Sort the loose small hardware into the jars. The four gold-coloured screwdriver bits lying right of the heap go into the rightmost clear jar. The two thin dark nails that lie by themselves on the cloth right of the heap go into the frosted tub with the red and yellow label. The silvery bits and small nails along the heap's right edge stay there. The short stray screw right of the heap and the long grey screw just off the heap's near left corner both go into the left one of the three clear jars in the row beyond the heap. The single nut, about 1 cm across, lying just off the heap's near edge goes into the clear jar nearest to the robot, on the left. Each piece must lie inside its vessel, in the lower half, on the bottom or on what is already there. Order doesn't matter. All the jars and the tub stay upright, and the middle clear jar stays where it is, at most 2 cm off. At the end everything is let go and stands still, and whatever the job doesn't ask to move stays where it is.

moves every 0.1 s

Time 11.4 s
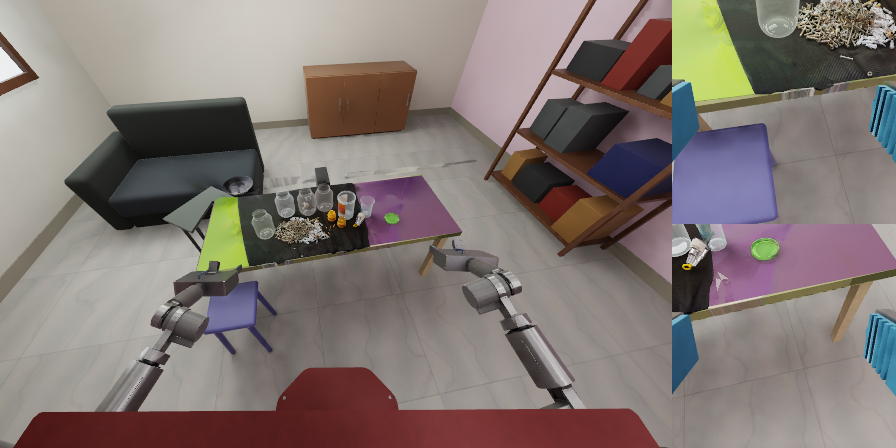C548 R592665368500566575600503497075e598627247 L404676357500564577600500501075e401629233 E500548

L499501487497496499500 B500500499
R503501500 L501502475494493498500
R504501500 L500505460491490497500
R503500500 L499505449489487496500
R502500500 L499506444487485496500
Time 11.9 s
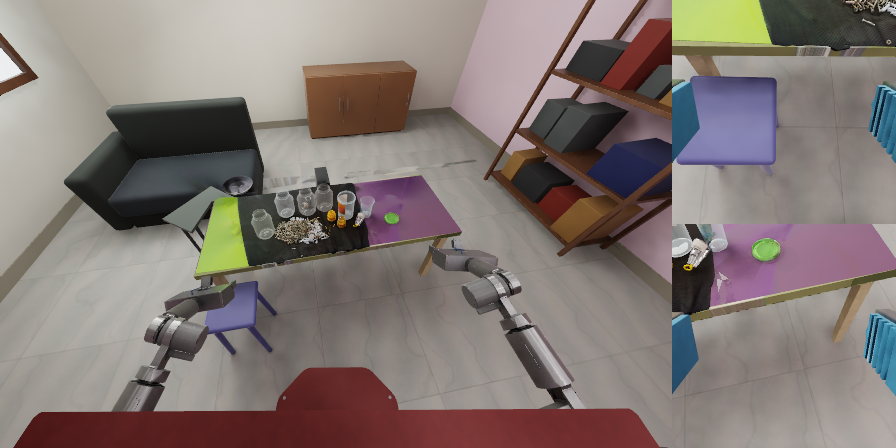C548 R592664368500566575600503497075e598627247 L402678338490575565598496520074e410630224 E500548

L500506443487484496500
R502500501 L500506444487484496500e515497480
R503501500 L499506444487485496500e505497482
R503501500 L498505447488487496500
R502500500 L499505450489487496500
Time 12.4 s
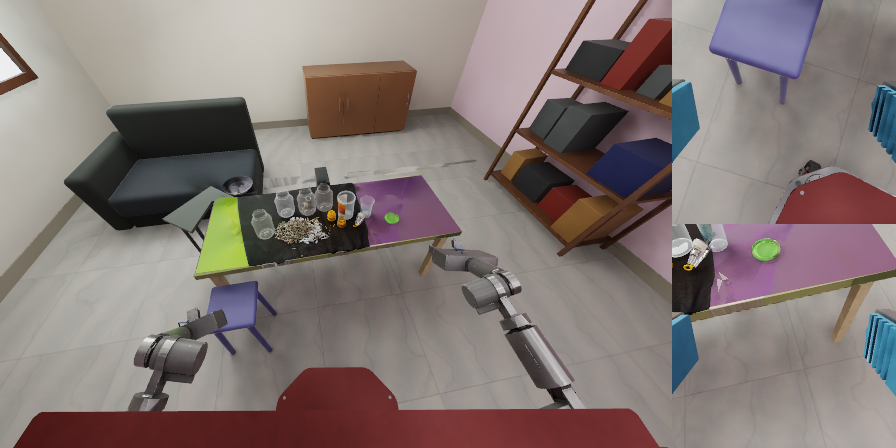C548 R592664368500566575600503497075e598627247 L402682308482589542588496547074e419628214 E500548

R502500500 L499503457490488497500e499498488
R502501500 L500503462491489497500e490499491
R502501500 L499502470493493498500
R503500500 L500501476495494498500
R503500500 L500501483496495499500e500495495
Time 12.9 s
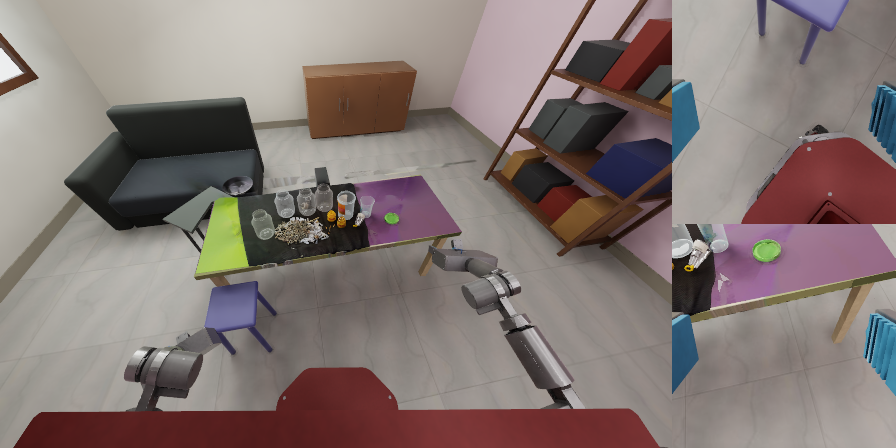C548 R592665368500565576600503497075e598627247 L402684291481595526579499562074e420626209 E500548

R502499500 L500499488497497500500e491496497
R502500501 L500499494
R502500500 L500498499
R502500500 Le494498499
R503500500 Le489499499
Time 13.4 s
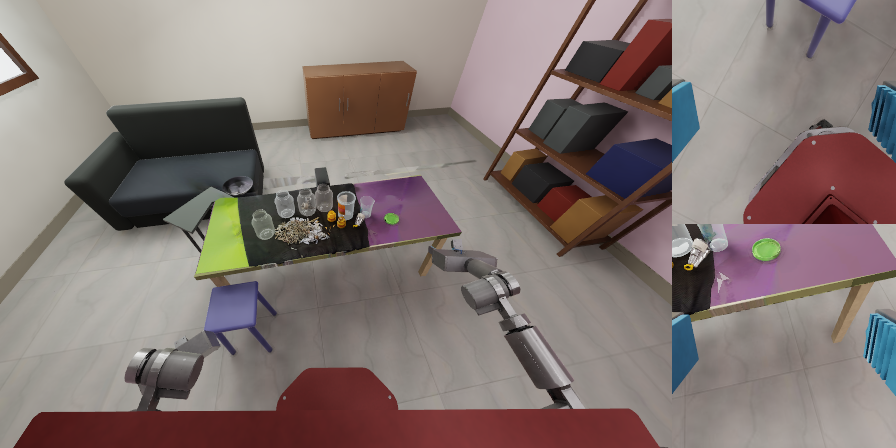C548 R592665368500566575600503497075e598627247 L402685289480595523577501563074e421626209 E500548

R503500500 Le487499498
R502500500 Le487499498
R502500500 Le487499498
R503500500 Le486499498
R502500500 Le486499498
R502500500 Le486499498
Le486499498
Le486499498
Le508498500 B505500497
Le508498500 B510501494
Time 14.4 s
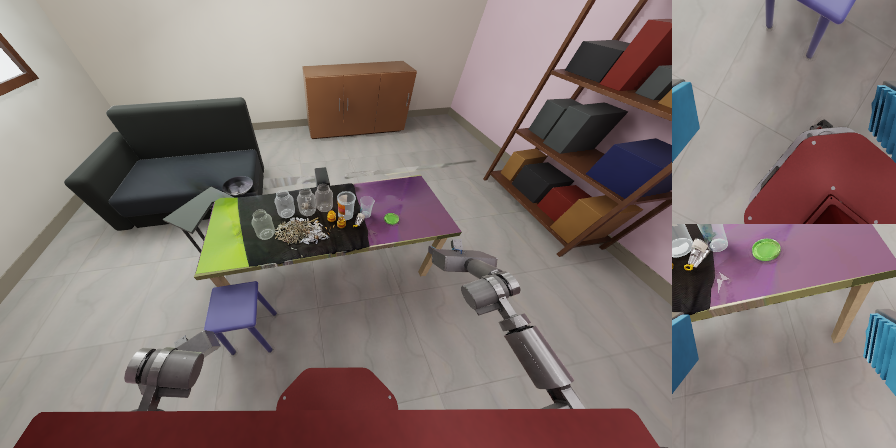C548 R592665368500566575600503497075e598627247 L402685289480595524578501563074e423626210 E500548

B515502492
B517502490
B518503490
B518503490
Le495500499 B518503490
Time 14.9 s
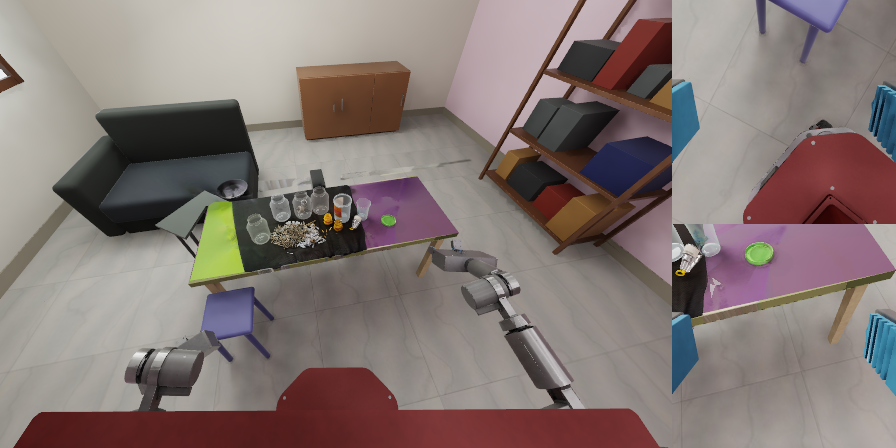C548 R593664369500566575600503497075e599626248 L403683290480595524577500563074e426624210 E500548

Le495500499 B518503490
Le494501499 B518503489
Le494501499 B518503490
Le494501499 B518503489
Le494501499 B518503490
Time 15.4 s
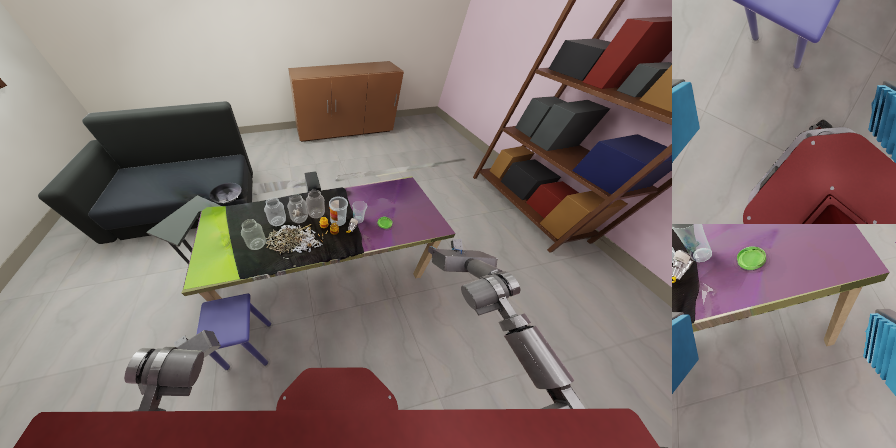C548 R596666366500566575600503498075e603628245 L407685287480595524577500563074e430626207 E500548

Le494501499 B517503490
Le494501499 B517503490
Le494501499 B517504490
Le494501499 B518504489
Le494501499 B518504489
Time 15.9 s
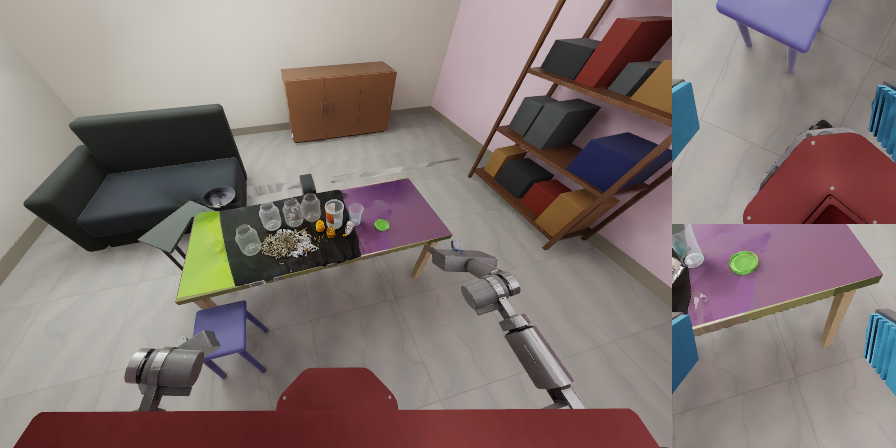C548 R590666366500566575600503497075e596628245 L400685288480595524578500563074e423626208 E500548

Le494501499 B518503489
Le494501499 B518503490
Le494501499 B518503490
Le494501499 B518503490
Le494501499 B518503490
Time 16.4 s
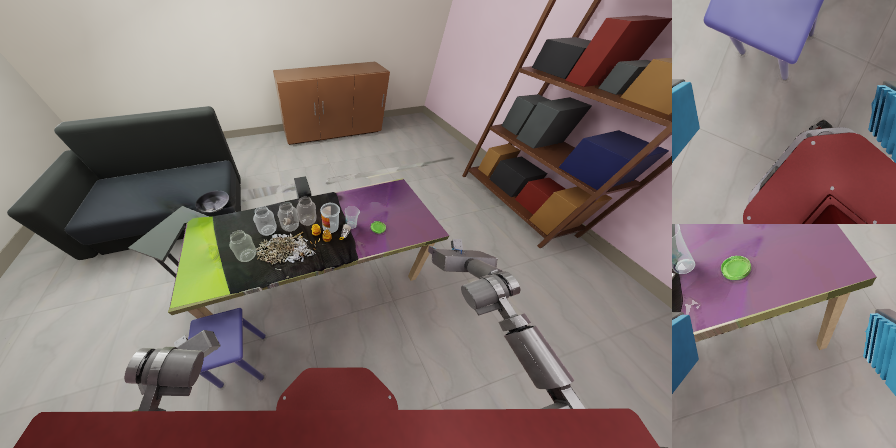C549 R591666367500566575600503497075e597627246 L401685289480595524578500563074e424626209 E500548

Le494501499 B517503489
Le494501499 B517503489
Le494501499 B517503489
Le494501499 B518503490
Le494501499 B518503490
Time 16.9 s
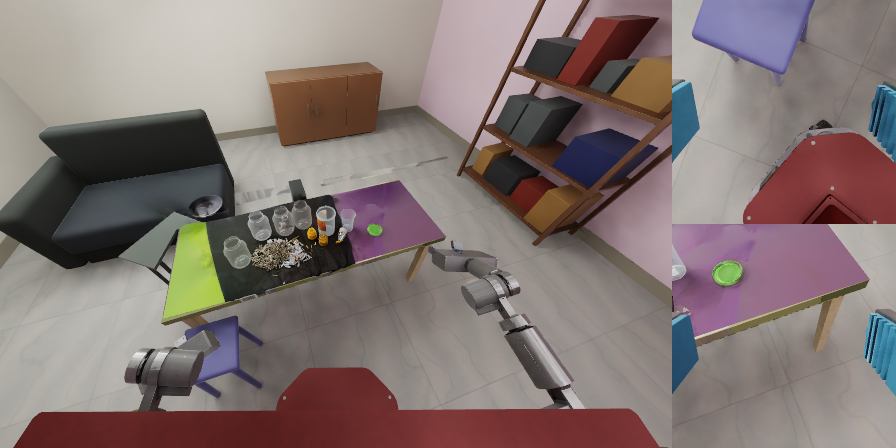C548 R592664368500566575600503497075e598626247 L402683290480595524578500563074e424624210 E500548

Le494501499 B518503490
Le494501499 B518503490
Le494501499 B517503490
Le494501499 B517503490
Le494501499 B517503490
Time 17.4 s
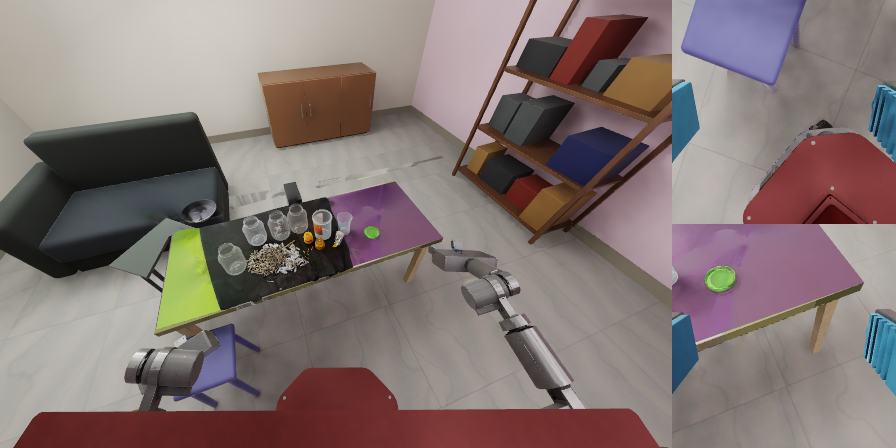C548 R589662363501566575600503496075e593624242 L398681287480595524578500562074e420622206 E500548

Le494501499 B518503489
Le494501499 B518503489
Le494501499 B518503489
Le494501499 B518503490
Le494501499 B518502490
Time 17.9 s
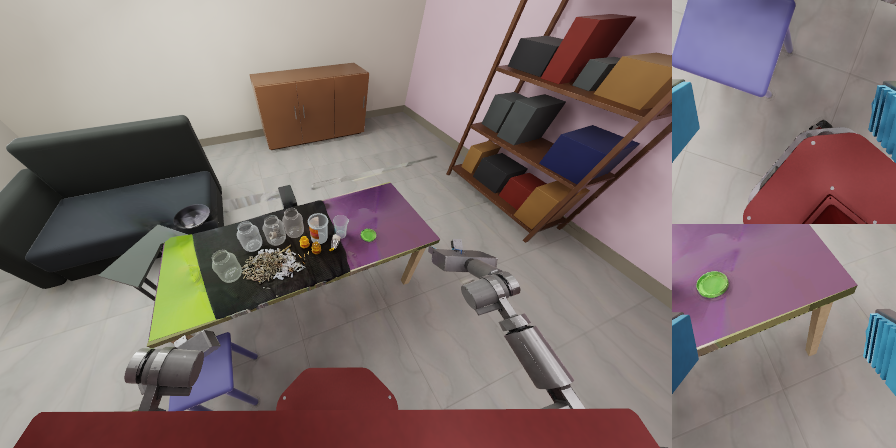C548 R592663370500566575600503497075e598625249 L402683292480595524578500563074e424623212 E500548

Le494501499 B518502490
Le494501499 B518502490
Le494501499 B518502490
Le494501499 B518502489
Le494501499 B518501489
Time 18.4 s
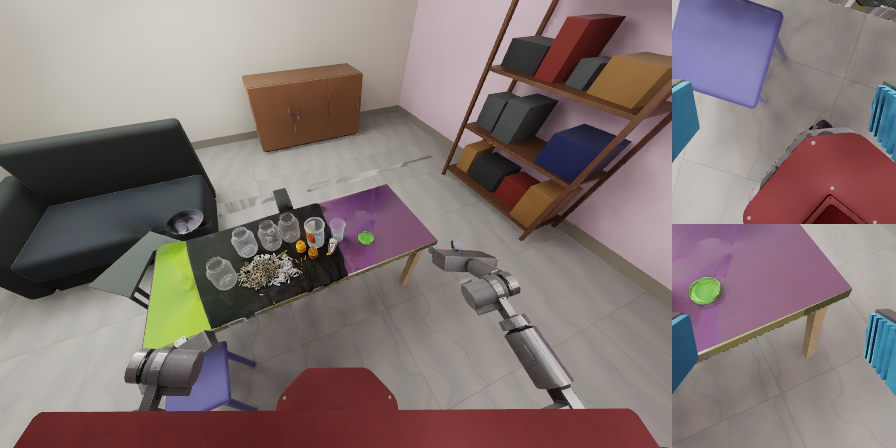C548 R591663370500566575600503497075e597624249 L401682291480595524577500563074e424623211 E500548

Le494501499 B518501489
Le494501499 B518501490
Le494501499 B518501490
Le494501499 B518501490
Le494501499 B518501490
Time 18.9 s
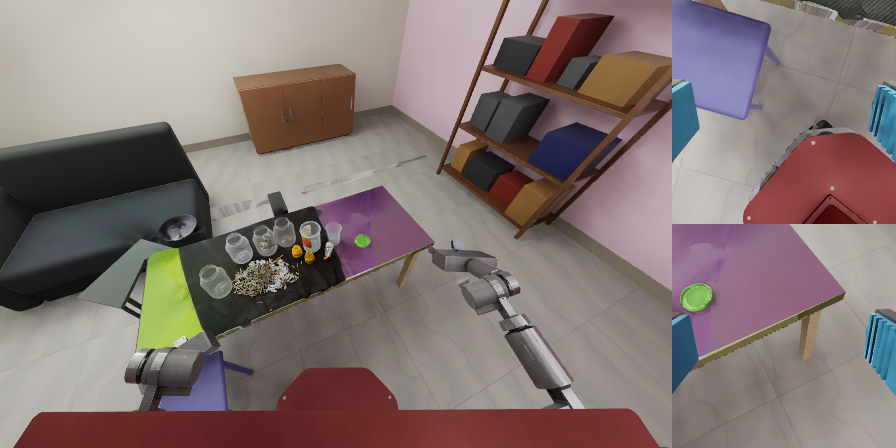C548 R592666367501566575600503496075e596628246 L401685290480595524578500562074e423626210 E500548

Le494501499 B518502490
Le494501499 B518502490
Le494501499 B518502489
Le494501499 B518501489
Le494501499 B518501489
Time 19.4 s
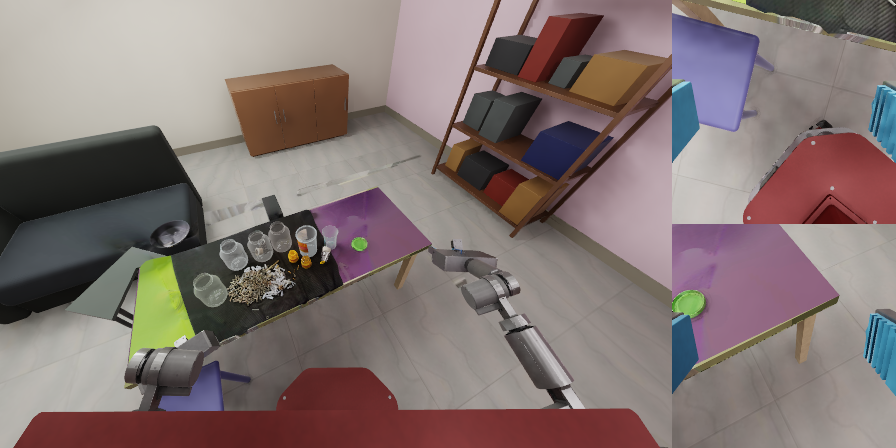C549 R593664368500566575600503497075e598626247 L402683290480595524578500563074e425624210 E500548

Le494501499 B518501490
Le494501499 B518501490
Le494501499 B518501490
Le494501499 B518501490
Le494501499 B518502490
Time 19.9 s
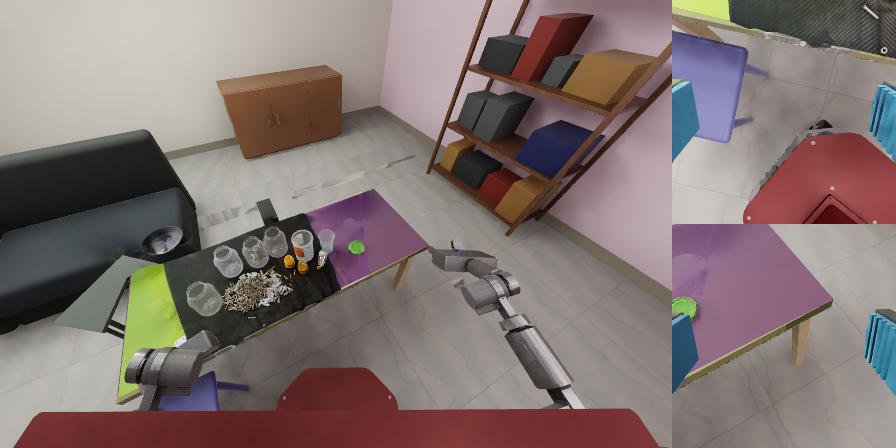C549 R591667366499566575600503498075e598629246 L402687286480595523577500564074e426627206 E500548

Le494501499 B518502490
Le494501499 B518502489
Le494501499 B518501489
Le494501499 B518501490
Le494501499 B518501490
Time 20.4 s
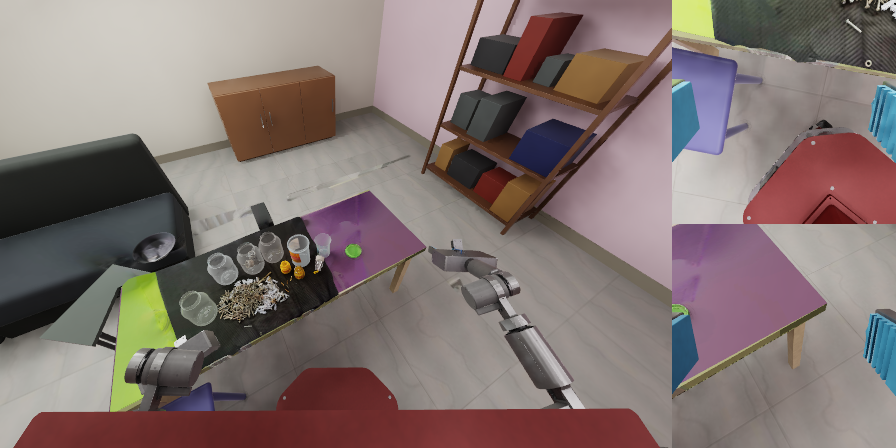C547 R595667371500566575600503497075e600629250 L405686293480595524578500563074e427627213 E500548

Le494501499 B518501490
Le494501499 B518502490
Le494501499 B518502489
Le494501499 B518502489
Le494501499 B518501489
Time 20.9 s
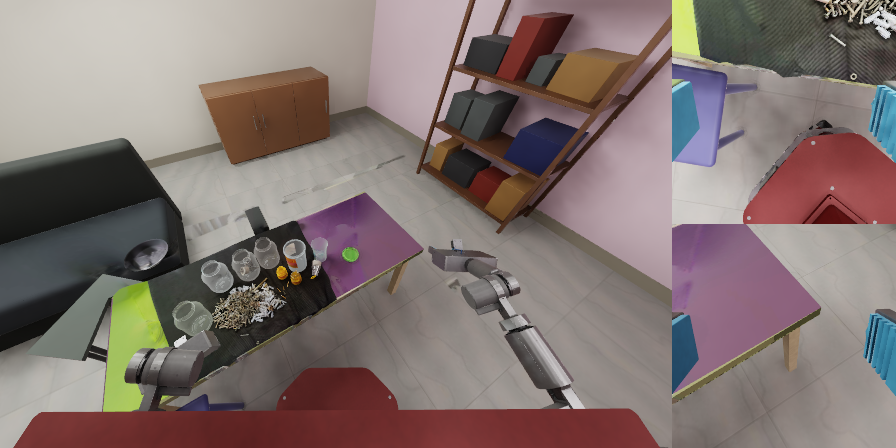C548 R588662369500566575600503498075e594624248 L398681289480595524577500564074e422622209 E500548

Le494501499 B518501490
Le494501499 B518501490
Le494501499 B518501490
Le494501499 B518502490
Le494501499 B518502490
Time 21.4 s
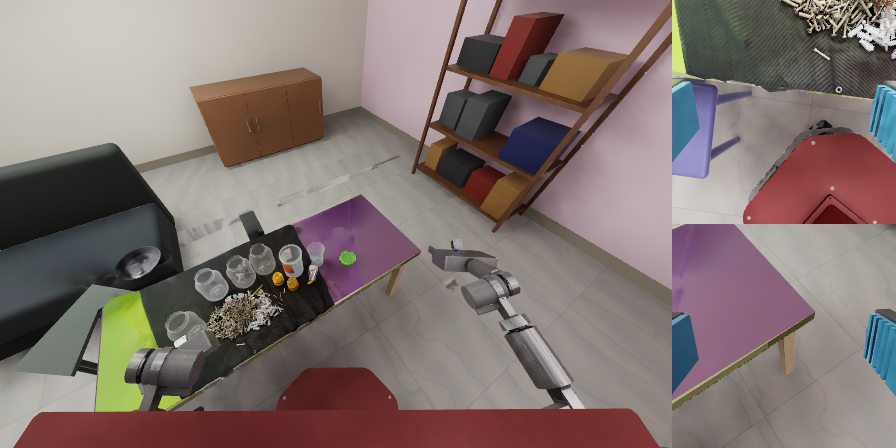C548 R594665368499566575600503498075e601627247 L405684288480595524577500564074e428625208 E500548

Le494501499 B518502490
Le494501499 B518501489
Le494501499 B518501489
Le494501499 B518501489
Le494501499 B518501490
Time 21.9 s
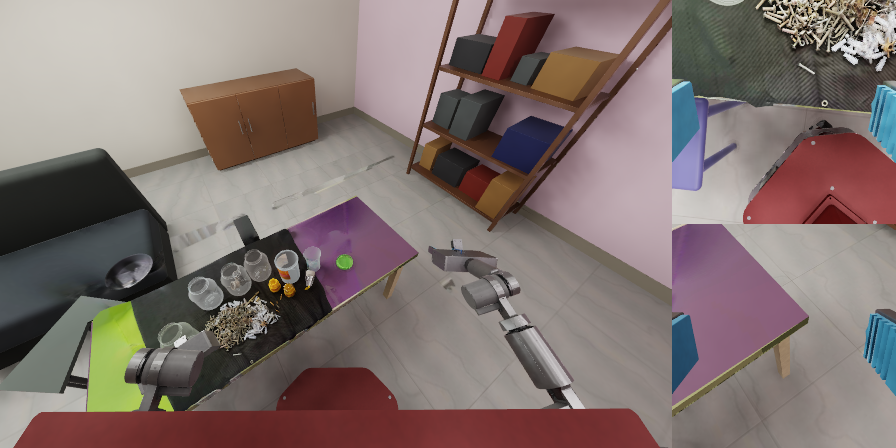C548 R590670368500566575600503497075e596631247 L400689289480595524578500563074e423630209 E500548

Le494501499 B518502490
Le494501499 B518502490
Le494501499 B519502490
Le494501499 B519501490
Le494501499 B519501490
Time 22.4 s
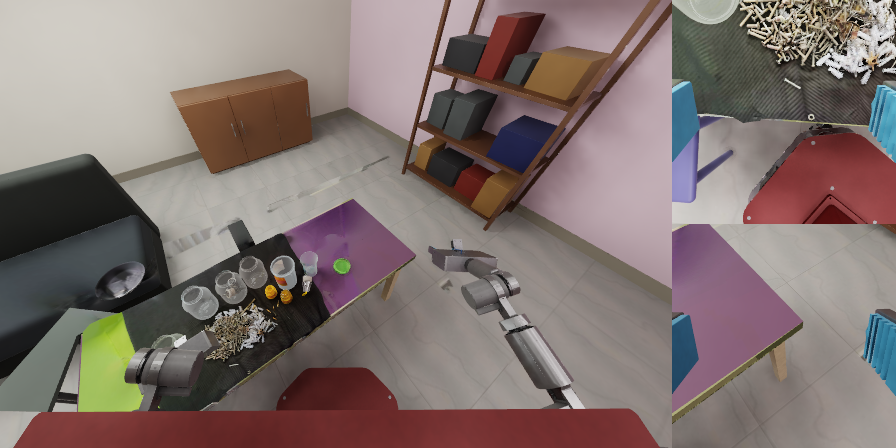C548 R590666367499566575600503498075e597628246 L401685287480595524577500564074e424626208 E500548

Le494501499 B518501489
Le494501499 B518502489
Le494501499 B518502490
Le494501499 B518502490
Le494501499 B518501490
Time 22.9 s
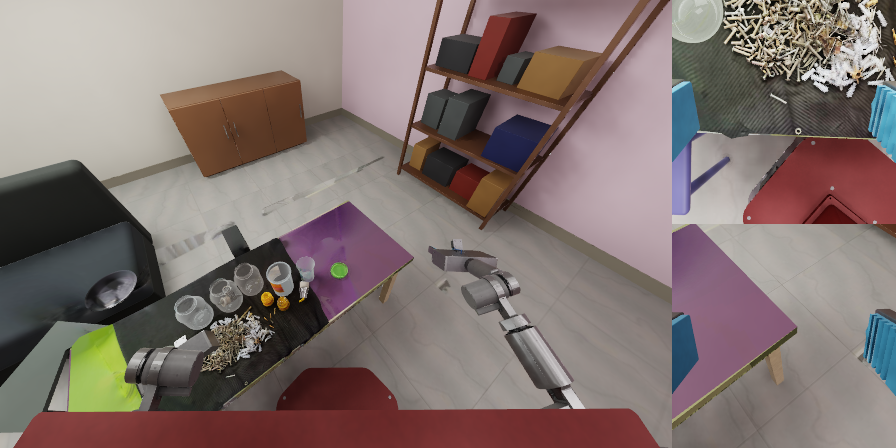C549 R592662367500566575600503497075e597624246 L401681289480595524578500563074e424622209 E500548

Le494501499 B518501490
Le494501499 B518501489
Le494501499 B518502489
Le494501499 B518502490
Le494501499 B518502490
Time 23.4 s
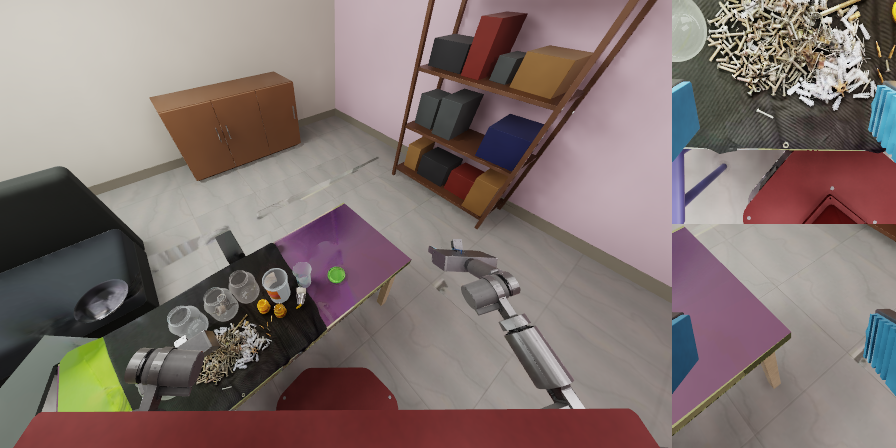C549 R591664367500566575600503496075e596626246 L401683290480595524578500563074e423624210 E500548

Le494501499 B518501490
Le494501499 B518501489
Le494501499 B518501489
Le494501499 B518502490
Le494501499 B518502490
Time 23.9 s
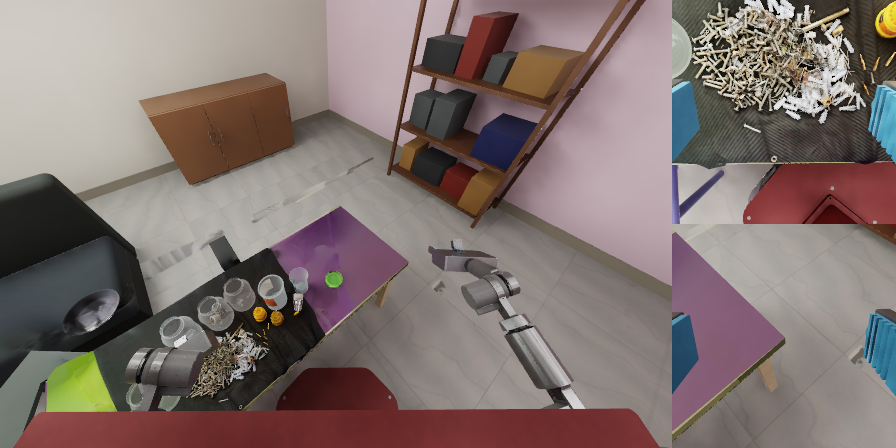C549 R593665367500566575600503498075e600627246 L403684288480595524577500563074e427625208 E500548

Le494501499 B519502490
Le494501499 B519502490
Le494501499 B518501489
Le494501499 B518501490
Le494501499 B518501490
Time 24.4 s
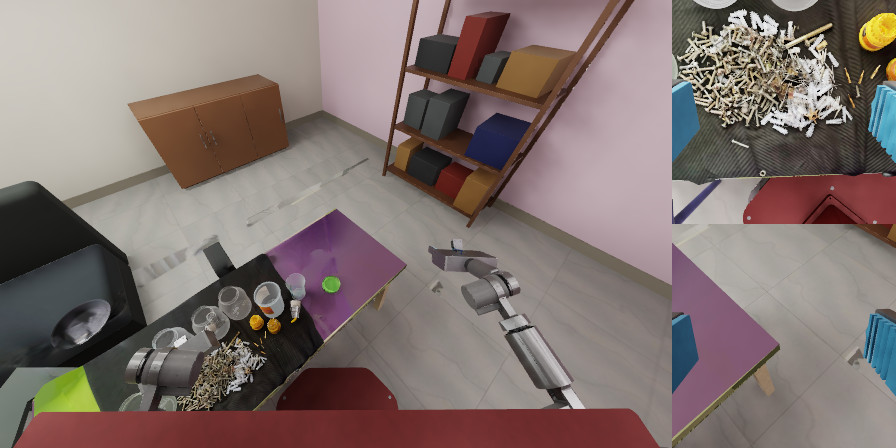C548 R589664368500566575600503497075e596625247 L400683288480595524577500563074e423624209 E500548

Le494501499 B518502490
Le494501499 B518502489
Le494501499 B518502489
Le494501499 B518502489
Le494501499 B518502490
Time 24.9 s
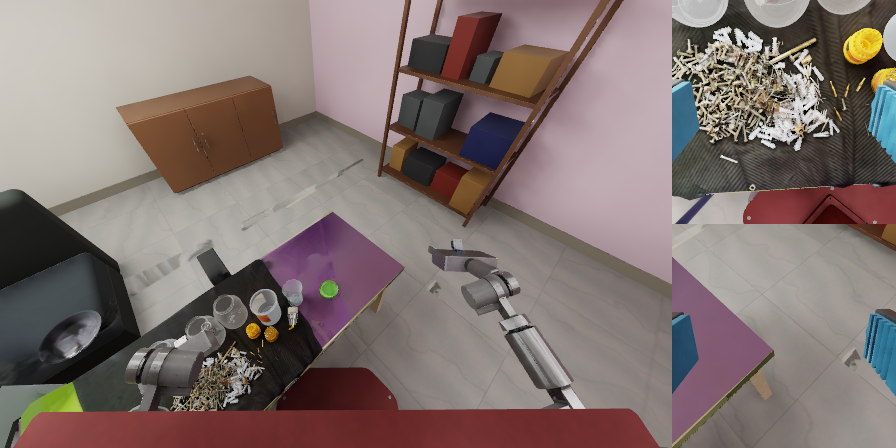C548 R588664367501566575600503495075e592625246 L396683292481595524579500562074e418624211 E500548

Le494501499 B519502490
Le494501499 B519501490
Le494501499 B519501490
Le494501499 B518501489
Le494501499 B518502489
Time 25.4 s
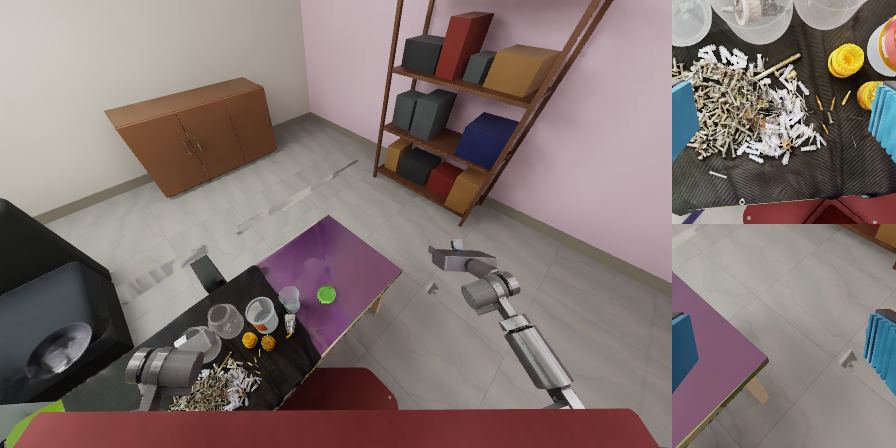C549 R594666366500566575600503498075e601628245 L405686286480595524577500564074e428626207 E500548

Le494501499 B518502490
Le494501499 B518502490
Le494501499 B518502490
Le494501499 B518502490
Le494501499 B518502489
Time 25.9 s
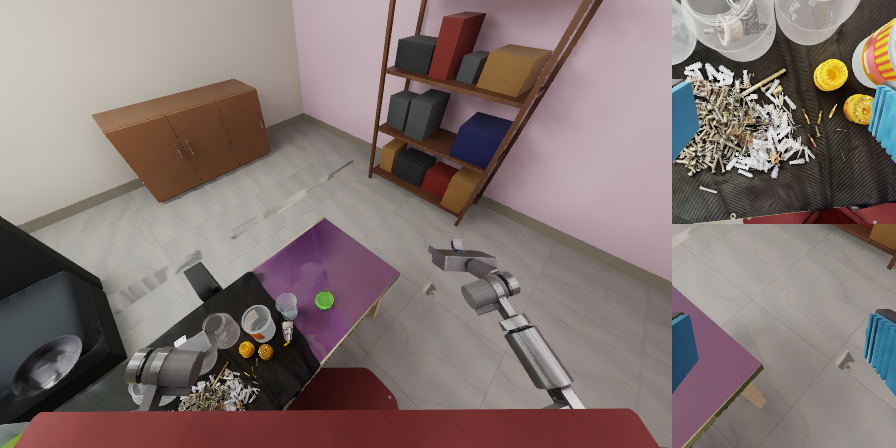C548 R592664371500566575600503497075e598625250 L402683292480595524577500563074e425624212 E500548

Le494501499 B519501489
Le494501499 B519501489
Le494501499 B519501490
Le494501499 B518502490
Le494501499 B518502490
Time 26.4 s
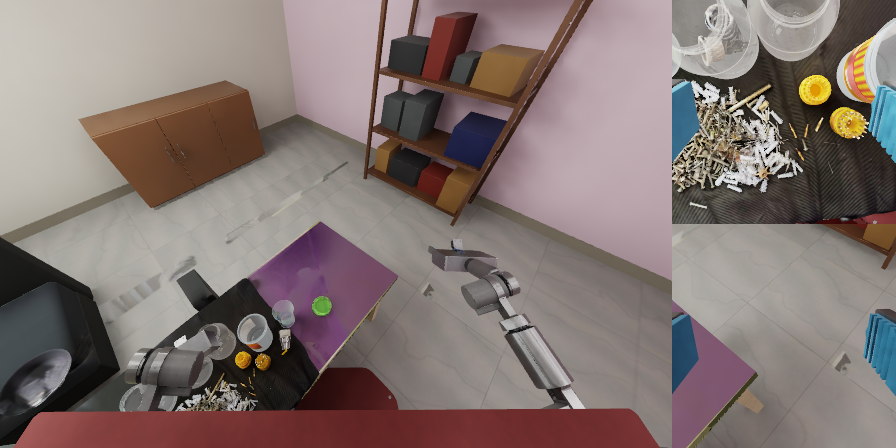C549 R593667365501566575600503496075e597628244 L402686288480595524578500562074e424627208 E500548

Le494501499 B518502490
Le494501499 B518502490
Le494501499 B518502489
Le494501499 B518502489
Le494501499 B518502489
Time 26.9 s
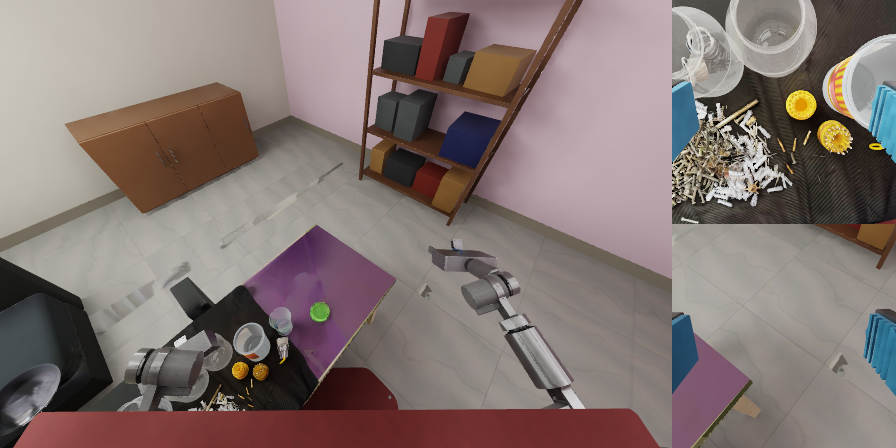C548 R592668366500566575600503497075e598630245 L402687287480595524577500563074e425628207 E500548

Le494501499 B519501490
Le494501499 B514501493
Le494501499 B509500496
Le494501499
Le494501499
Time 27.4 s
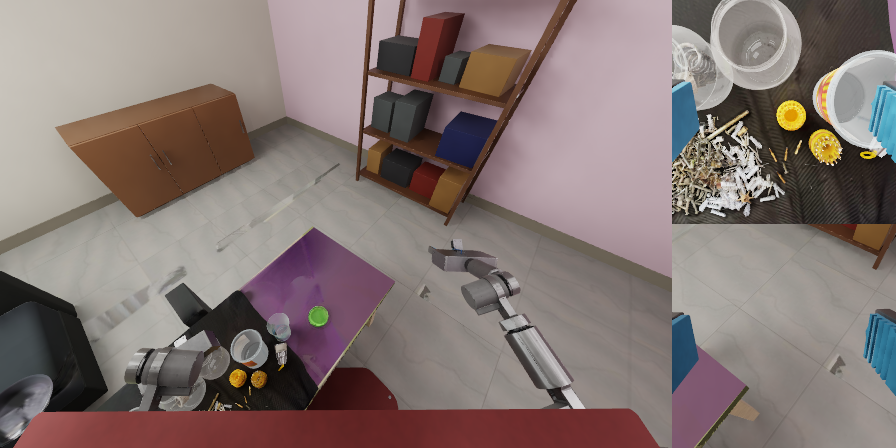C549 R591665366500566575600503498075e597627245 L401684286480595524577500563074e425625206 E500548

Le494501499
Le494501499
L505508491498494496500
L510517481495487493500
L514526473492480490500
L517533468491476487500e498499499
L516536471491476487500e487502499
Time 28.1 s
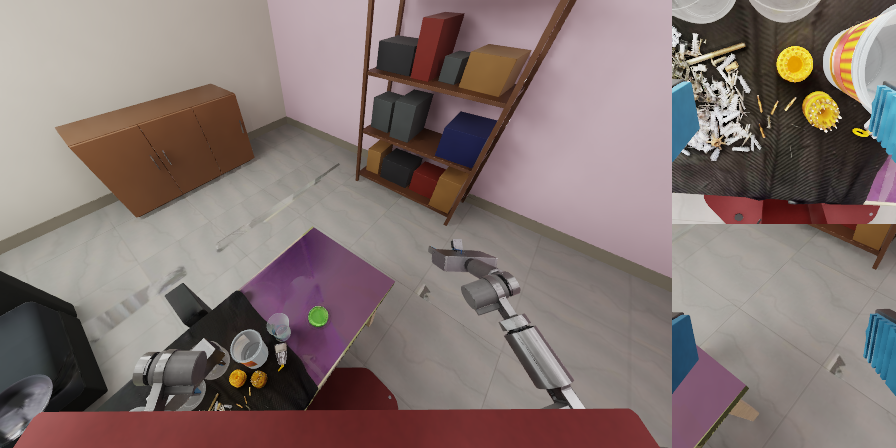C549 R591665366500566575600503498075e597627245 L407695276491599510555497583074e428624206 E500548

L513537472490478488500
L512543478495488493480
L509550481499497499480e482499485
L506552486500500500479e473502491
L503551491500501500484
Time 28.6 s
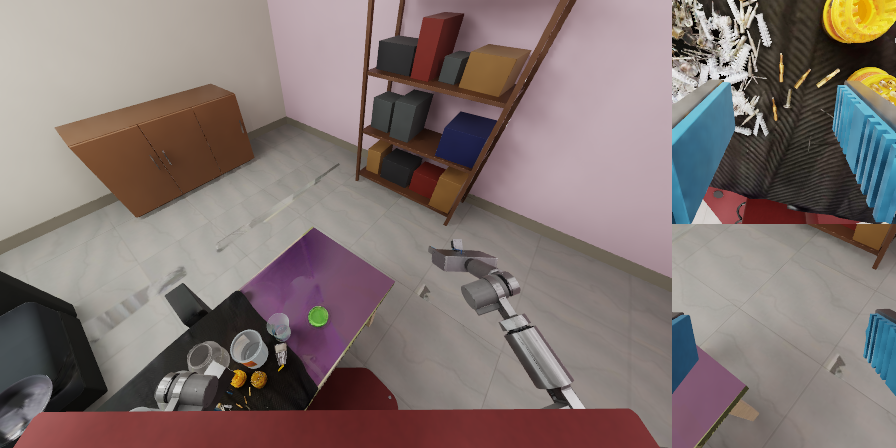C549 R591665366500566575600503498075e597627245 L413723263500600500538500592041e420625204 E500548

L502544496500500500489
L502539497500500500493e482505512
L500531500e480505512
L499525500
L500517502
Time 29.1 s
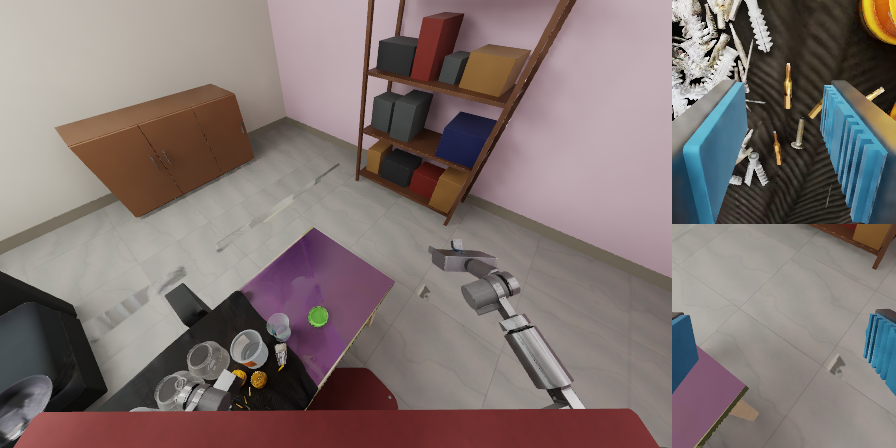C549 R591665366500566575600503498075e597627245 L414741262500600500538500592032e414627210 E500548

L500511501
L500505500e492501503
Le493500500
hold
hold
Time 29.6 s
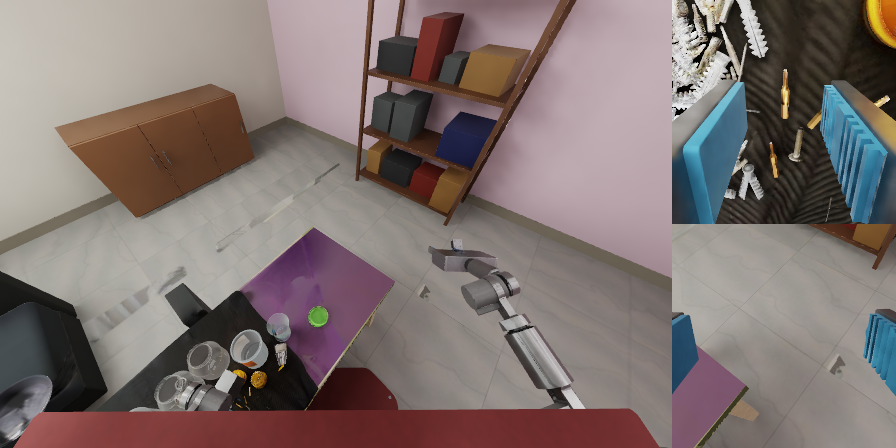C549 R591665366500566575600503498075e597627245 L413743263500600500538500593032e412628212 E500548

hold
L500505501500511500481
L501511501500522500481
L500512501500514500495
L500510501
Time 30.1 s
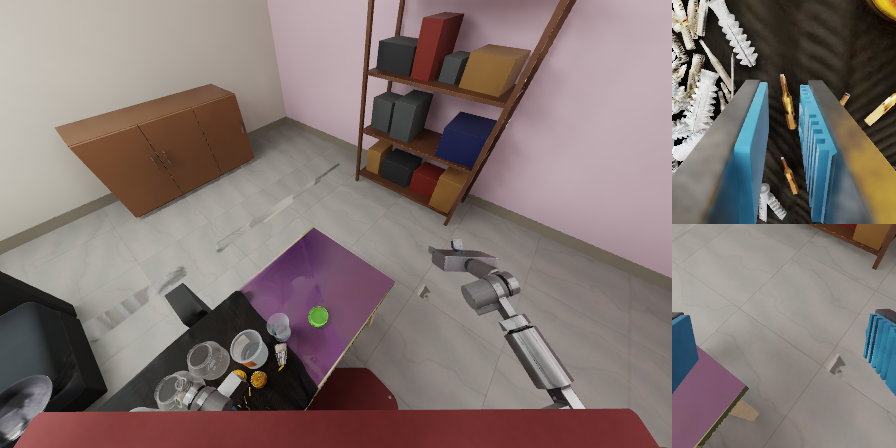C549 R591665366500566575600503498075e597627245 L414747262500600500555500583013e409628214 E500548

L500507501
L500504501
hold
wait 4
L500500500
hold
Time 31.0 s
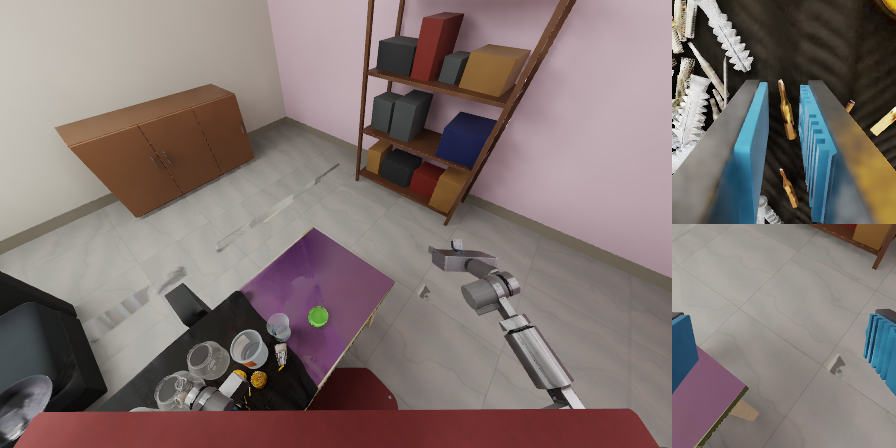C549 R591665366500566575600503498075e597627245 L414749263500600500555500583013e408629216 E500548

L500500499
L500501500
hold
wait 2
L500500500
hold
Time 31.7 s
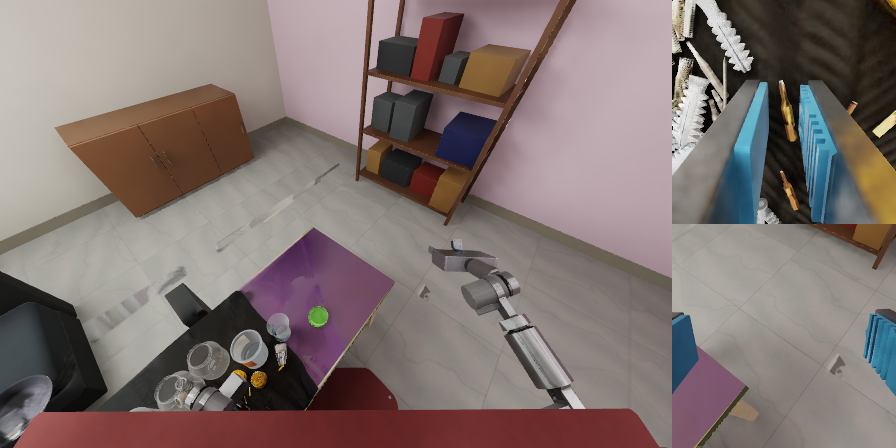C549 R591665366500566575600503498075e597627245 L414750262500600500555500583013e408629216 E500548

L500501500e494500501
Le494500501
hold
hold
L500500500
hold
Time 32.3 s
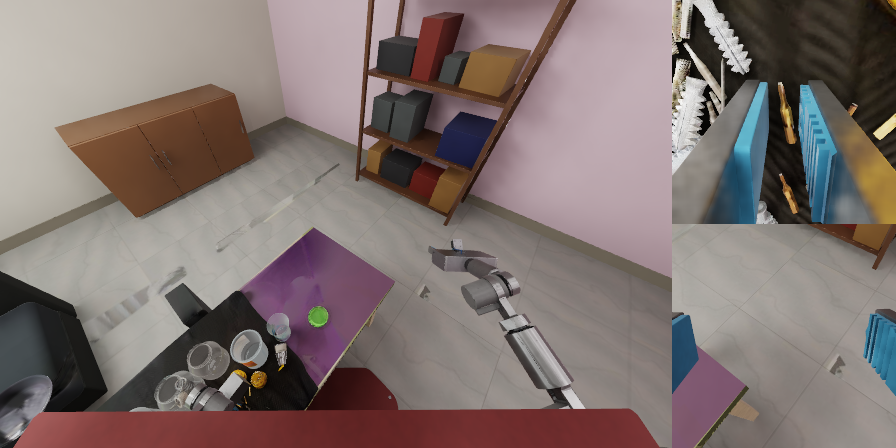C549 R591665366500566575600503498075e597627245 L414750263500600500555500584013e407629217 E500548

L500501500
hold
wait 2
L500499500
L500498500
hold
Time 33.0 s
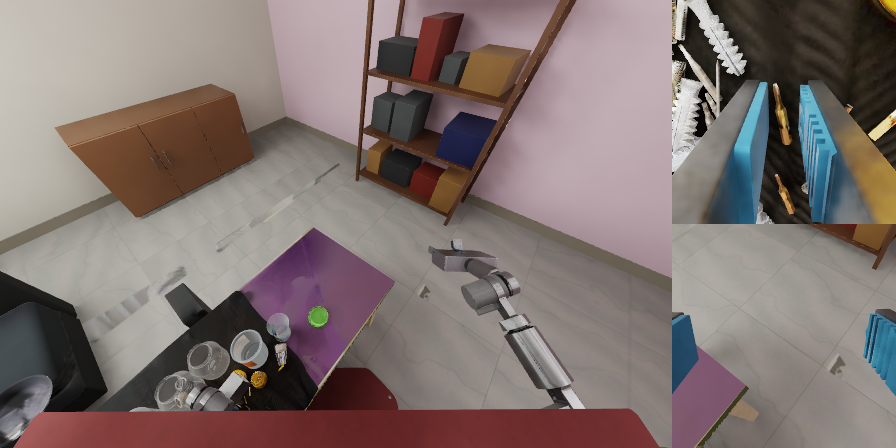C549 R591665366500566575600503498075e597627245 L414750263500600500555500584013e407629217 E500548

hold
hold
hold
L500500500500500500487
L500500500500500500487
hold
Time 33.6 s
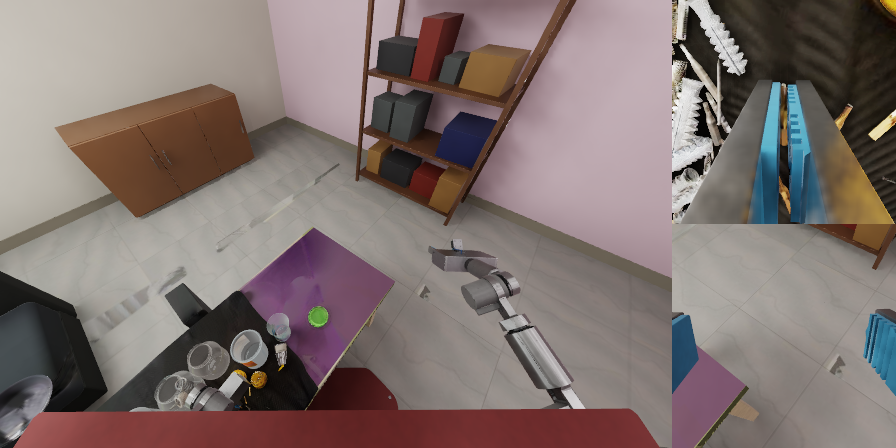C549 R591665366500566575600503498075e597627245 L414750263500600500555500584003e407629216 E500548

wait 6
L500486500
L499473500
L495460503
L491449507
L488446509499499500497
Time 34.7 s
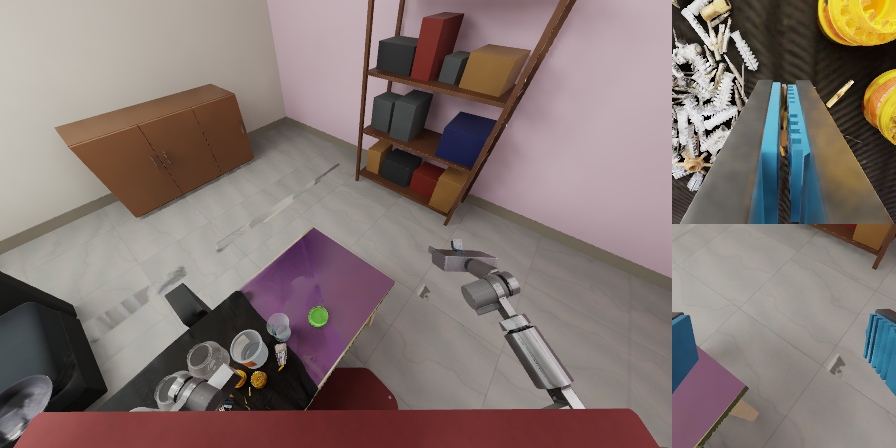C549 R591665366500566575600503498075e597627245 L411730266500600500555500584003e404627209 E500548

L487446512
L481452516500499500497
L476456524
L470467531500498501497
L467479533e487503532
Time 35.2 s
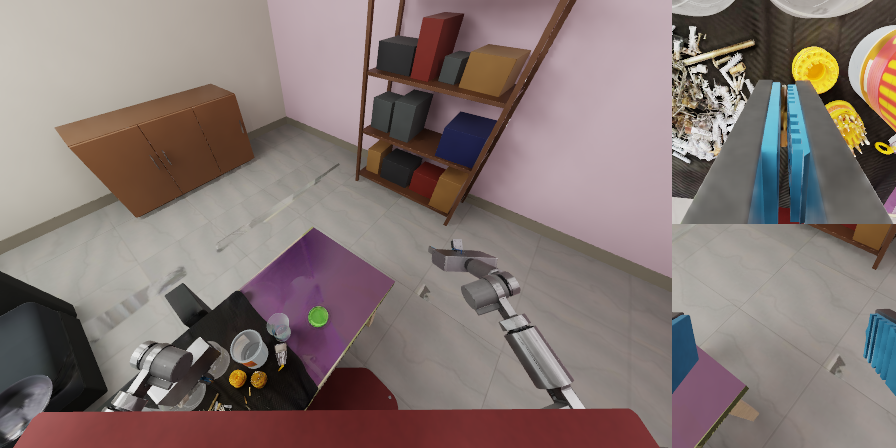C549 R591665366500566575600503498075e597627245 L399708278500600500553500585003e397627214 E500548

L469487532500498500497
L472493530
L477497524500498500497
L482499520
L487499514
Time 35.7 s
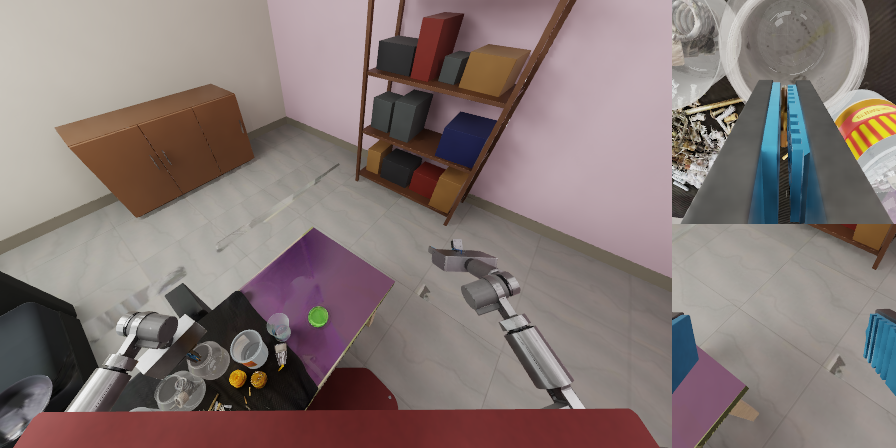C549 R591665366500566575600503498075e597627245 L386705291500600499550501587003e391627227 E500548

L491500509
L496500505
L499499502
hold
hold
L499512501
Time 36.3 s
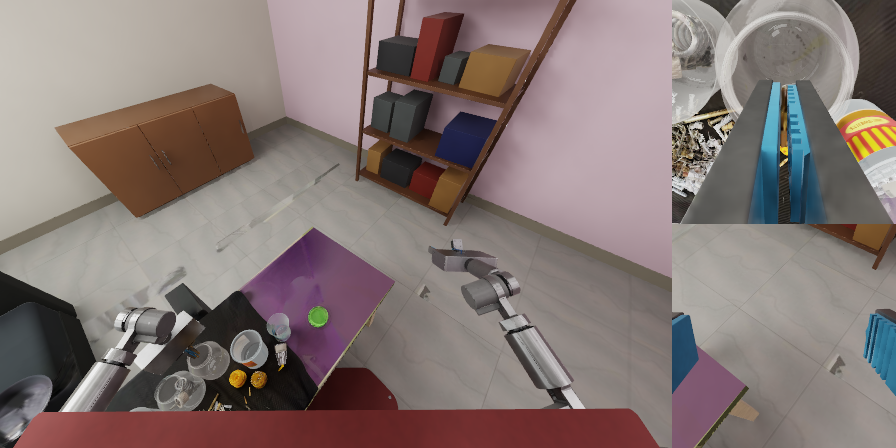C549 R591665366500566575600503498075e597627245 L384707292500600500550501587003e390627229 E500548

L499524503
L500530502
L500534501
L500531501
L500526501
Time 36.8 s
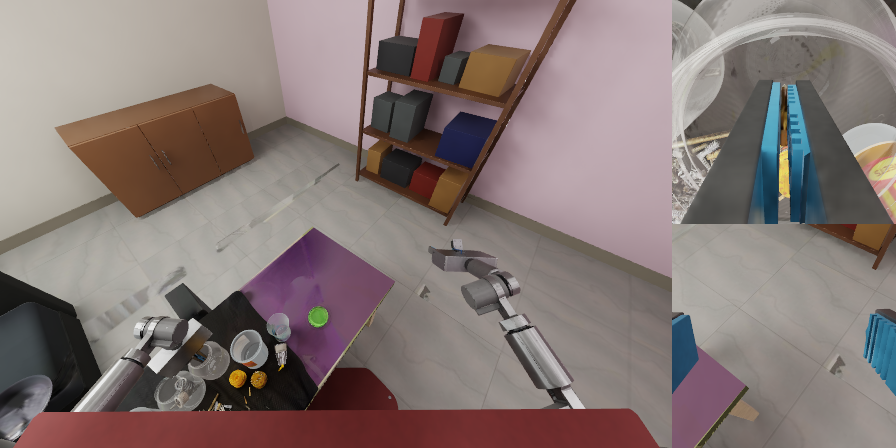C549 R591665366500566575600503498075e597627245 L384721293500600499550501587003e391627232 E500548

L500518501
L500512500
L501506500500500500514
L501501500500500500509
hold
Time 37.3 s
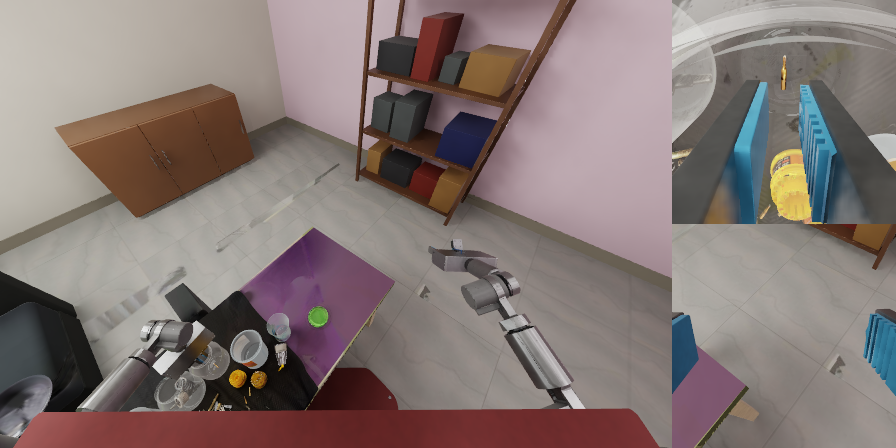C549 R591665366500566575600503498075e597627245 L384727293500600499550501587013e391627234 E500548

hold
hold
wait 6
L500486500
L500473500
L500457500
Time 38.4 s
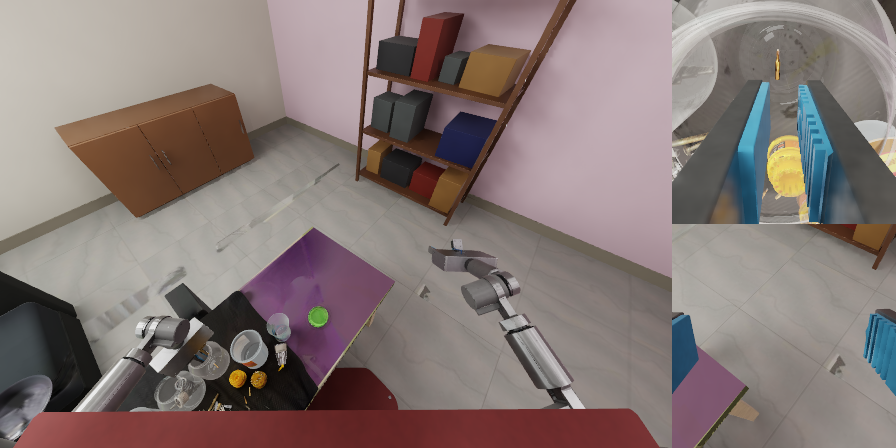C549 R591665366500566575600503498075e597627245 L385722294500600500550500586012e391627232 E500548

L499446499
L516458490
L532474480500499500500
L545489472500498499500
L549499471
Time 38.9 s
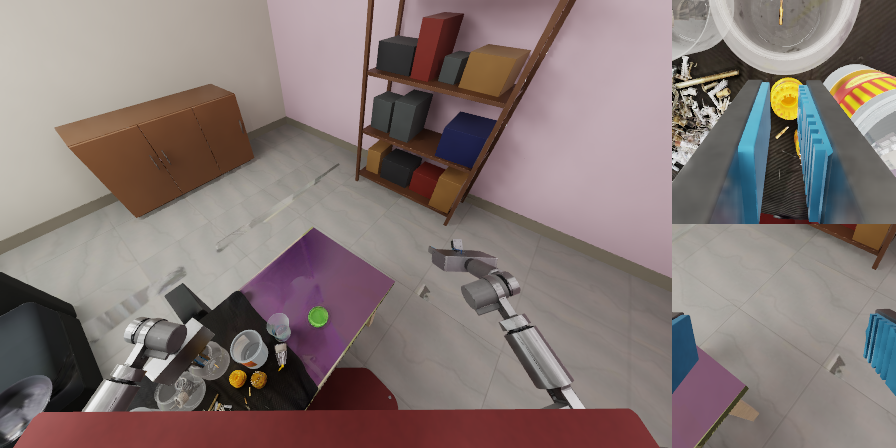C549 R591665366500566575600503498075e597627245 L395703287500600501548500587012e396628223 E500548

L551504469500499500500
L551505469500498500500e538498471
L548511470e533495472
L548517472500498500500
L543527474500499500509
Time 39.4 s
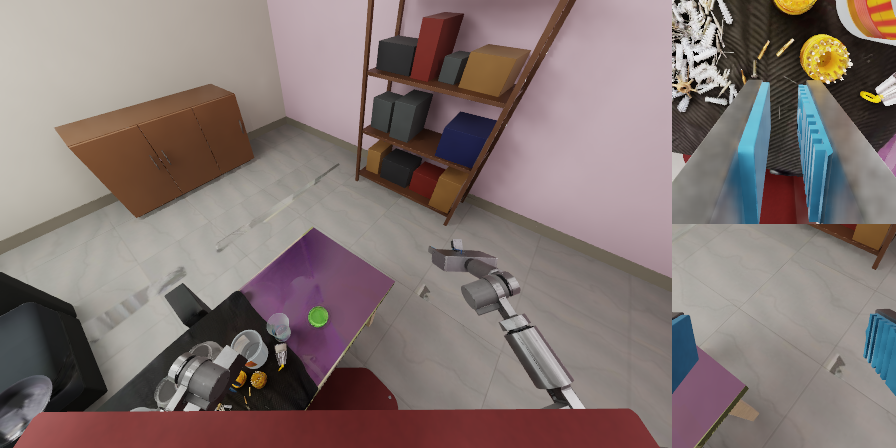C549 R591665366500566575600503498075e597627245 L423708271500600500546500589012e414627207 E500548

L539536477500500500509e506497490
L531542482500499500510e498500500
L523544487500500500508
L516541490500500500506
L511537494
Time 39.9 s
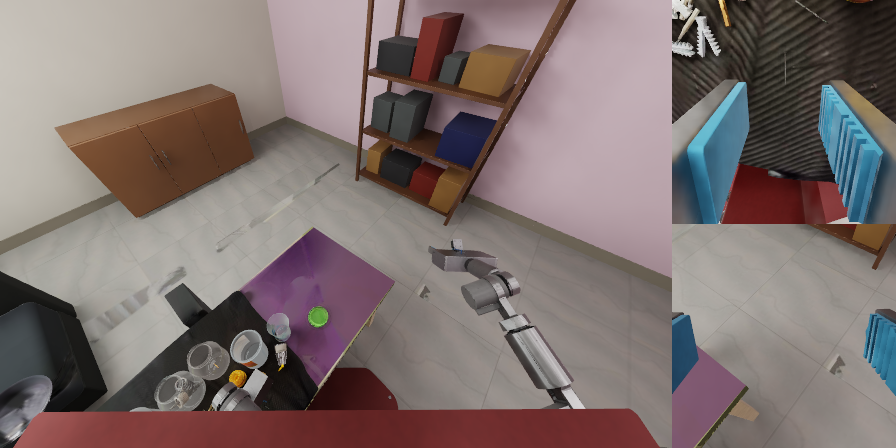C549 R591665366500566575600503498075e597627245 L438731261500600500545500589031e417627207 E500548

L505531498e492505518
L501526500e489506520
L500517502
L500511502
L501505501
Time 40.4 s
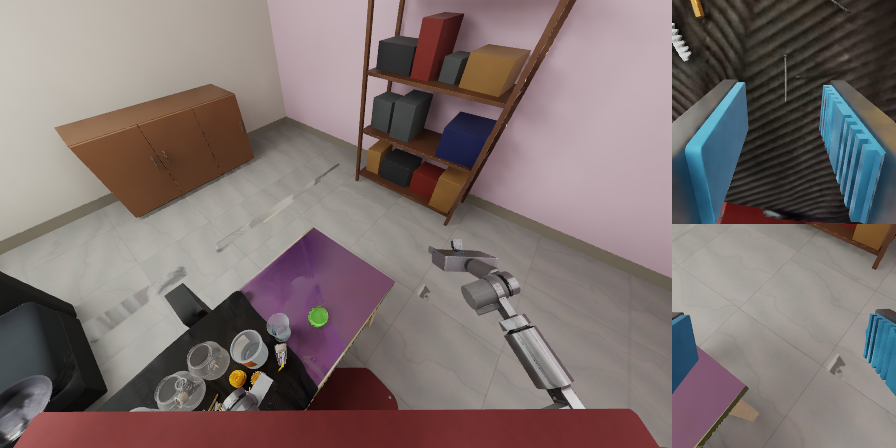C549 R591665366500566575600503498075e597627245 L439743261500600500545500589032e415629214 E500548

hold
Le496501503
Le495501503
hold
hold
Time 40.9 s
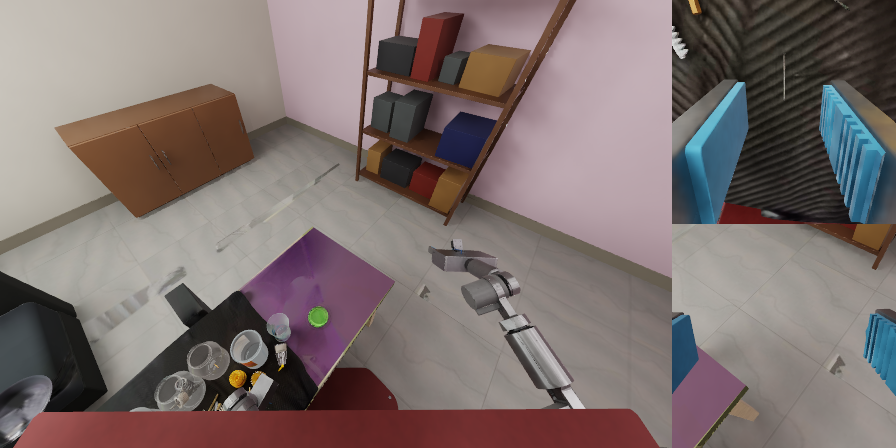C549 R591665366500566575600503498075e597627245 L440743261500600500544500590032e414629216 E500548

L500508501499499500480
L500516501499497500480
L500514501500498500495
L501511501
L500507501e495501511
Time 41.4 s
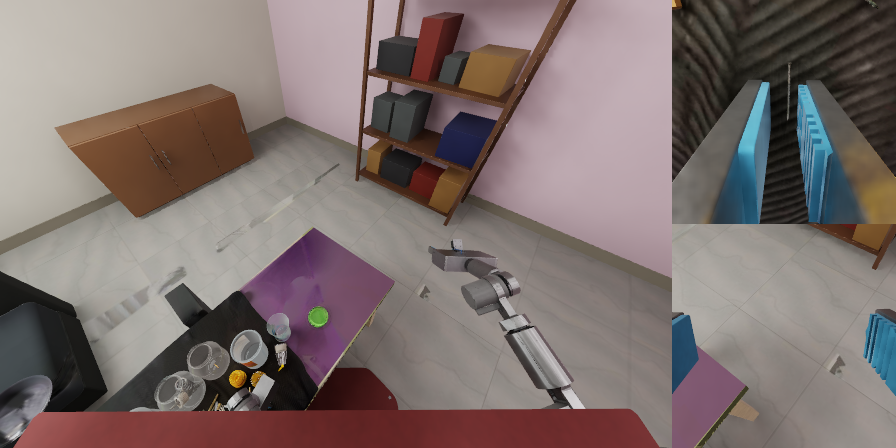C549 R591665366500566575600503498075e597627245 L440750261500600499542501591012e415629220 E500548

L500504500e492501509
L499502500
hold
hold
hold
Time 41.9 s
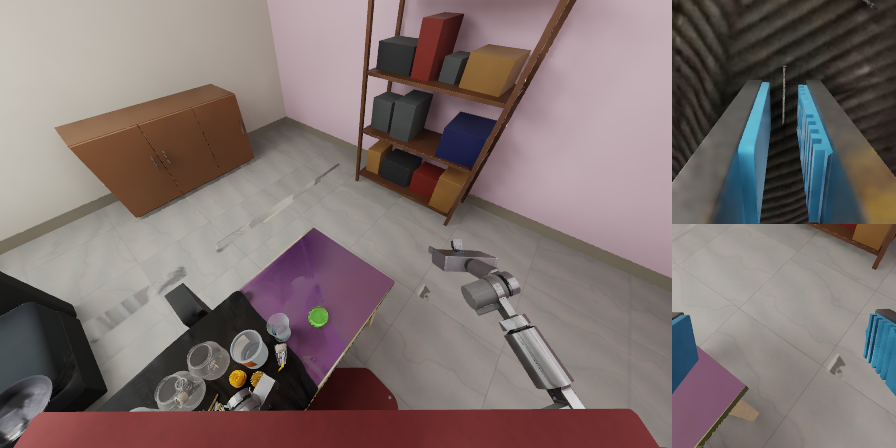C549 R591665366500566575600503498075e597627245 L440750261500600500542500591012e414630222 E500548

L500500500500500500488
L500500500500500500488
hold
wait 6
L500500500500500500517
L500500500500500500517
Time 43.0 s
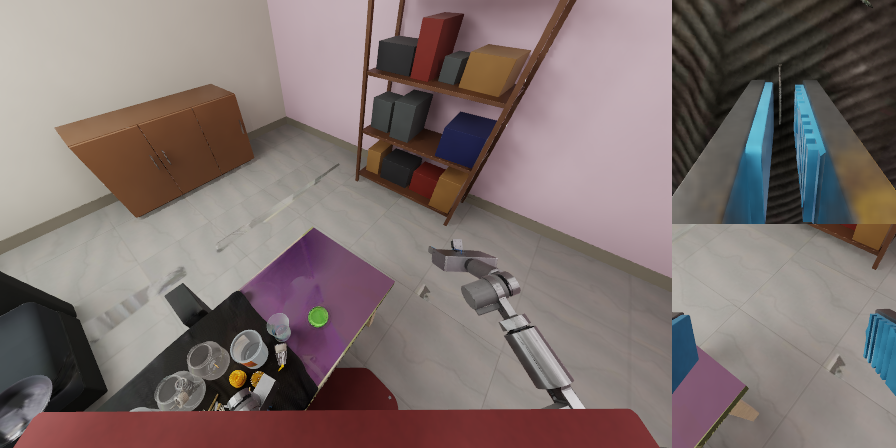C549 R591665366500566575600503498075e597627245 L440750261500600500542500591009e414630222 E500548

L501499501500500500508
hold
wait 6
L500501500
hold
hold
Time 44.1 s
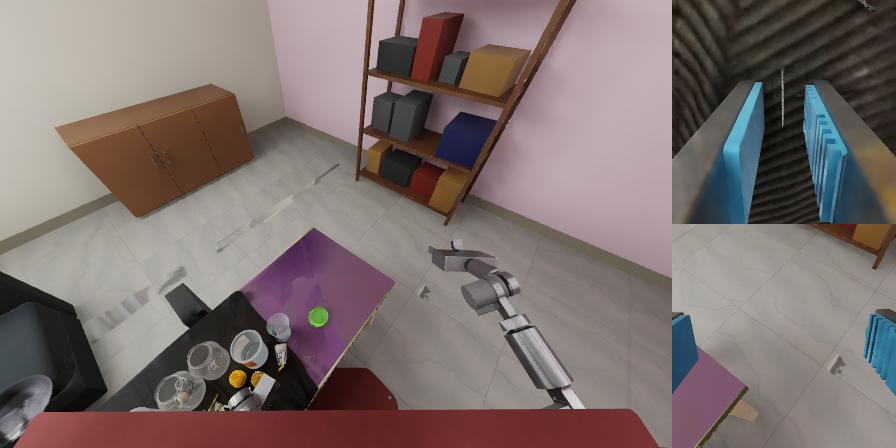C549 R591665366500566575600503498075e597627245 L440751261499600499543501590017e414630223 E500548

hold
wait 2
L500500500500500500483
L500500500500500500483
L501499500
L501497500
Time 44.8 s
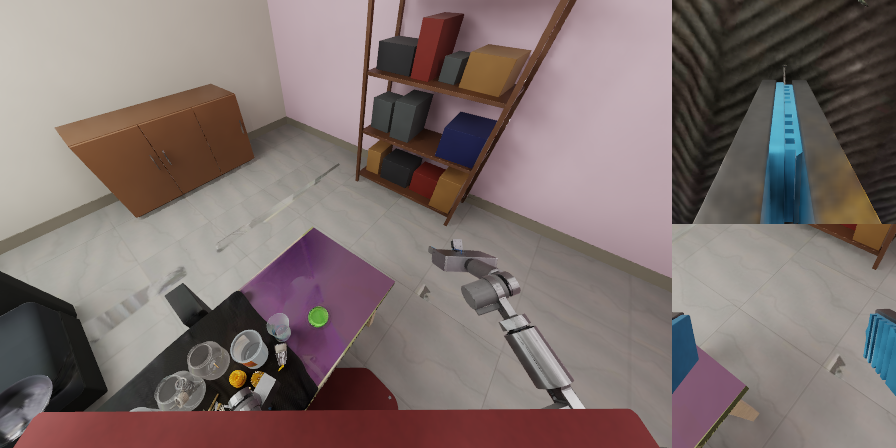C549 R591665366500566575600503498075e597627245 L440750261500600500542500591000e414630222 E500548

hold
hold
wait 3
L499486501
L499472501
L496458507500505500500
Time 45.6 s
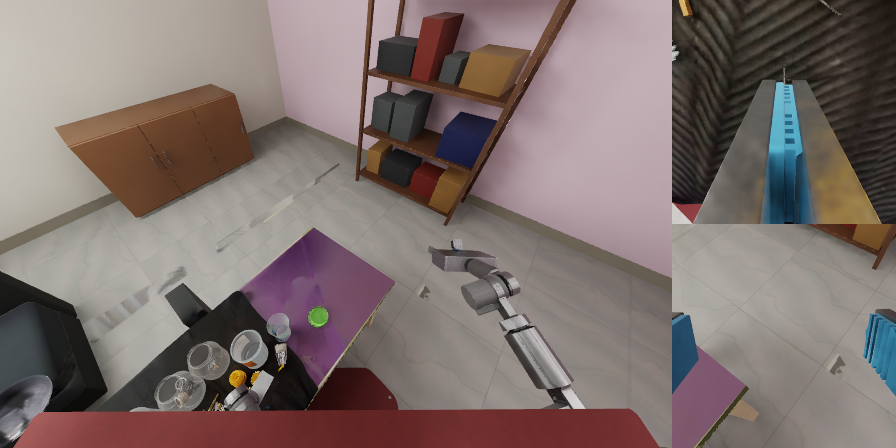C549 R591665366500566575600503498075e597627245 L440741262500600500544500590000e411629218 E500548

L493448511500511500500
L491445515500513499500
L489445517500514500500
L485452526500515500500
L482459535500515500500
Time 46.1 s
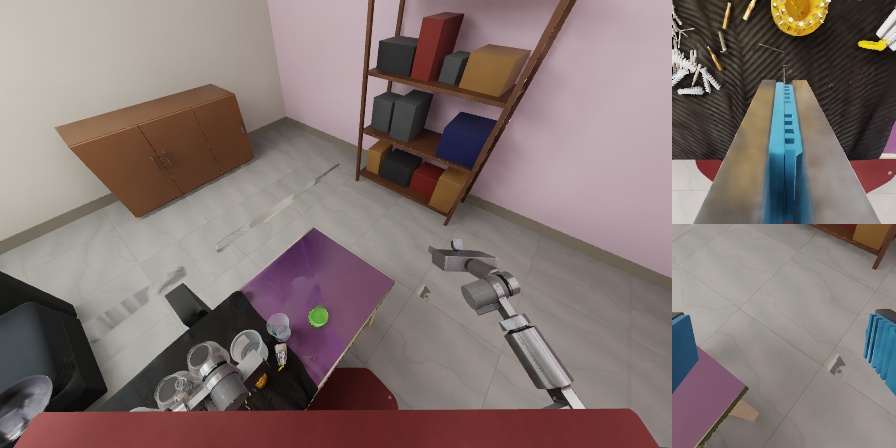C549 R591665366500566575600503498075e597627245 L435716271501600499564500577000e402629218 E500548

L480472541500520500500
L479485543500526500500
L480494540500524500500
L480498538501522500500
L484500532501517500500
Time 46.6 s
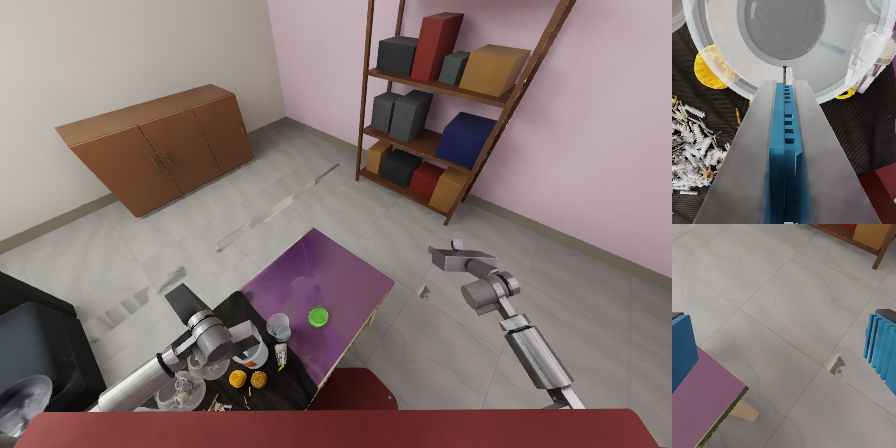C549 R591665366500566575600503498075e597627245 L423708294500600499591500540000e389627240 E500548

L488502525500512500500e495494521
L491502518500508500500e499496514
L494501512500505500500
L498501506
hold
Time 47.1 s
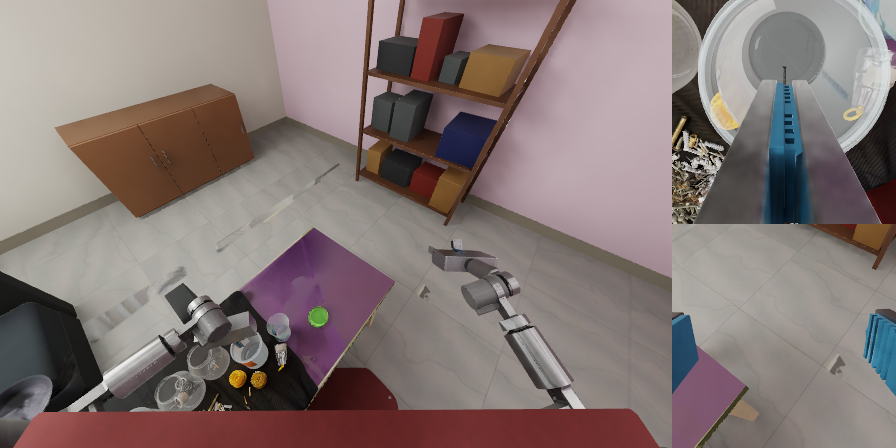C549 R591665366500566575600503498075e597627245 L419709301500600499596500530000e388625246 E500548

hold
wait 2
L502512501
L504524502
L503531501
L501536500
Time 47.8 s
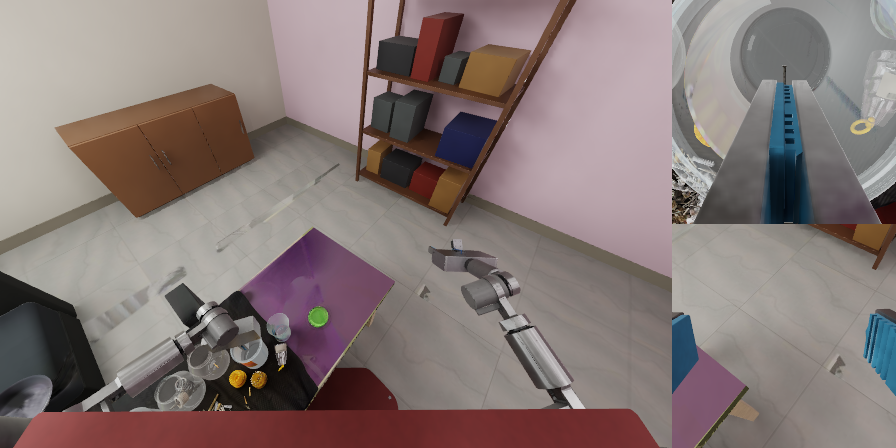C549 R591665366500566575600503498075e597627245 L420720301500600499596500530000e391625247 E500548

L501532500
L501527501
L501519501
L500513500
L500506501500500500514
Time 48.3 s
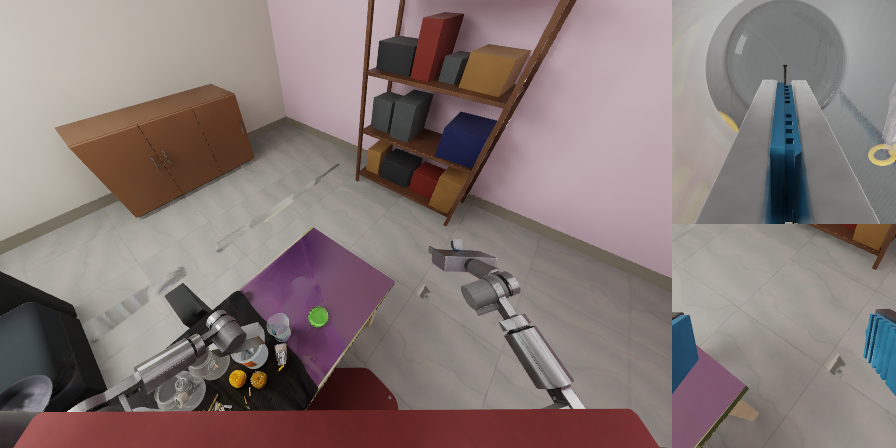C549 R591665366500566575600503498075e597627245 L420732301500600499596500529004e395626250 E500548

L500501501500500500509
hold
hold
hold
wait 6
L500486500
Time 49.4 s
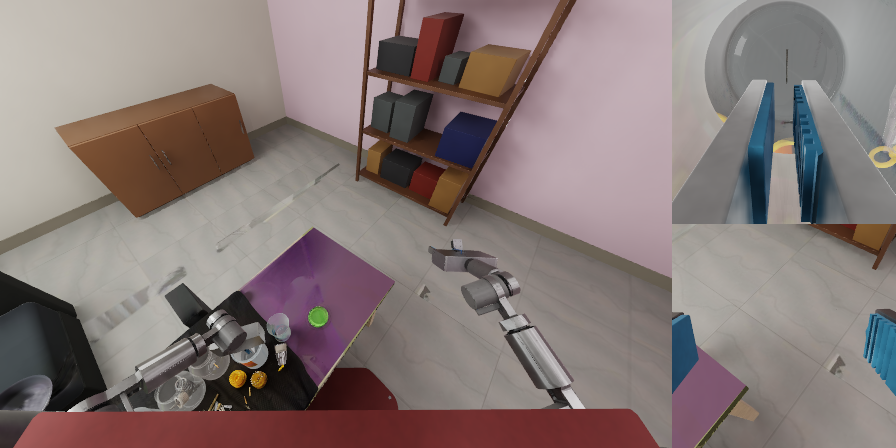C549 R591665366500566575600503498075e597627245 L421730301500600499596500529008e395626250 E500548

L500472500
L501457500
L499446499
L501450492500505500500
L502459485500510500500
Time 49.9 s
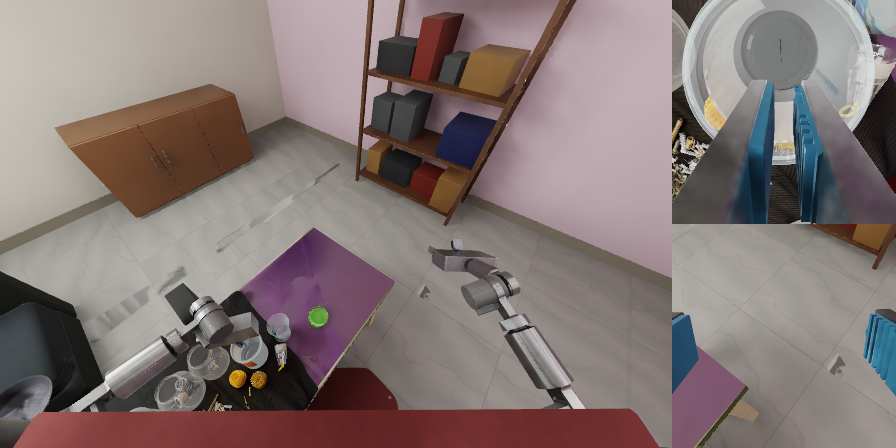C549 R591665366500566575600503498075e597627245 L421706300501600500597499524008e387625246 E500548

L506480471500521501500
L510497460500530501500
L511507460500532500500
L509513461500532500500e490500479
L508527463500525500513e499503476
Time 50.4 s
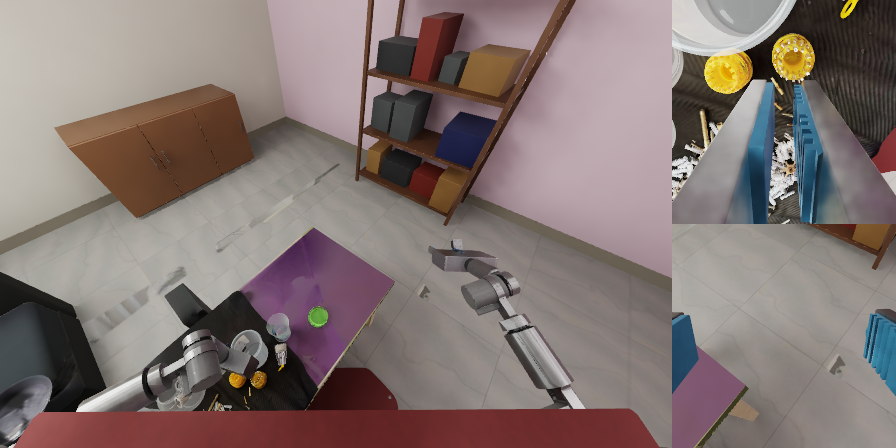C549 R591665366500566575600503498075e597627245 L426708280500600500596500471013e381625237 E500548

L510540465500518500513
L507546473500514500516
L505548479500512500512
L503544484500508500509e520507486
L503539490500505500506e523507488
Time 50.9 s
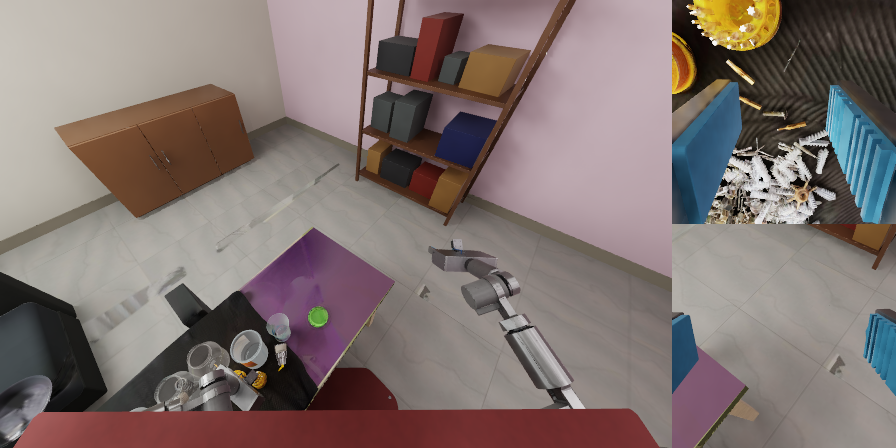C549 R591665366500566575600503498075e597627245 L429730269500600500586500450037e385627230 E500548

L502532495
L502526499
L500518500
L500511501
L501506501
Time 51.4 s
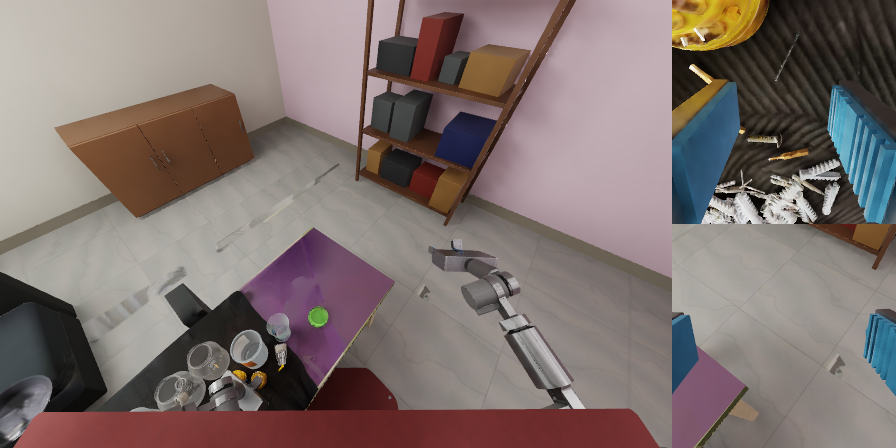C549 R591665366500566575600503498075e597627245 L429743267499600500586500449039e392629231 E500548

Le504501497
hold
hold
hold
hold
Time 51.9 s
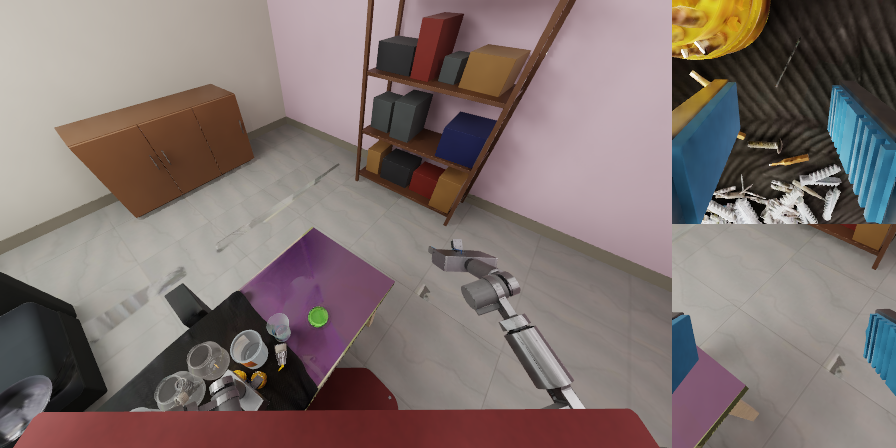C549 R591665366500566575600503498075e597627245 L430743268500600500586500448039e393629231 E500548

L499503501500514500485
L499507502500527500485
L498509503500529500484
L499510503500527500488
L500510502500514500500e512502499
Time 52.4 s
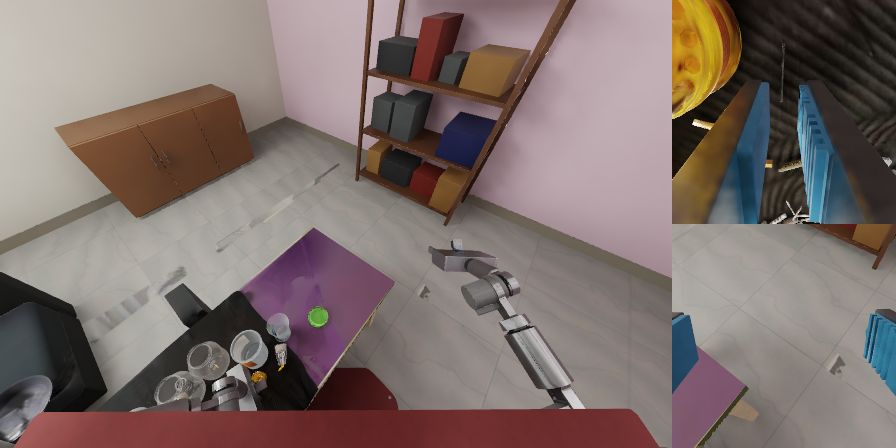C549 R591665366500566575600503498075e597627245 L429748269500600500556500417012e392628237 E500548

L500510501e516504492
L500507500
L500504501
hold
hold
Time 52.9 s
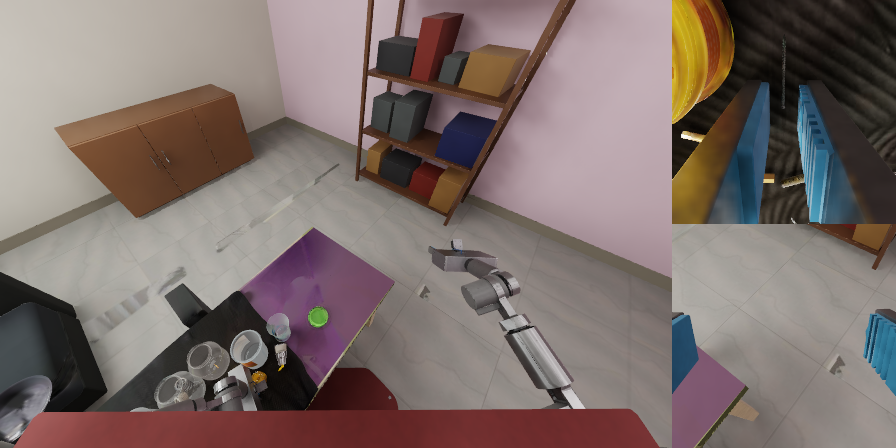C549 R591665366500566575600503498075e597627245 L429751268500600499555500417012e396629236 E500548

hold
hold
L501500500500500500488
L501500500500500500488
hold
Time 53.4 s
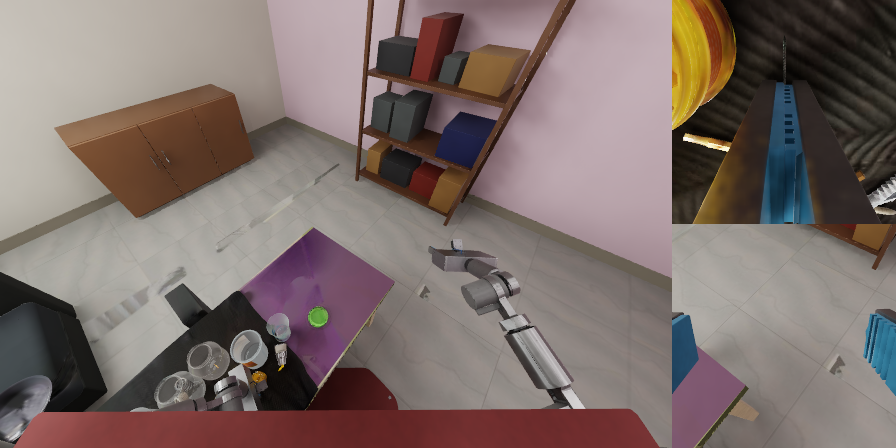C549 R591665366500566575600503498075e597627245 L429751268500600500555500417000e395629235 E500548

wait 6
L499487499
L499474500
L499460501
L498449500
L496446507499494500500e486496484
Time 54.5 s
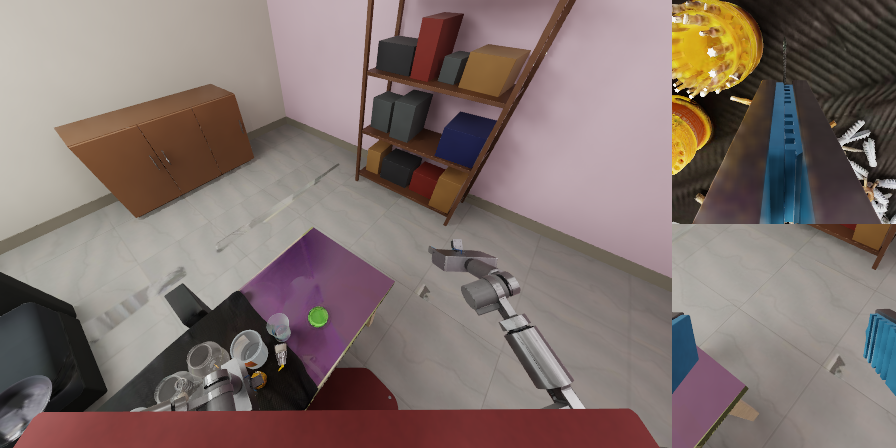C549 R591665366500566575600503498075e597627245 L429731270500600500557500418000e387627232 E500548

L494447513499488500500e495498487
L492451519500486501500
L494453526500486500500
L490468532500483500500
L489481538500481500500
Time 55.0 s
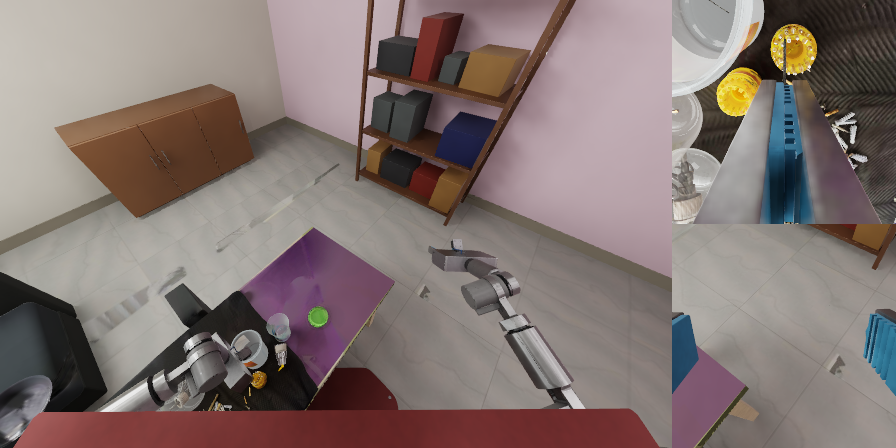C549 R591665366500566575600503498075e597627245 L425710281500600500575500434000e386627232 E500548

L489492536500480500500
L491498534501481500500
L493501528500485500500
L494502524500487500500
L496502517500491500500
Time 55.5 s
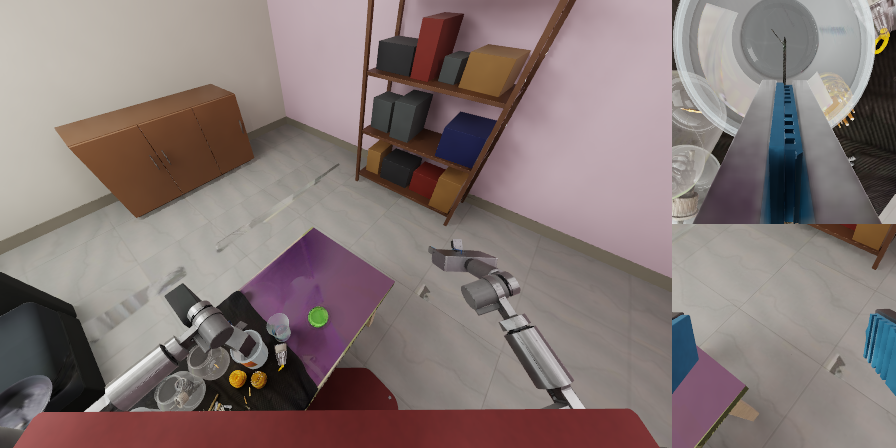C549 R591665366500566575600503498075e597627245 L420708297499600499592500461000e391627241 E500548

L497501511500495500500
L499501505
hold
hold
hold
L501512500
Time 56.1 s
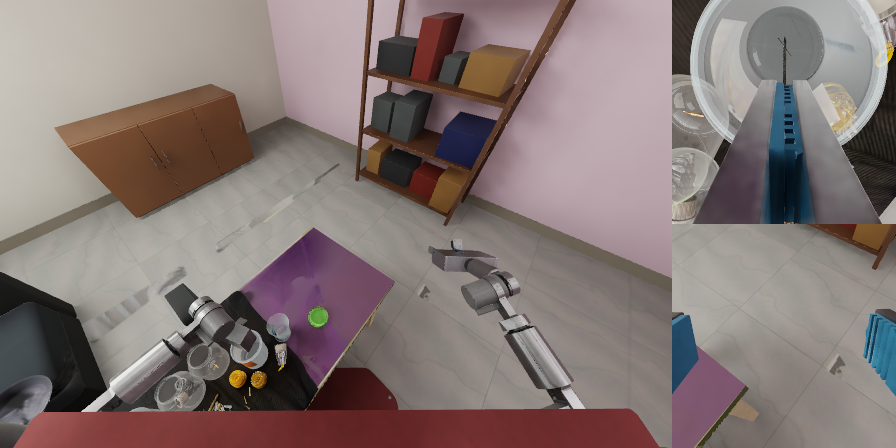C549 R591665366500566575600503498075e597627245 L420710300499600499594500466000e393627244 E500548

L502525500
L501532500
L501536500
L501532500
L501528501
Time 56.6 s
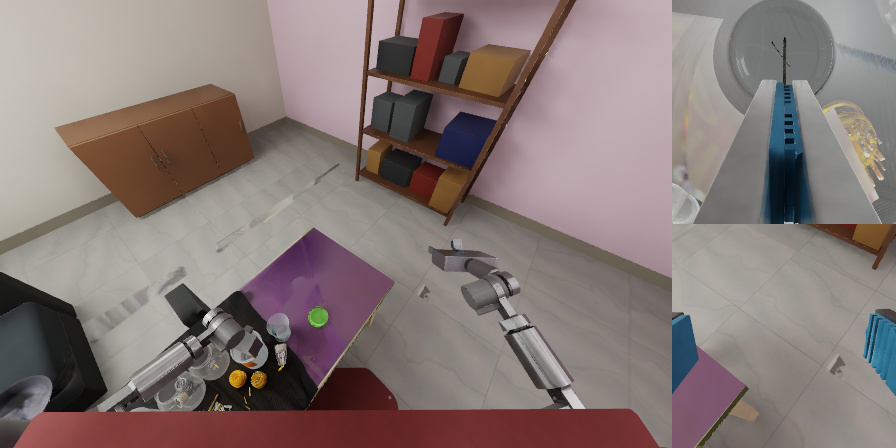C549 R591665366500566575600503498075e597627245 L420726300500600499594500466000e396627245 E500548

L500519501
L500512501
L500506501500500500514
L500501500500500500509
hold
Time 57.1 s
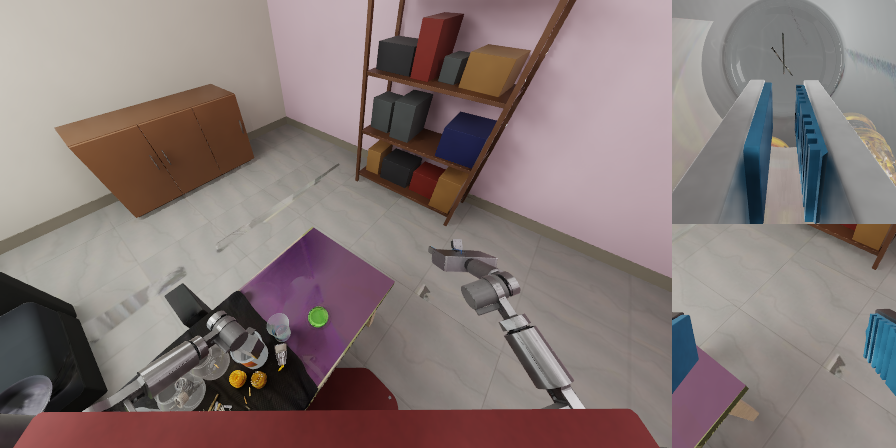C549 R591665366500566575600503498075e597627245 L420732300500600499594500466009e398627248 E500548

hold
hold
hold
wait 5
L500485500
L500470500
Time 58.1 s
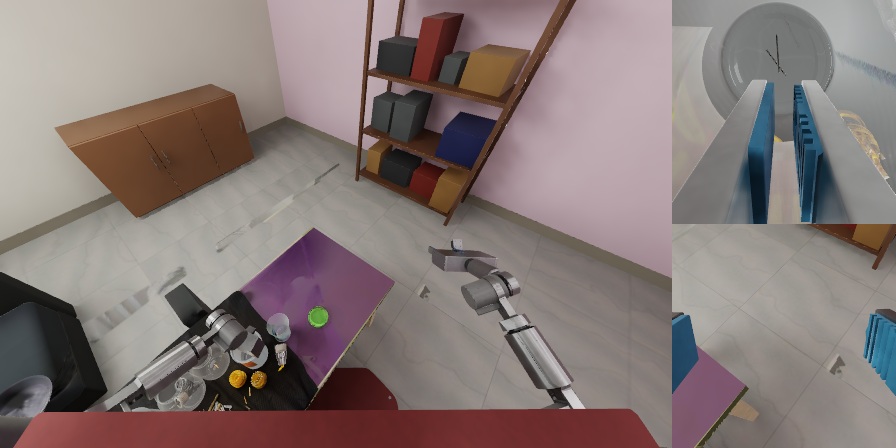C549 R591665366500566575600503498075e597627245 L421729300500600499594499466008e398627247 E500548

L499455500
L499443499
L501450488500493500500
L501461476500486500500
L501485460500477500500
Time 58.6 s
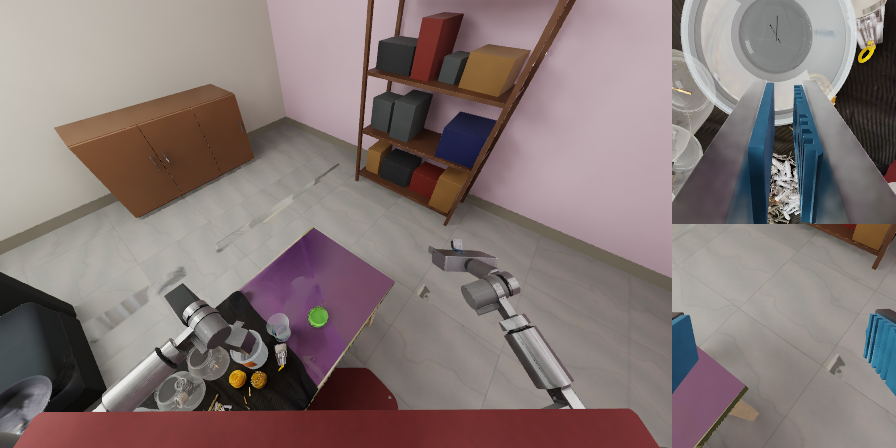C549 R591665366500566575600503498075e597627245 L421704294500600500598500481008e394628236 E500548

L502505450500469500500
L503524451500473500506
L502538457500479500506
L502547467500485500508
L501551476500490500507
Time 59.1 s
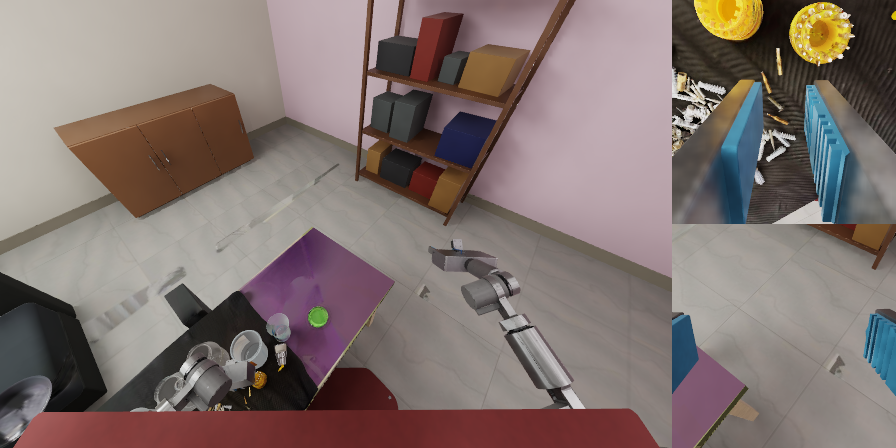C549 R591665366500566575600503498075e597627245 L422721272500600500597500522019e401628214 E500548

L501548483500493500505
L501542489500495500500
L500535495
L500528498
L500519501
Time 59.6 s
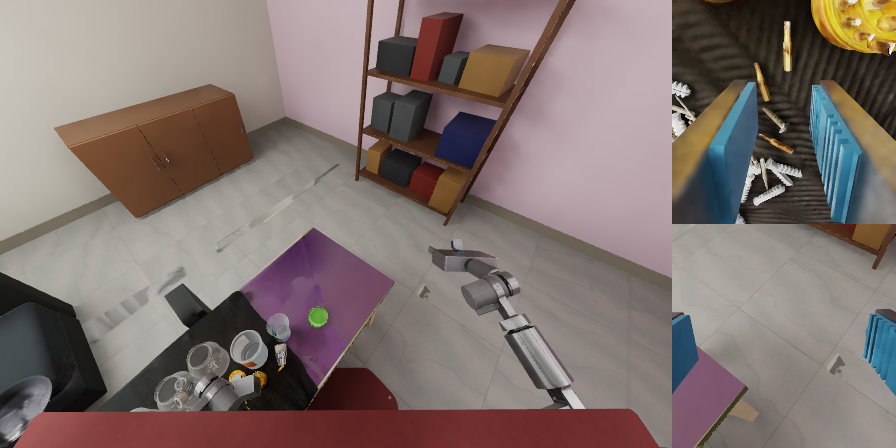C549 R591665366500566575600503498075e597627245 L422741267500600500596500528023e404629216 E500548

L500512501
L500506501
hold
hold
hold
hold
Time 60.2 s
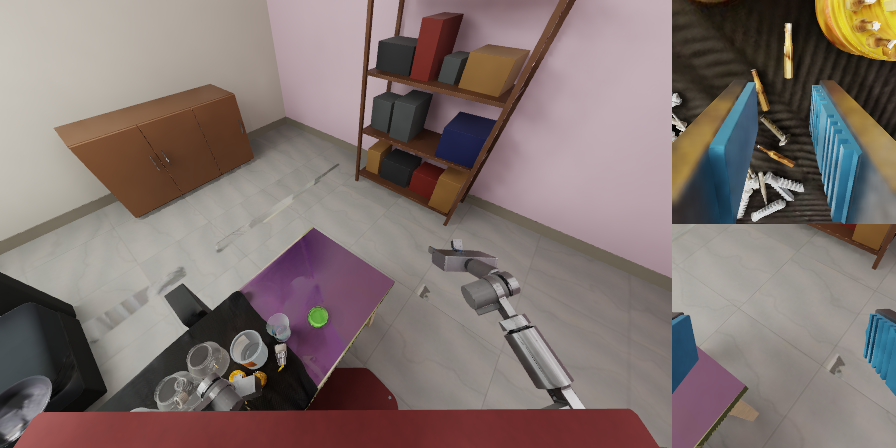C549 R591665366500566575600503498075e597627245 L422743268500600500596500528023e405629219 E500548

L499504505499498500489
L498508510499497500489
L499507509500498500494
L499506506
L500506503
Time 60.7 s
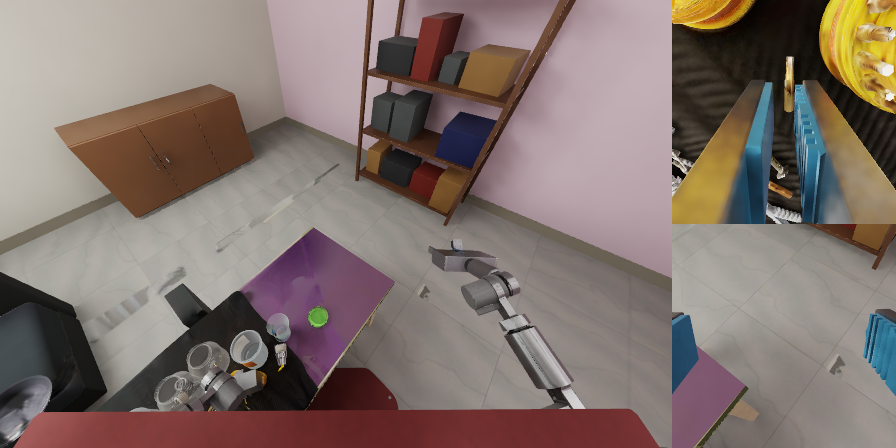C549 R591665366500566575600503498075e597627245 L421747271499600499595501531009e406630223 E500548

L501506502
L501503501
hold
hold
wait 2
L500501500
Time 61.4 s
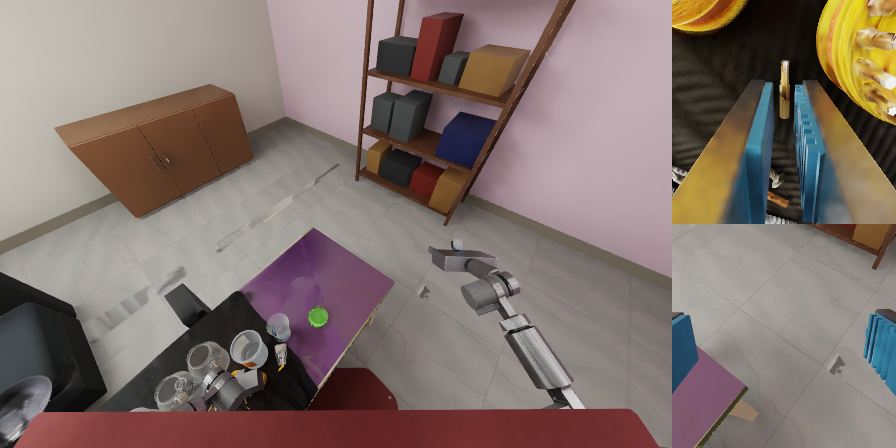C549 R591665366500566575600503498075e597627245 L421748271499600499595501531009e406630225 E500548

hold
hold
L500501500
hold
hold
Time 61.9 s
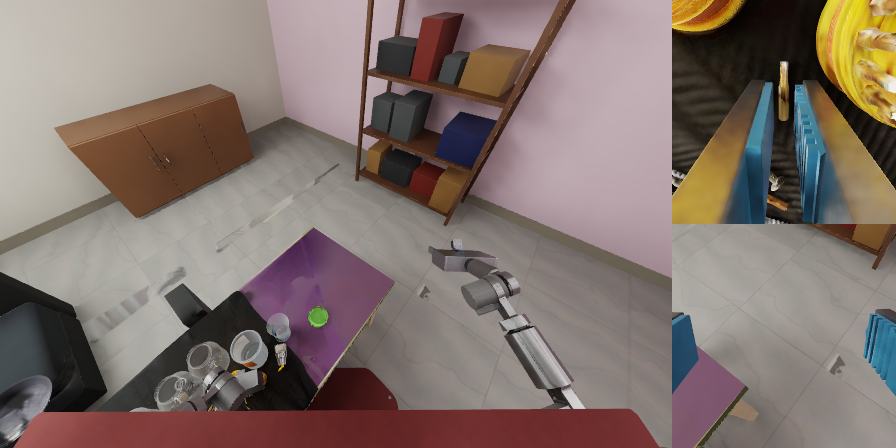C549 R591665366500566575600503498075e597627245 L421748271499600499595501531009e406630225 E500548

L500501500
hold
hold
L500501500
hold
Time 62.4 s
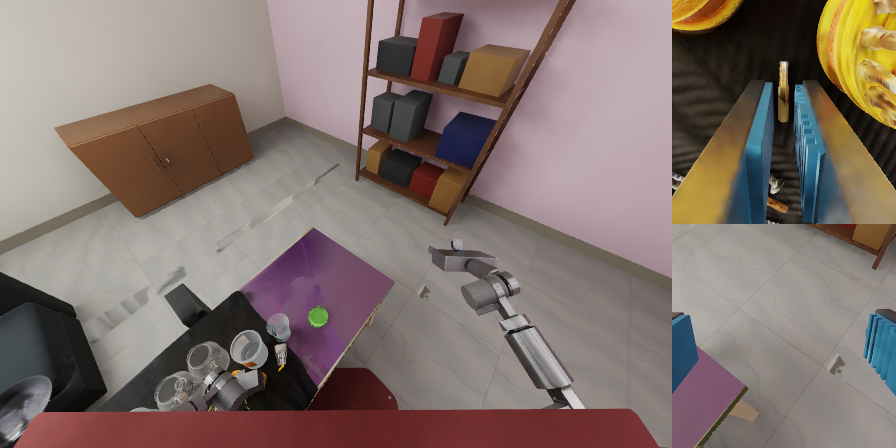C549 R591665366500566575600503498075e597627245 L422749271500600499595501531009e407630226 E500548

hold
L500501500
hold
L500501500
hold
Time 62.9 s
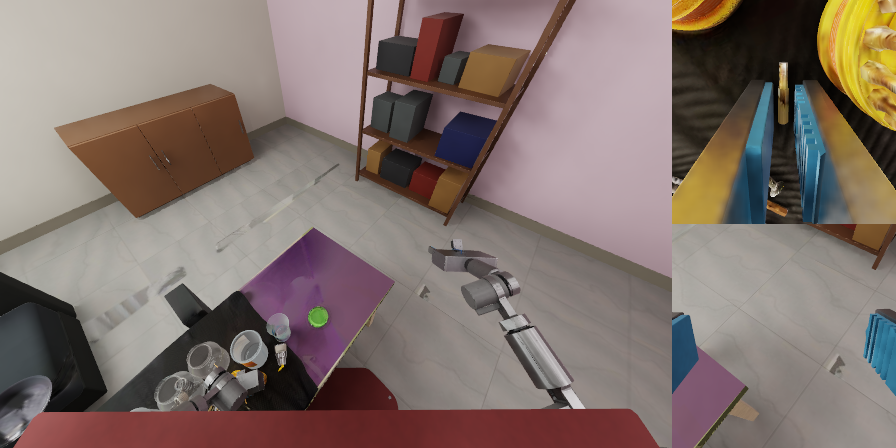C549 R591665366500566575600503498075e597627245 L422749271500600499595501531009e407630226 E500548

hold
L500501500
hold
hold
L500501500
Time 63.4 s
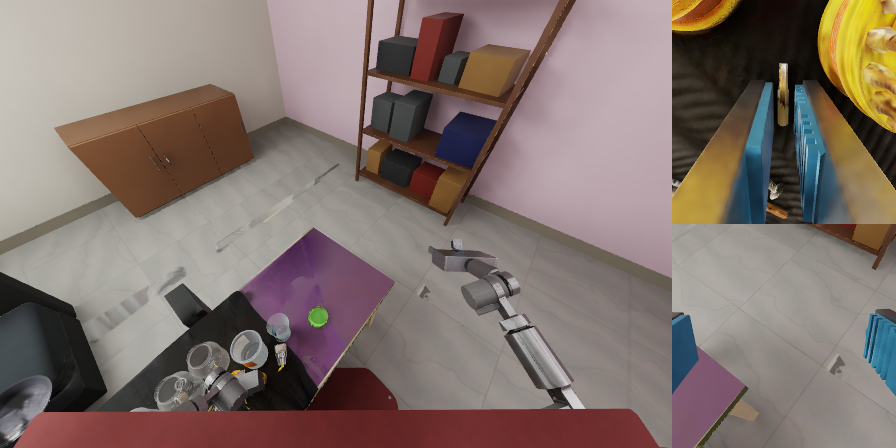C549 R591665366500566575600503498075e597627245 L422750271500600499595501531009e407630226 E500548

hold
L499501501
hold
L500500500
L500501499
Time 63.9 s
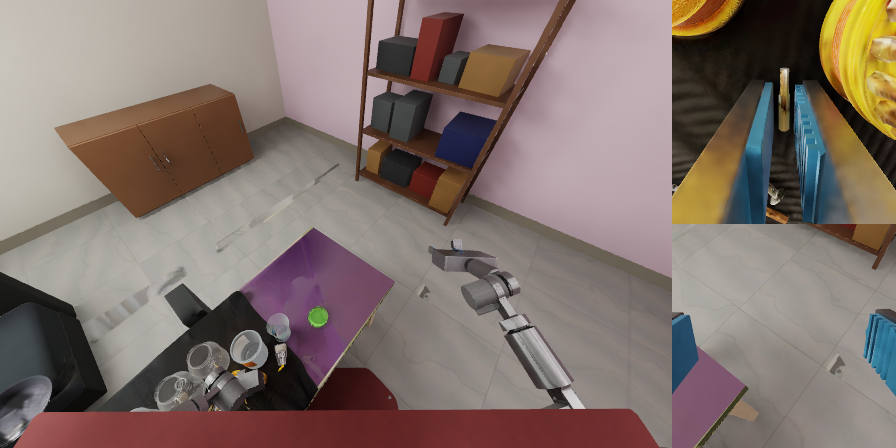C549 R591665366500566575600503498075e597627245 L421750271499600499595501531009e407630227 E500548

hold
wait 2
L500499500
L500498500
hold
hold
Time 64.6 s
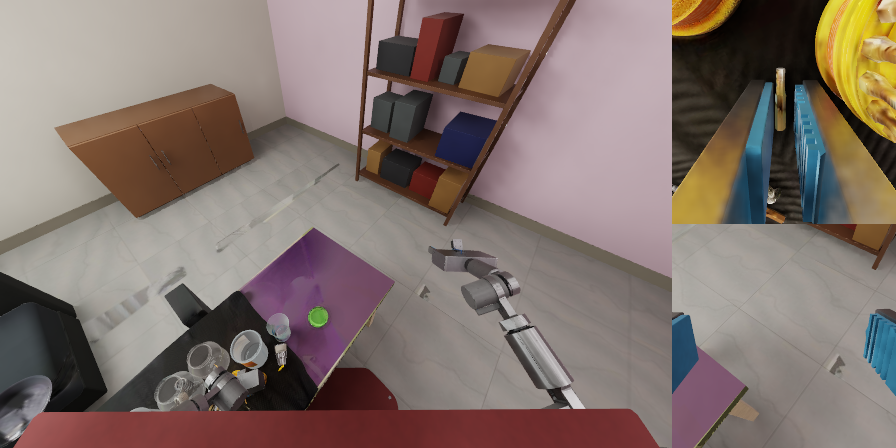C549 R591665366500566575600503498075e597627245 L422750272500600500595500532009e407630227 E500548

hold
L499500500500500500491
L500500499500500500491
hold
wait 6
L500486501
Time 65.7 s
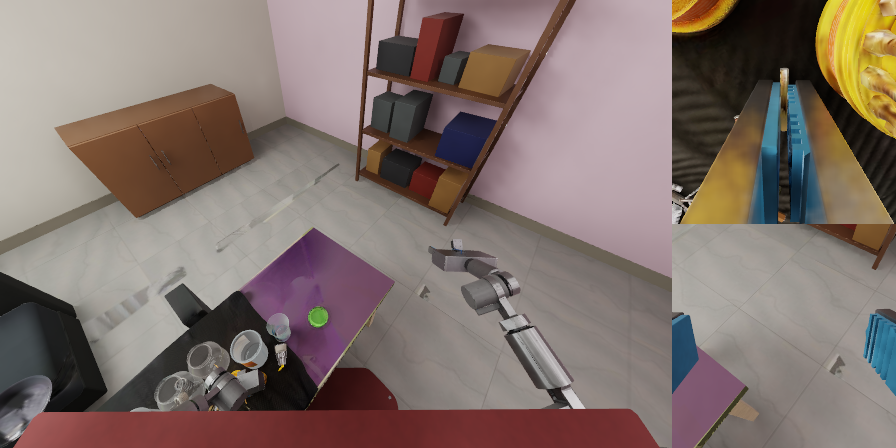C549 R591665366500566575600503498075e597627245 L422749272500600500595500532003e407630226 E500548

L500471501
L497457500
L496446500
L488444504500499500497
L481446508
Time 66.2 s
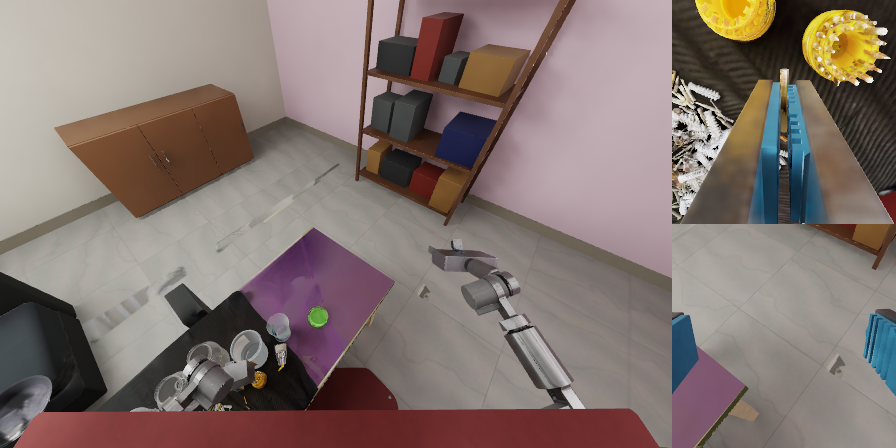C549 R591665366500566575600503498075e597627245 L419723274500600500595500532003e401628216 E500548

L473452514500498500497
L467457518
L460470522500497500497
L455482525500496500497
L459490524
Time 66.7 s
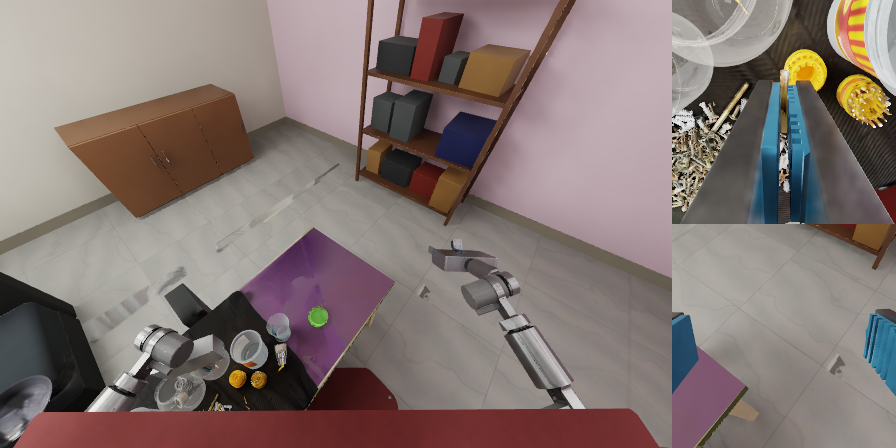C549 R591665366500566575600503498075e597627245 L399706285500600500593500537003e390627221 E500548

L463495522500497500497
L469498517
L476500515
L484501510500499500497
L489500507e500499506
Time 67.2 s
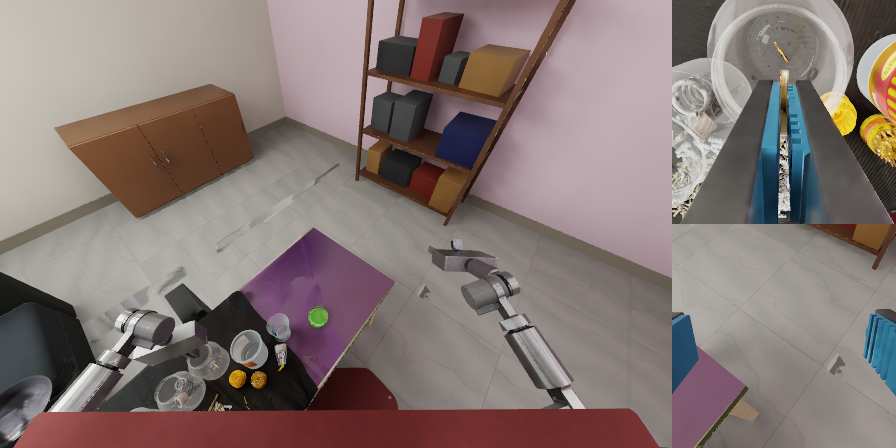C549 R591665366500566575600503498075e597627245 L385706292500600500592500539003e383625229 E500548

L494500504
L498500502
hold
hold
L502511500
L504523499
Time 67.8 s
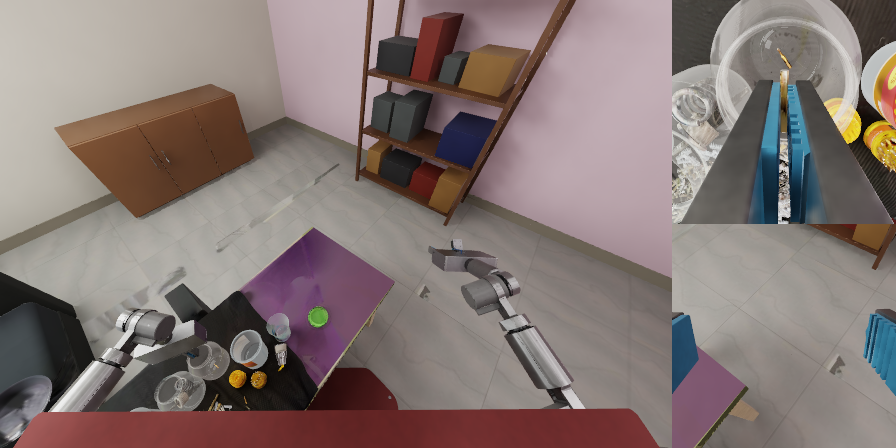C549 R591665366500566575600503498075e597627245 L384709293500600500592500540003e384625230 E500548

L502531500
L501535500
L501531500
L500526500
L500518501
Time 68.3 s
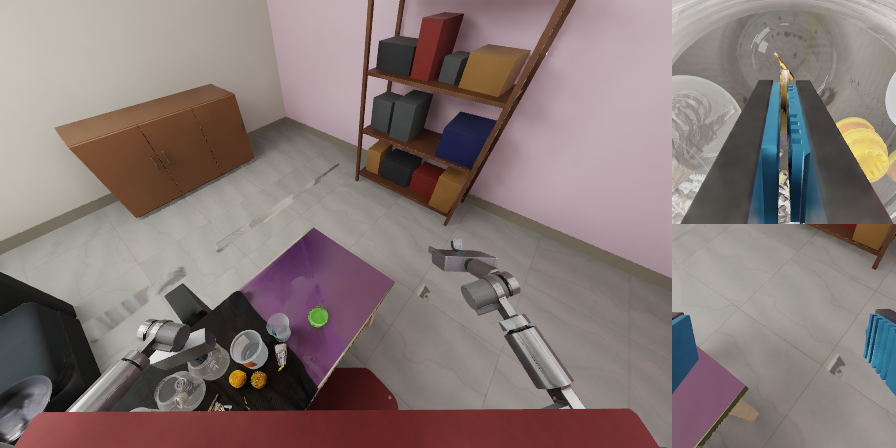C549 R591665366500566575600503498075e597627245 L384725292500600500592500540003e387626232 E500548

L500511501
L500506501500499500514
L501501501500499500509
hold
hold
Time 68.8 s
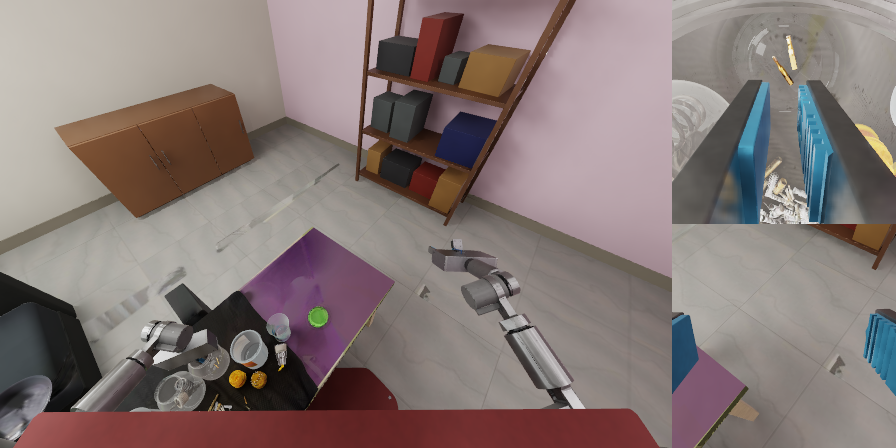C549 R591665366500566575600503498075e597627245 L384727293500600500592500540012e388626234 E500548

hold
hold
hold
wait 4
L500485500
L500470500
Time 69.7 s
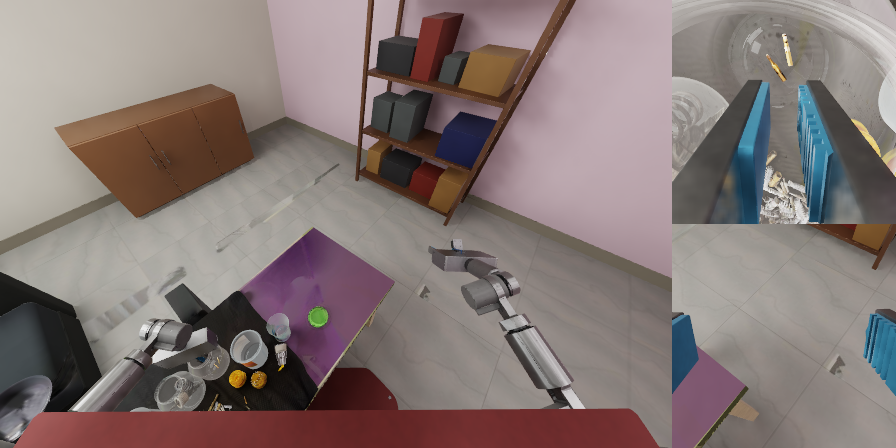C549 R591665366500566575600503498075e597627245 L386725293501600500592499540012e388626233 E500548

L500455499
L500444498
L518460485500499500500
L535479471500498500500
L544497465500497500500
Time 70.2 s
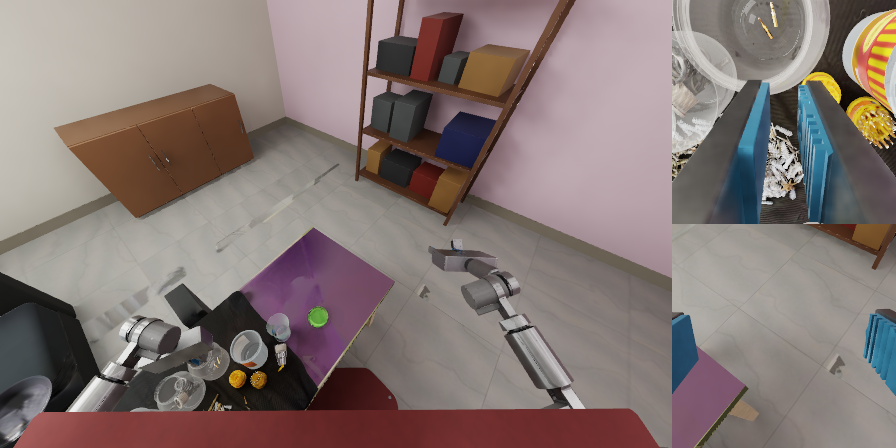C549 R591665366500566575600503498075e597627245 L395704286500600500591500542012e390627222 E500548

L546509463500496500500
L542524466500497500507
L538537470500498500507
L529545476499499500511
L522550483500499500509
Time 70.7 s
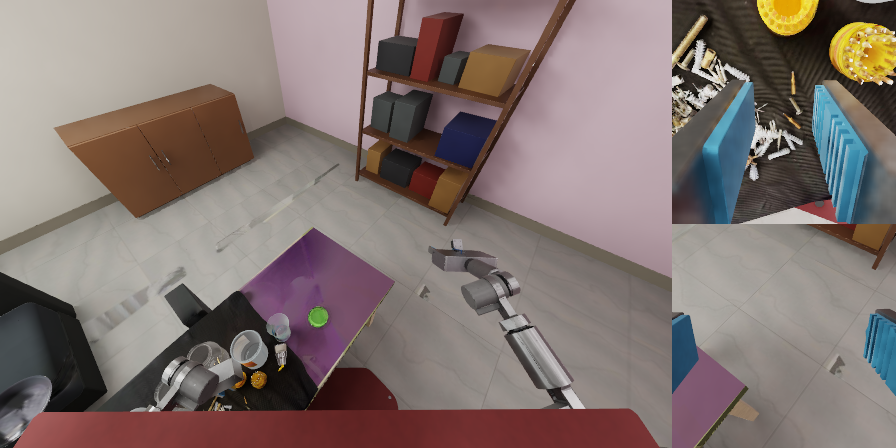C549 R591665366500566575600503498075e597627245 L415722270500600500588500547026e403627210 E500548

L516546488500499500506
L512542491
L506534497
L502527500
L500519501
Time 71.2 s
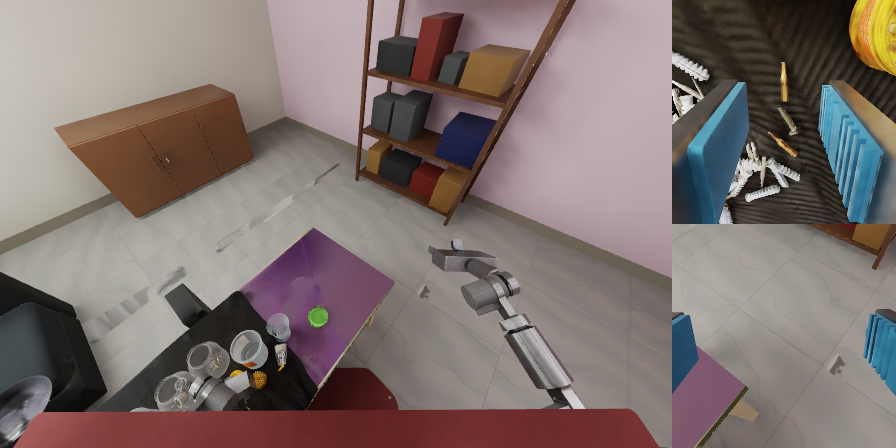C549 R591665366500566575600503498075e597627245 L419741266500600499588500547031e407629214 E500548

L500513501
L500506501
hold
hold
hold
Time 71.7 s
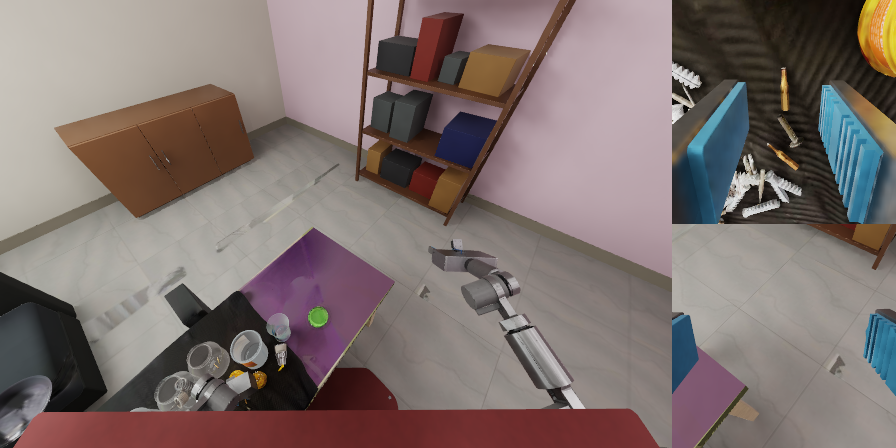C549 R591665366500566575600503498075e597627245 L419743266500600499588500547031e408629216 E500548

L500508500500495500482
L500516501500490500482
L500514502500494500495
L500511501
L500507500
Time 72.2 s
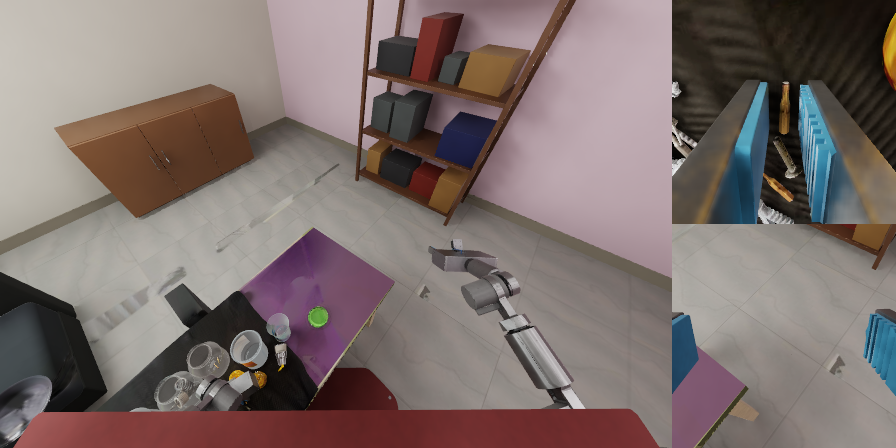C549 R591665366500566575600503498075e597627245 L418749267500600499584500555013e410629220 E500548

L500504501
L500502501500500500487
L500500500500500500487
hold
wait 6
L500487500
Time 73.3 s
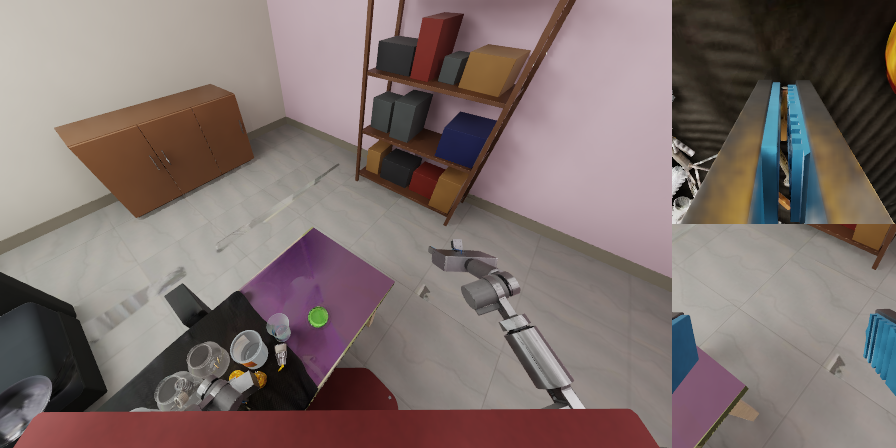C549 R591665366500566575600503498075e597627245 L419749267500600500584500555003e409629220 E500548

L499473501
L494459503
L489449506
L486446508
L486447509
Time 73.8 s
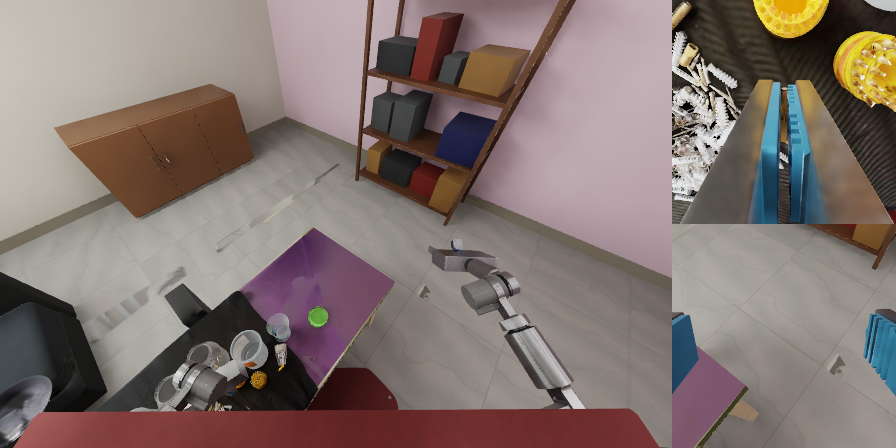C549 R591665366500566575600503498075e597627245 L414724271500600500583500555003e406628212 E500548

L478452514
L471456521
L466468526
L463479529
L464487529
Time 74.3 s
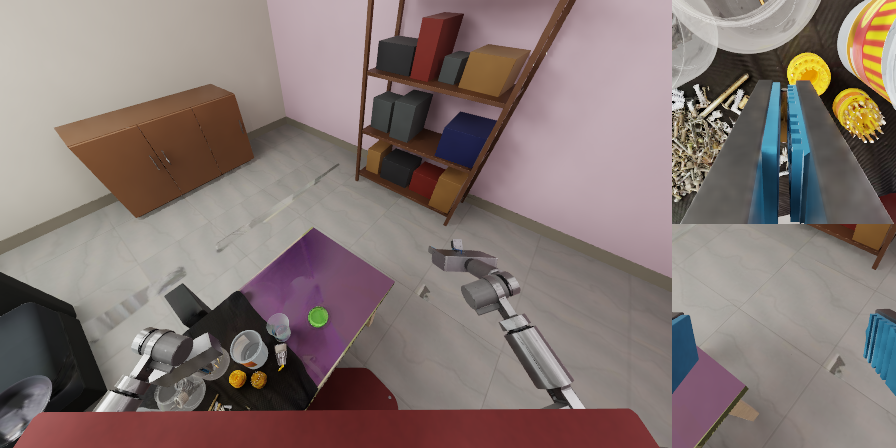C549 R591665366500566575600503498075e597627245 L399707282500600500584500555003e397628219 E500548

L468493526
L475498520
L479500517
L485500512
L490500508
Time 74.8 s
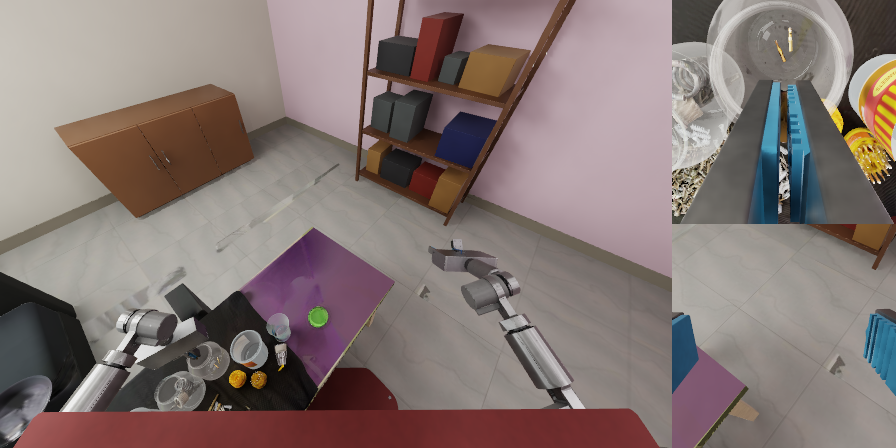C549 R591665366500566575600503498075e597627245 L386706292500600500583500555003e389627229 E500548

L496500504
hold
hold
hold
L498512499
L497524498
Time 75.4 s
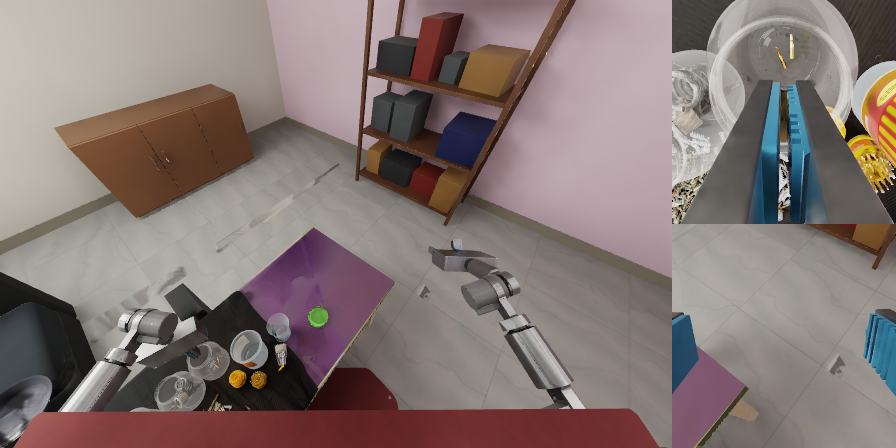C549 R591665366500566575600503498075e597627245 L384709293500600500583500555003e388627230 E500548

L498530499
L500534500
L500531500
L500526501
L501518501
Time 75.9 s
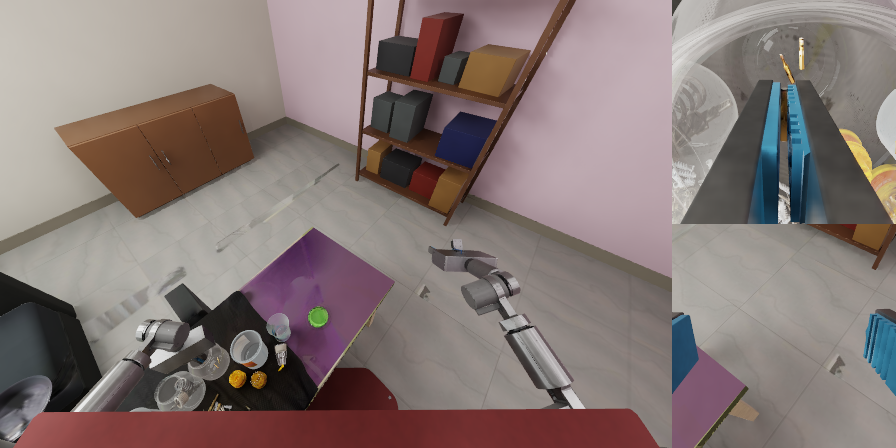C549 R591665366500566575600503498075e597627245 L384725292500600500583500555003e390627232 E500548

L501511500
L500505501501500500514
L500501501500500500509
hold
hold
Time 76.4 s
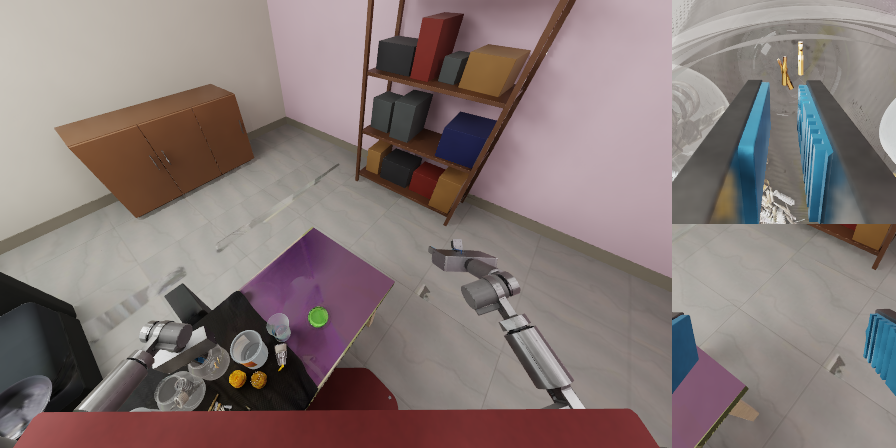C549 R591665366500566575600503498075e597627245 L384727293500600500583500556012e390627233 E500548

hold
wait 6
L500487499
L500474500
L500458501
L499448499
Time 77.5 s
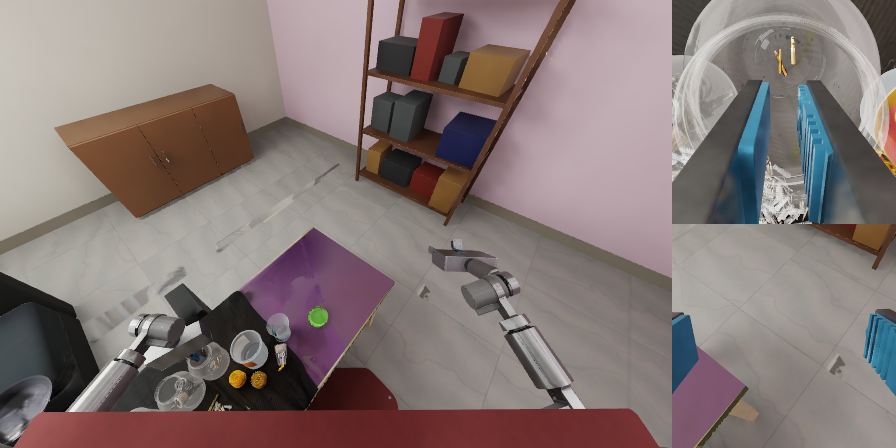C549 R591665366500566575600503498075e597627245 L384713293500600500584500555012e390627229 E500548

L513458488
L527471478
L537489469
L543502465
L543513463
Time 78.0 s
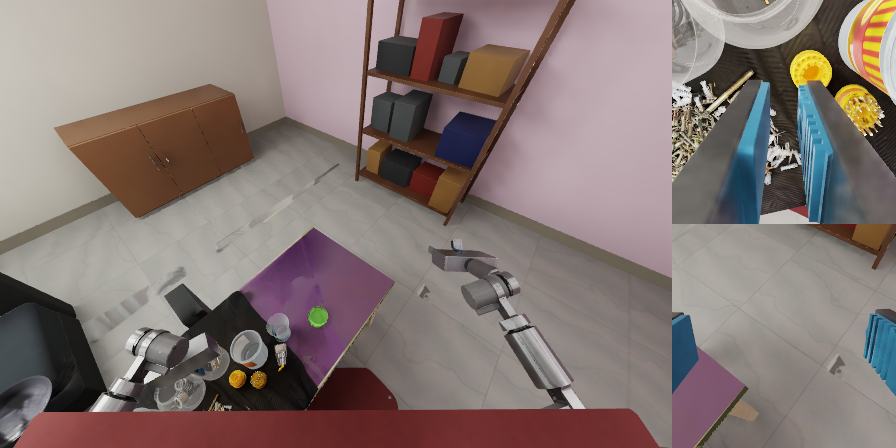C549 R591665366500566575600503498075e597627245 L399704281500600500584500555012e396628218 E500548

L541519467
L536531471500500500515
L531541475500500500516e522496481
L525544480500500500516
L520543485500500500512
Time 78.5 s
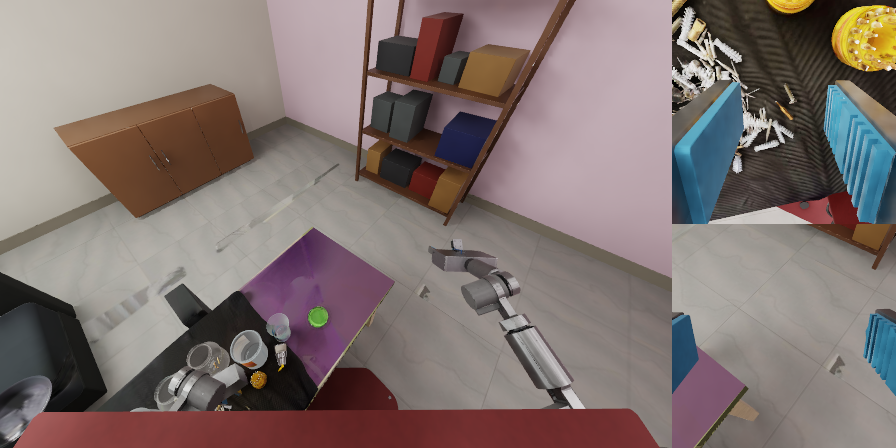C549 R591665366500566575600503498075e597627245 L418724266500600500584501555037e409627207 E500548

L513540490500500500508
L509537493500500500505
L505529499
L501524500e494503513
L499517501e493502510
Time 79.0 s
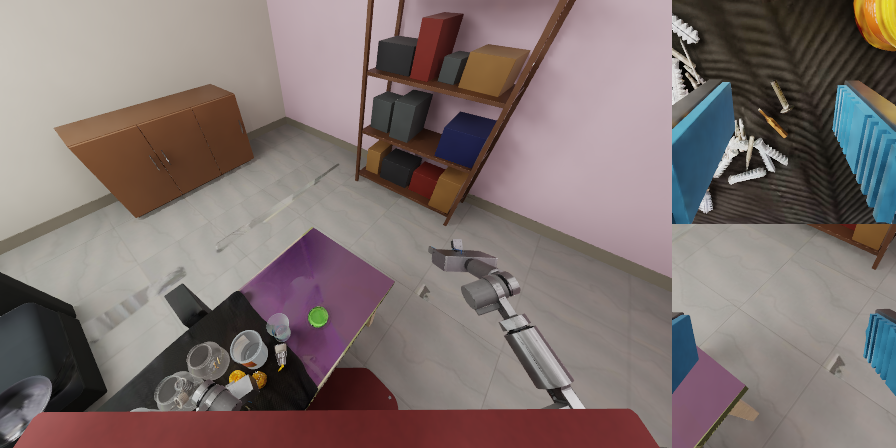C549 R591665366500566575600503498075e597627245 L421741263499600500584501555043e410628211 E500548

L499511501
L500505502
hold
hold
hold
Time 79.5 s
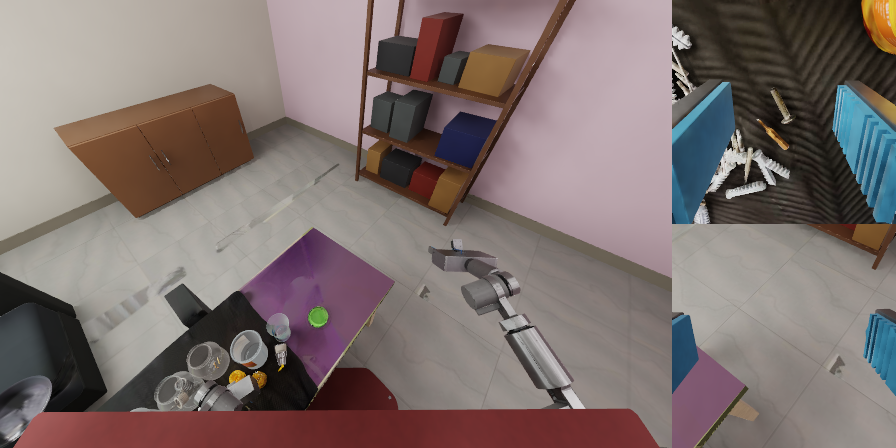C549 R591665366500566575600503498075e597627245 L421743263499600500584501555043e410628214 E500548

L500508499500498500485
L499515498500496500485
L499513500
L500510501
L500507501
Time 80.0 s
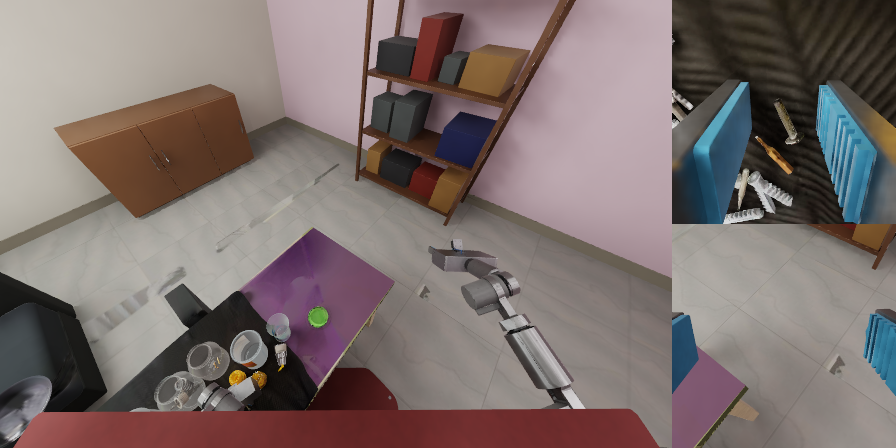C549 R591665366500566575600503498075e597627245 L421749263499600499582501558029e410629217 E500548

L500504501
L500501500500500500471e494500501
L500500500500500500471e494500500
L500500500500501500495
hold
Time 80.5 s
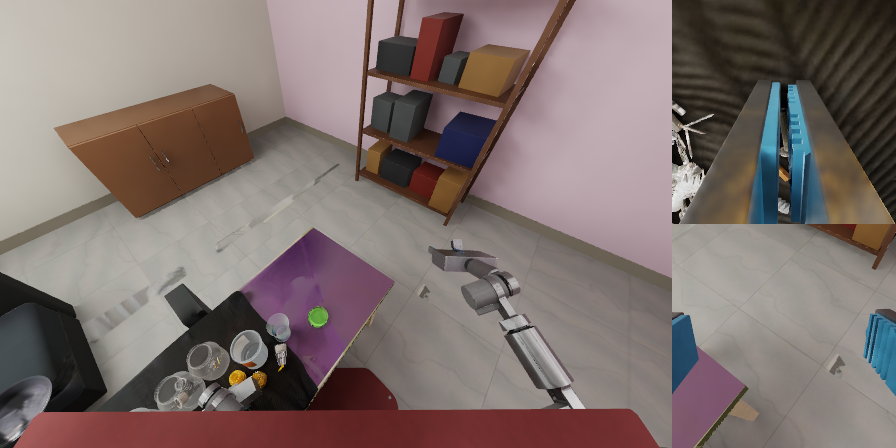C549 R591665366500566575600503498075e597627245 L421750263499600500582501558004e409629218 E500548

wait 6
L499485500
L499471499
L491457496500497500497
L483447494500495500497
L478444493500494500497
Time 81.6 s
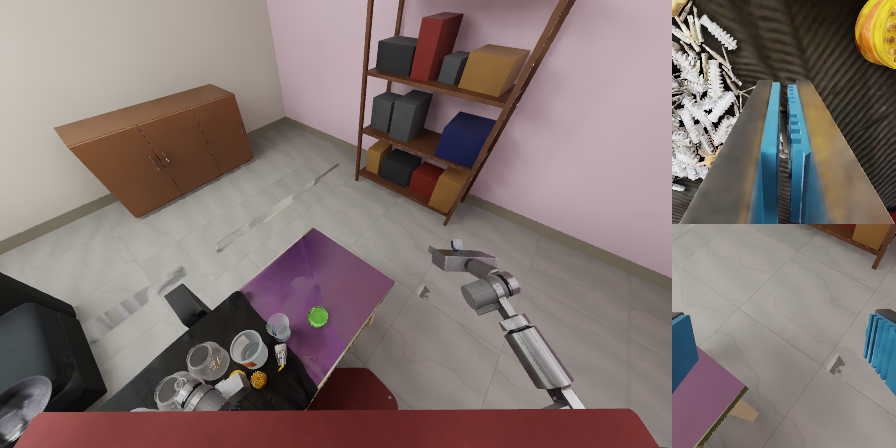C549 R591665366500566575600503498075e597627245 L418732263500600501580500560004e406627206 E500548

L477444495500494499497
L467452491499495500498
L459458489500494500498
L450469488500493500498
L444479488499493500498
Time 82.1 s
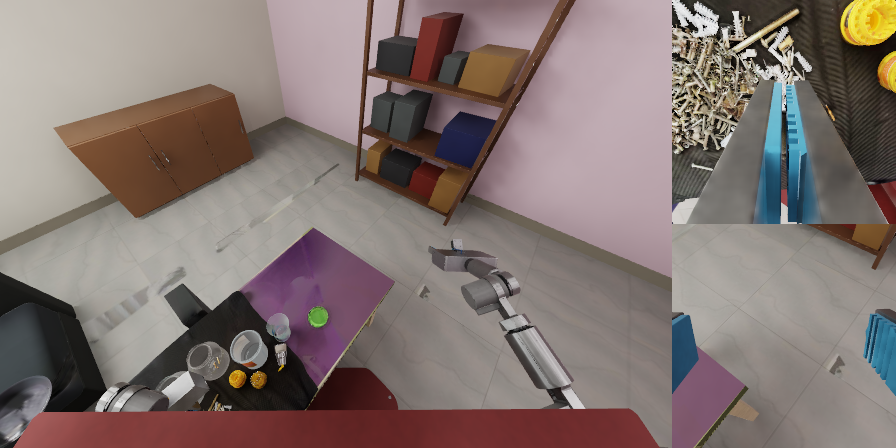C549 R591665366500566575600503498075e597627245 L398708259501600501572499569002e395620195 E500548

L440489487499493500499
L440495487500493500499e476485490
L440499488500494501498e479486493
L443501489500494500499
L451501490500495500499
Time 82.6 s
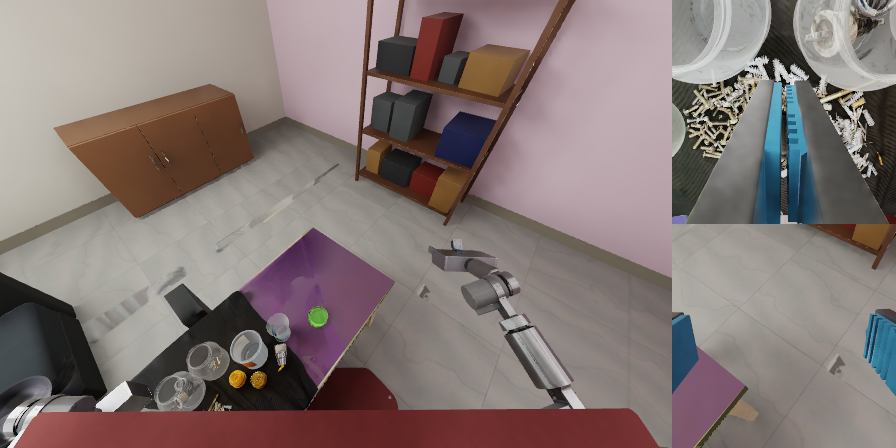C549 R591665366500566575600503498075e597627245 L364705251500600500563500578002e380612191 E500548

L455501491500495501498
L464501494500496500498
L471500495500497500498
L481500496
L487500497500498500499
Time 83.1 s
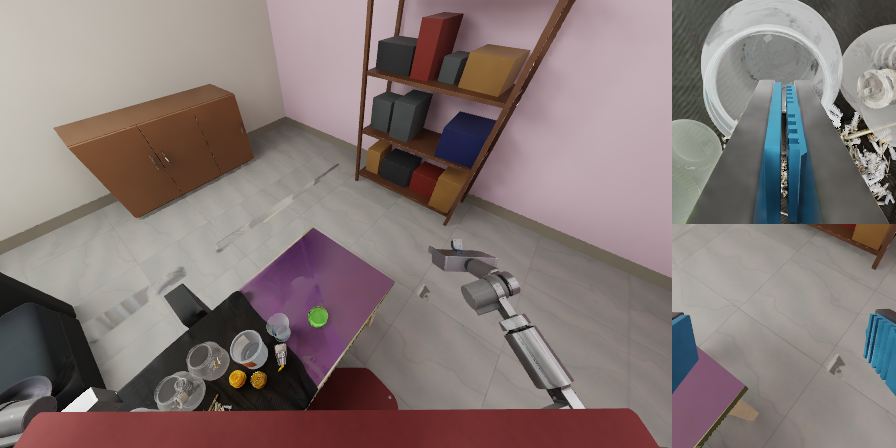C549 R591665366500566575600503498075e597627245 L349705248500600500559500581002e373609192 E500548

L493500499
hold
hold
hold
L502511498
L504523495
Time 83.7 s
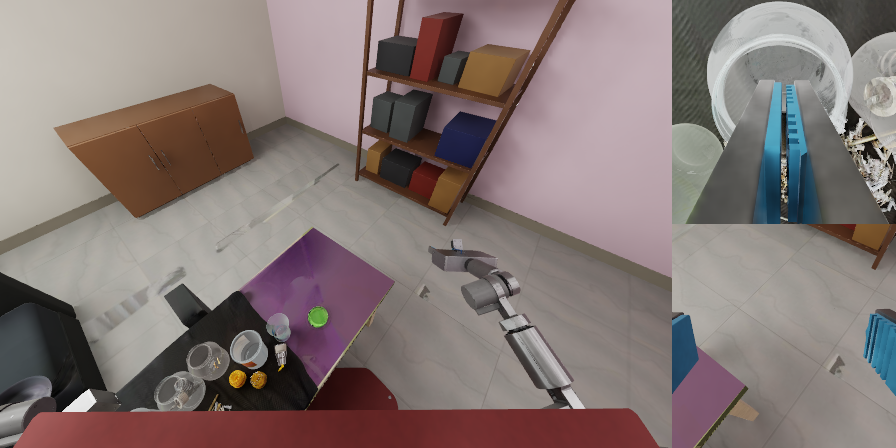C549 R591665366500566575600503498075e597627245 L348709247500600500557500582002e373609193 E500548

L503531496
L501535499
L501532501
L501526501
L500519501
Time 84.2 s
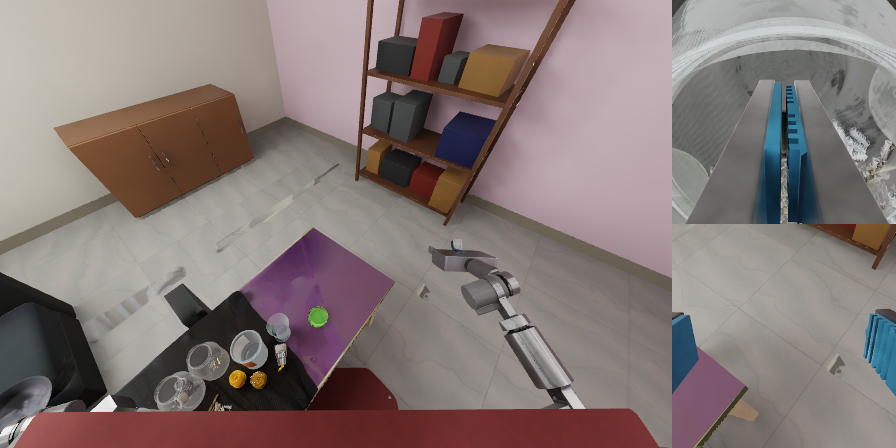C549 R591665366500566575600503498075e597627245 L348725246500600500557500582002e375614199 E500548

L500512501
L501505501501500500514
L501501500500500500509
hold
hold
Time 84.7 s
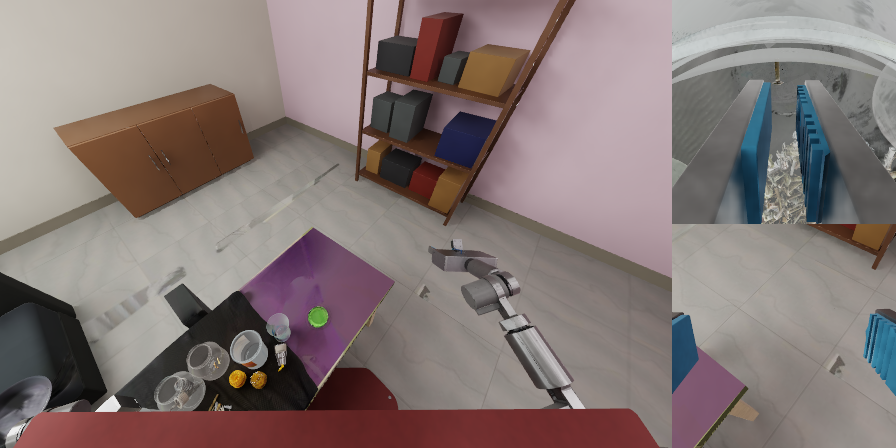C549 R591665366500566575600503498075e597627245 L348727247500600501557500582011e376615200 E500548

hold
hold
hold
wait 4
L499486501
L500473500
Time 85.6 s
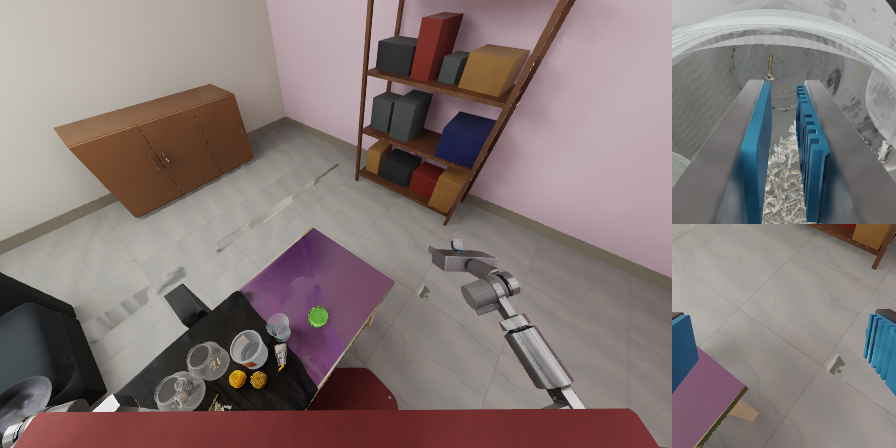C549 R591665366500566575600503498075e597627245 L349725247500600501558499582011e376614199 E500548

L499458499
L499447499
L517457501500498500500
L537473502500496500500
L549488505500495500500
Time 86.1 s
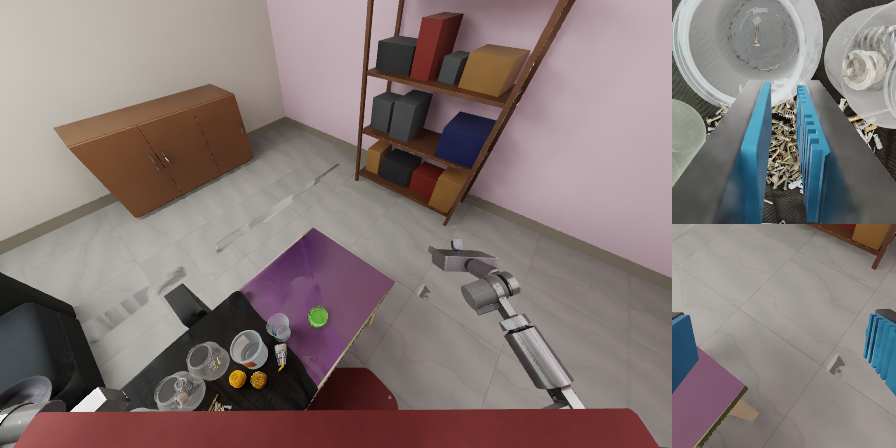C549 R591665366500566575600503498075e597627245 L356703248500600501555499584011e377610190 E500548

L556498506500494500500
L558501507500494500500
L557502508500493500500e551518503
L559504509500493500500e556516506
L559506509500492500500
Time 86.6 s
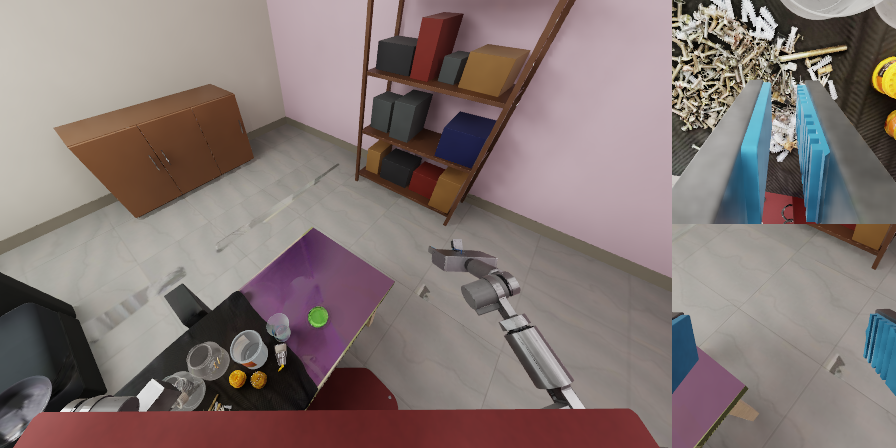C549 R591665366500566575600503498075e597627245 L390705252499600500542500591011e403619190 E500548

L557512508500492500500
L555516508500493500500
L551526507500495499510
L545535506501496499510e510504509
L535541506501496500511e497506511
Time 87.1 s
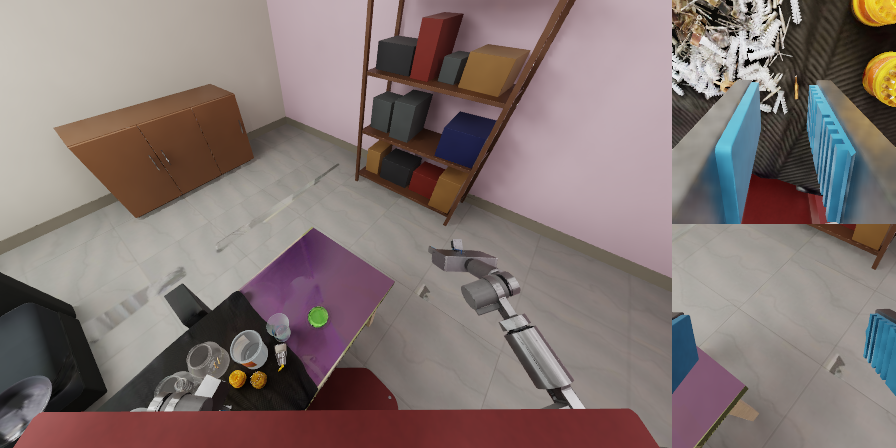C549 R591665366500566575600503498075e597627245 L417719255500600500531500595023e420621195 E500548

L527545504500497500508
L518540504500498500505
L512536503500498500500e489509519
L506530502e482509516
L502525502
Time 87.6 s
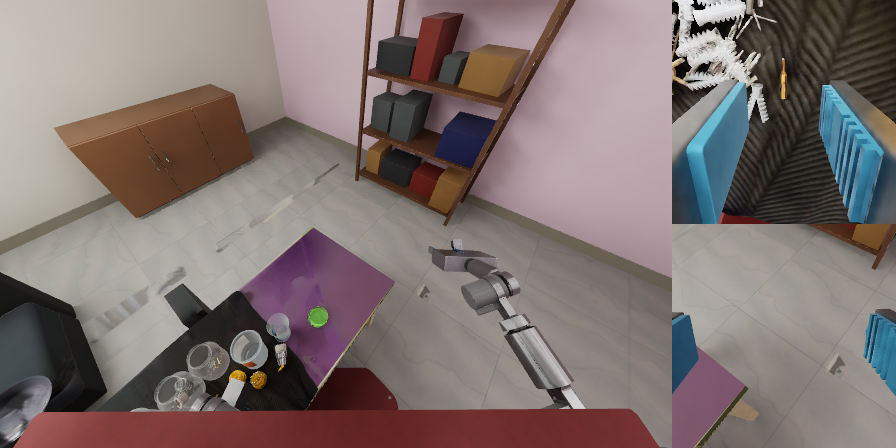C549 R591665366500566575600503498075e597627245 L424739257500600500527500596031e417625204 E500548

L500517502
L500511501
L500506501e491502504
Le491501502
hold
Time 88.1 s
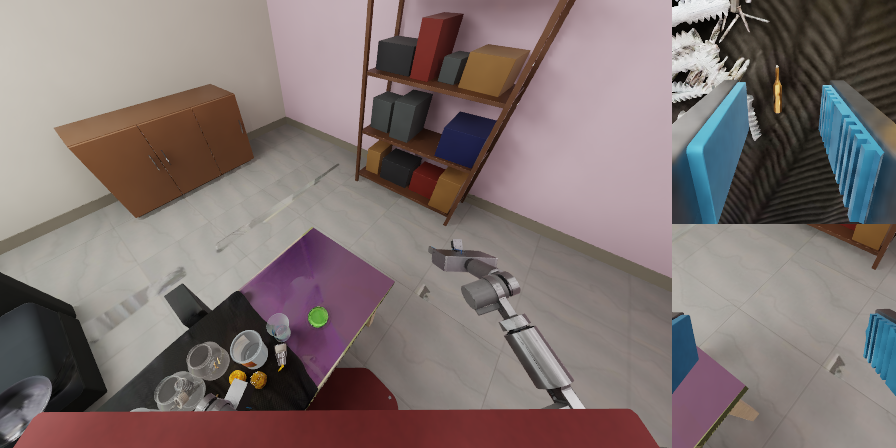C549 R591665366500566575600503498075e597627245 L424743257500600500527500596031e414627207 E500548

hold
hold
L501505498500500500478
L502510497500500500478
L501510498500500500495
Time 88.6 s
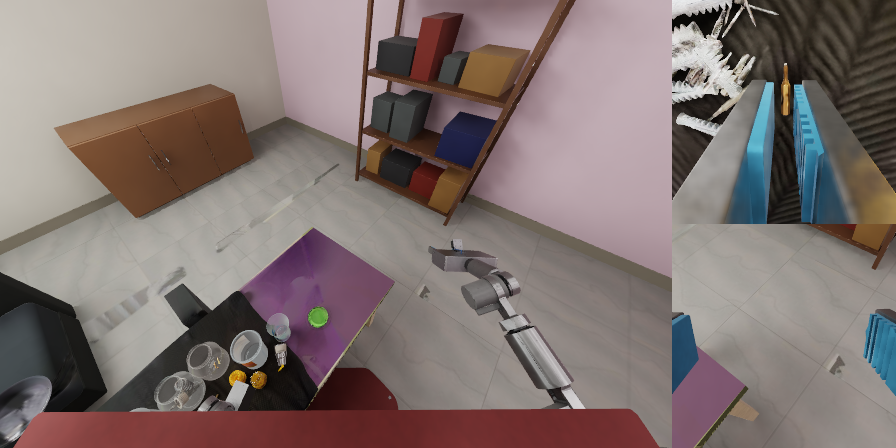C549 R591665366500566575600503498075e597627245 L424746256500600500528500596009e414627208 E500548

L500508499
L500504500e492502505
Le492501503
hold
hold
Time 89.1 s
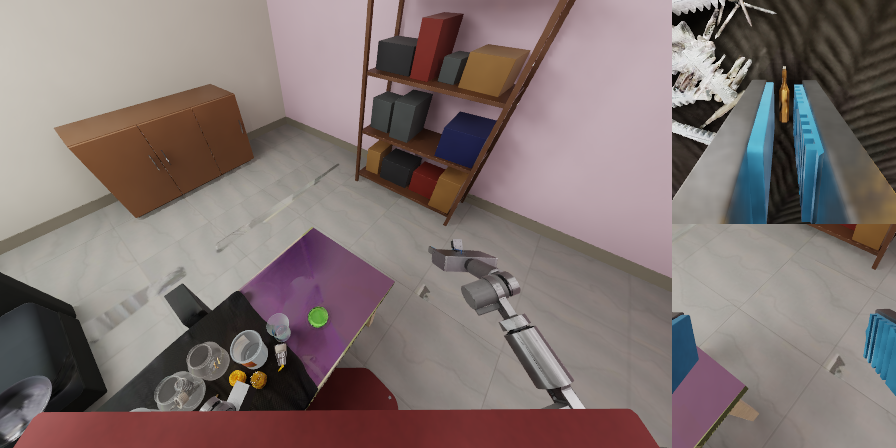C549 R591665366500566575600503498075e597627245 L424748256500600500527500596009e412628210 E500548

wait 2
L500500500
L500501501
hold
L499501500
Le491501503
Le490501503
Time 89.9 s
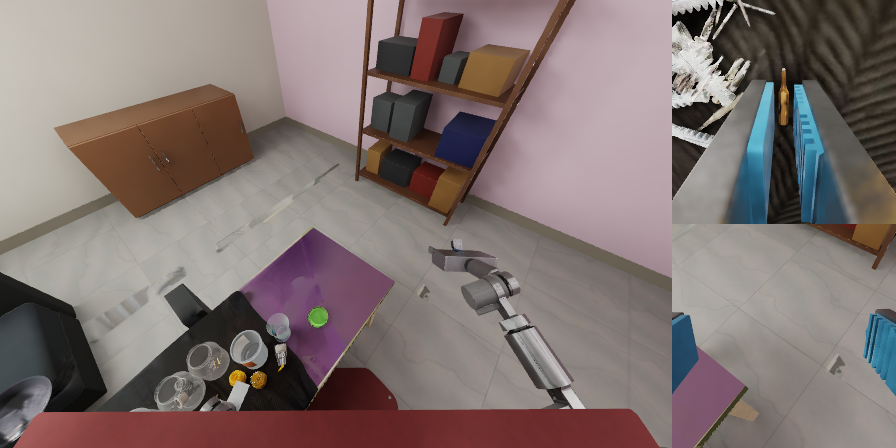C549 R591665366500566575600503498075e597627245 L424748256500600500527500596009e411628211 E500548

L500501500
hold
hold
L500501500
hold
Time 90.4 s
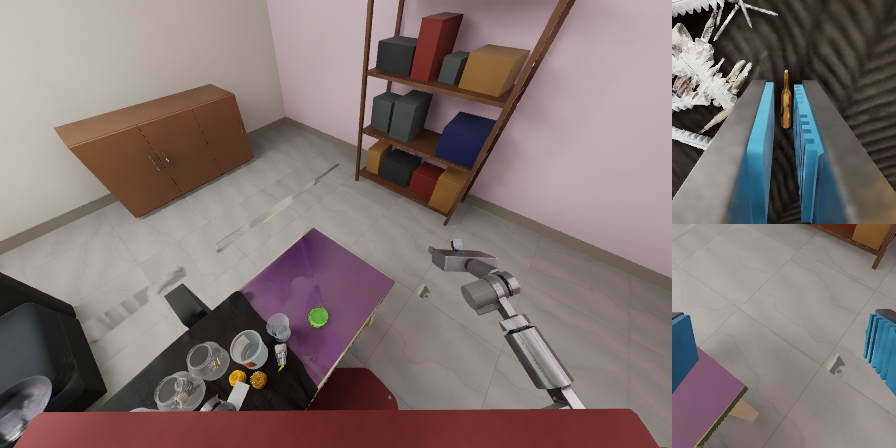C549 R591665366500566575600503498075e597627245 L424749256500600500527500596009e410628211 E500548

hold
L500501500
Le494501504
Le493501503
L500501500
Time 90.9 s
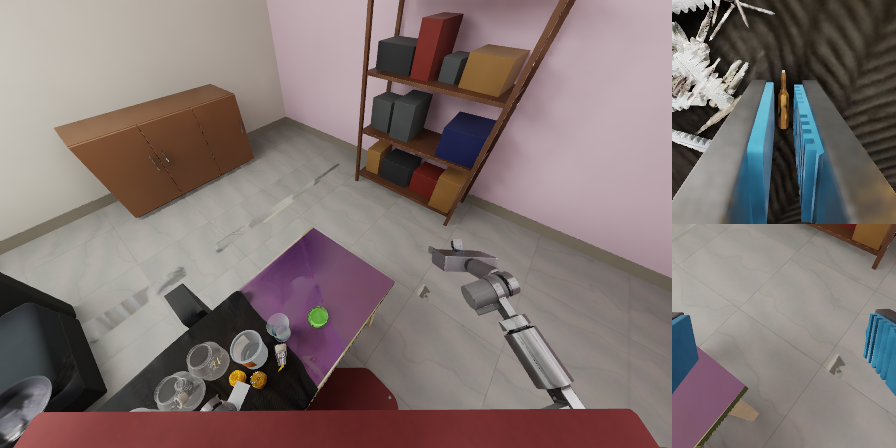C549 R591665366500566575600503498075e597627245 L424749256500600500527500596009e408628212 E500548

hold
L500501500
hold
hold
L500501500
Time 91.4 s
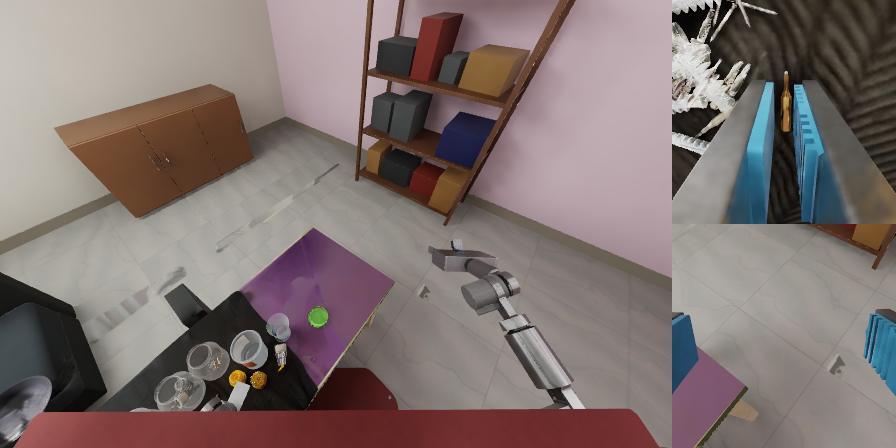C549 R591665366500566575600503498075e597627245 L424750256500600500527500596009e408628212 E500548

hold
hold
L500501500
hold
hold
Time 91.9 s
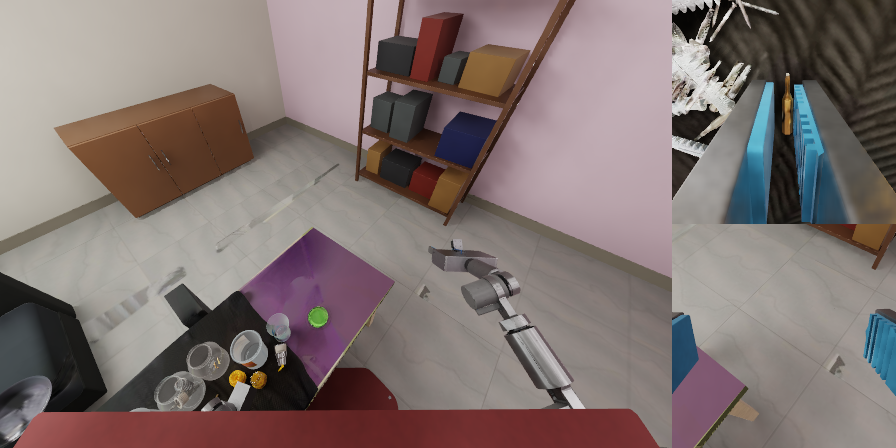C549 R591665366500566575600503498075e597627245 L424750256500600500527500596009e408628213 E500548

L500501500
hold
Le495501503
hold
hold
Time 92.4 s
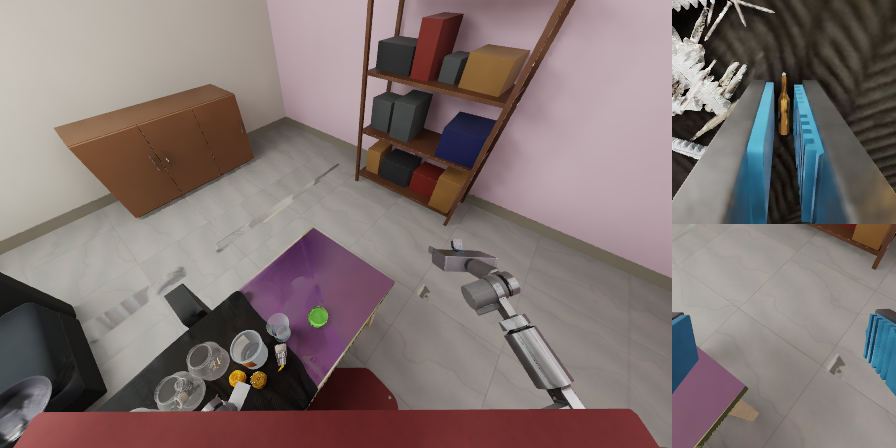C549 R591665366500566575600503498075e597627245 L424750256500600500527500596009e407629213 E500548

hold
hold
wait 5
L501500500500500500491
L501500500500500500491
hold
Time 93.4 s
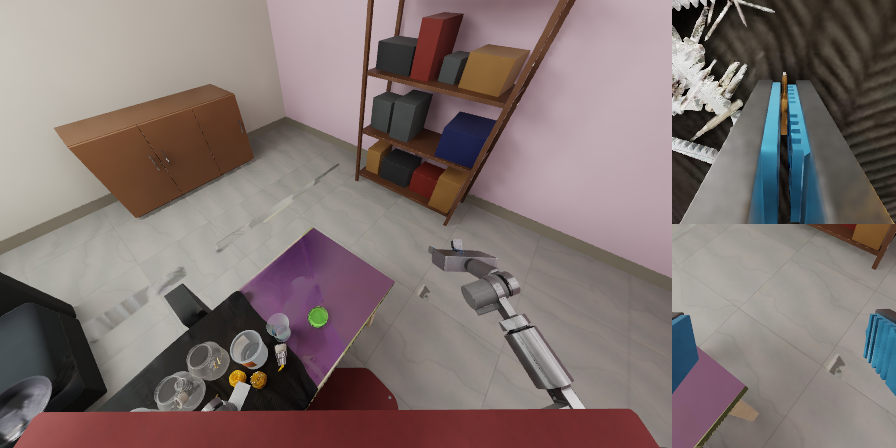C549 R591665366500566575600503498075e597627245 L424751256500600500527500596003e407628213 E500548

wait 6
L499487500
L498473500
L494459505
L489450508
L485447511500501500497
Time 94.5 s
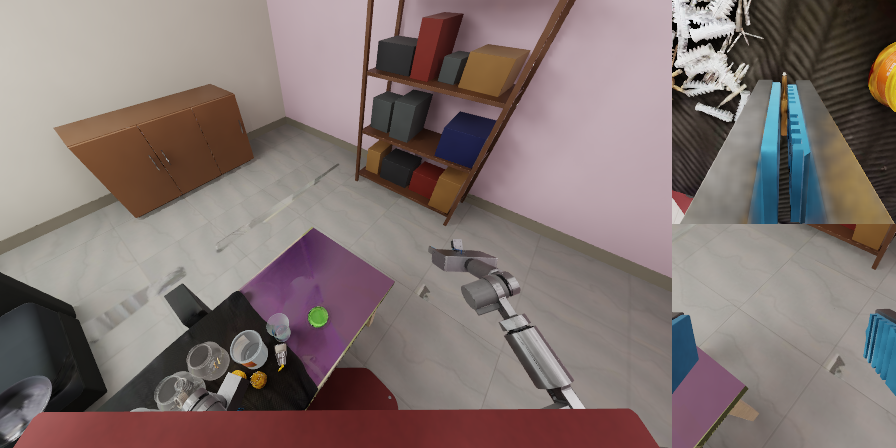C549 R591665366500566575600503498075e597627245 L422734259500600501527499596003e403626206 E500548

L484448511
L480452517499502500497
L475456522e489501510
L467465531500501500497e486502519
L462475534500502500497
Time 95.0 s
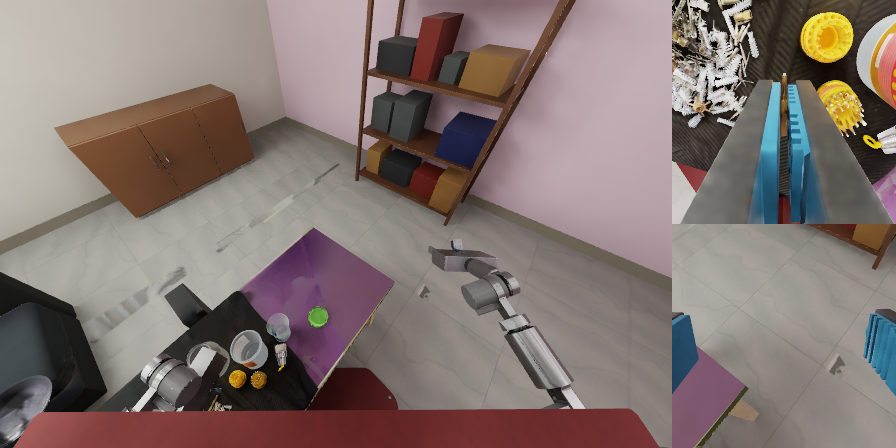C549 R591665366500566575600503498075e597627245 L408708271500600499531501595003e394626210 E500548

L461485535
L462492535501502500497
L467496532
L470499528
L476501522500501500497
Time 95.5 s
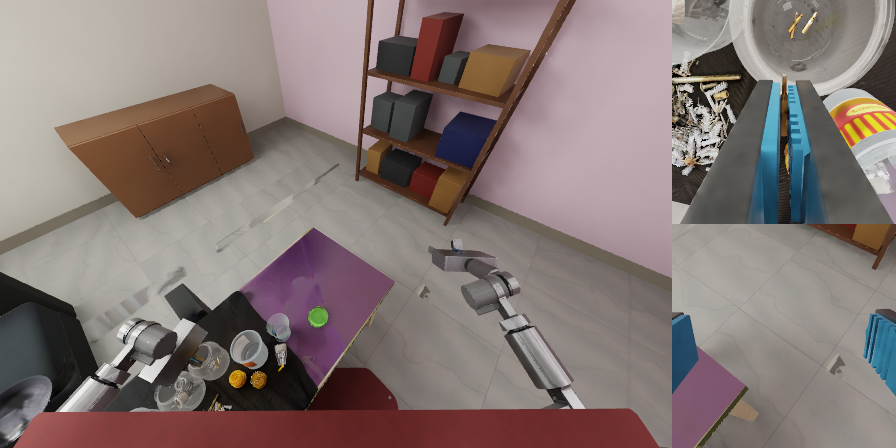C549 R591665366500566575600503498075e597627245 L390705287500600500533500594003e383625224 E500548

L480501518
L487500513
L491500509
L495500505
L499499502
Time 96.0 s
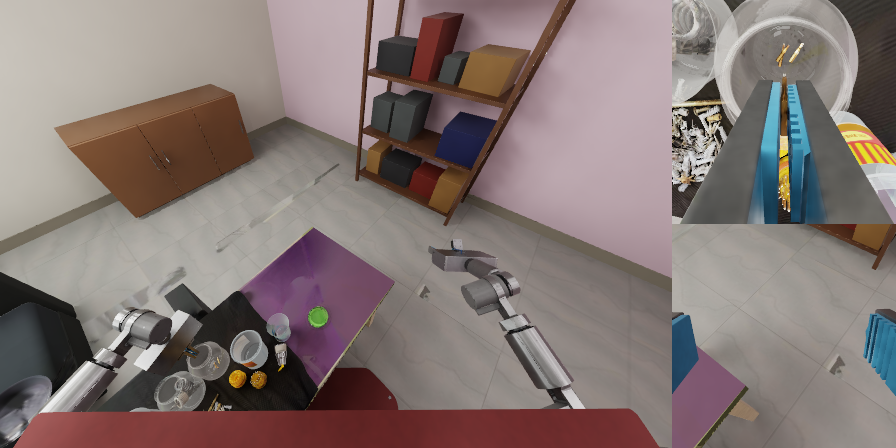C549 R591665366500566575600503498075e597627245 L384706293500600500534500594003e380624229 E500548

hold
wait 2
L500512500
L501524500
L501531500
L501535500
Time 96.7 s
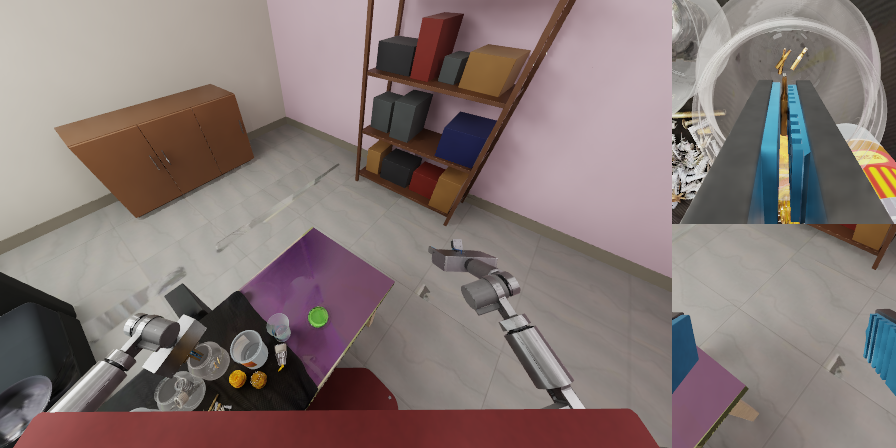C549 R591665366500566575600503498075e597627245 L384716292500600500533500594003e381624231 E500548

L500531500
L500526500
L501518501
L501512501
L500506500500501500514
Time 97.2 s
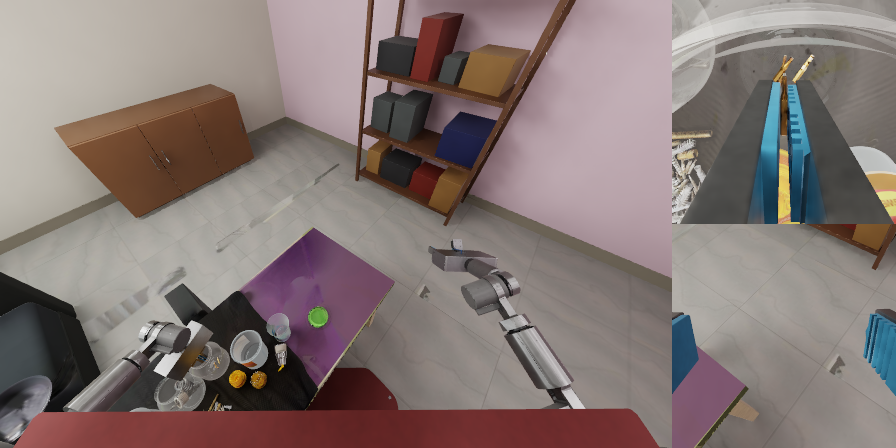C549 R591665366500566575600503498075e597627245 L384727292500600500533500594003e384625234 E500548

L500501500500501500509
hold
hold
hold
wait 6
L500486500
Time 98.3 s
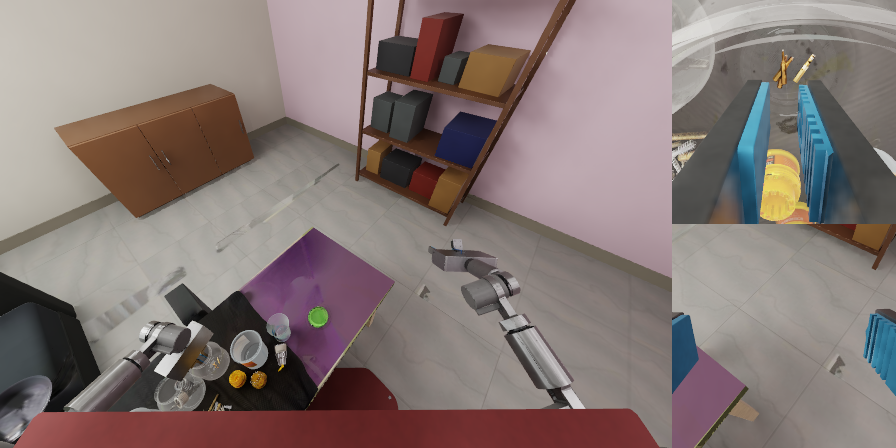C549 R591665366500566575600503498075e597627245 L384728292500600500534500594012e384625234 E500548

L500472500
L499458499
L499447499
L504458481500496500500
L508472463500492500500
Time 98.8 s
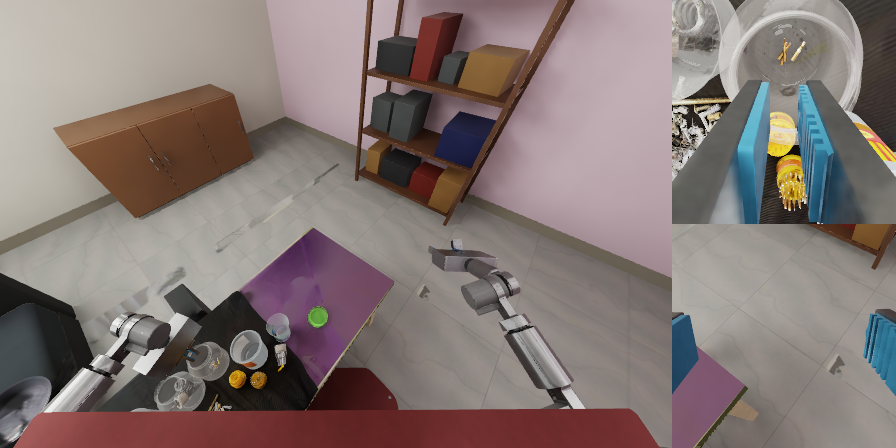C549 R591665366500566575600503498075e597627245 L385704288500600501531499595012e381623224 E500548

L511487450499489500500
L513499444499488500500e526499445
L513503442499488500500e531494443
L515502441500487500500
L514502439499487500500
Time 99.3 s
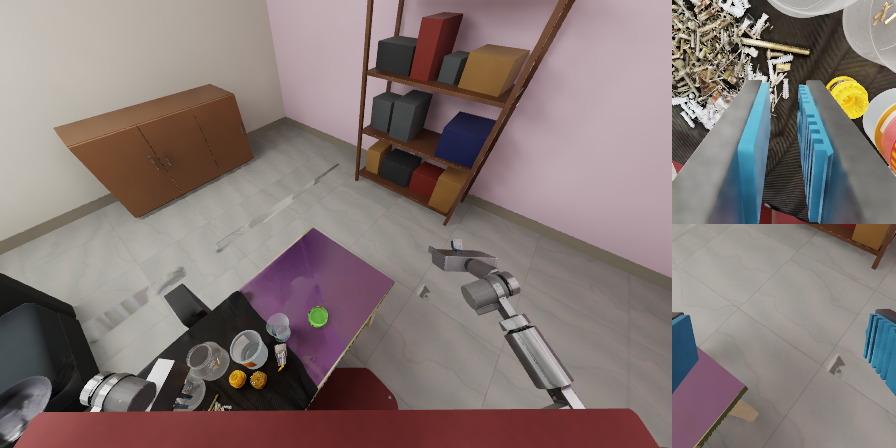C549 R591665366500566575600503498075e597627245 L393703259500600500509500600012e394620195 E500548

L514502441499488500500
L513505440499487500500
L514506442500486500500e540467455
L513511441499486500500e537465461
L514516442499485500500
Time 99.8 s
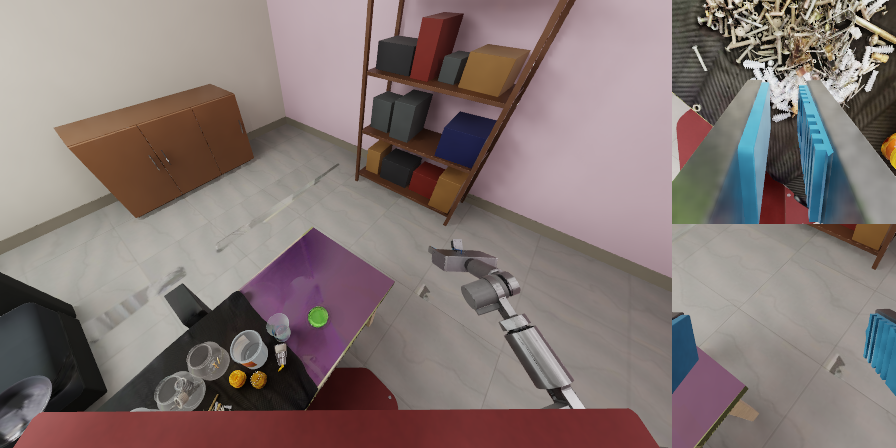C549 R591665366500566575600503498075e597627245 L401707229500600500483500599012e411605172 E500548

L512527448499487500510
L511535455500490500510
L508541466500491500510e501498499
L506545472500491500508e495509506
L504542482500494500506
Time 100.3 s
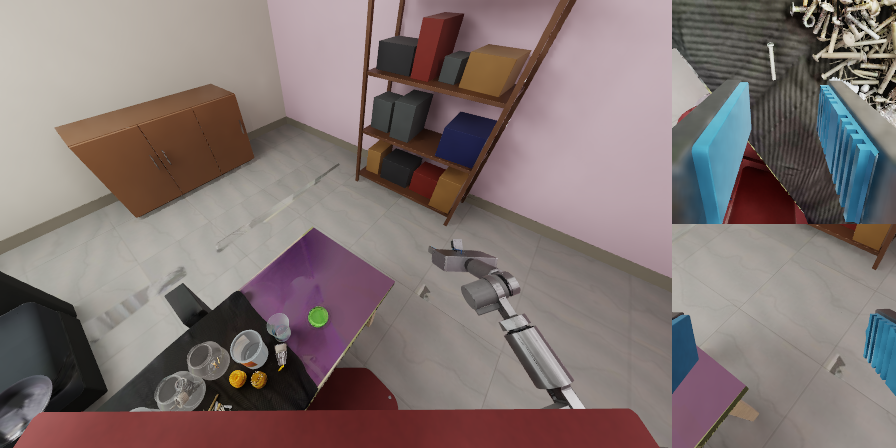C549 R591665366500566575600503498075e597627245 L406728208500600500465500594030e417601170 E500548

L503537490500496500500
L501531496
L500525500
L500518500
L499512501e491507506
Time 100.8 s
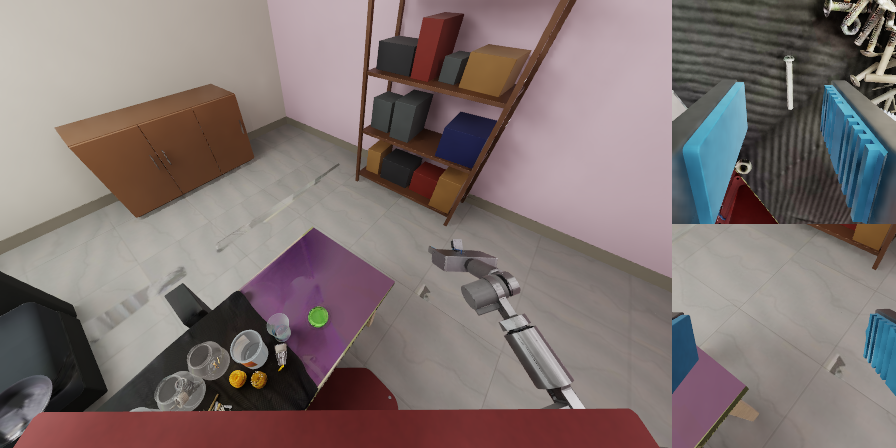C549 R591665366500566575600503498075e597627245 L406741206500600500462500593032e417608177 E500548

L499505501e491503502
hold
hold
hold
hold
L501508501500497500485
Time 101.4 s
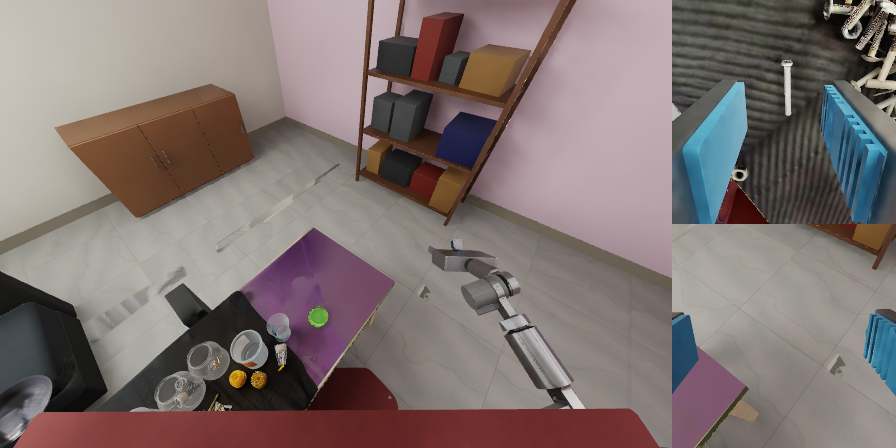C549 R591665366500566575600503498075e597627245 L406744206500600500461500592027e416610178 E500548

L502516503500494501485
L501514503500496501500
L500510502
L499507501e493504504
L500505500e492502502
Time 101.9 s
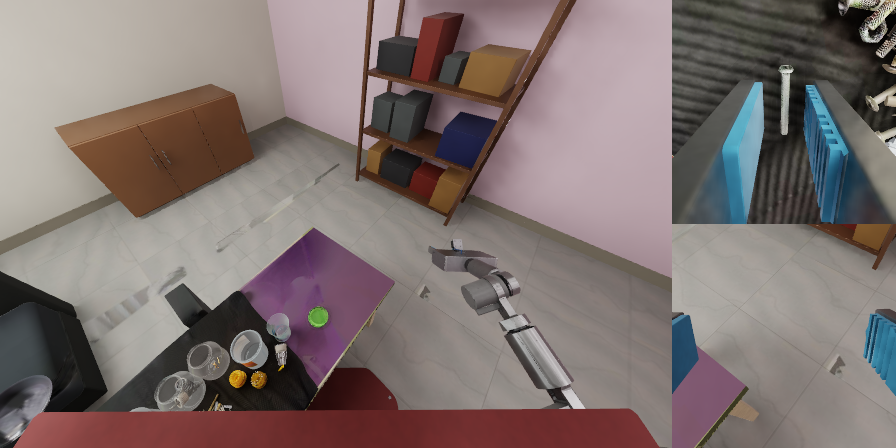C549 R591665366500566575600503498075e597627245 L406749206499600499457500590018e416614183 E500548

hold
hold
hold
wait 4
L500501500
hold
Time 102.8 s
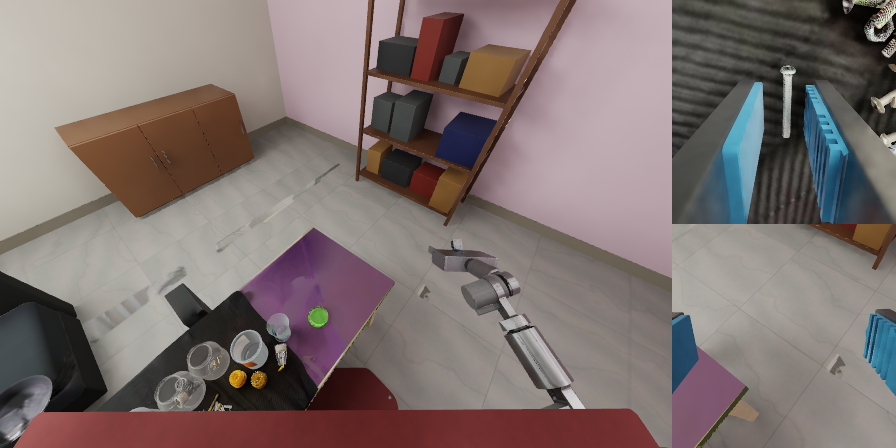C549 R591665366500566575600503498075e597627245 L406750206499600499457500590018e415614183 E500548

Le493500499
Le492500499
L500500500
L500501500
hold
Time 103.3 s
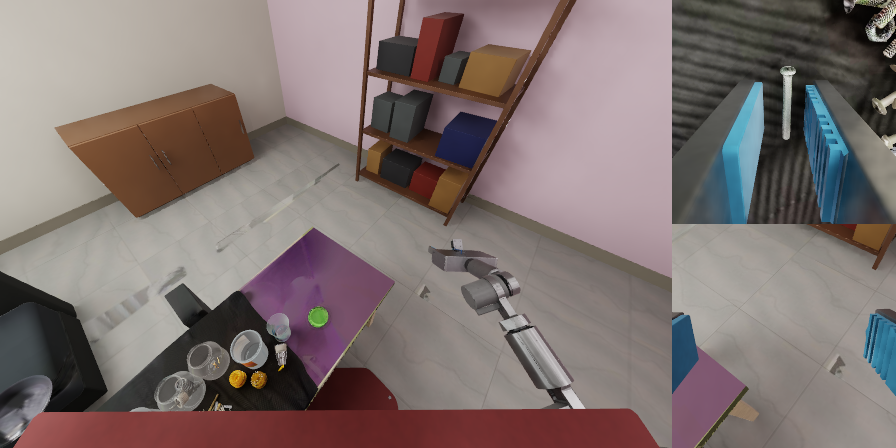C549 R591665366500566575600503498075e597627245 L406750207499600499457500590018e414614183 E500548

hold
hold
L500501500
hold
L500500500
L500500500
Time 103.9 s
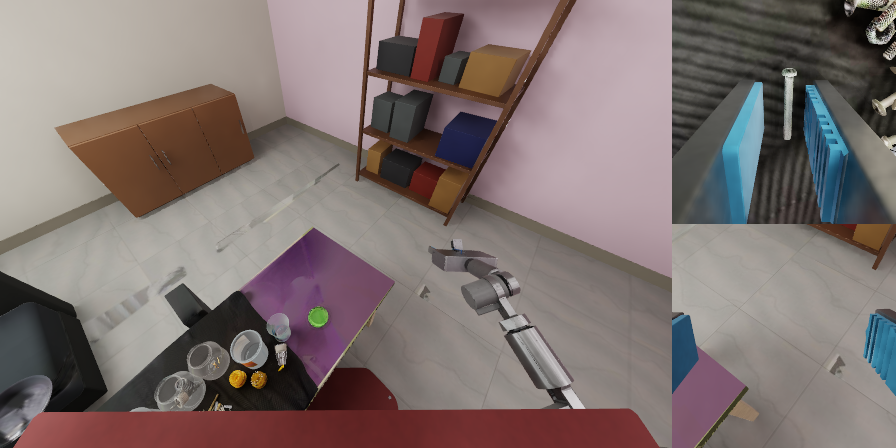C549 R591665366500566575600503498075e597627245 L406750206499600499457500590018e414614183 E500548

hold
hold
hold
L500501500
L500502500
L500501499500499500482
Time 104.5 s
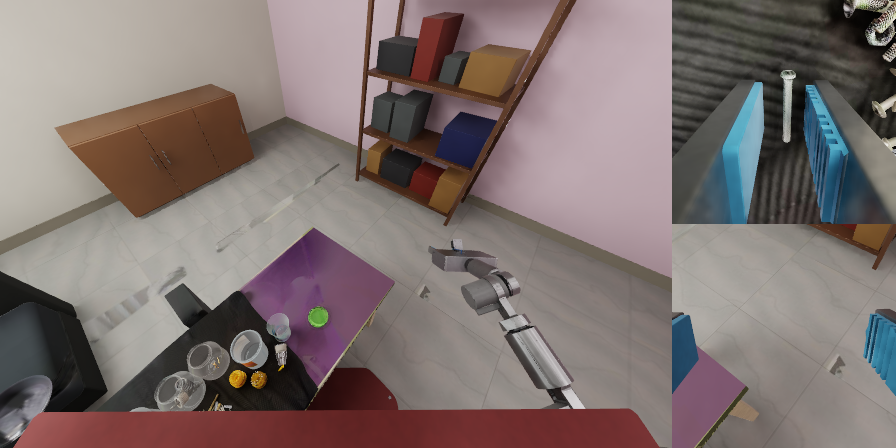C549 R591665366500566575600503498075e597627245 L406750206499600499457500590010e413614182 E500548

L500500500500499500482
hold
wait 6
L499487500
L499473501
L494459503499505500499
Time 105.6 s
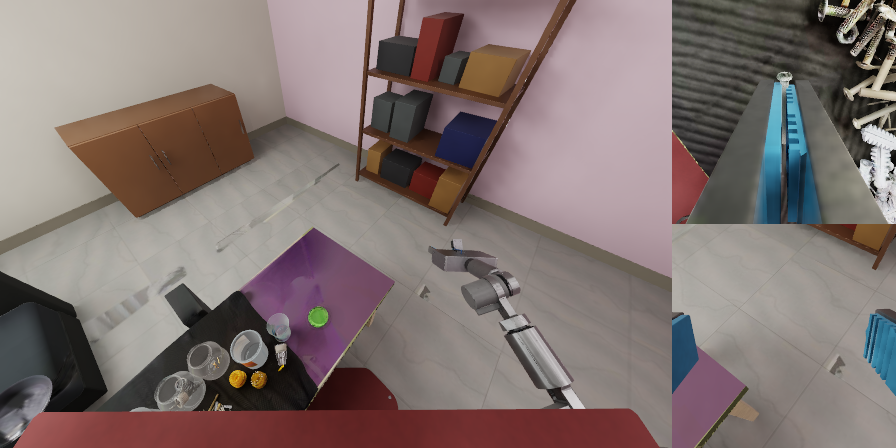C549 R591665366500566575600503498075e597627245 L405742208499600500458500591002e411609177 E500548

L488448507500511500499
L485446507500513500499
L483445508499512500499
L476450515500513500499
L470456517500514499499
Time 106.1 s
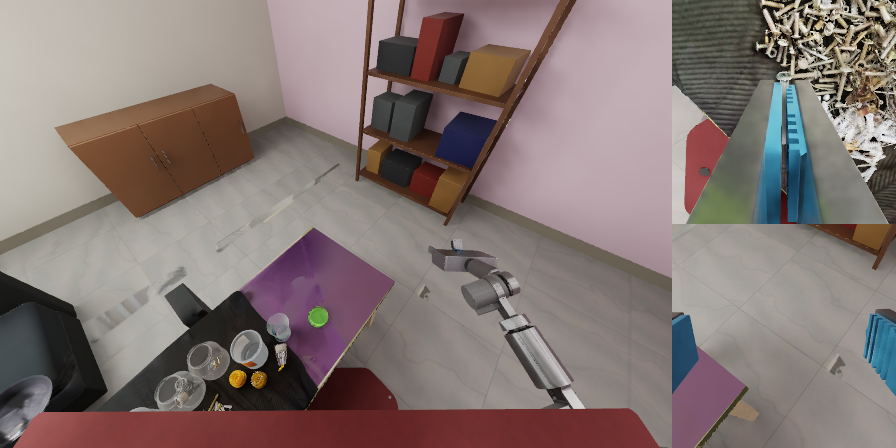C549 R591665366500566575600503498075e597627245 L397717214499600500478499597002e395596167 E500548

L464467523499515499499
L458475528499517500499e443490521
L454485532500518501499e445491529
L452492533500517500499
L454497533500515500499
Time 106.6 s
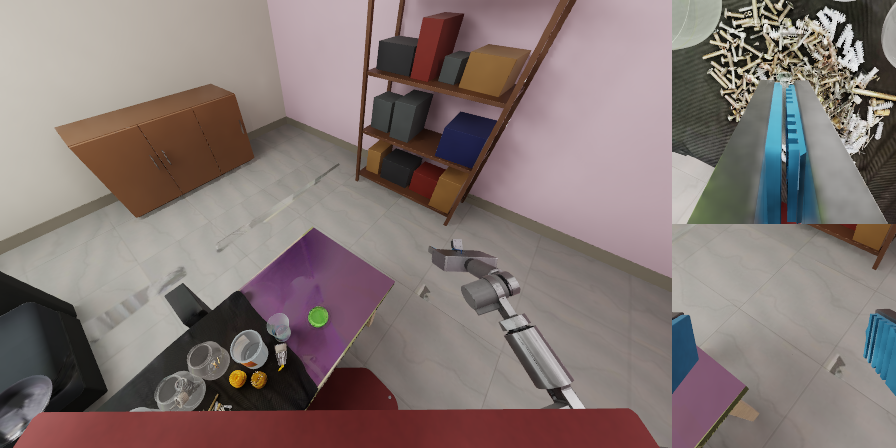C549 R591665366500566575600503498075e597627245 L371705230500600499512501599002e362588181 E500548

L455501533501514500499
L461502528500512500499
L466501524500510501499
L474501519500508500499e485494523
L478501516500507500499
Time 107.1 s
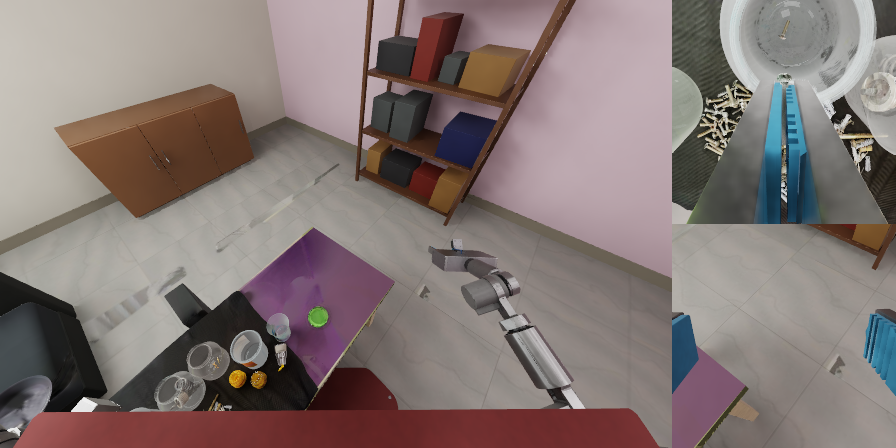C549 R591665366500566575600503498075e597627245 L354706242500600500530501595002e347583198 E500548

L485500511500504500499
L490500507500503500499
L495500503
hold
hold
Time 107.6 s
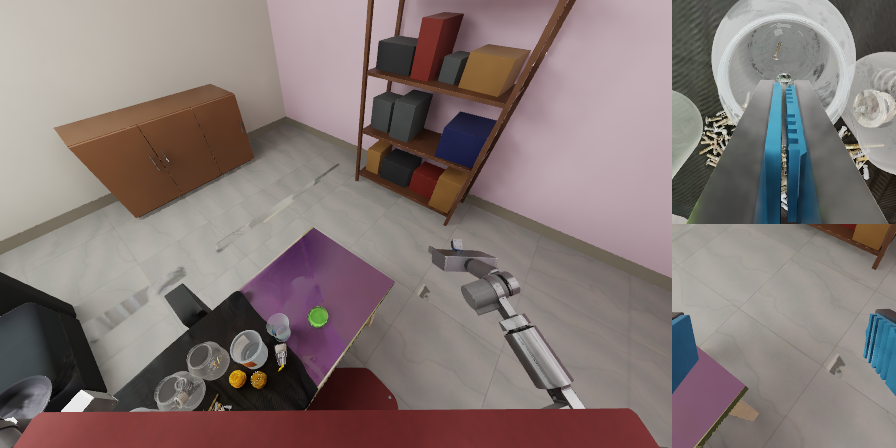C549 R591665366500566575600503498075e597627245 L349706246500600500535500594002e344582202 E500548

hold
L499512501
L499524501
L500531501
L501535501
L501531500
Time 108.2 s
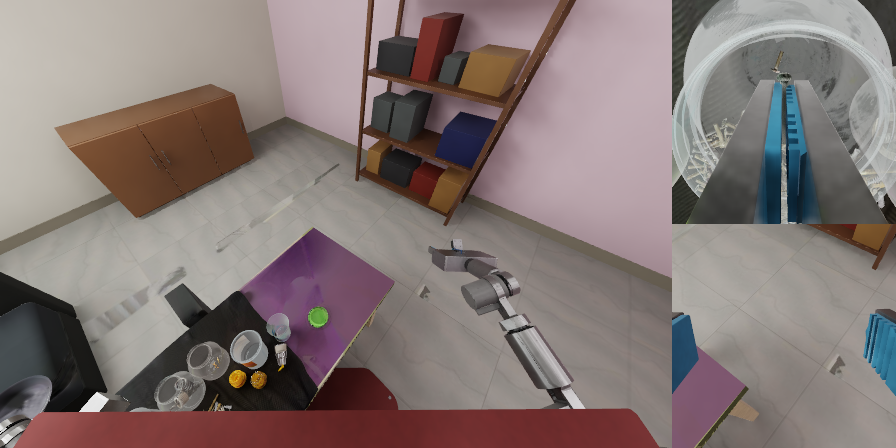C549 R591665366500566575600503498075e597627245 L348720246499600500535500594002e347591207 E500548

L500526500
L501518501
L502512501
L501506501500500500514
L500501500500500500509
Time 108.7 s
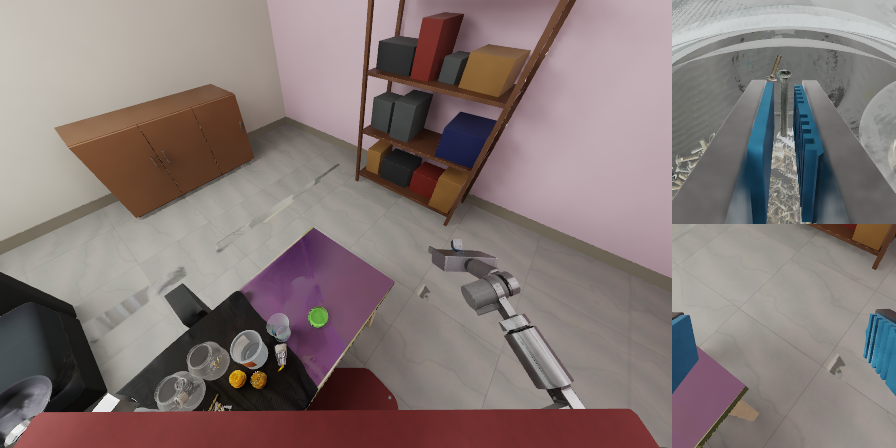C548 R591665366500566575600503498075e597627245 L348727246499600500535500594010e350597209 E500548

hold
hold
hold
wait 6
L500485500
L500470500
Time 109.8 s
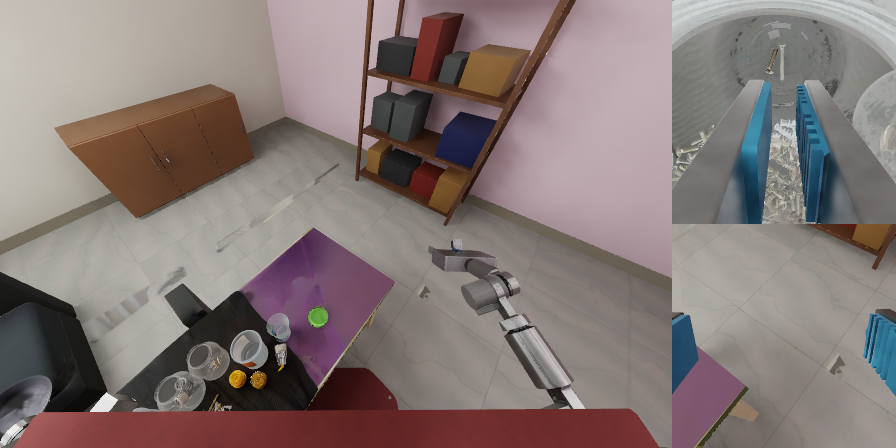C549 R591665366500566575600503498075e597627245 L349723247500600500535500594011e349594207 E500548

L499455499
L499443498
L518459486499504500500
L539478476499507500500
L549491469500508500500e524508459
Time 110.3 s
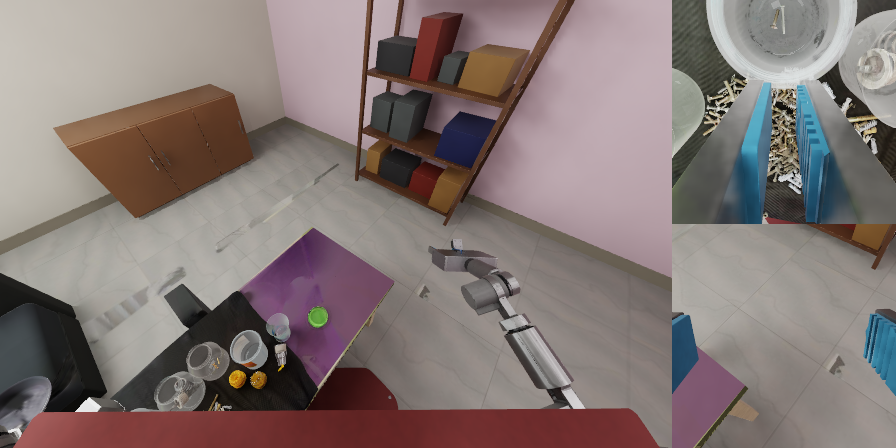C549 R591665366500566575600503498075e597627245 L360703241500600500542500591011e348582196 E500548

L551499470500510500500e531516460
L552501470500510500500
L554501470500509500500
L554503469500509500500
L554504470500510500500
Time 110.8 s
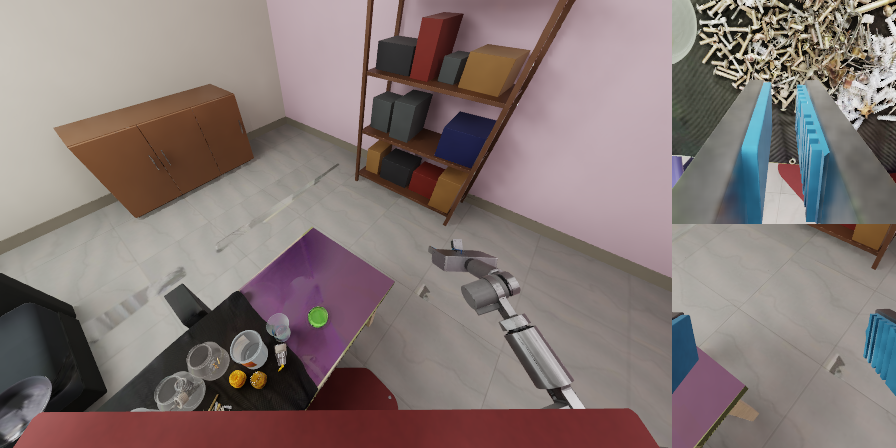C549 R591665366500566575600503498075e597627245 L386704226500600500556500583011e364589179 E500548

L554509470500511500500
L552513472500512500500
L549522474500510499511
L546531475500507499511
L537540481500507500514
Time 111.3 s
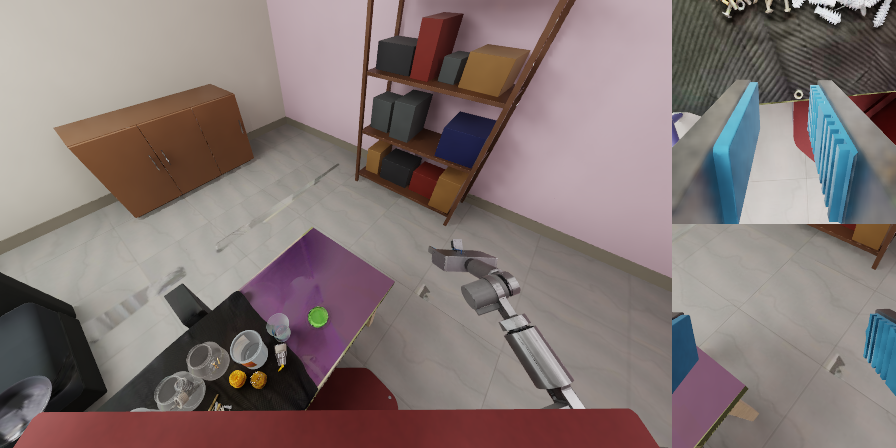C549 R591665366500566575600503498075e597627245 L414717209500600499573501569025e387597170 E500548

L529547487501507500511
L520545491501505500509
L515541494500504500506
L507534499
L502528501
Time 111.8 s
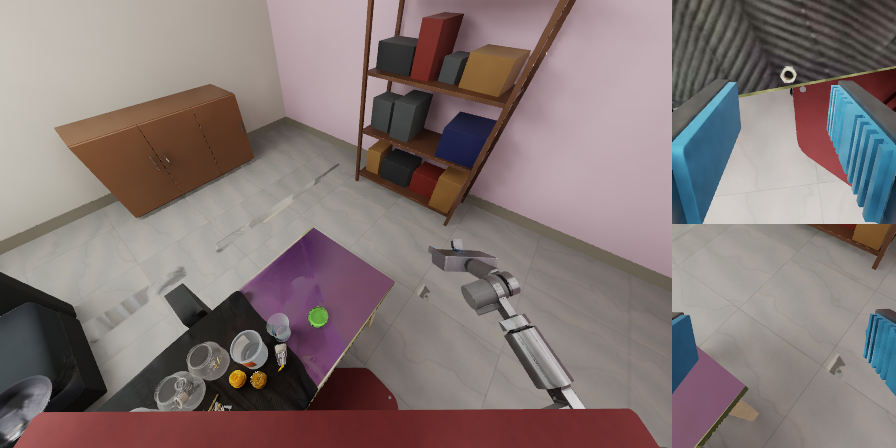C549 R591665366500566575600503498075e597627245 L422738204500600499577501563038e399609176 E500548

L501520501e513510509
L500513502e511506506
L500506501
hold
hold
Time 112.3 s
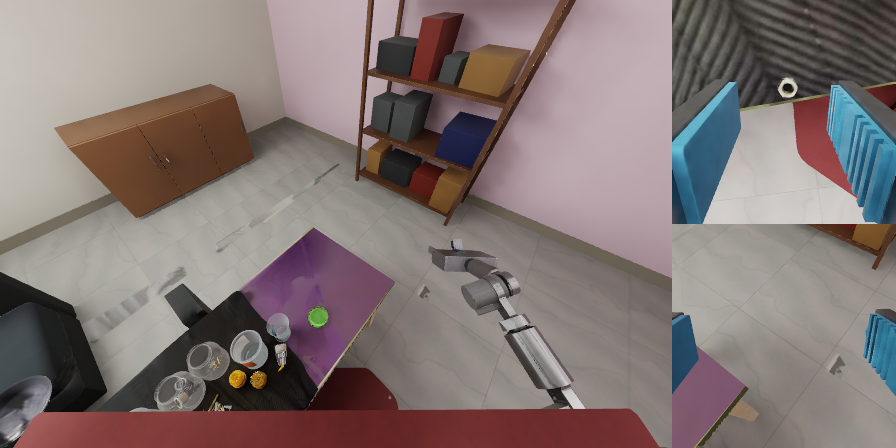C549 R591665366500566575600503498075e597627245 L422743205500600500577501564038e402611179 E500548

hold
L500503501500487500494
L500505501500475500494
L500506501500473500491
L500507501500472500492
L501508501500477500494
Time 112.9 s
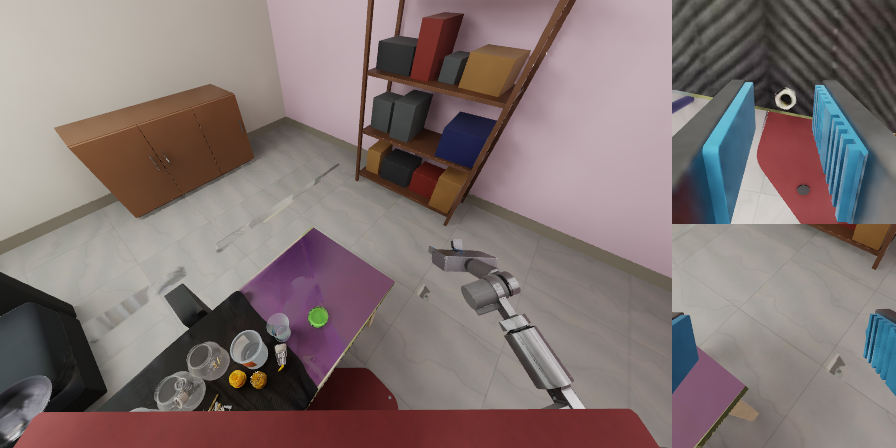C549 R591665366500566575600503498075e597627245 L422746205499600500543501590024e411612179 E500548

L501509501500484499500
L500509501500491500500
L500507501
L500505501e495504505
L500504501e491503503
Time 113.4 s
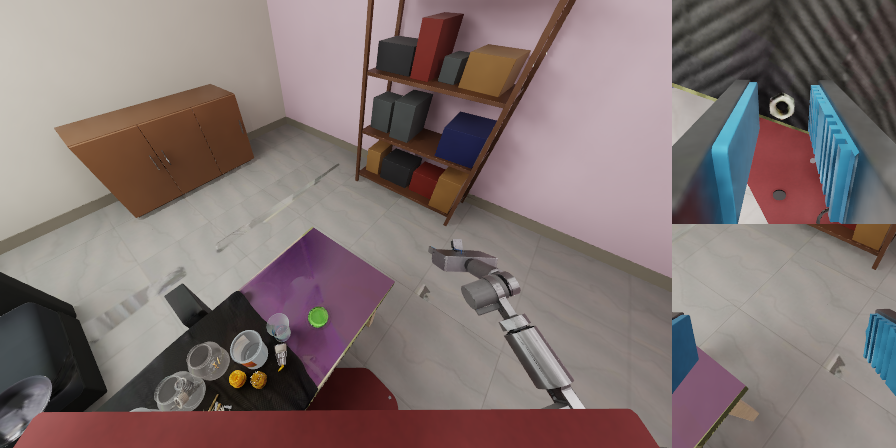C549 R591665366500566575600503498075e597627245 L423750205500600499531501595022e415614182 E500548

L500502500500501499478
L500500500500501499478
L500500500500500500492
L500500500500500501492
L500500501500500500492
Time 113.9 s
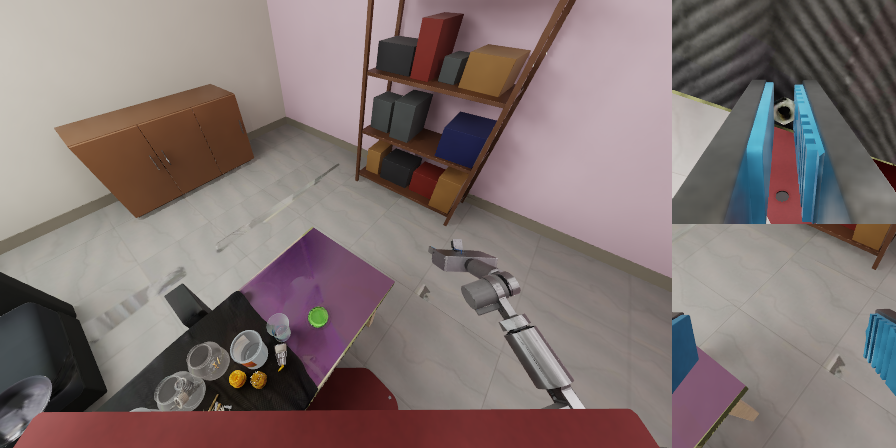C549 R591665366500566575600503498075e597627245 L423751205500600499533501594009e413614182 E500548

hold
hold
hold
hold
L499486500
L499473500
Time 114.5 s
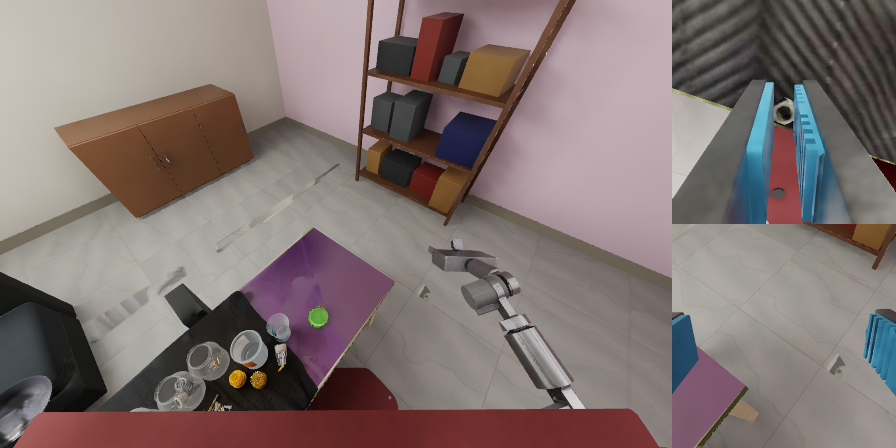C549 R591665366500566575600503498075e597627245 L422747206500600500532500595009e411612179 E500548

L492459497
L485449497
L481446494
L480446496500501501492
L472451495
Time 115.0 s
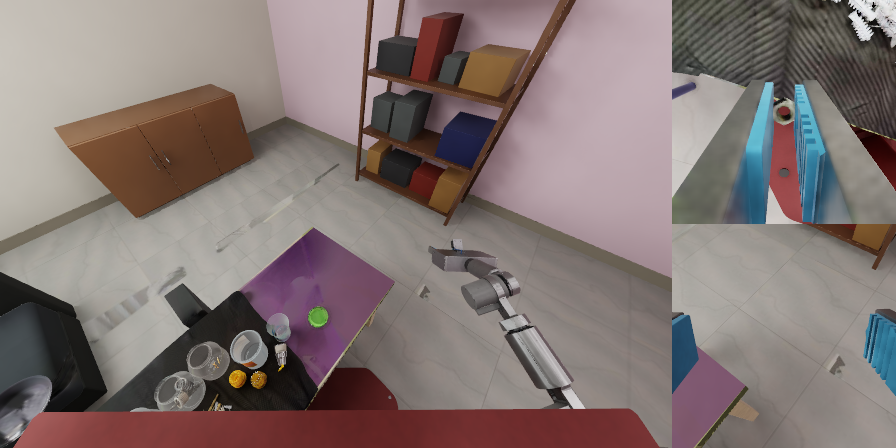C549 R591665366500566575600503498075e597627245 L413720206500600501533500594009e397595166 E500548

L467455495
L456465495
L450474493
L445484494e457470507
L444491496
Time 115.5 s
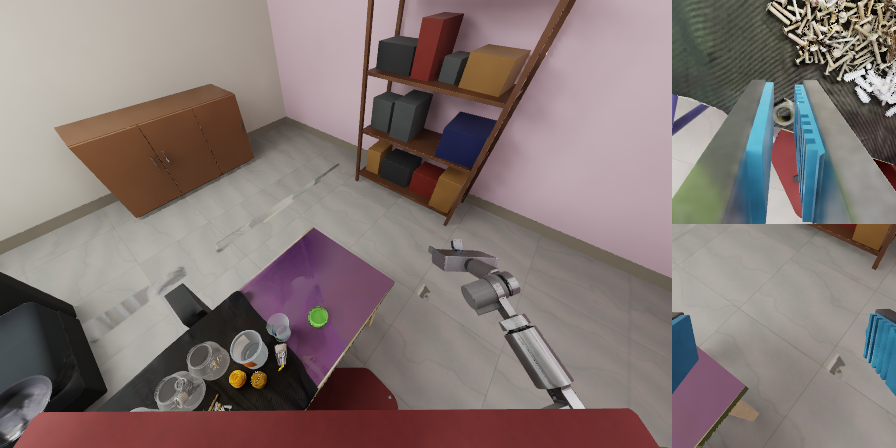C549 R591665366500566575600503498075e597627245 L388705203500600500533500594009e376579165 E500548

L446497497500501500492
L447500497
L455501497
L461501498
L468501498
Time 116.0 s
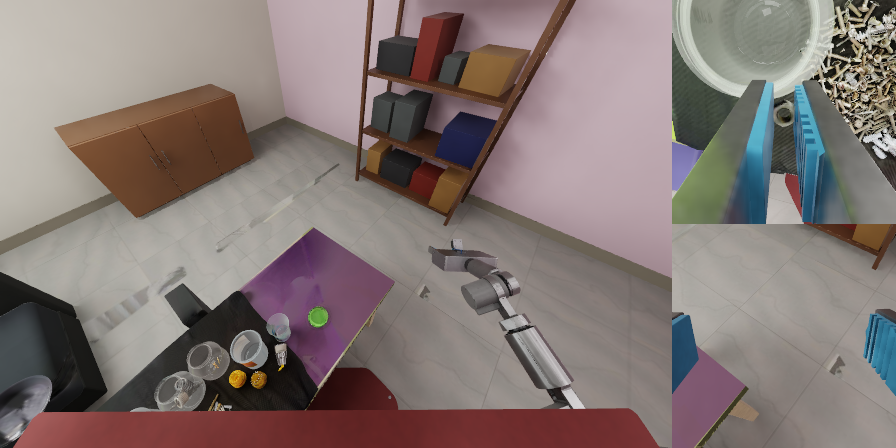C549 R591665366500566575600503498075e597627245 L363705202499600501535500594009e359570174 E500548

L474501499
L482501499
L489500500
L494500500
hold
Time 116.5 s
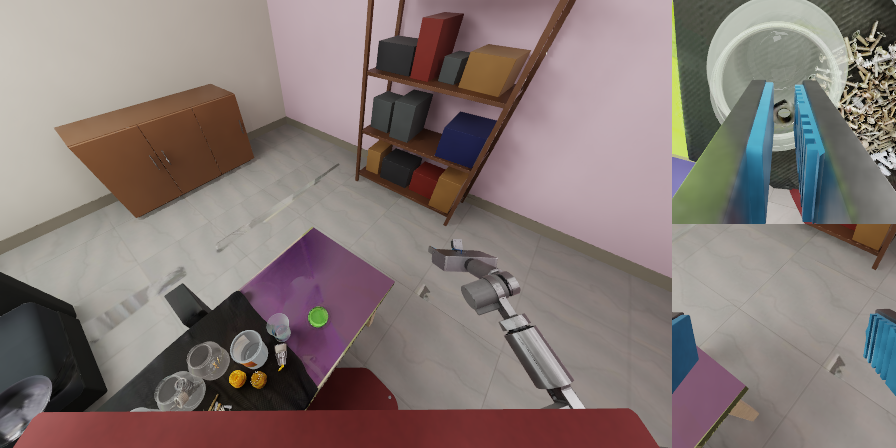C549 R591665366500566575600503498075e597627245 L356705202499600500535500594009e355569178 E500548

hold
hold
L501512498
L502523495
L502531498
L501536501
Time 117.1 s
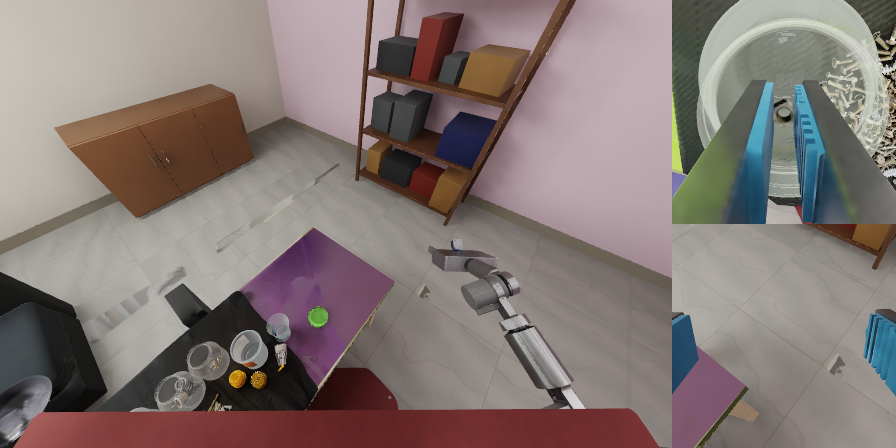C549 R591665366500566575600503498075e597627245 L356714200499600500534500594009e356576179 E500548

L501531502
L502527502
L501519502
L501512502
L500506500500501500514
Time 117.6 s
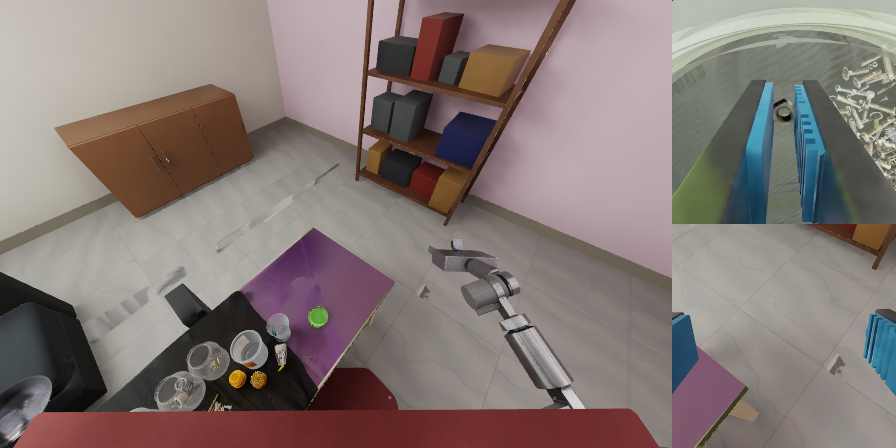C549 R591665366500566575600503498075e597627245 L356727200499600500534500594011e360588182 E500548

L500502501500501500509
hold
hold
hold
hold
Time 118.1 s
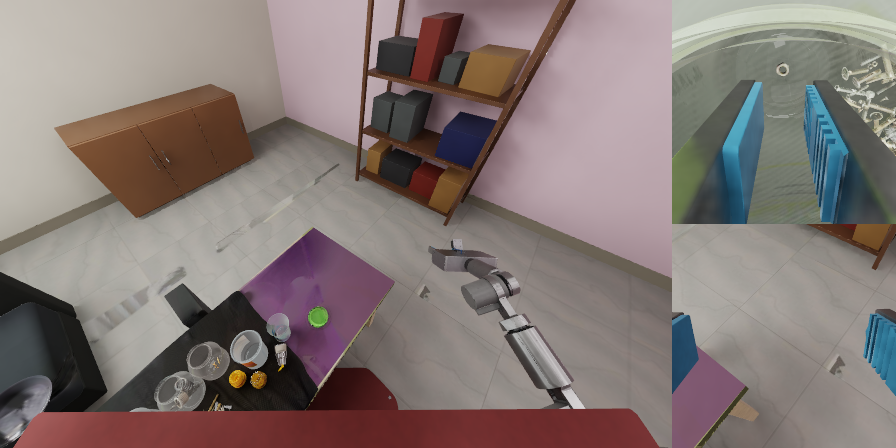C549 R591665366500566575600503498075e597627245 L356727201499600500535500594018e359587182 E500548

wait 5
L500487500
L500475500
L500463499
L500455498
L499459498500500500510
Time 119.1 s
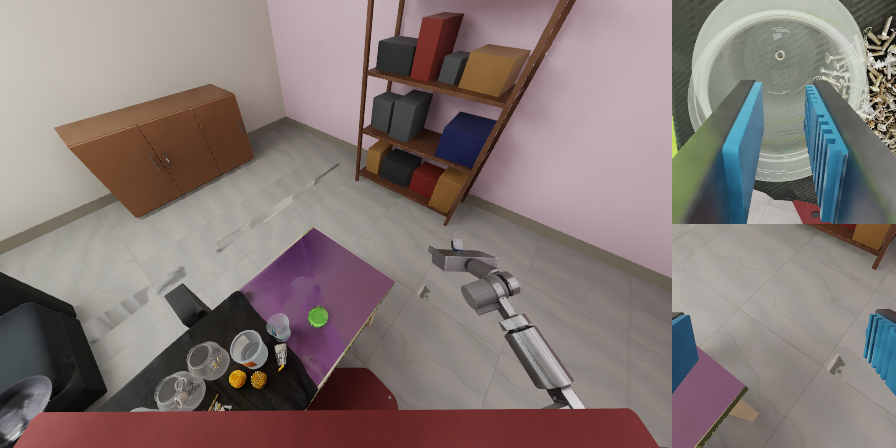C549 R591665366500566575600503498075e597627245 L357710201500600501535499594021e356573178 E500548

L499464498500500500510
L498470497499500500511
L499476498499500500509
L500484499500500500506
L500489499
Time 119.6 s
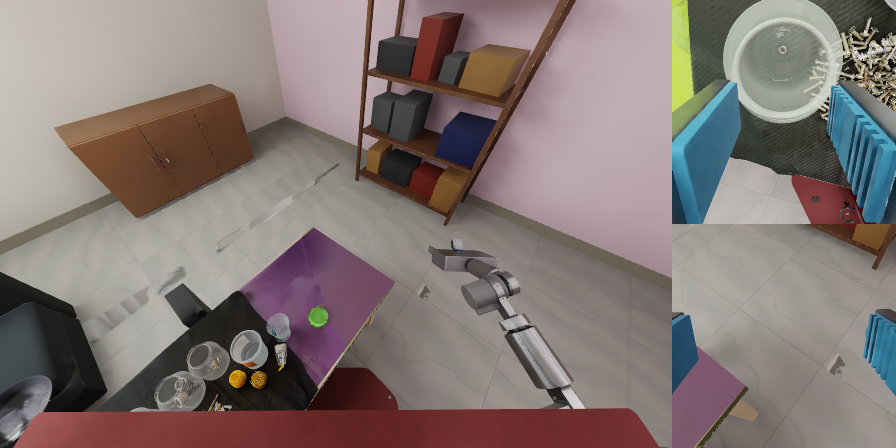C549 R591665366500566575600503498075e597627245 L356697200500600500536500593038e354560177 E500548

L500494500
hold
hold
hold
hold
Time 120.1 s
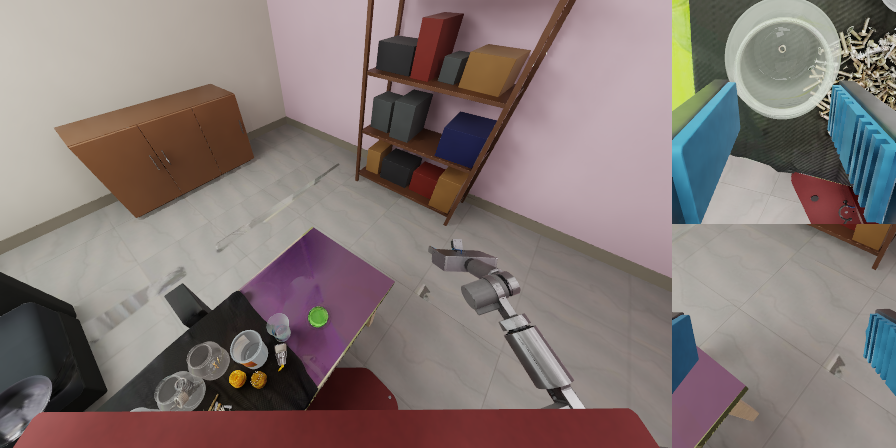C549 R591665366500566575600503498075e597627245 L357696200500600501536500593039e354559177 E500548

hold
hold
hold
hold
hold
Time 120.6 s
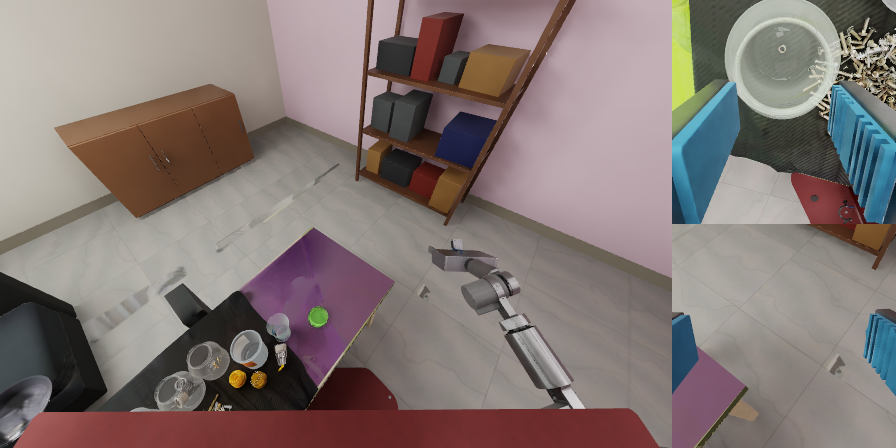C549 R591665366500566575600503498075e597627245 L357696200500600501536500593039e354559177 E500548

hold
hold
hold
hold
hold
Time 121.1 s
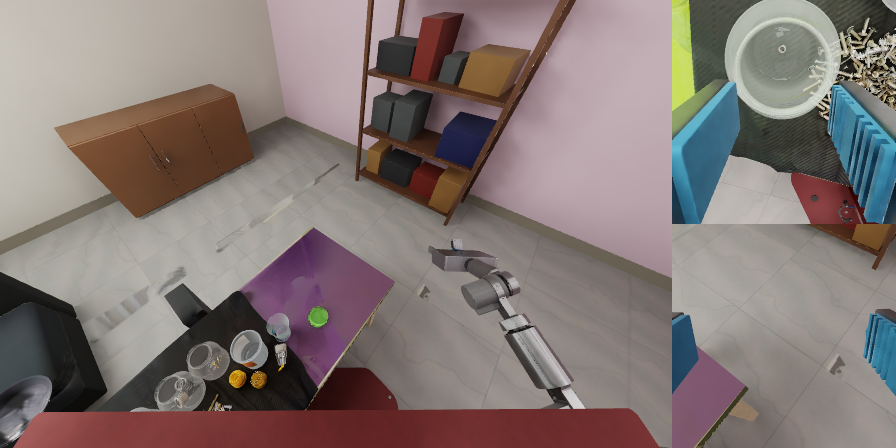C549 R591665366500566575600503498075e597627245 L357696200500600501536500593039e354559177 E500548

done
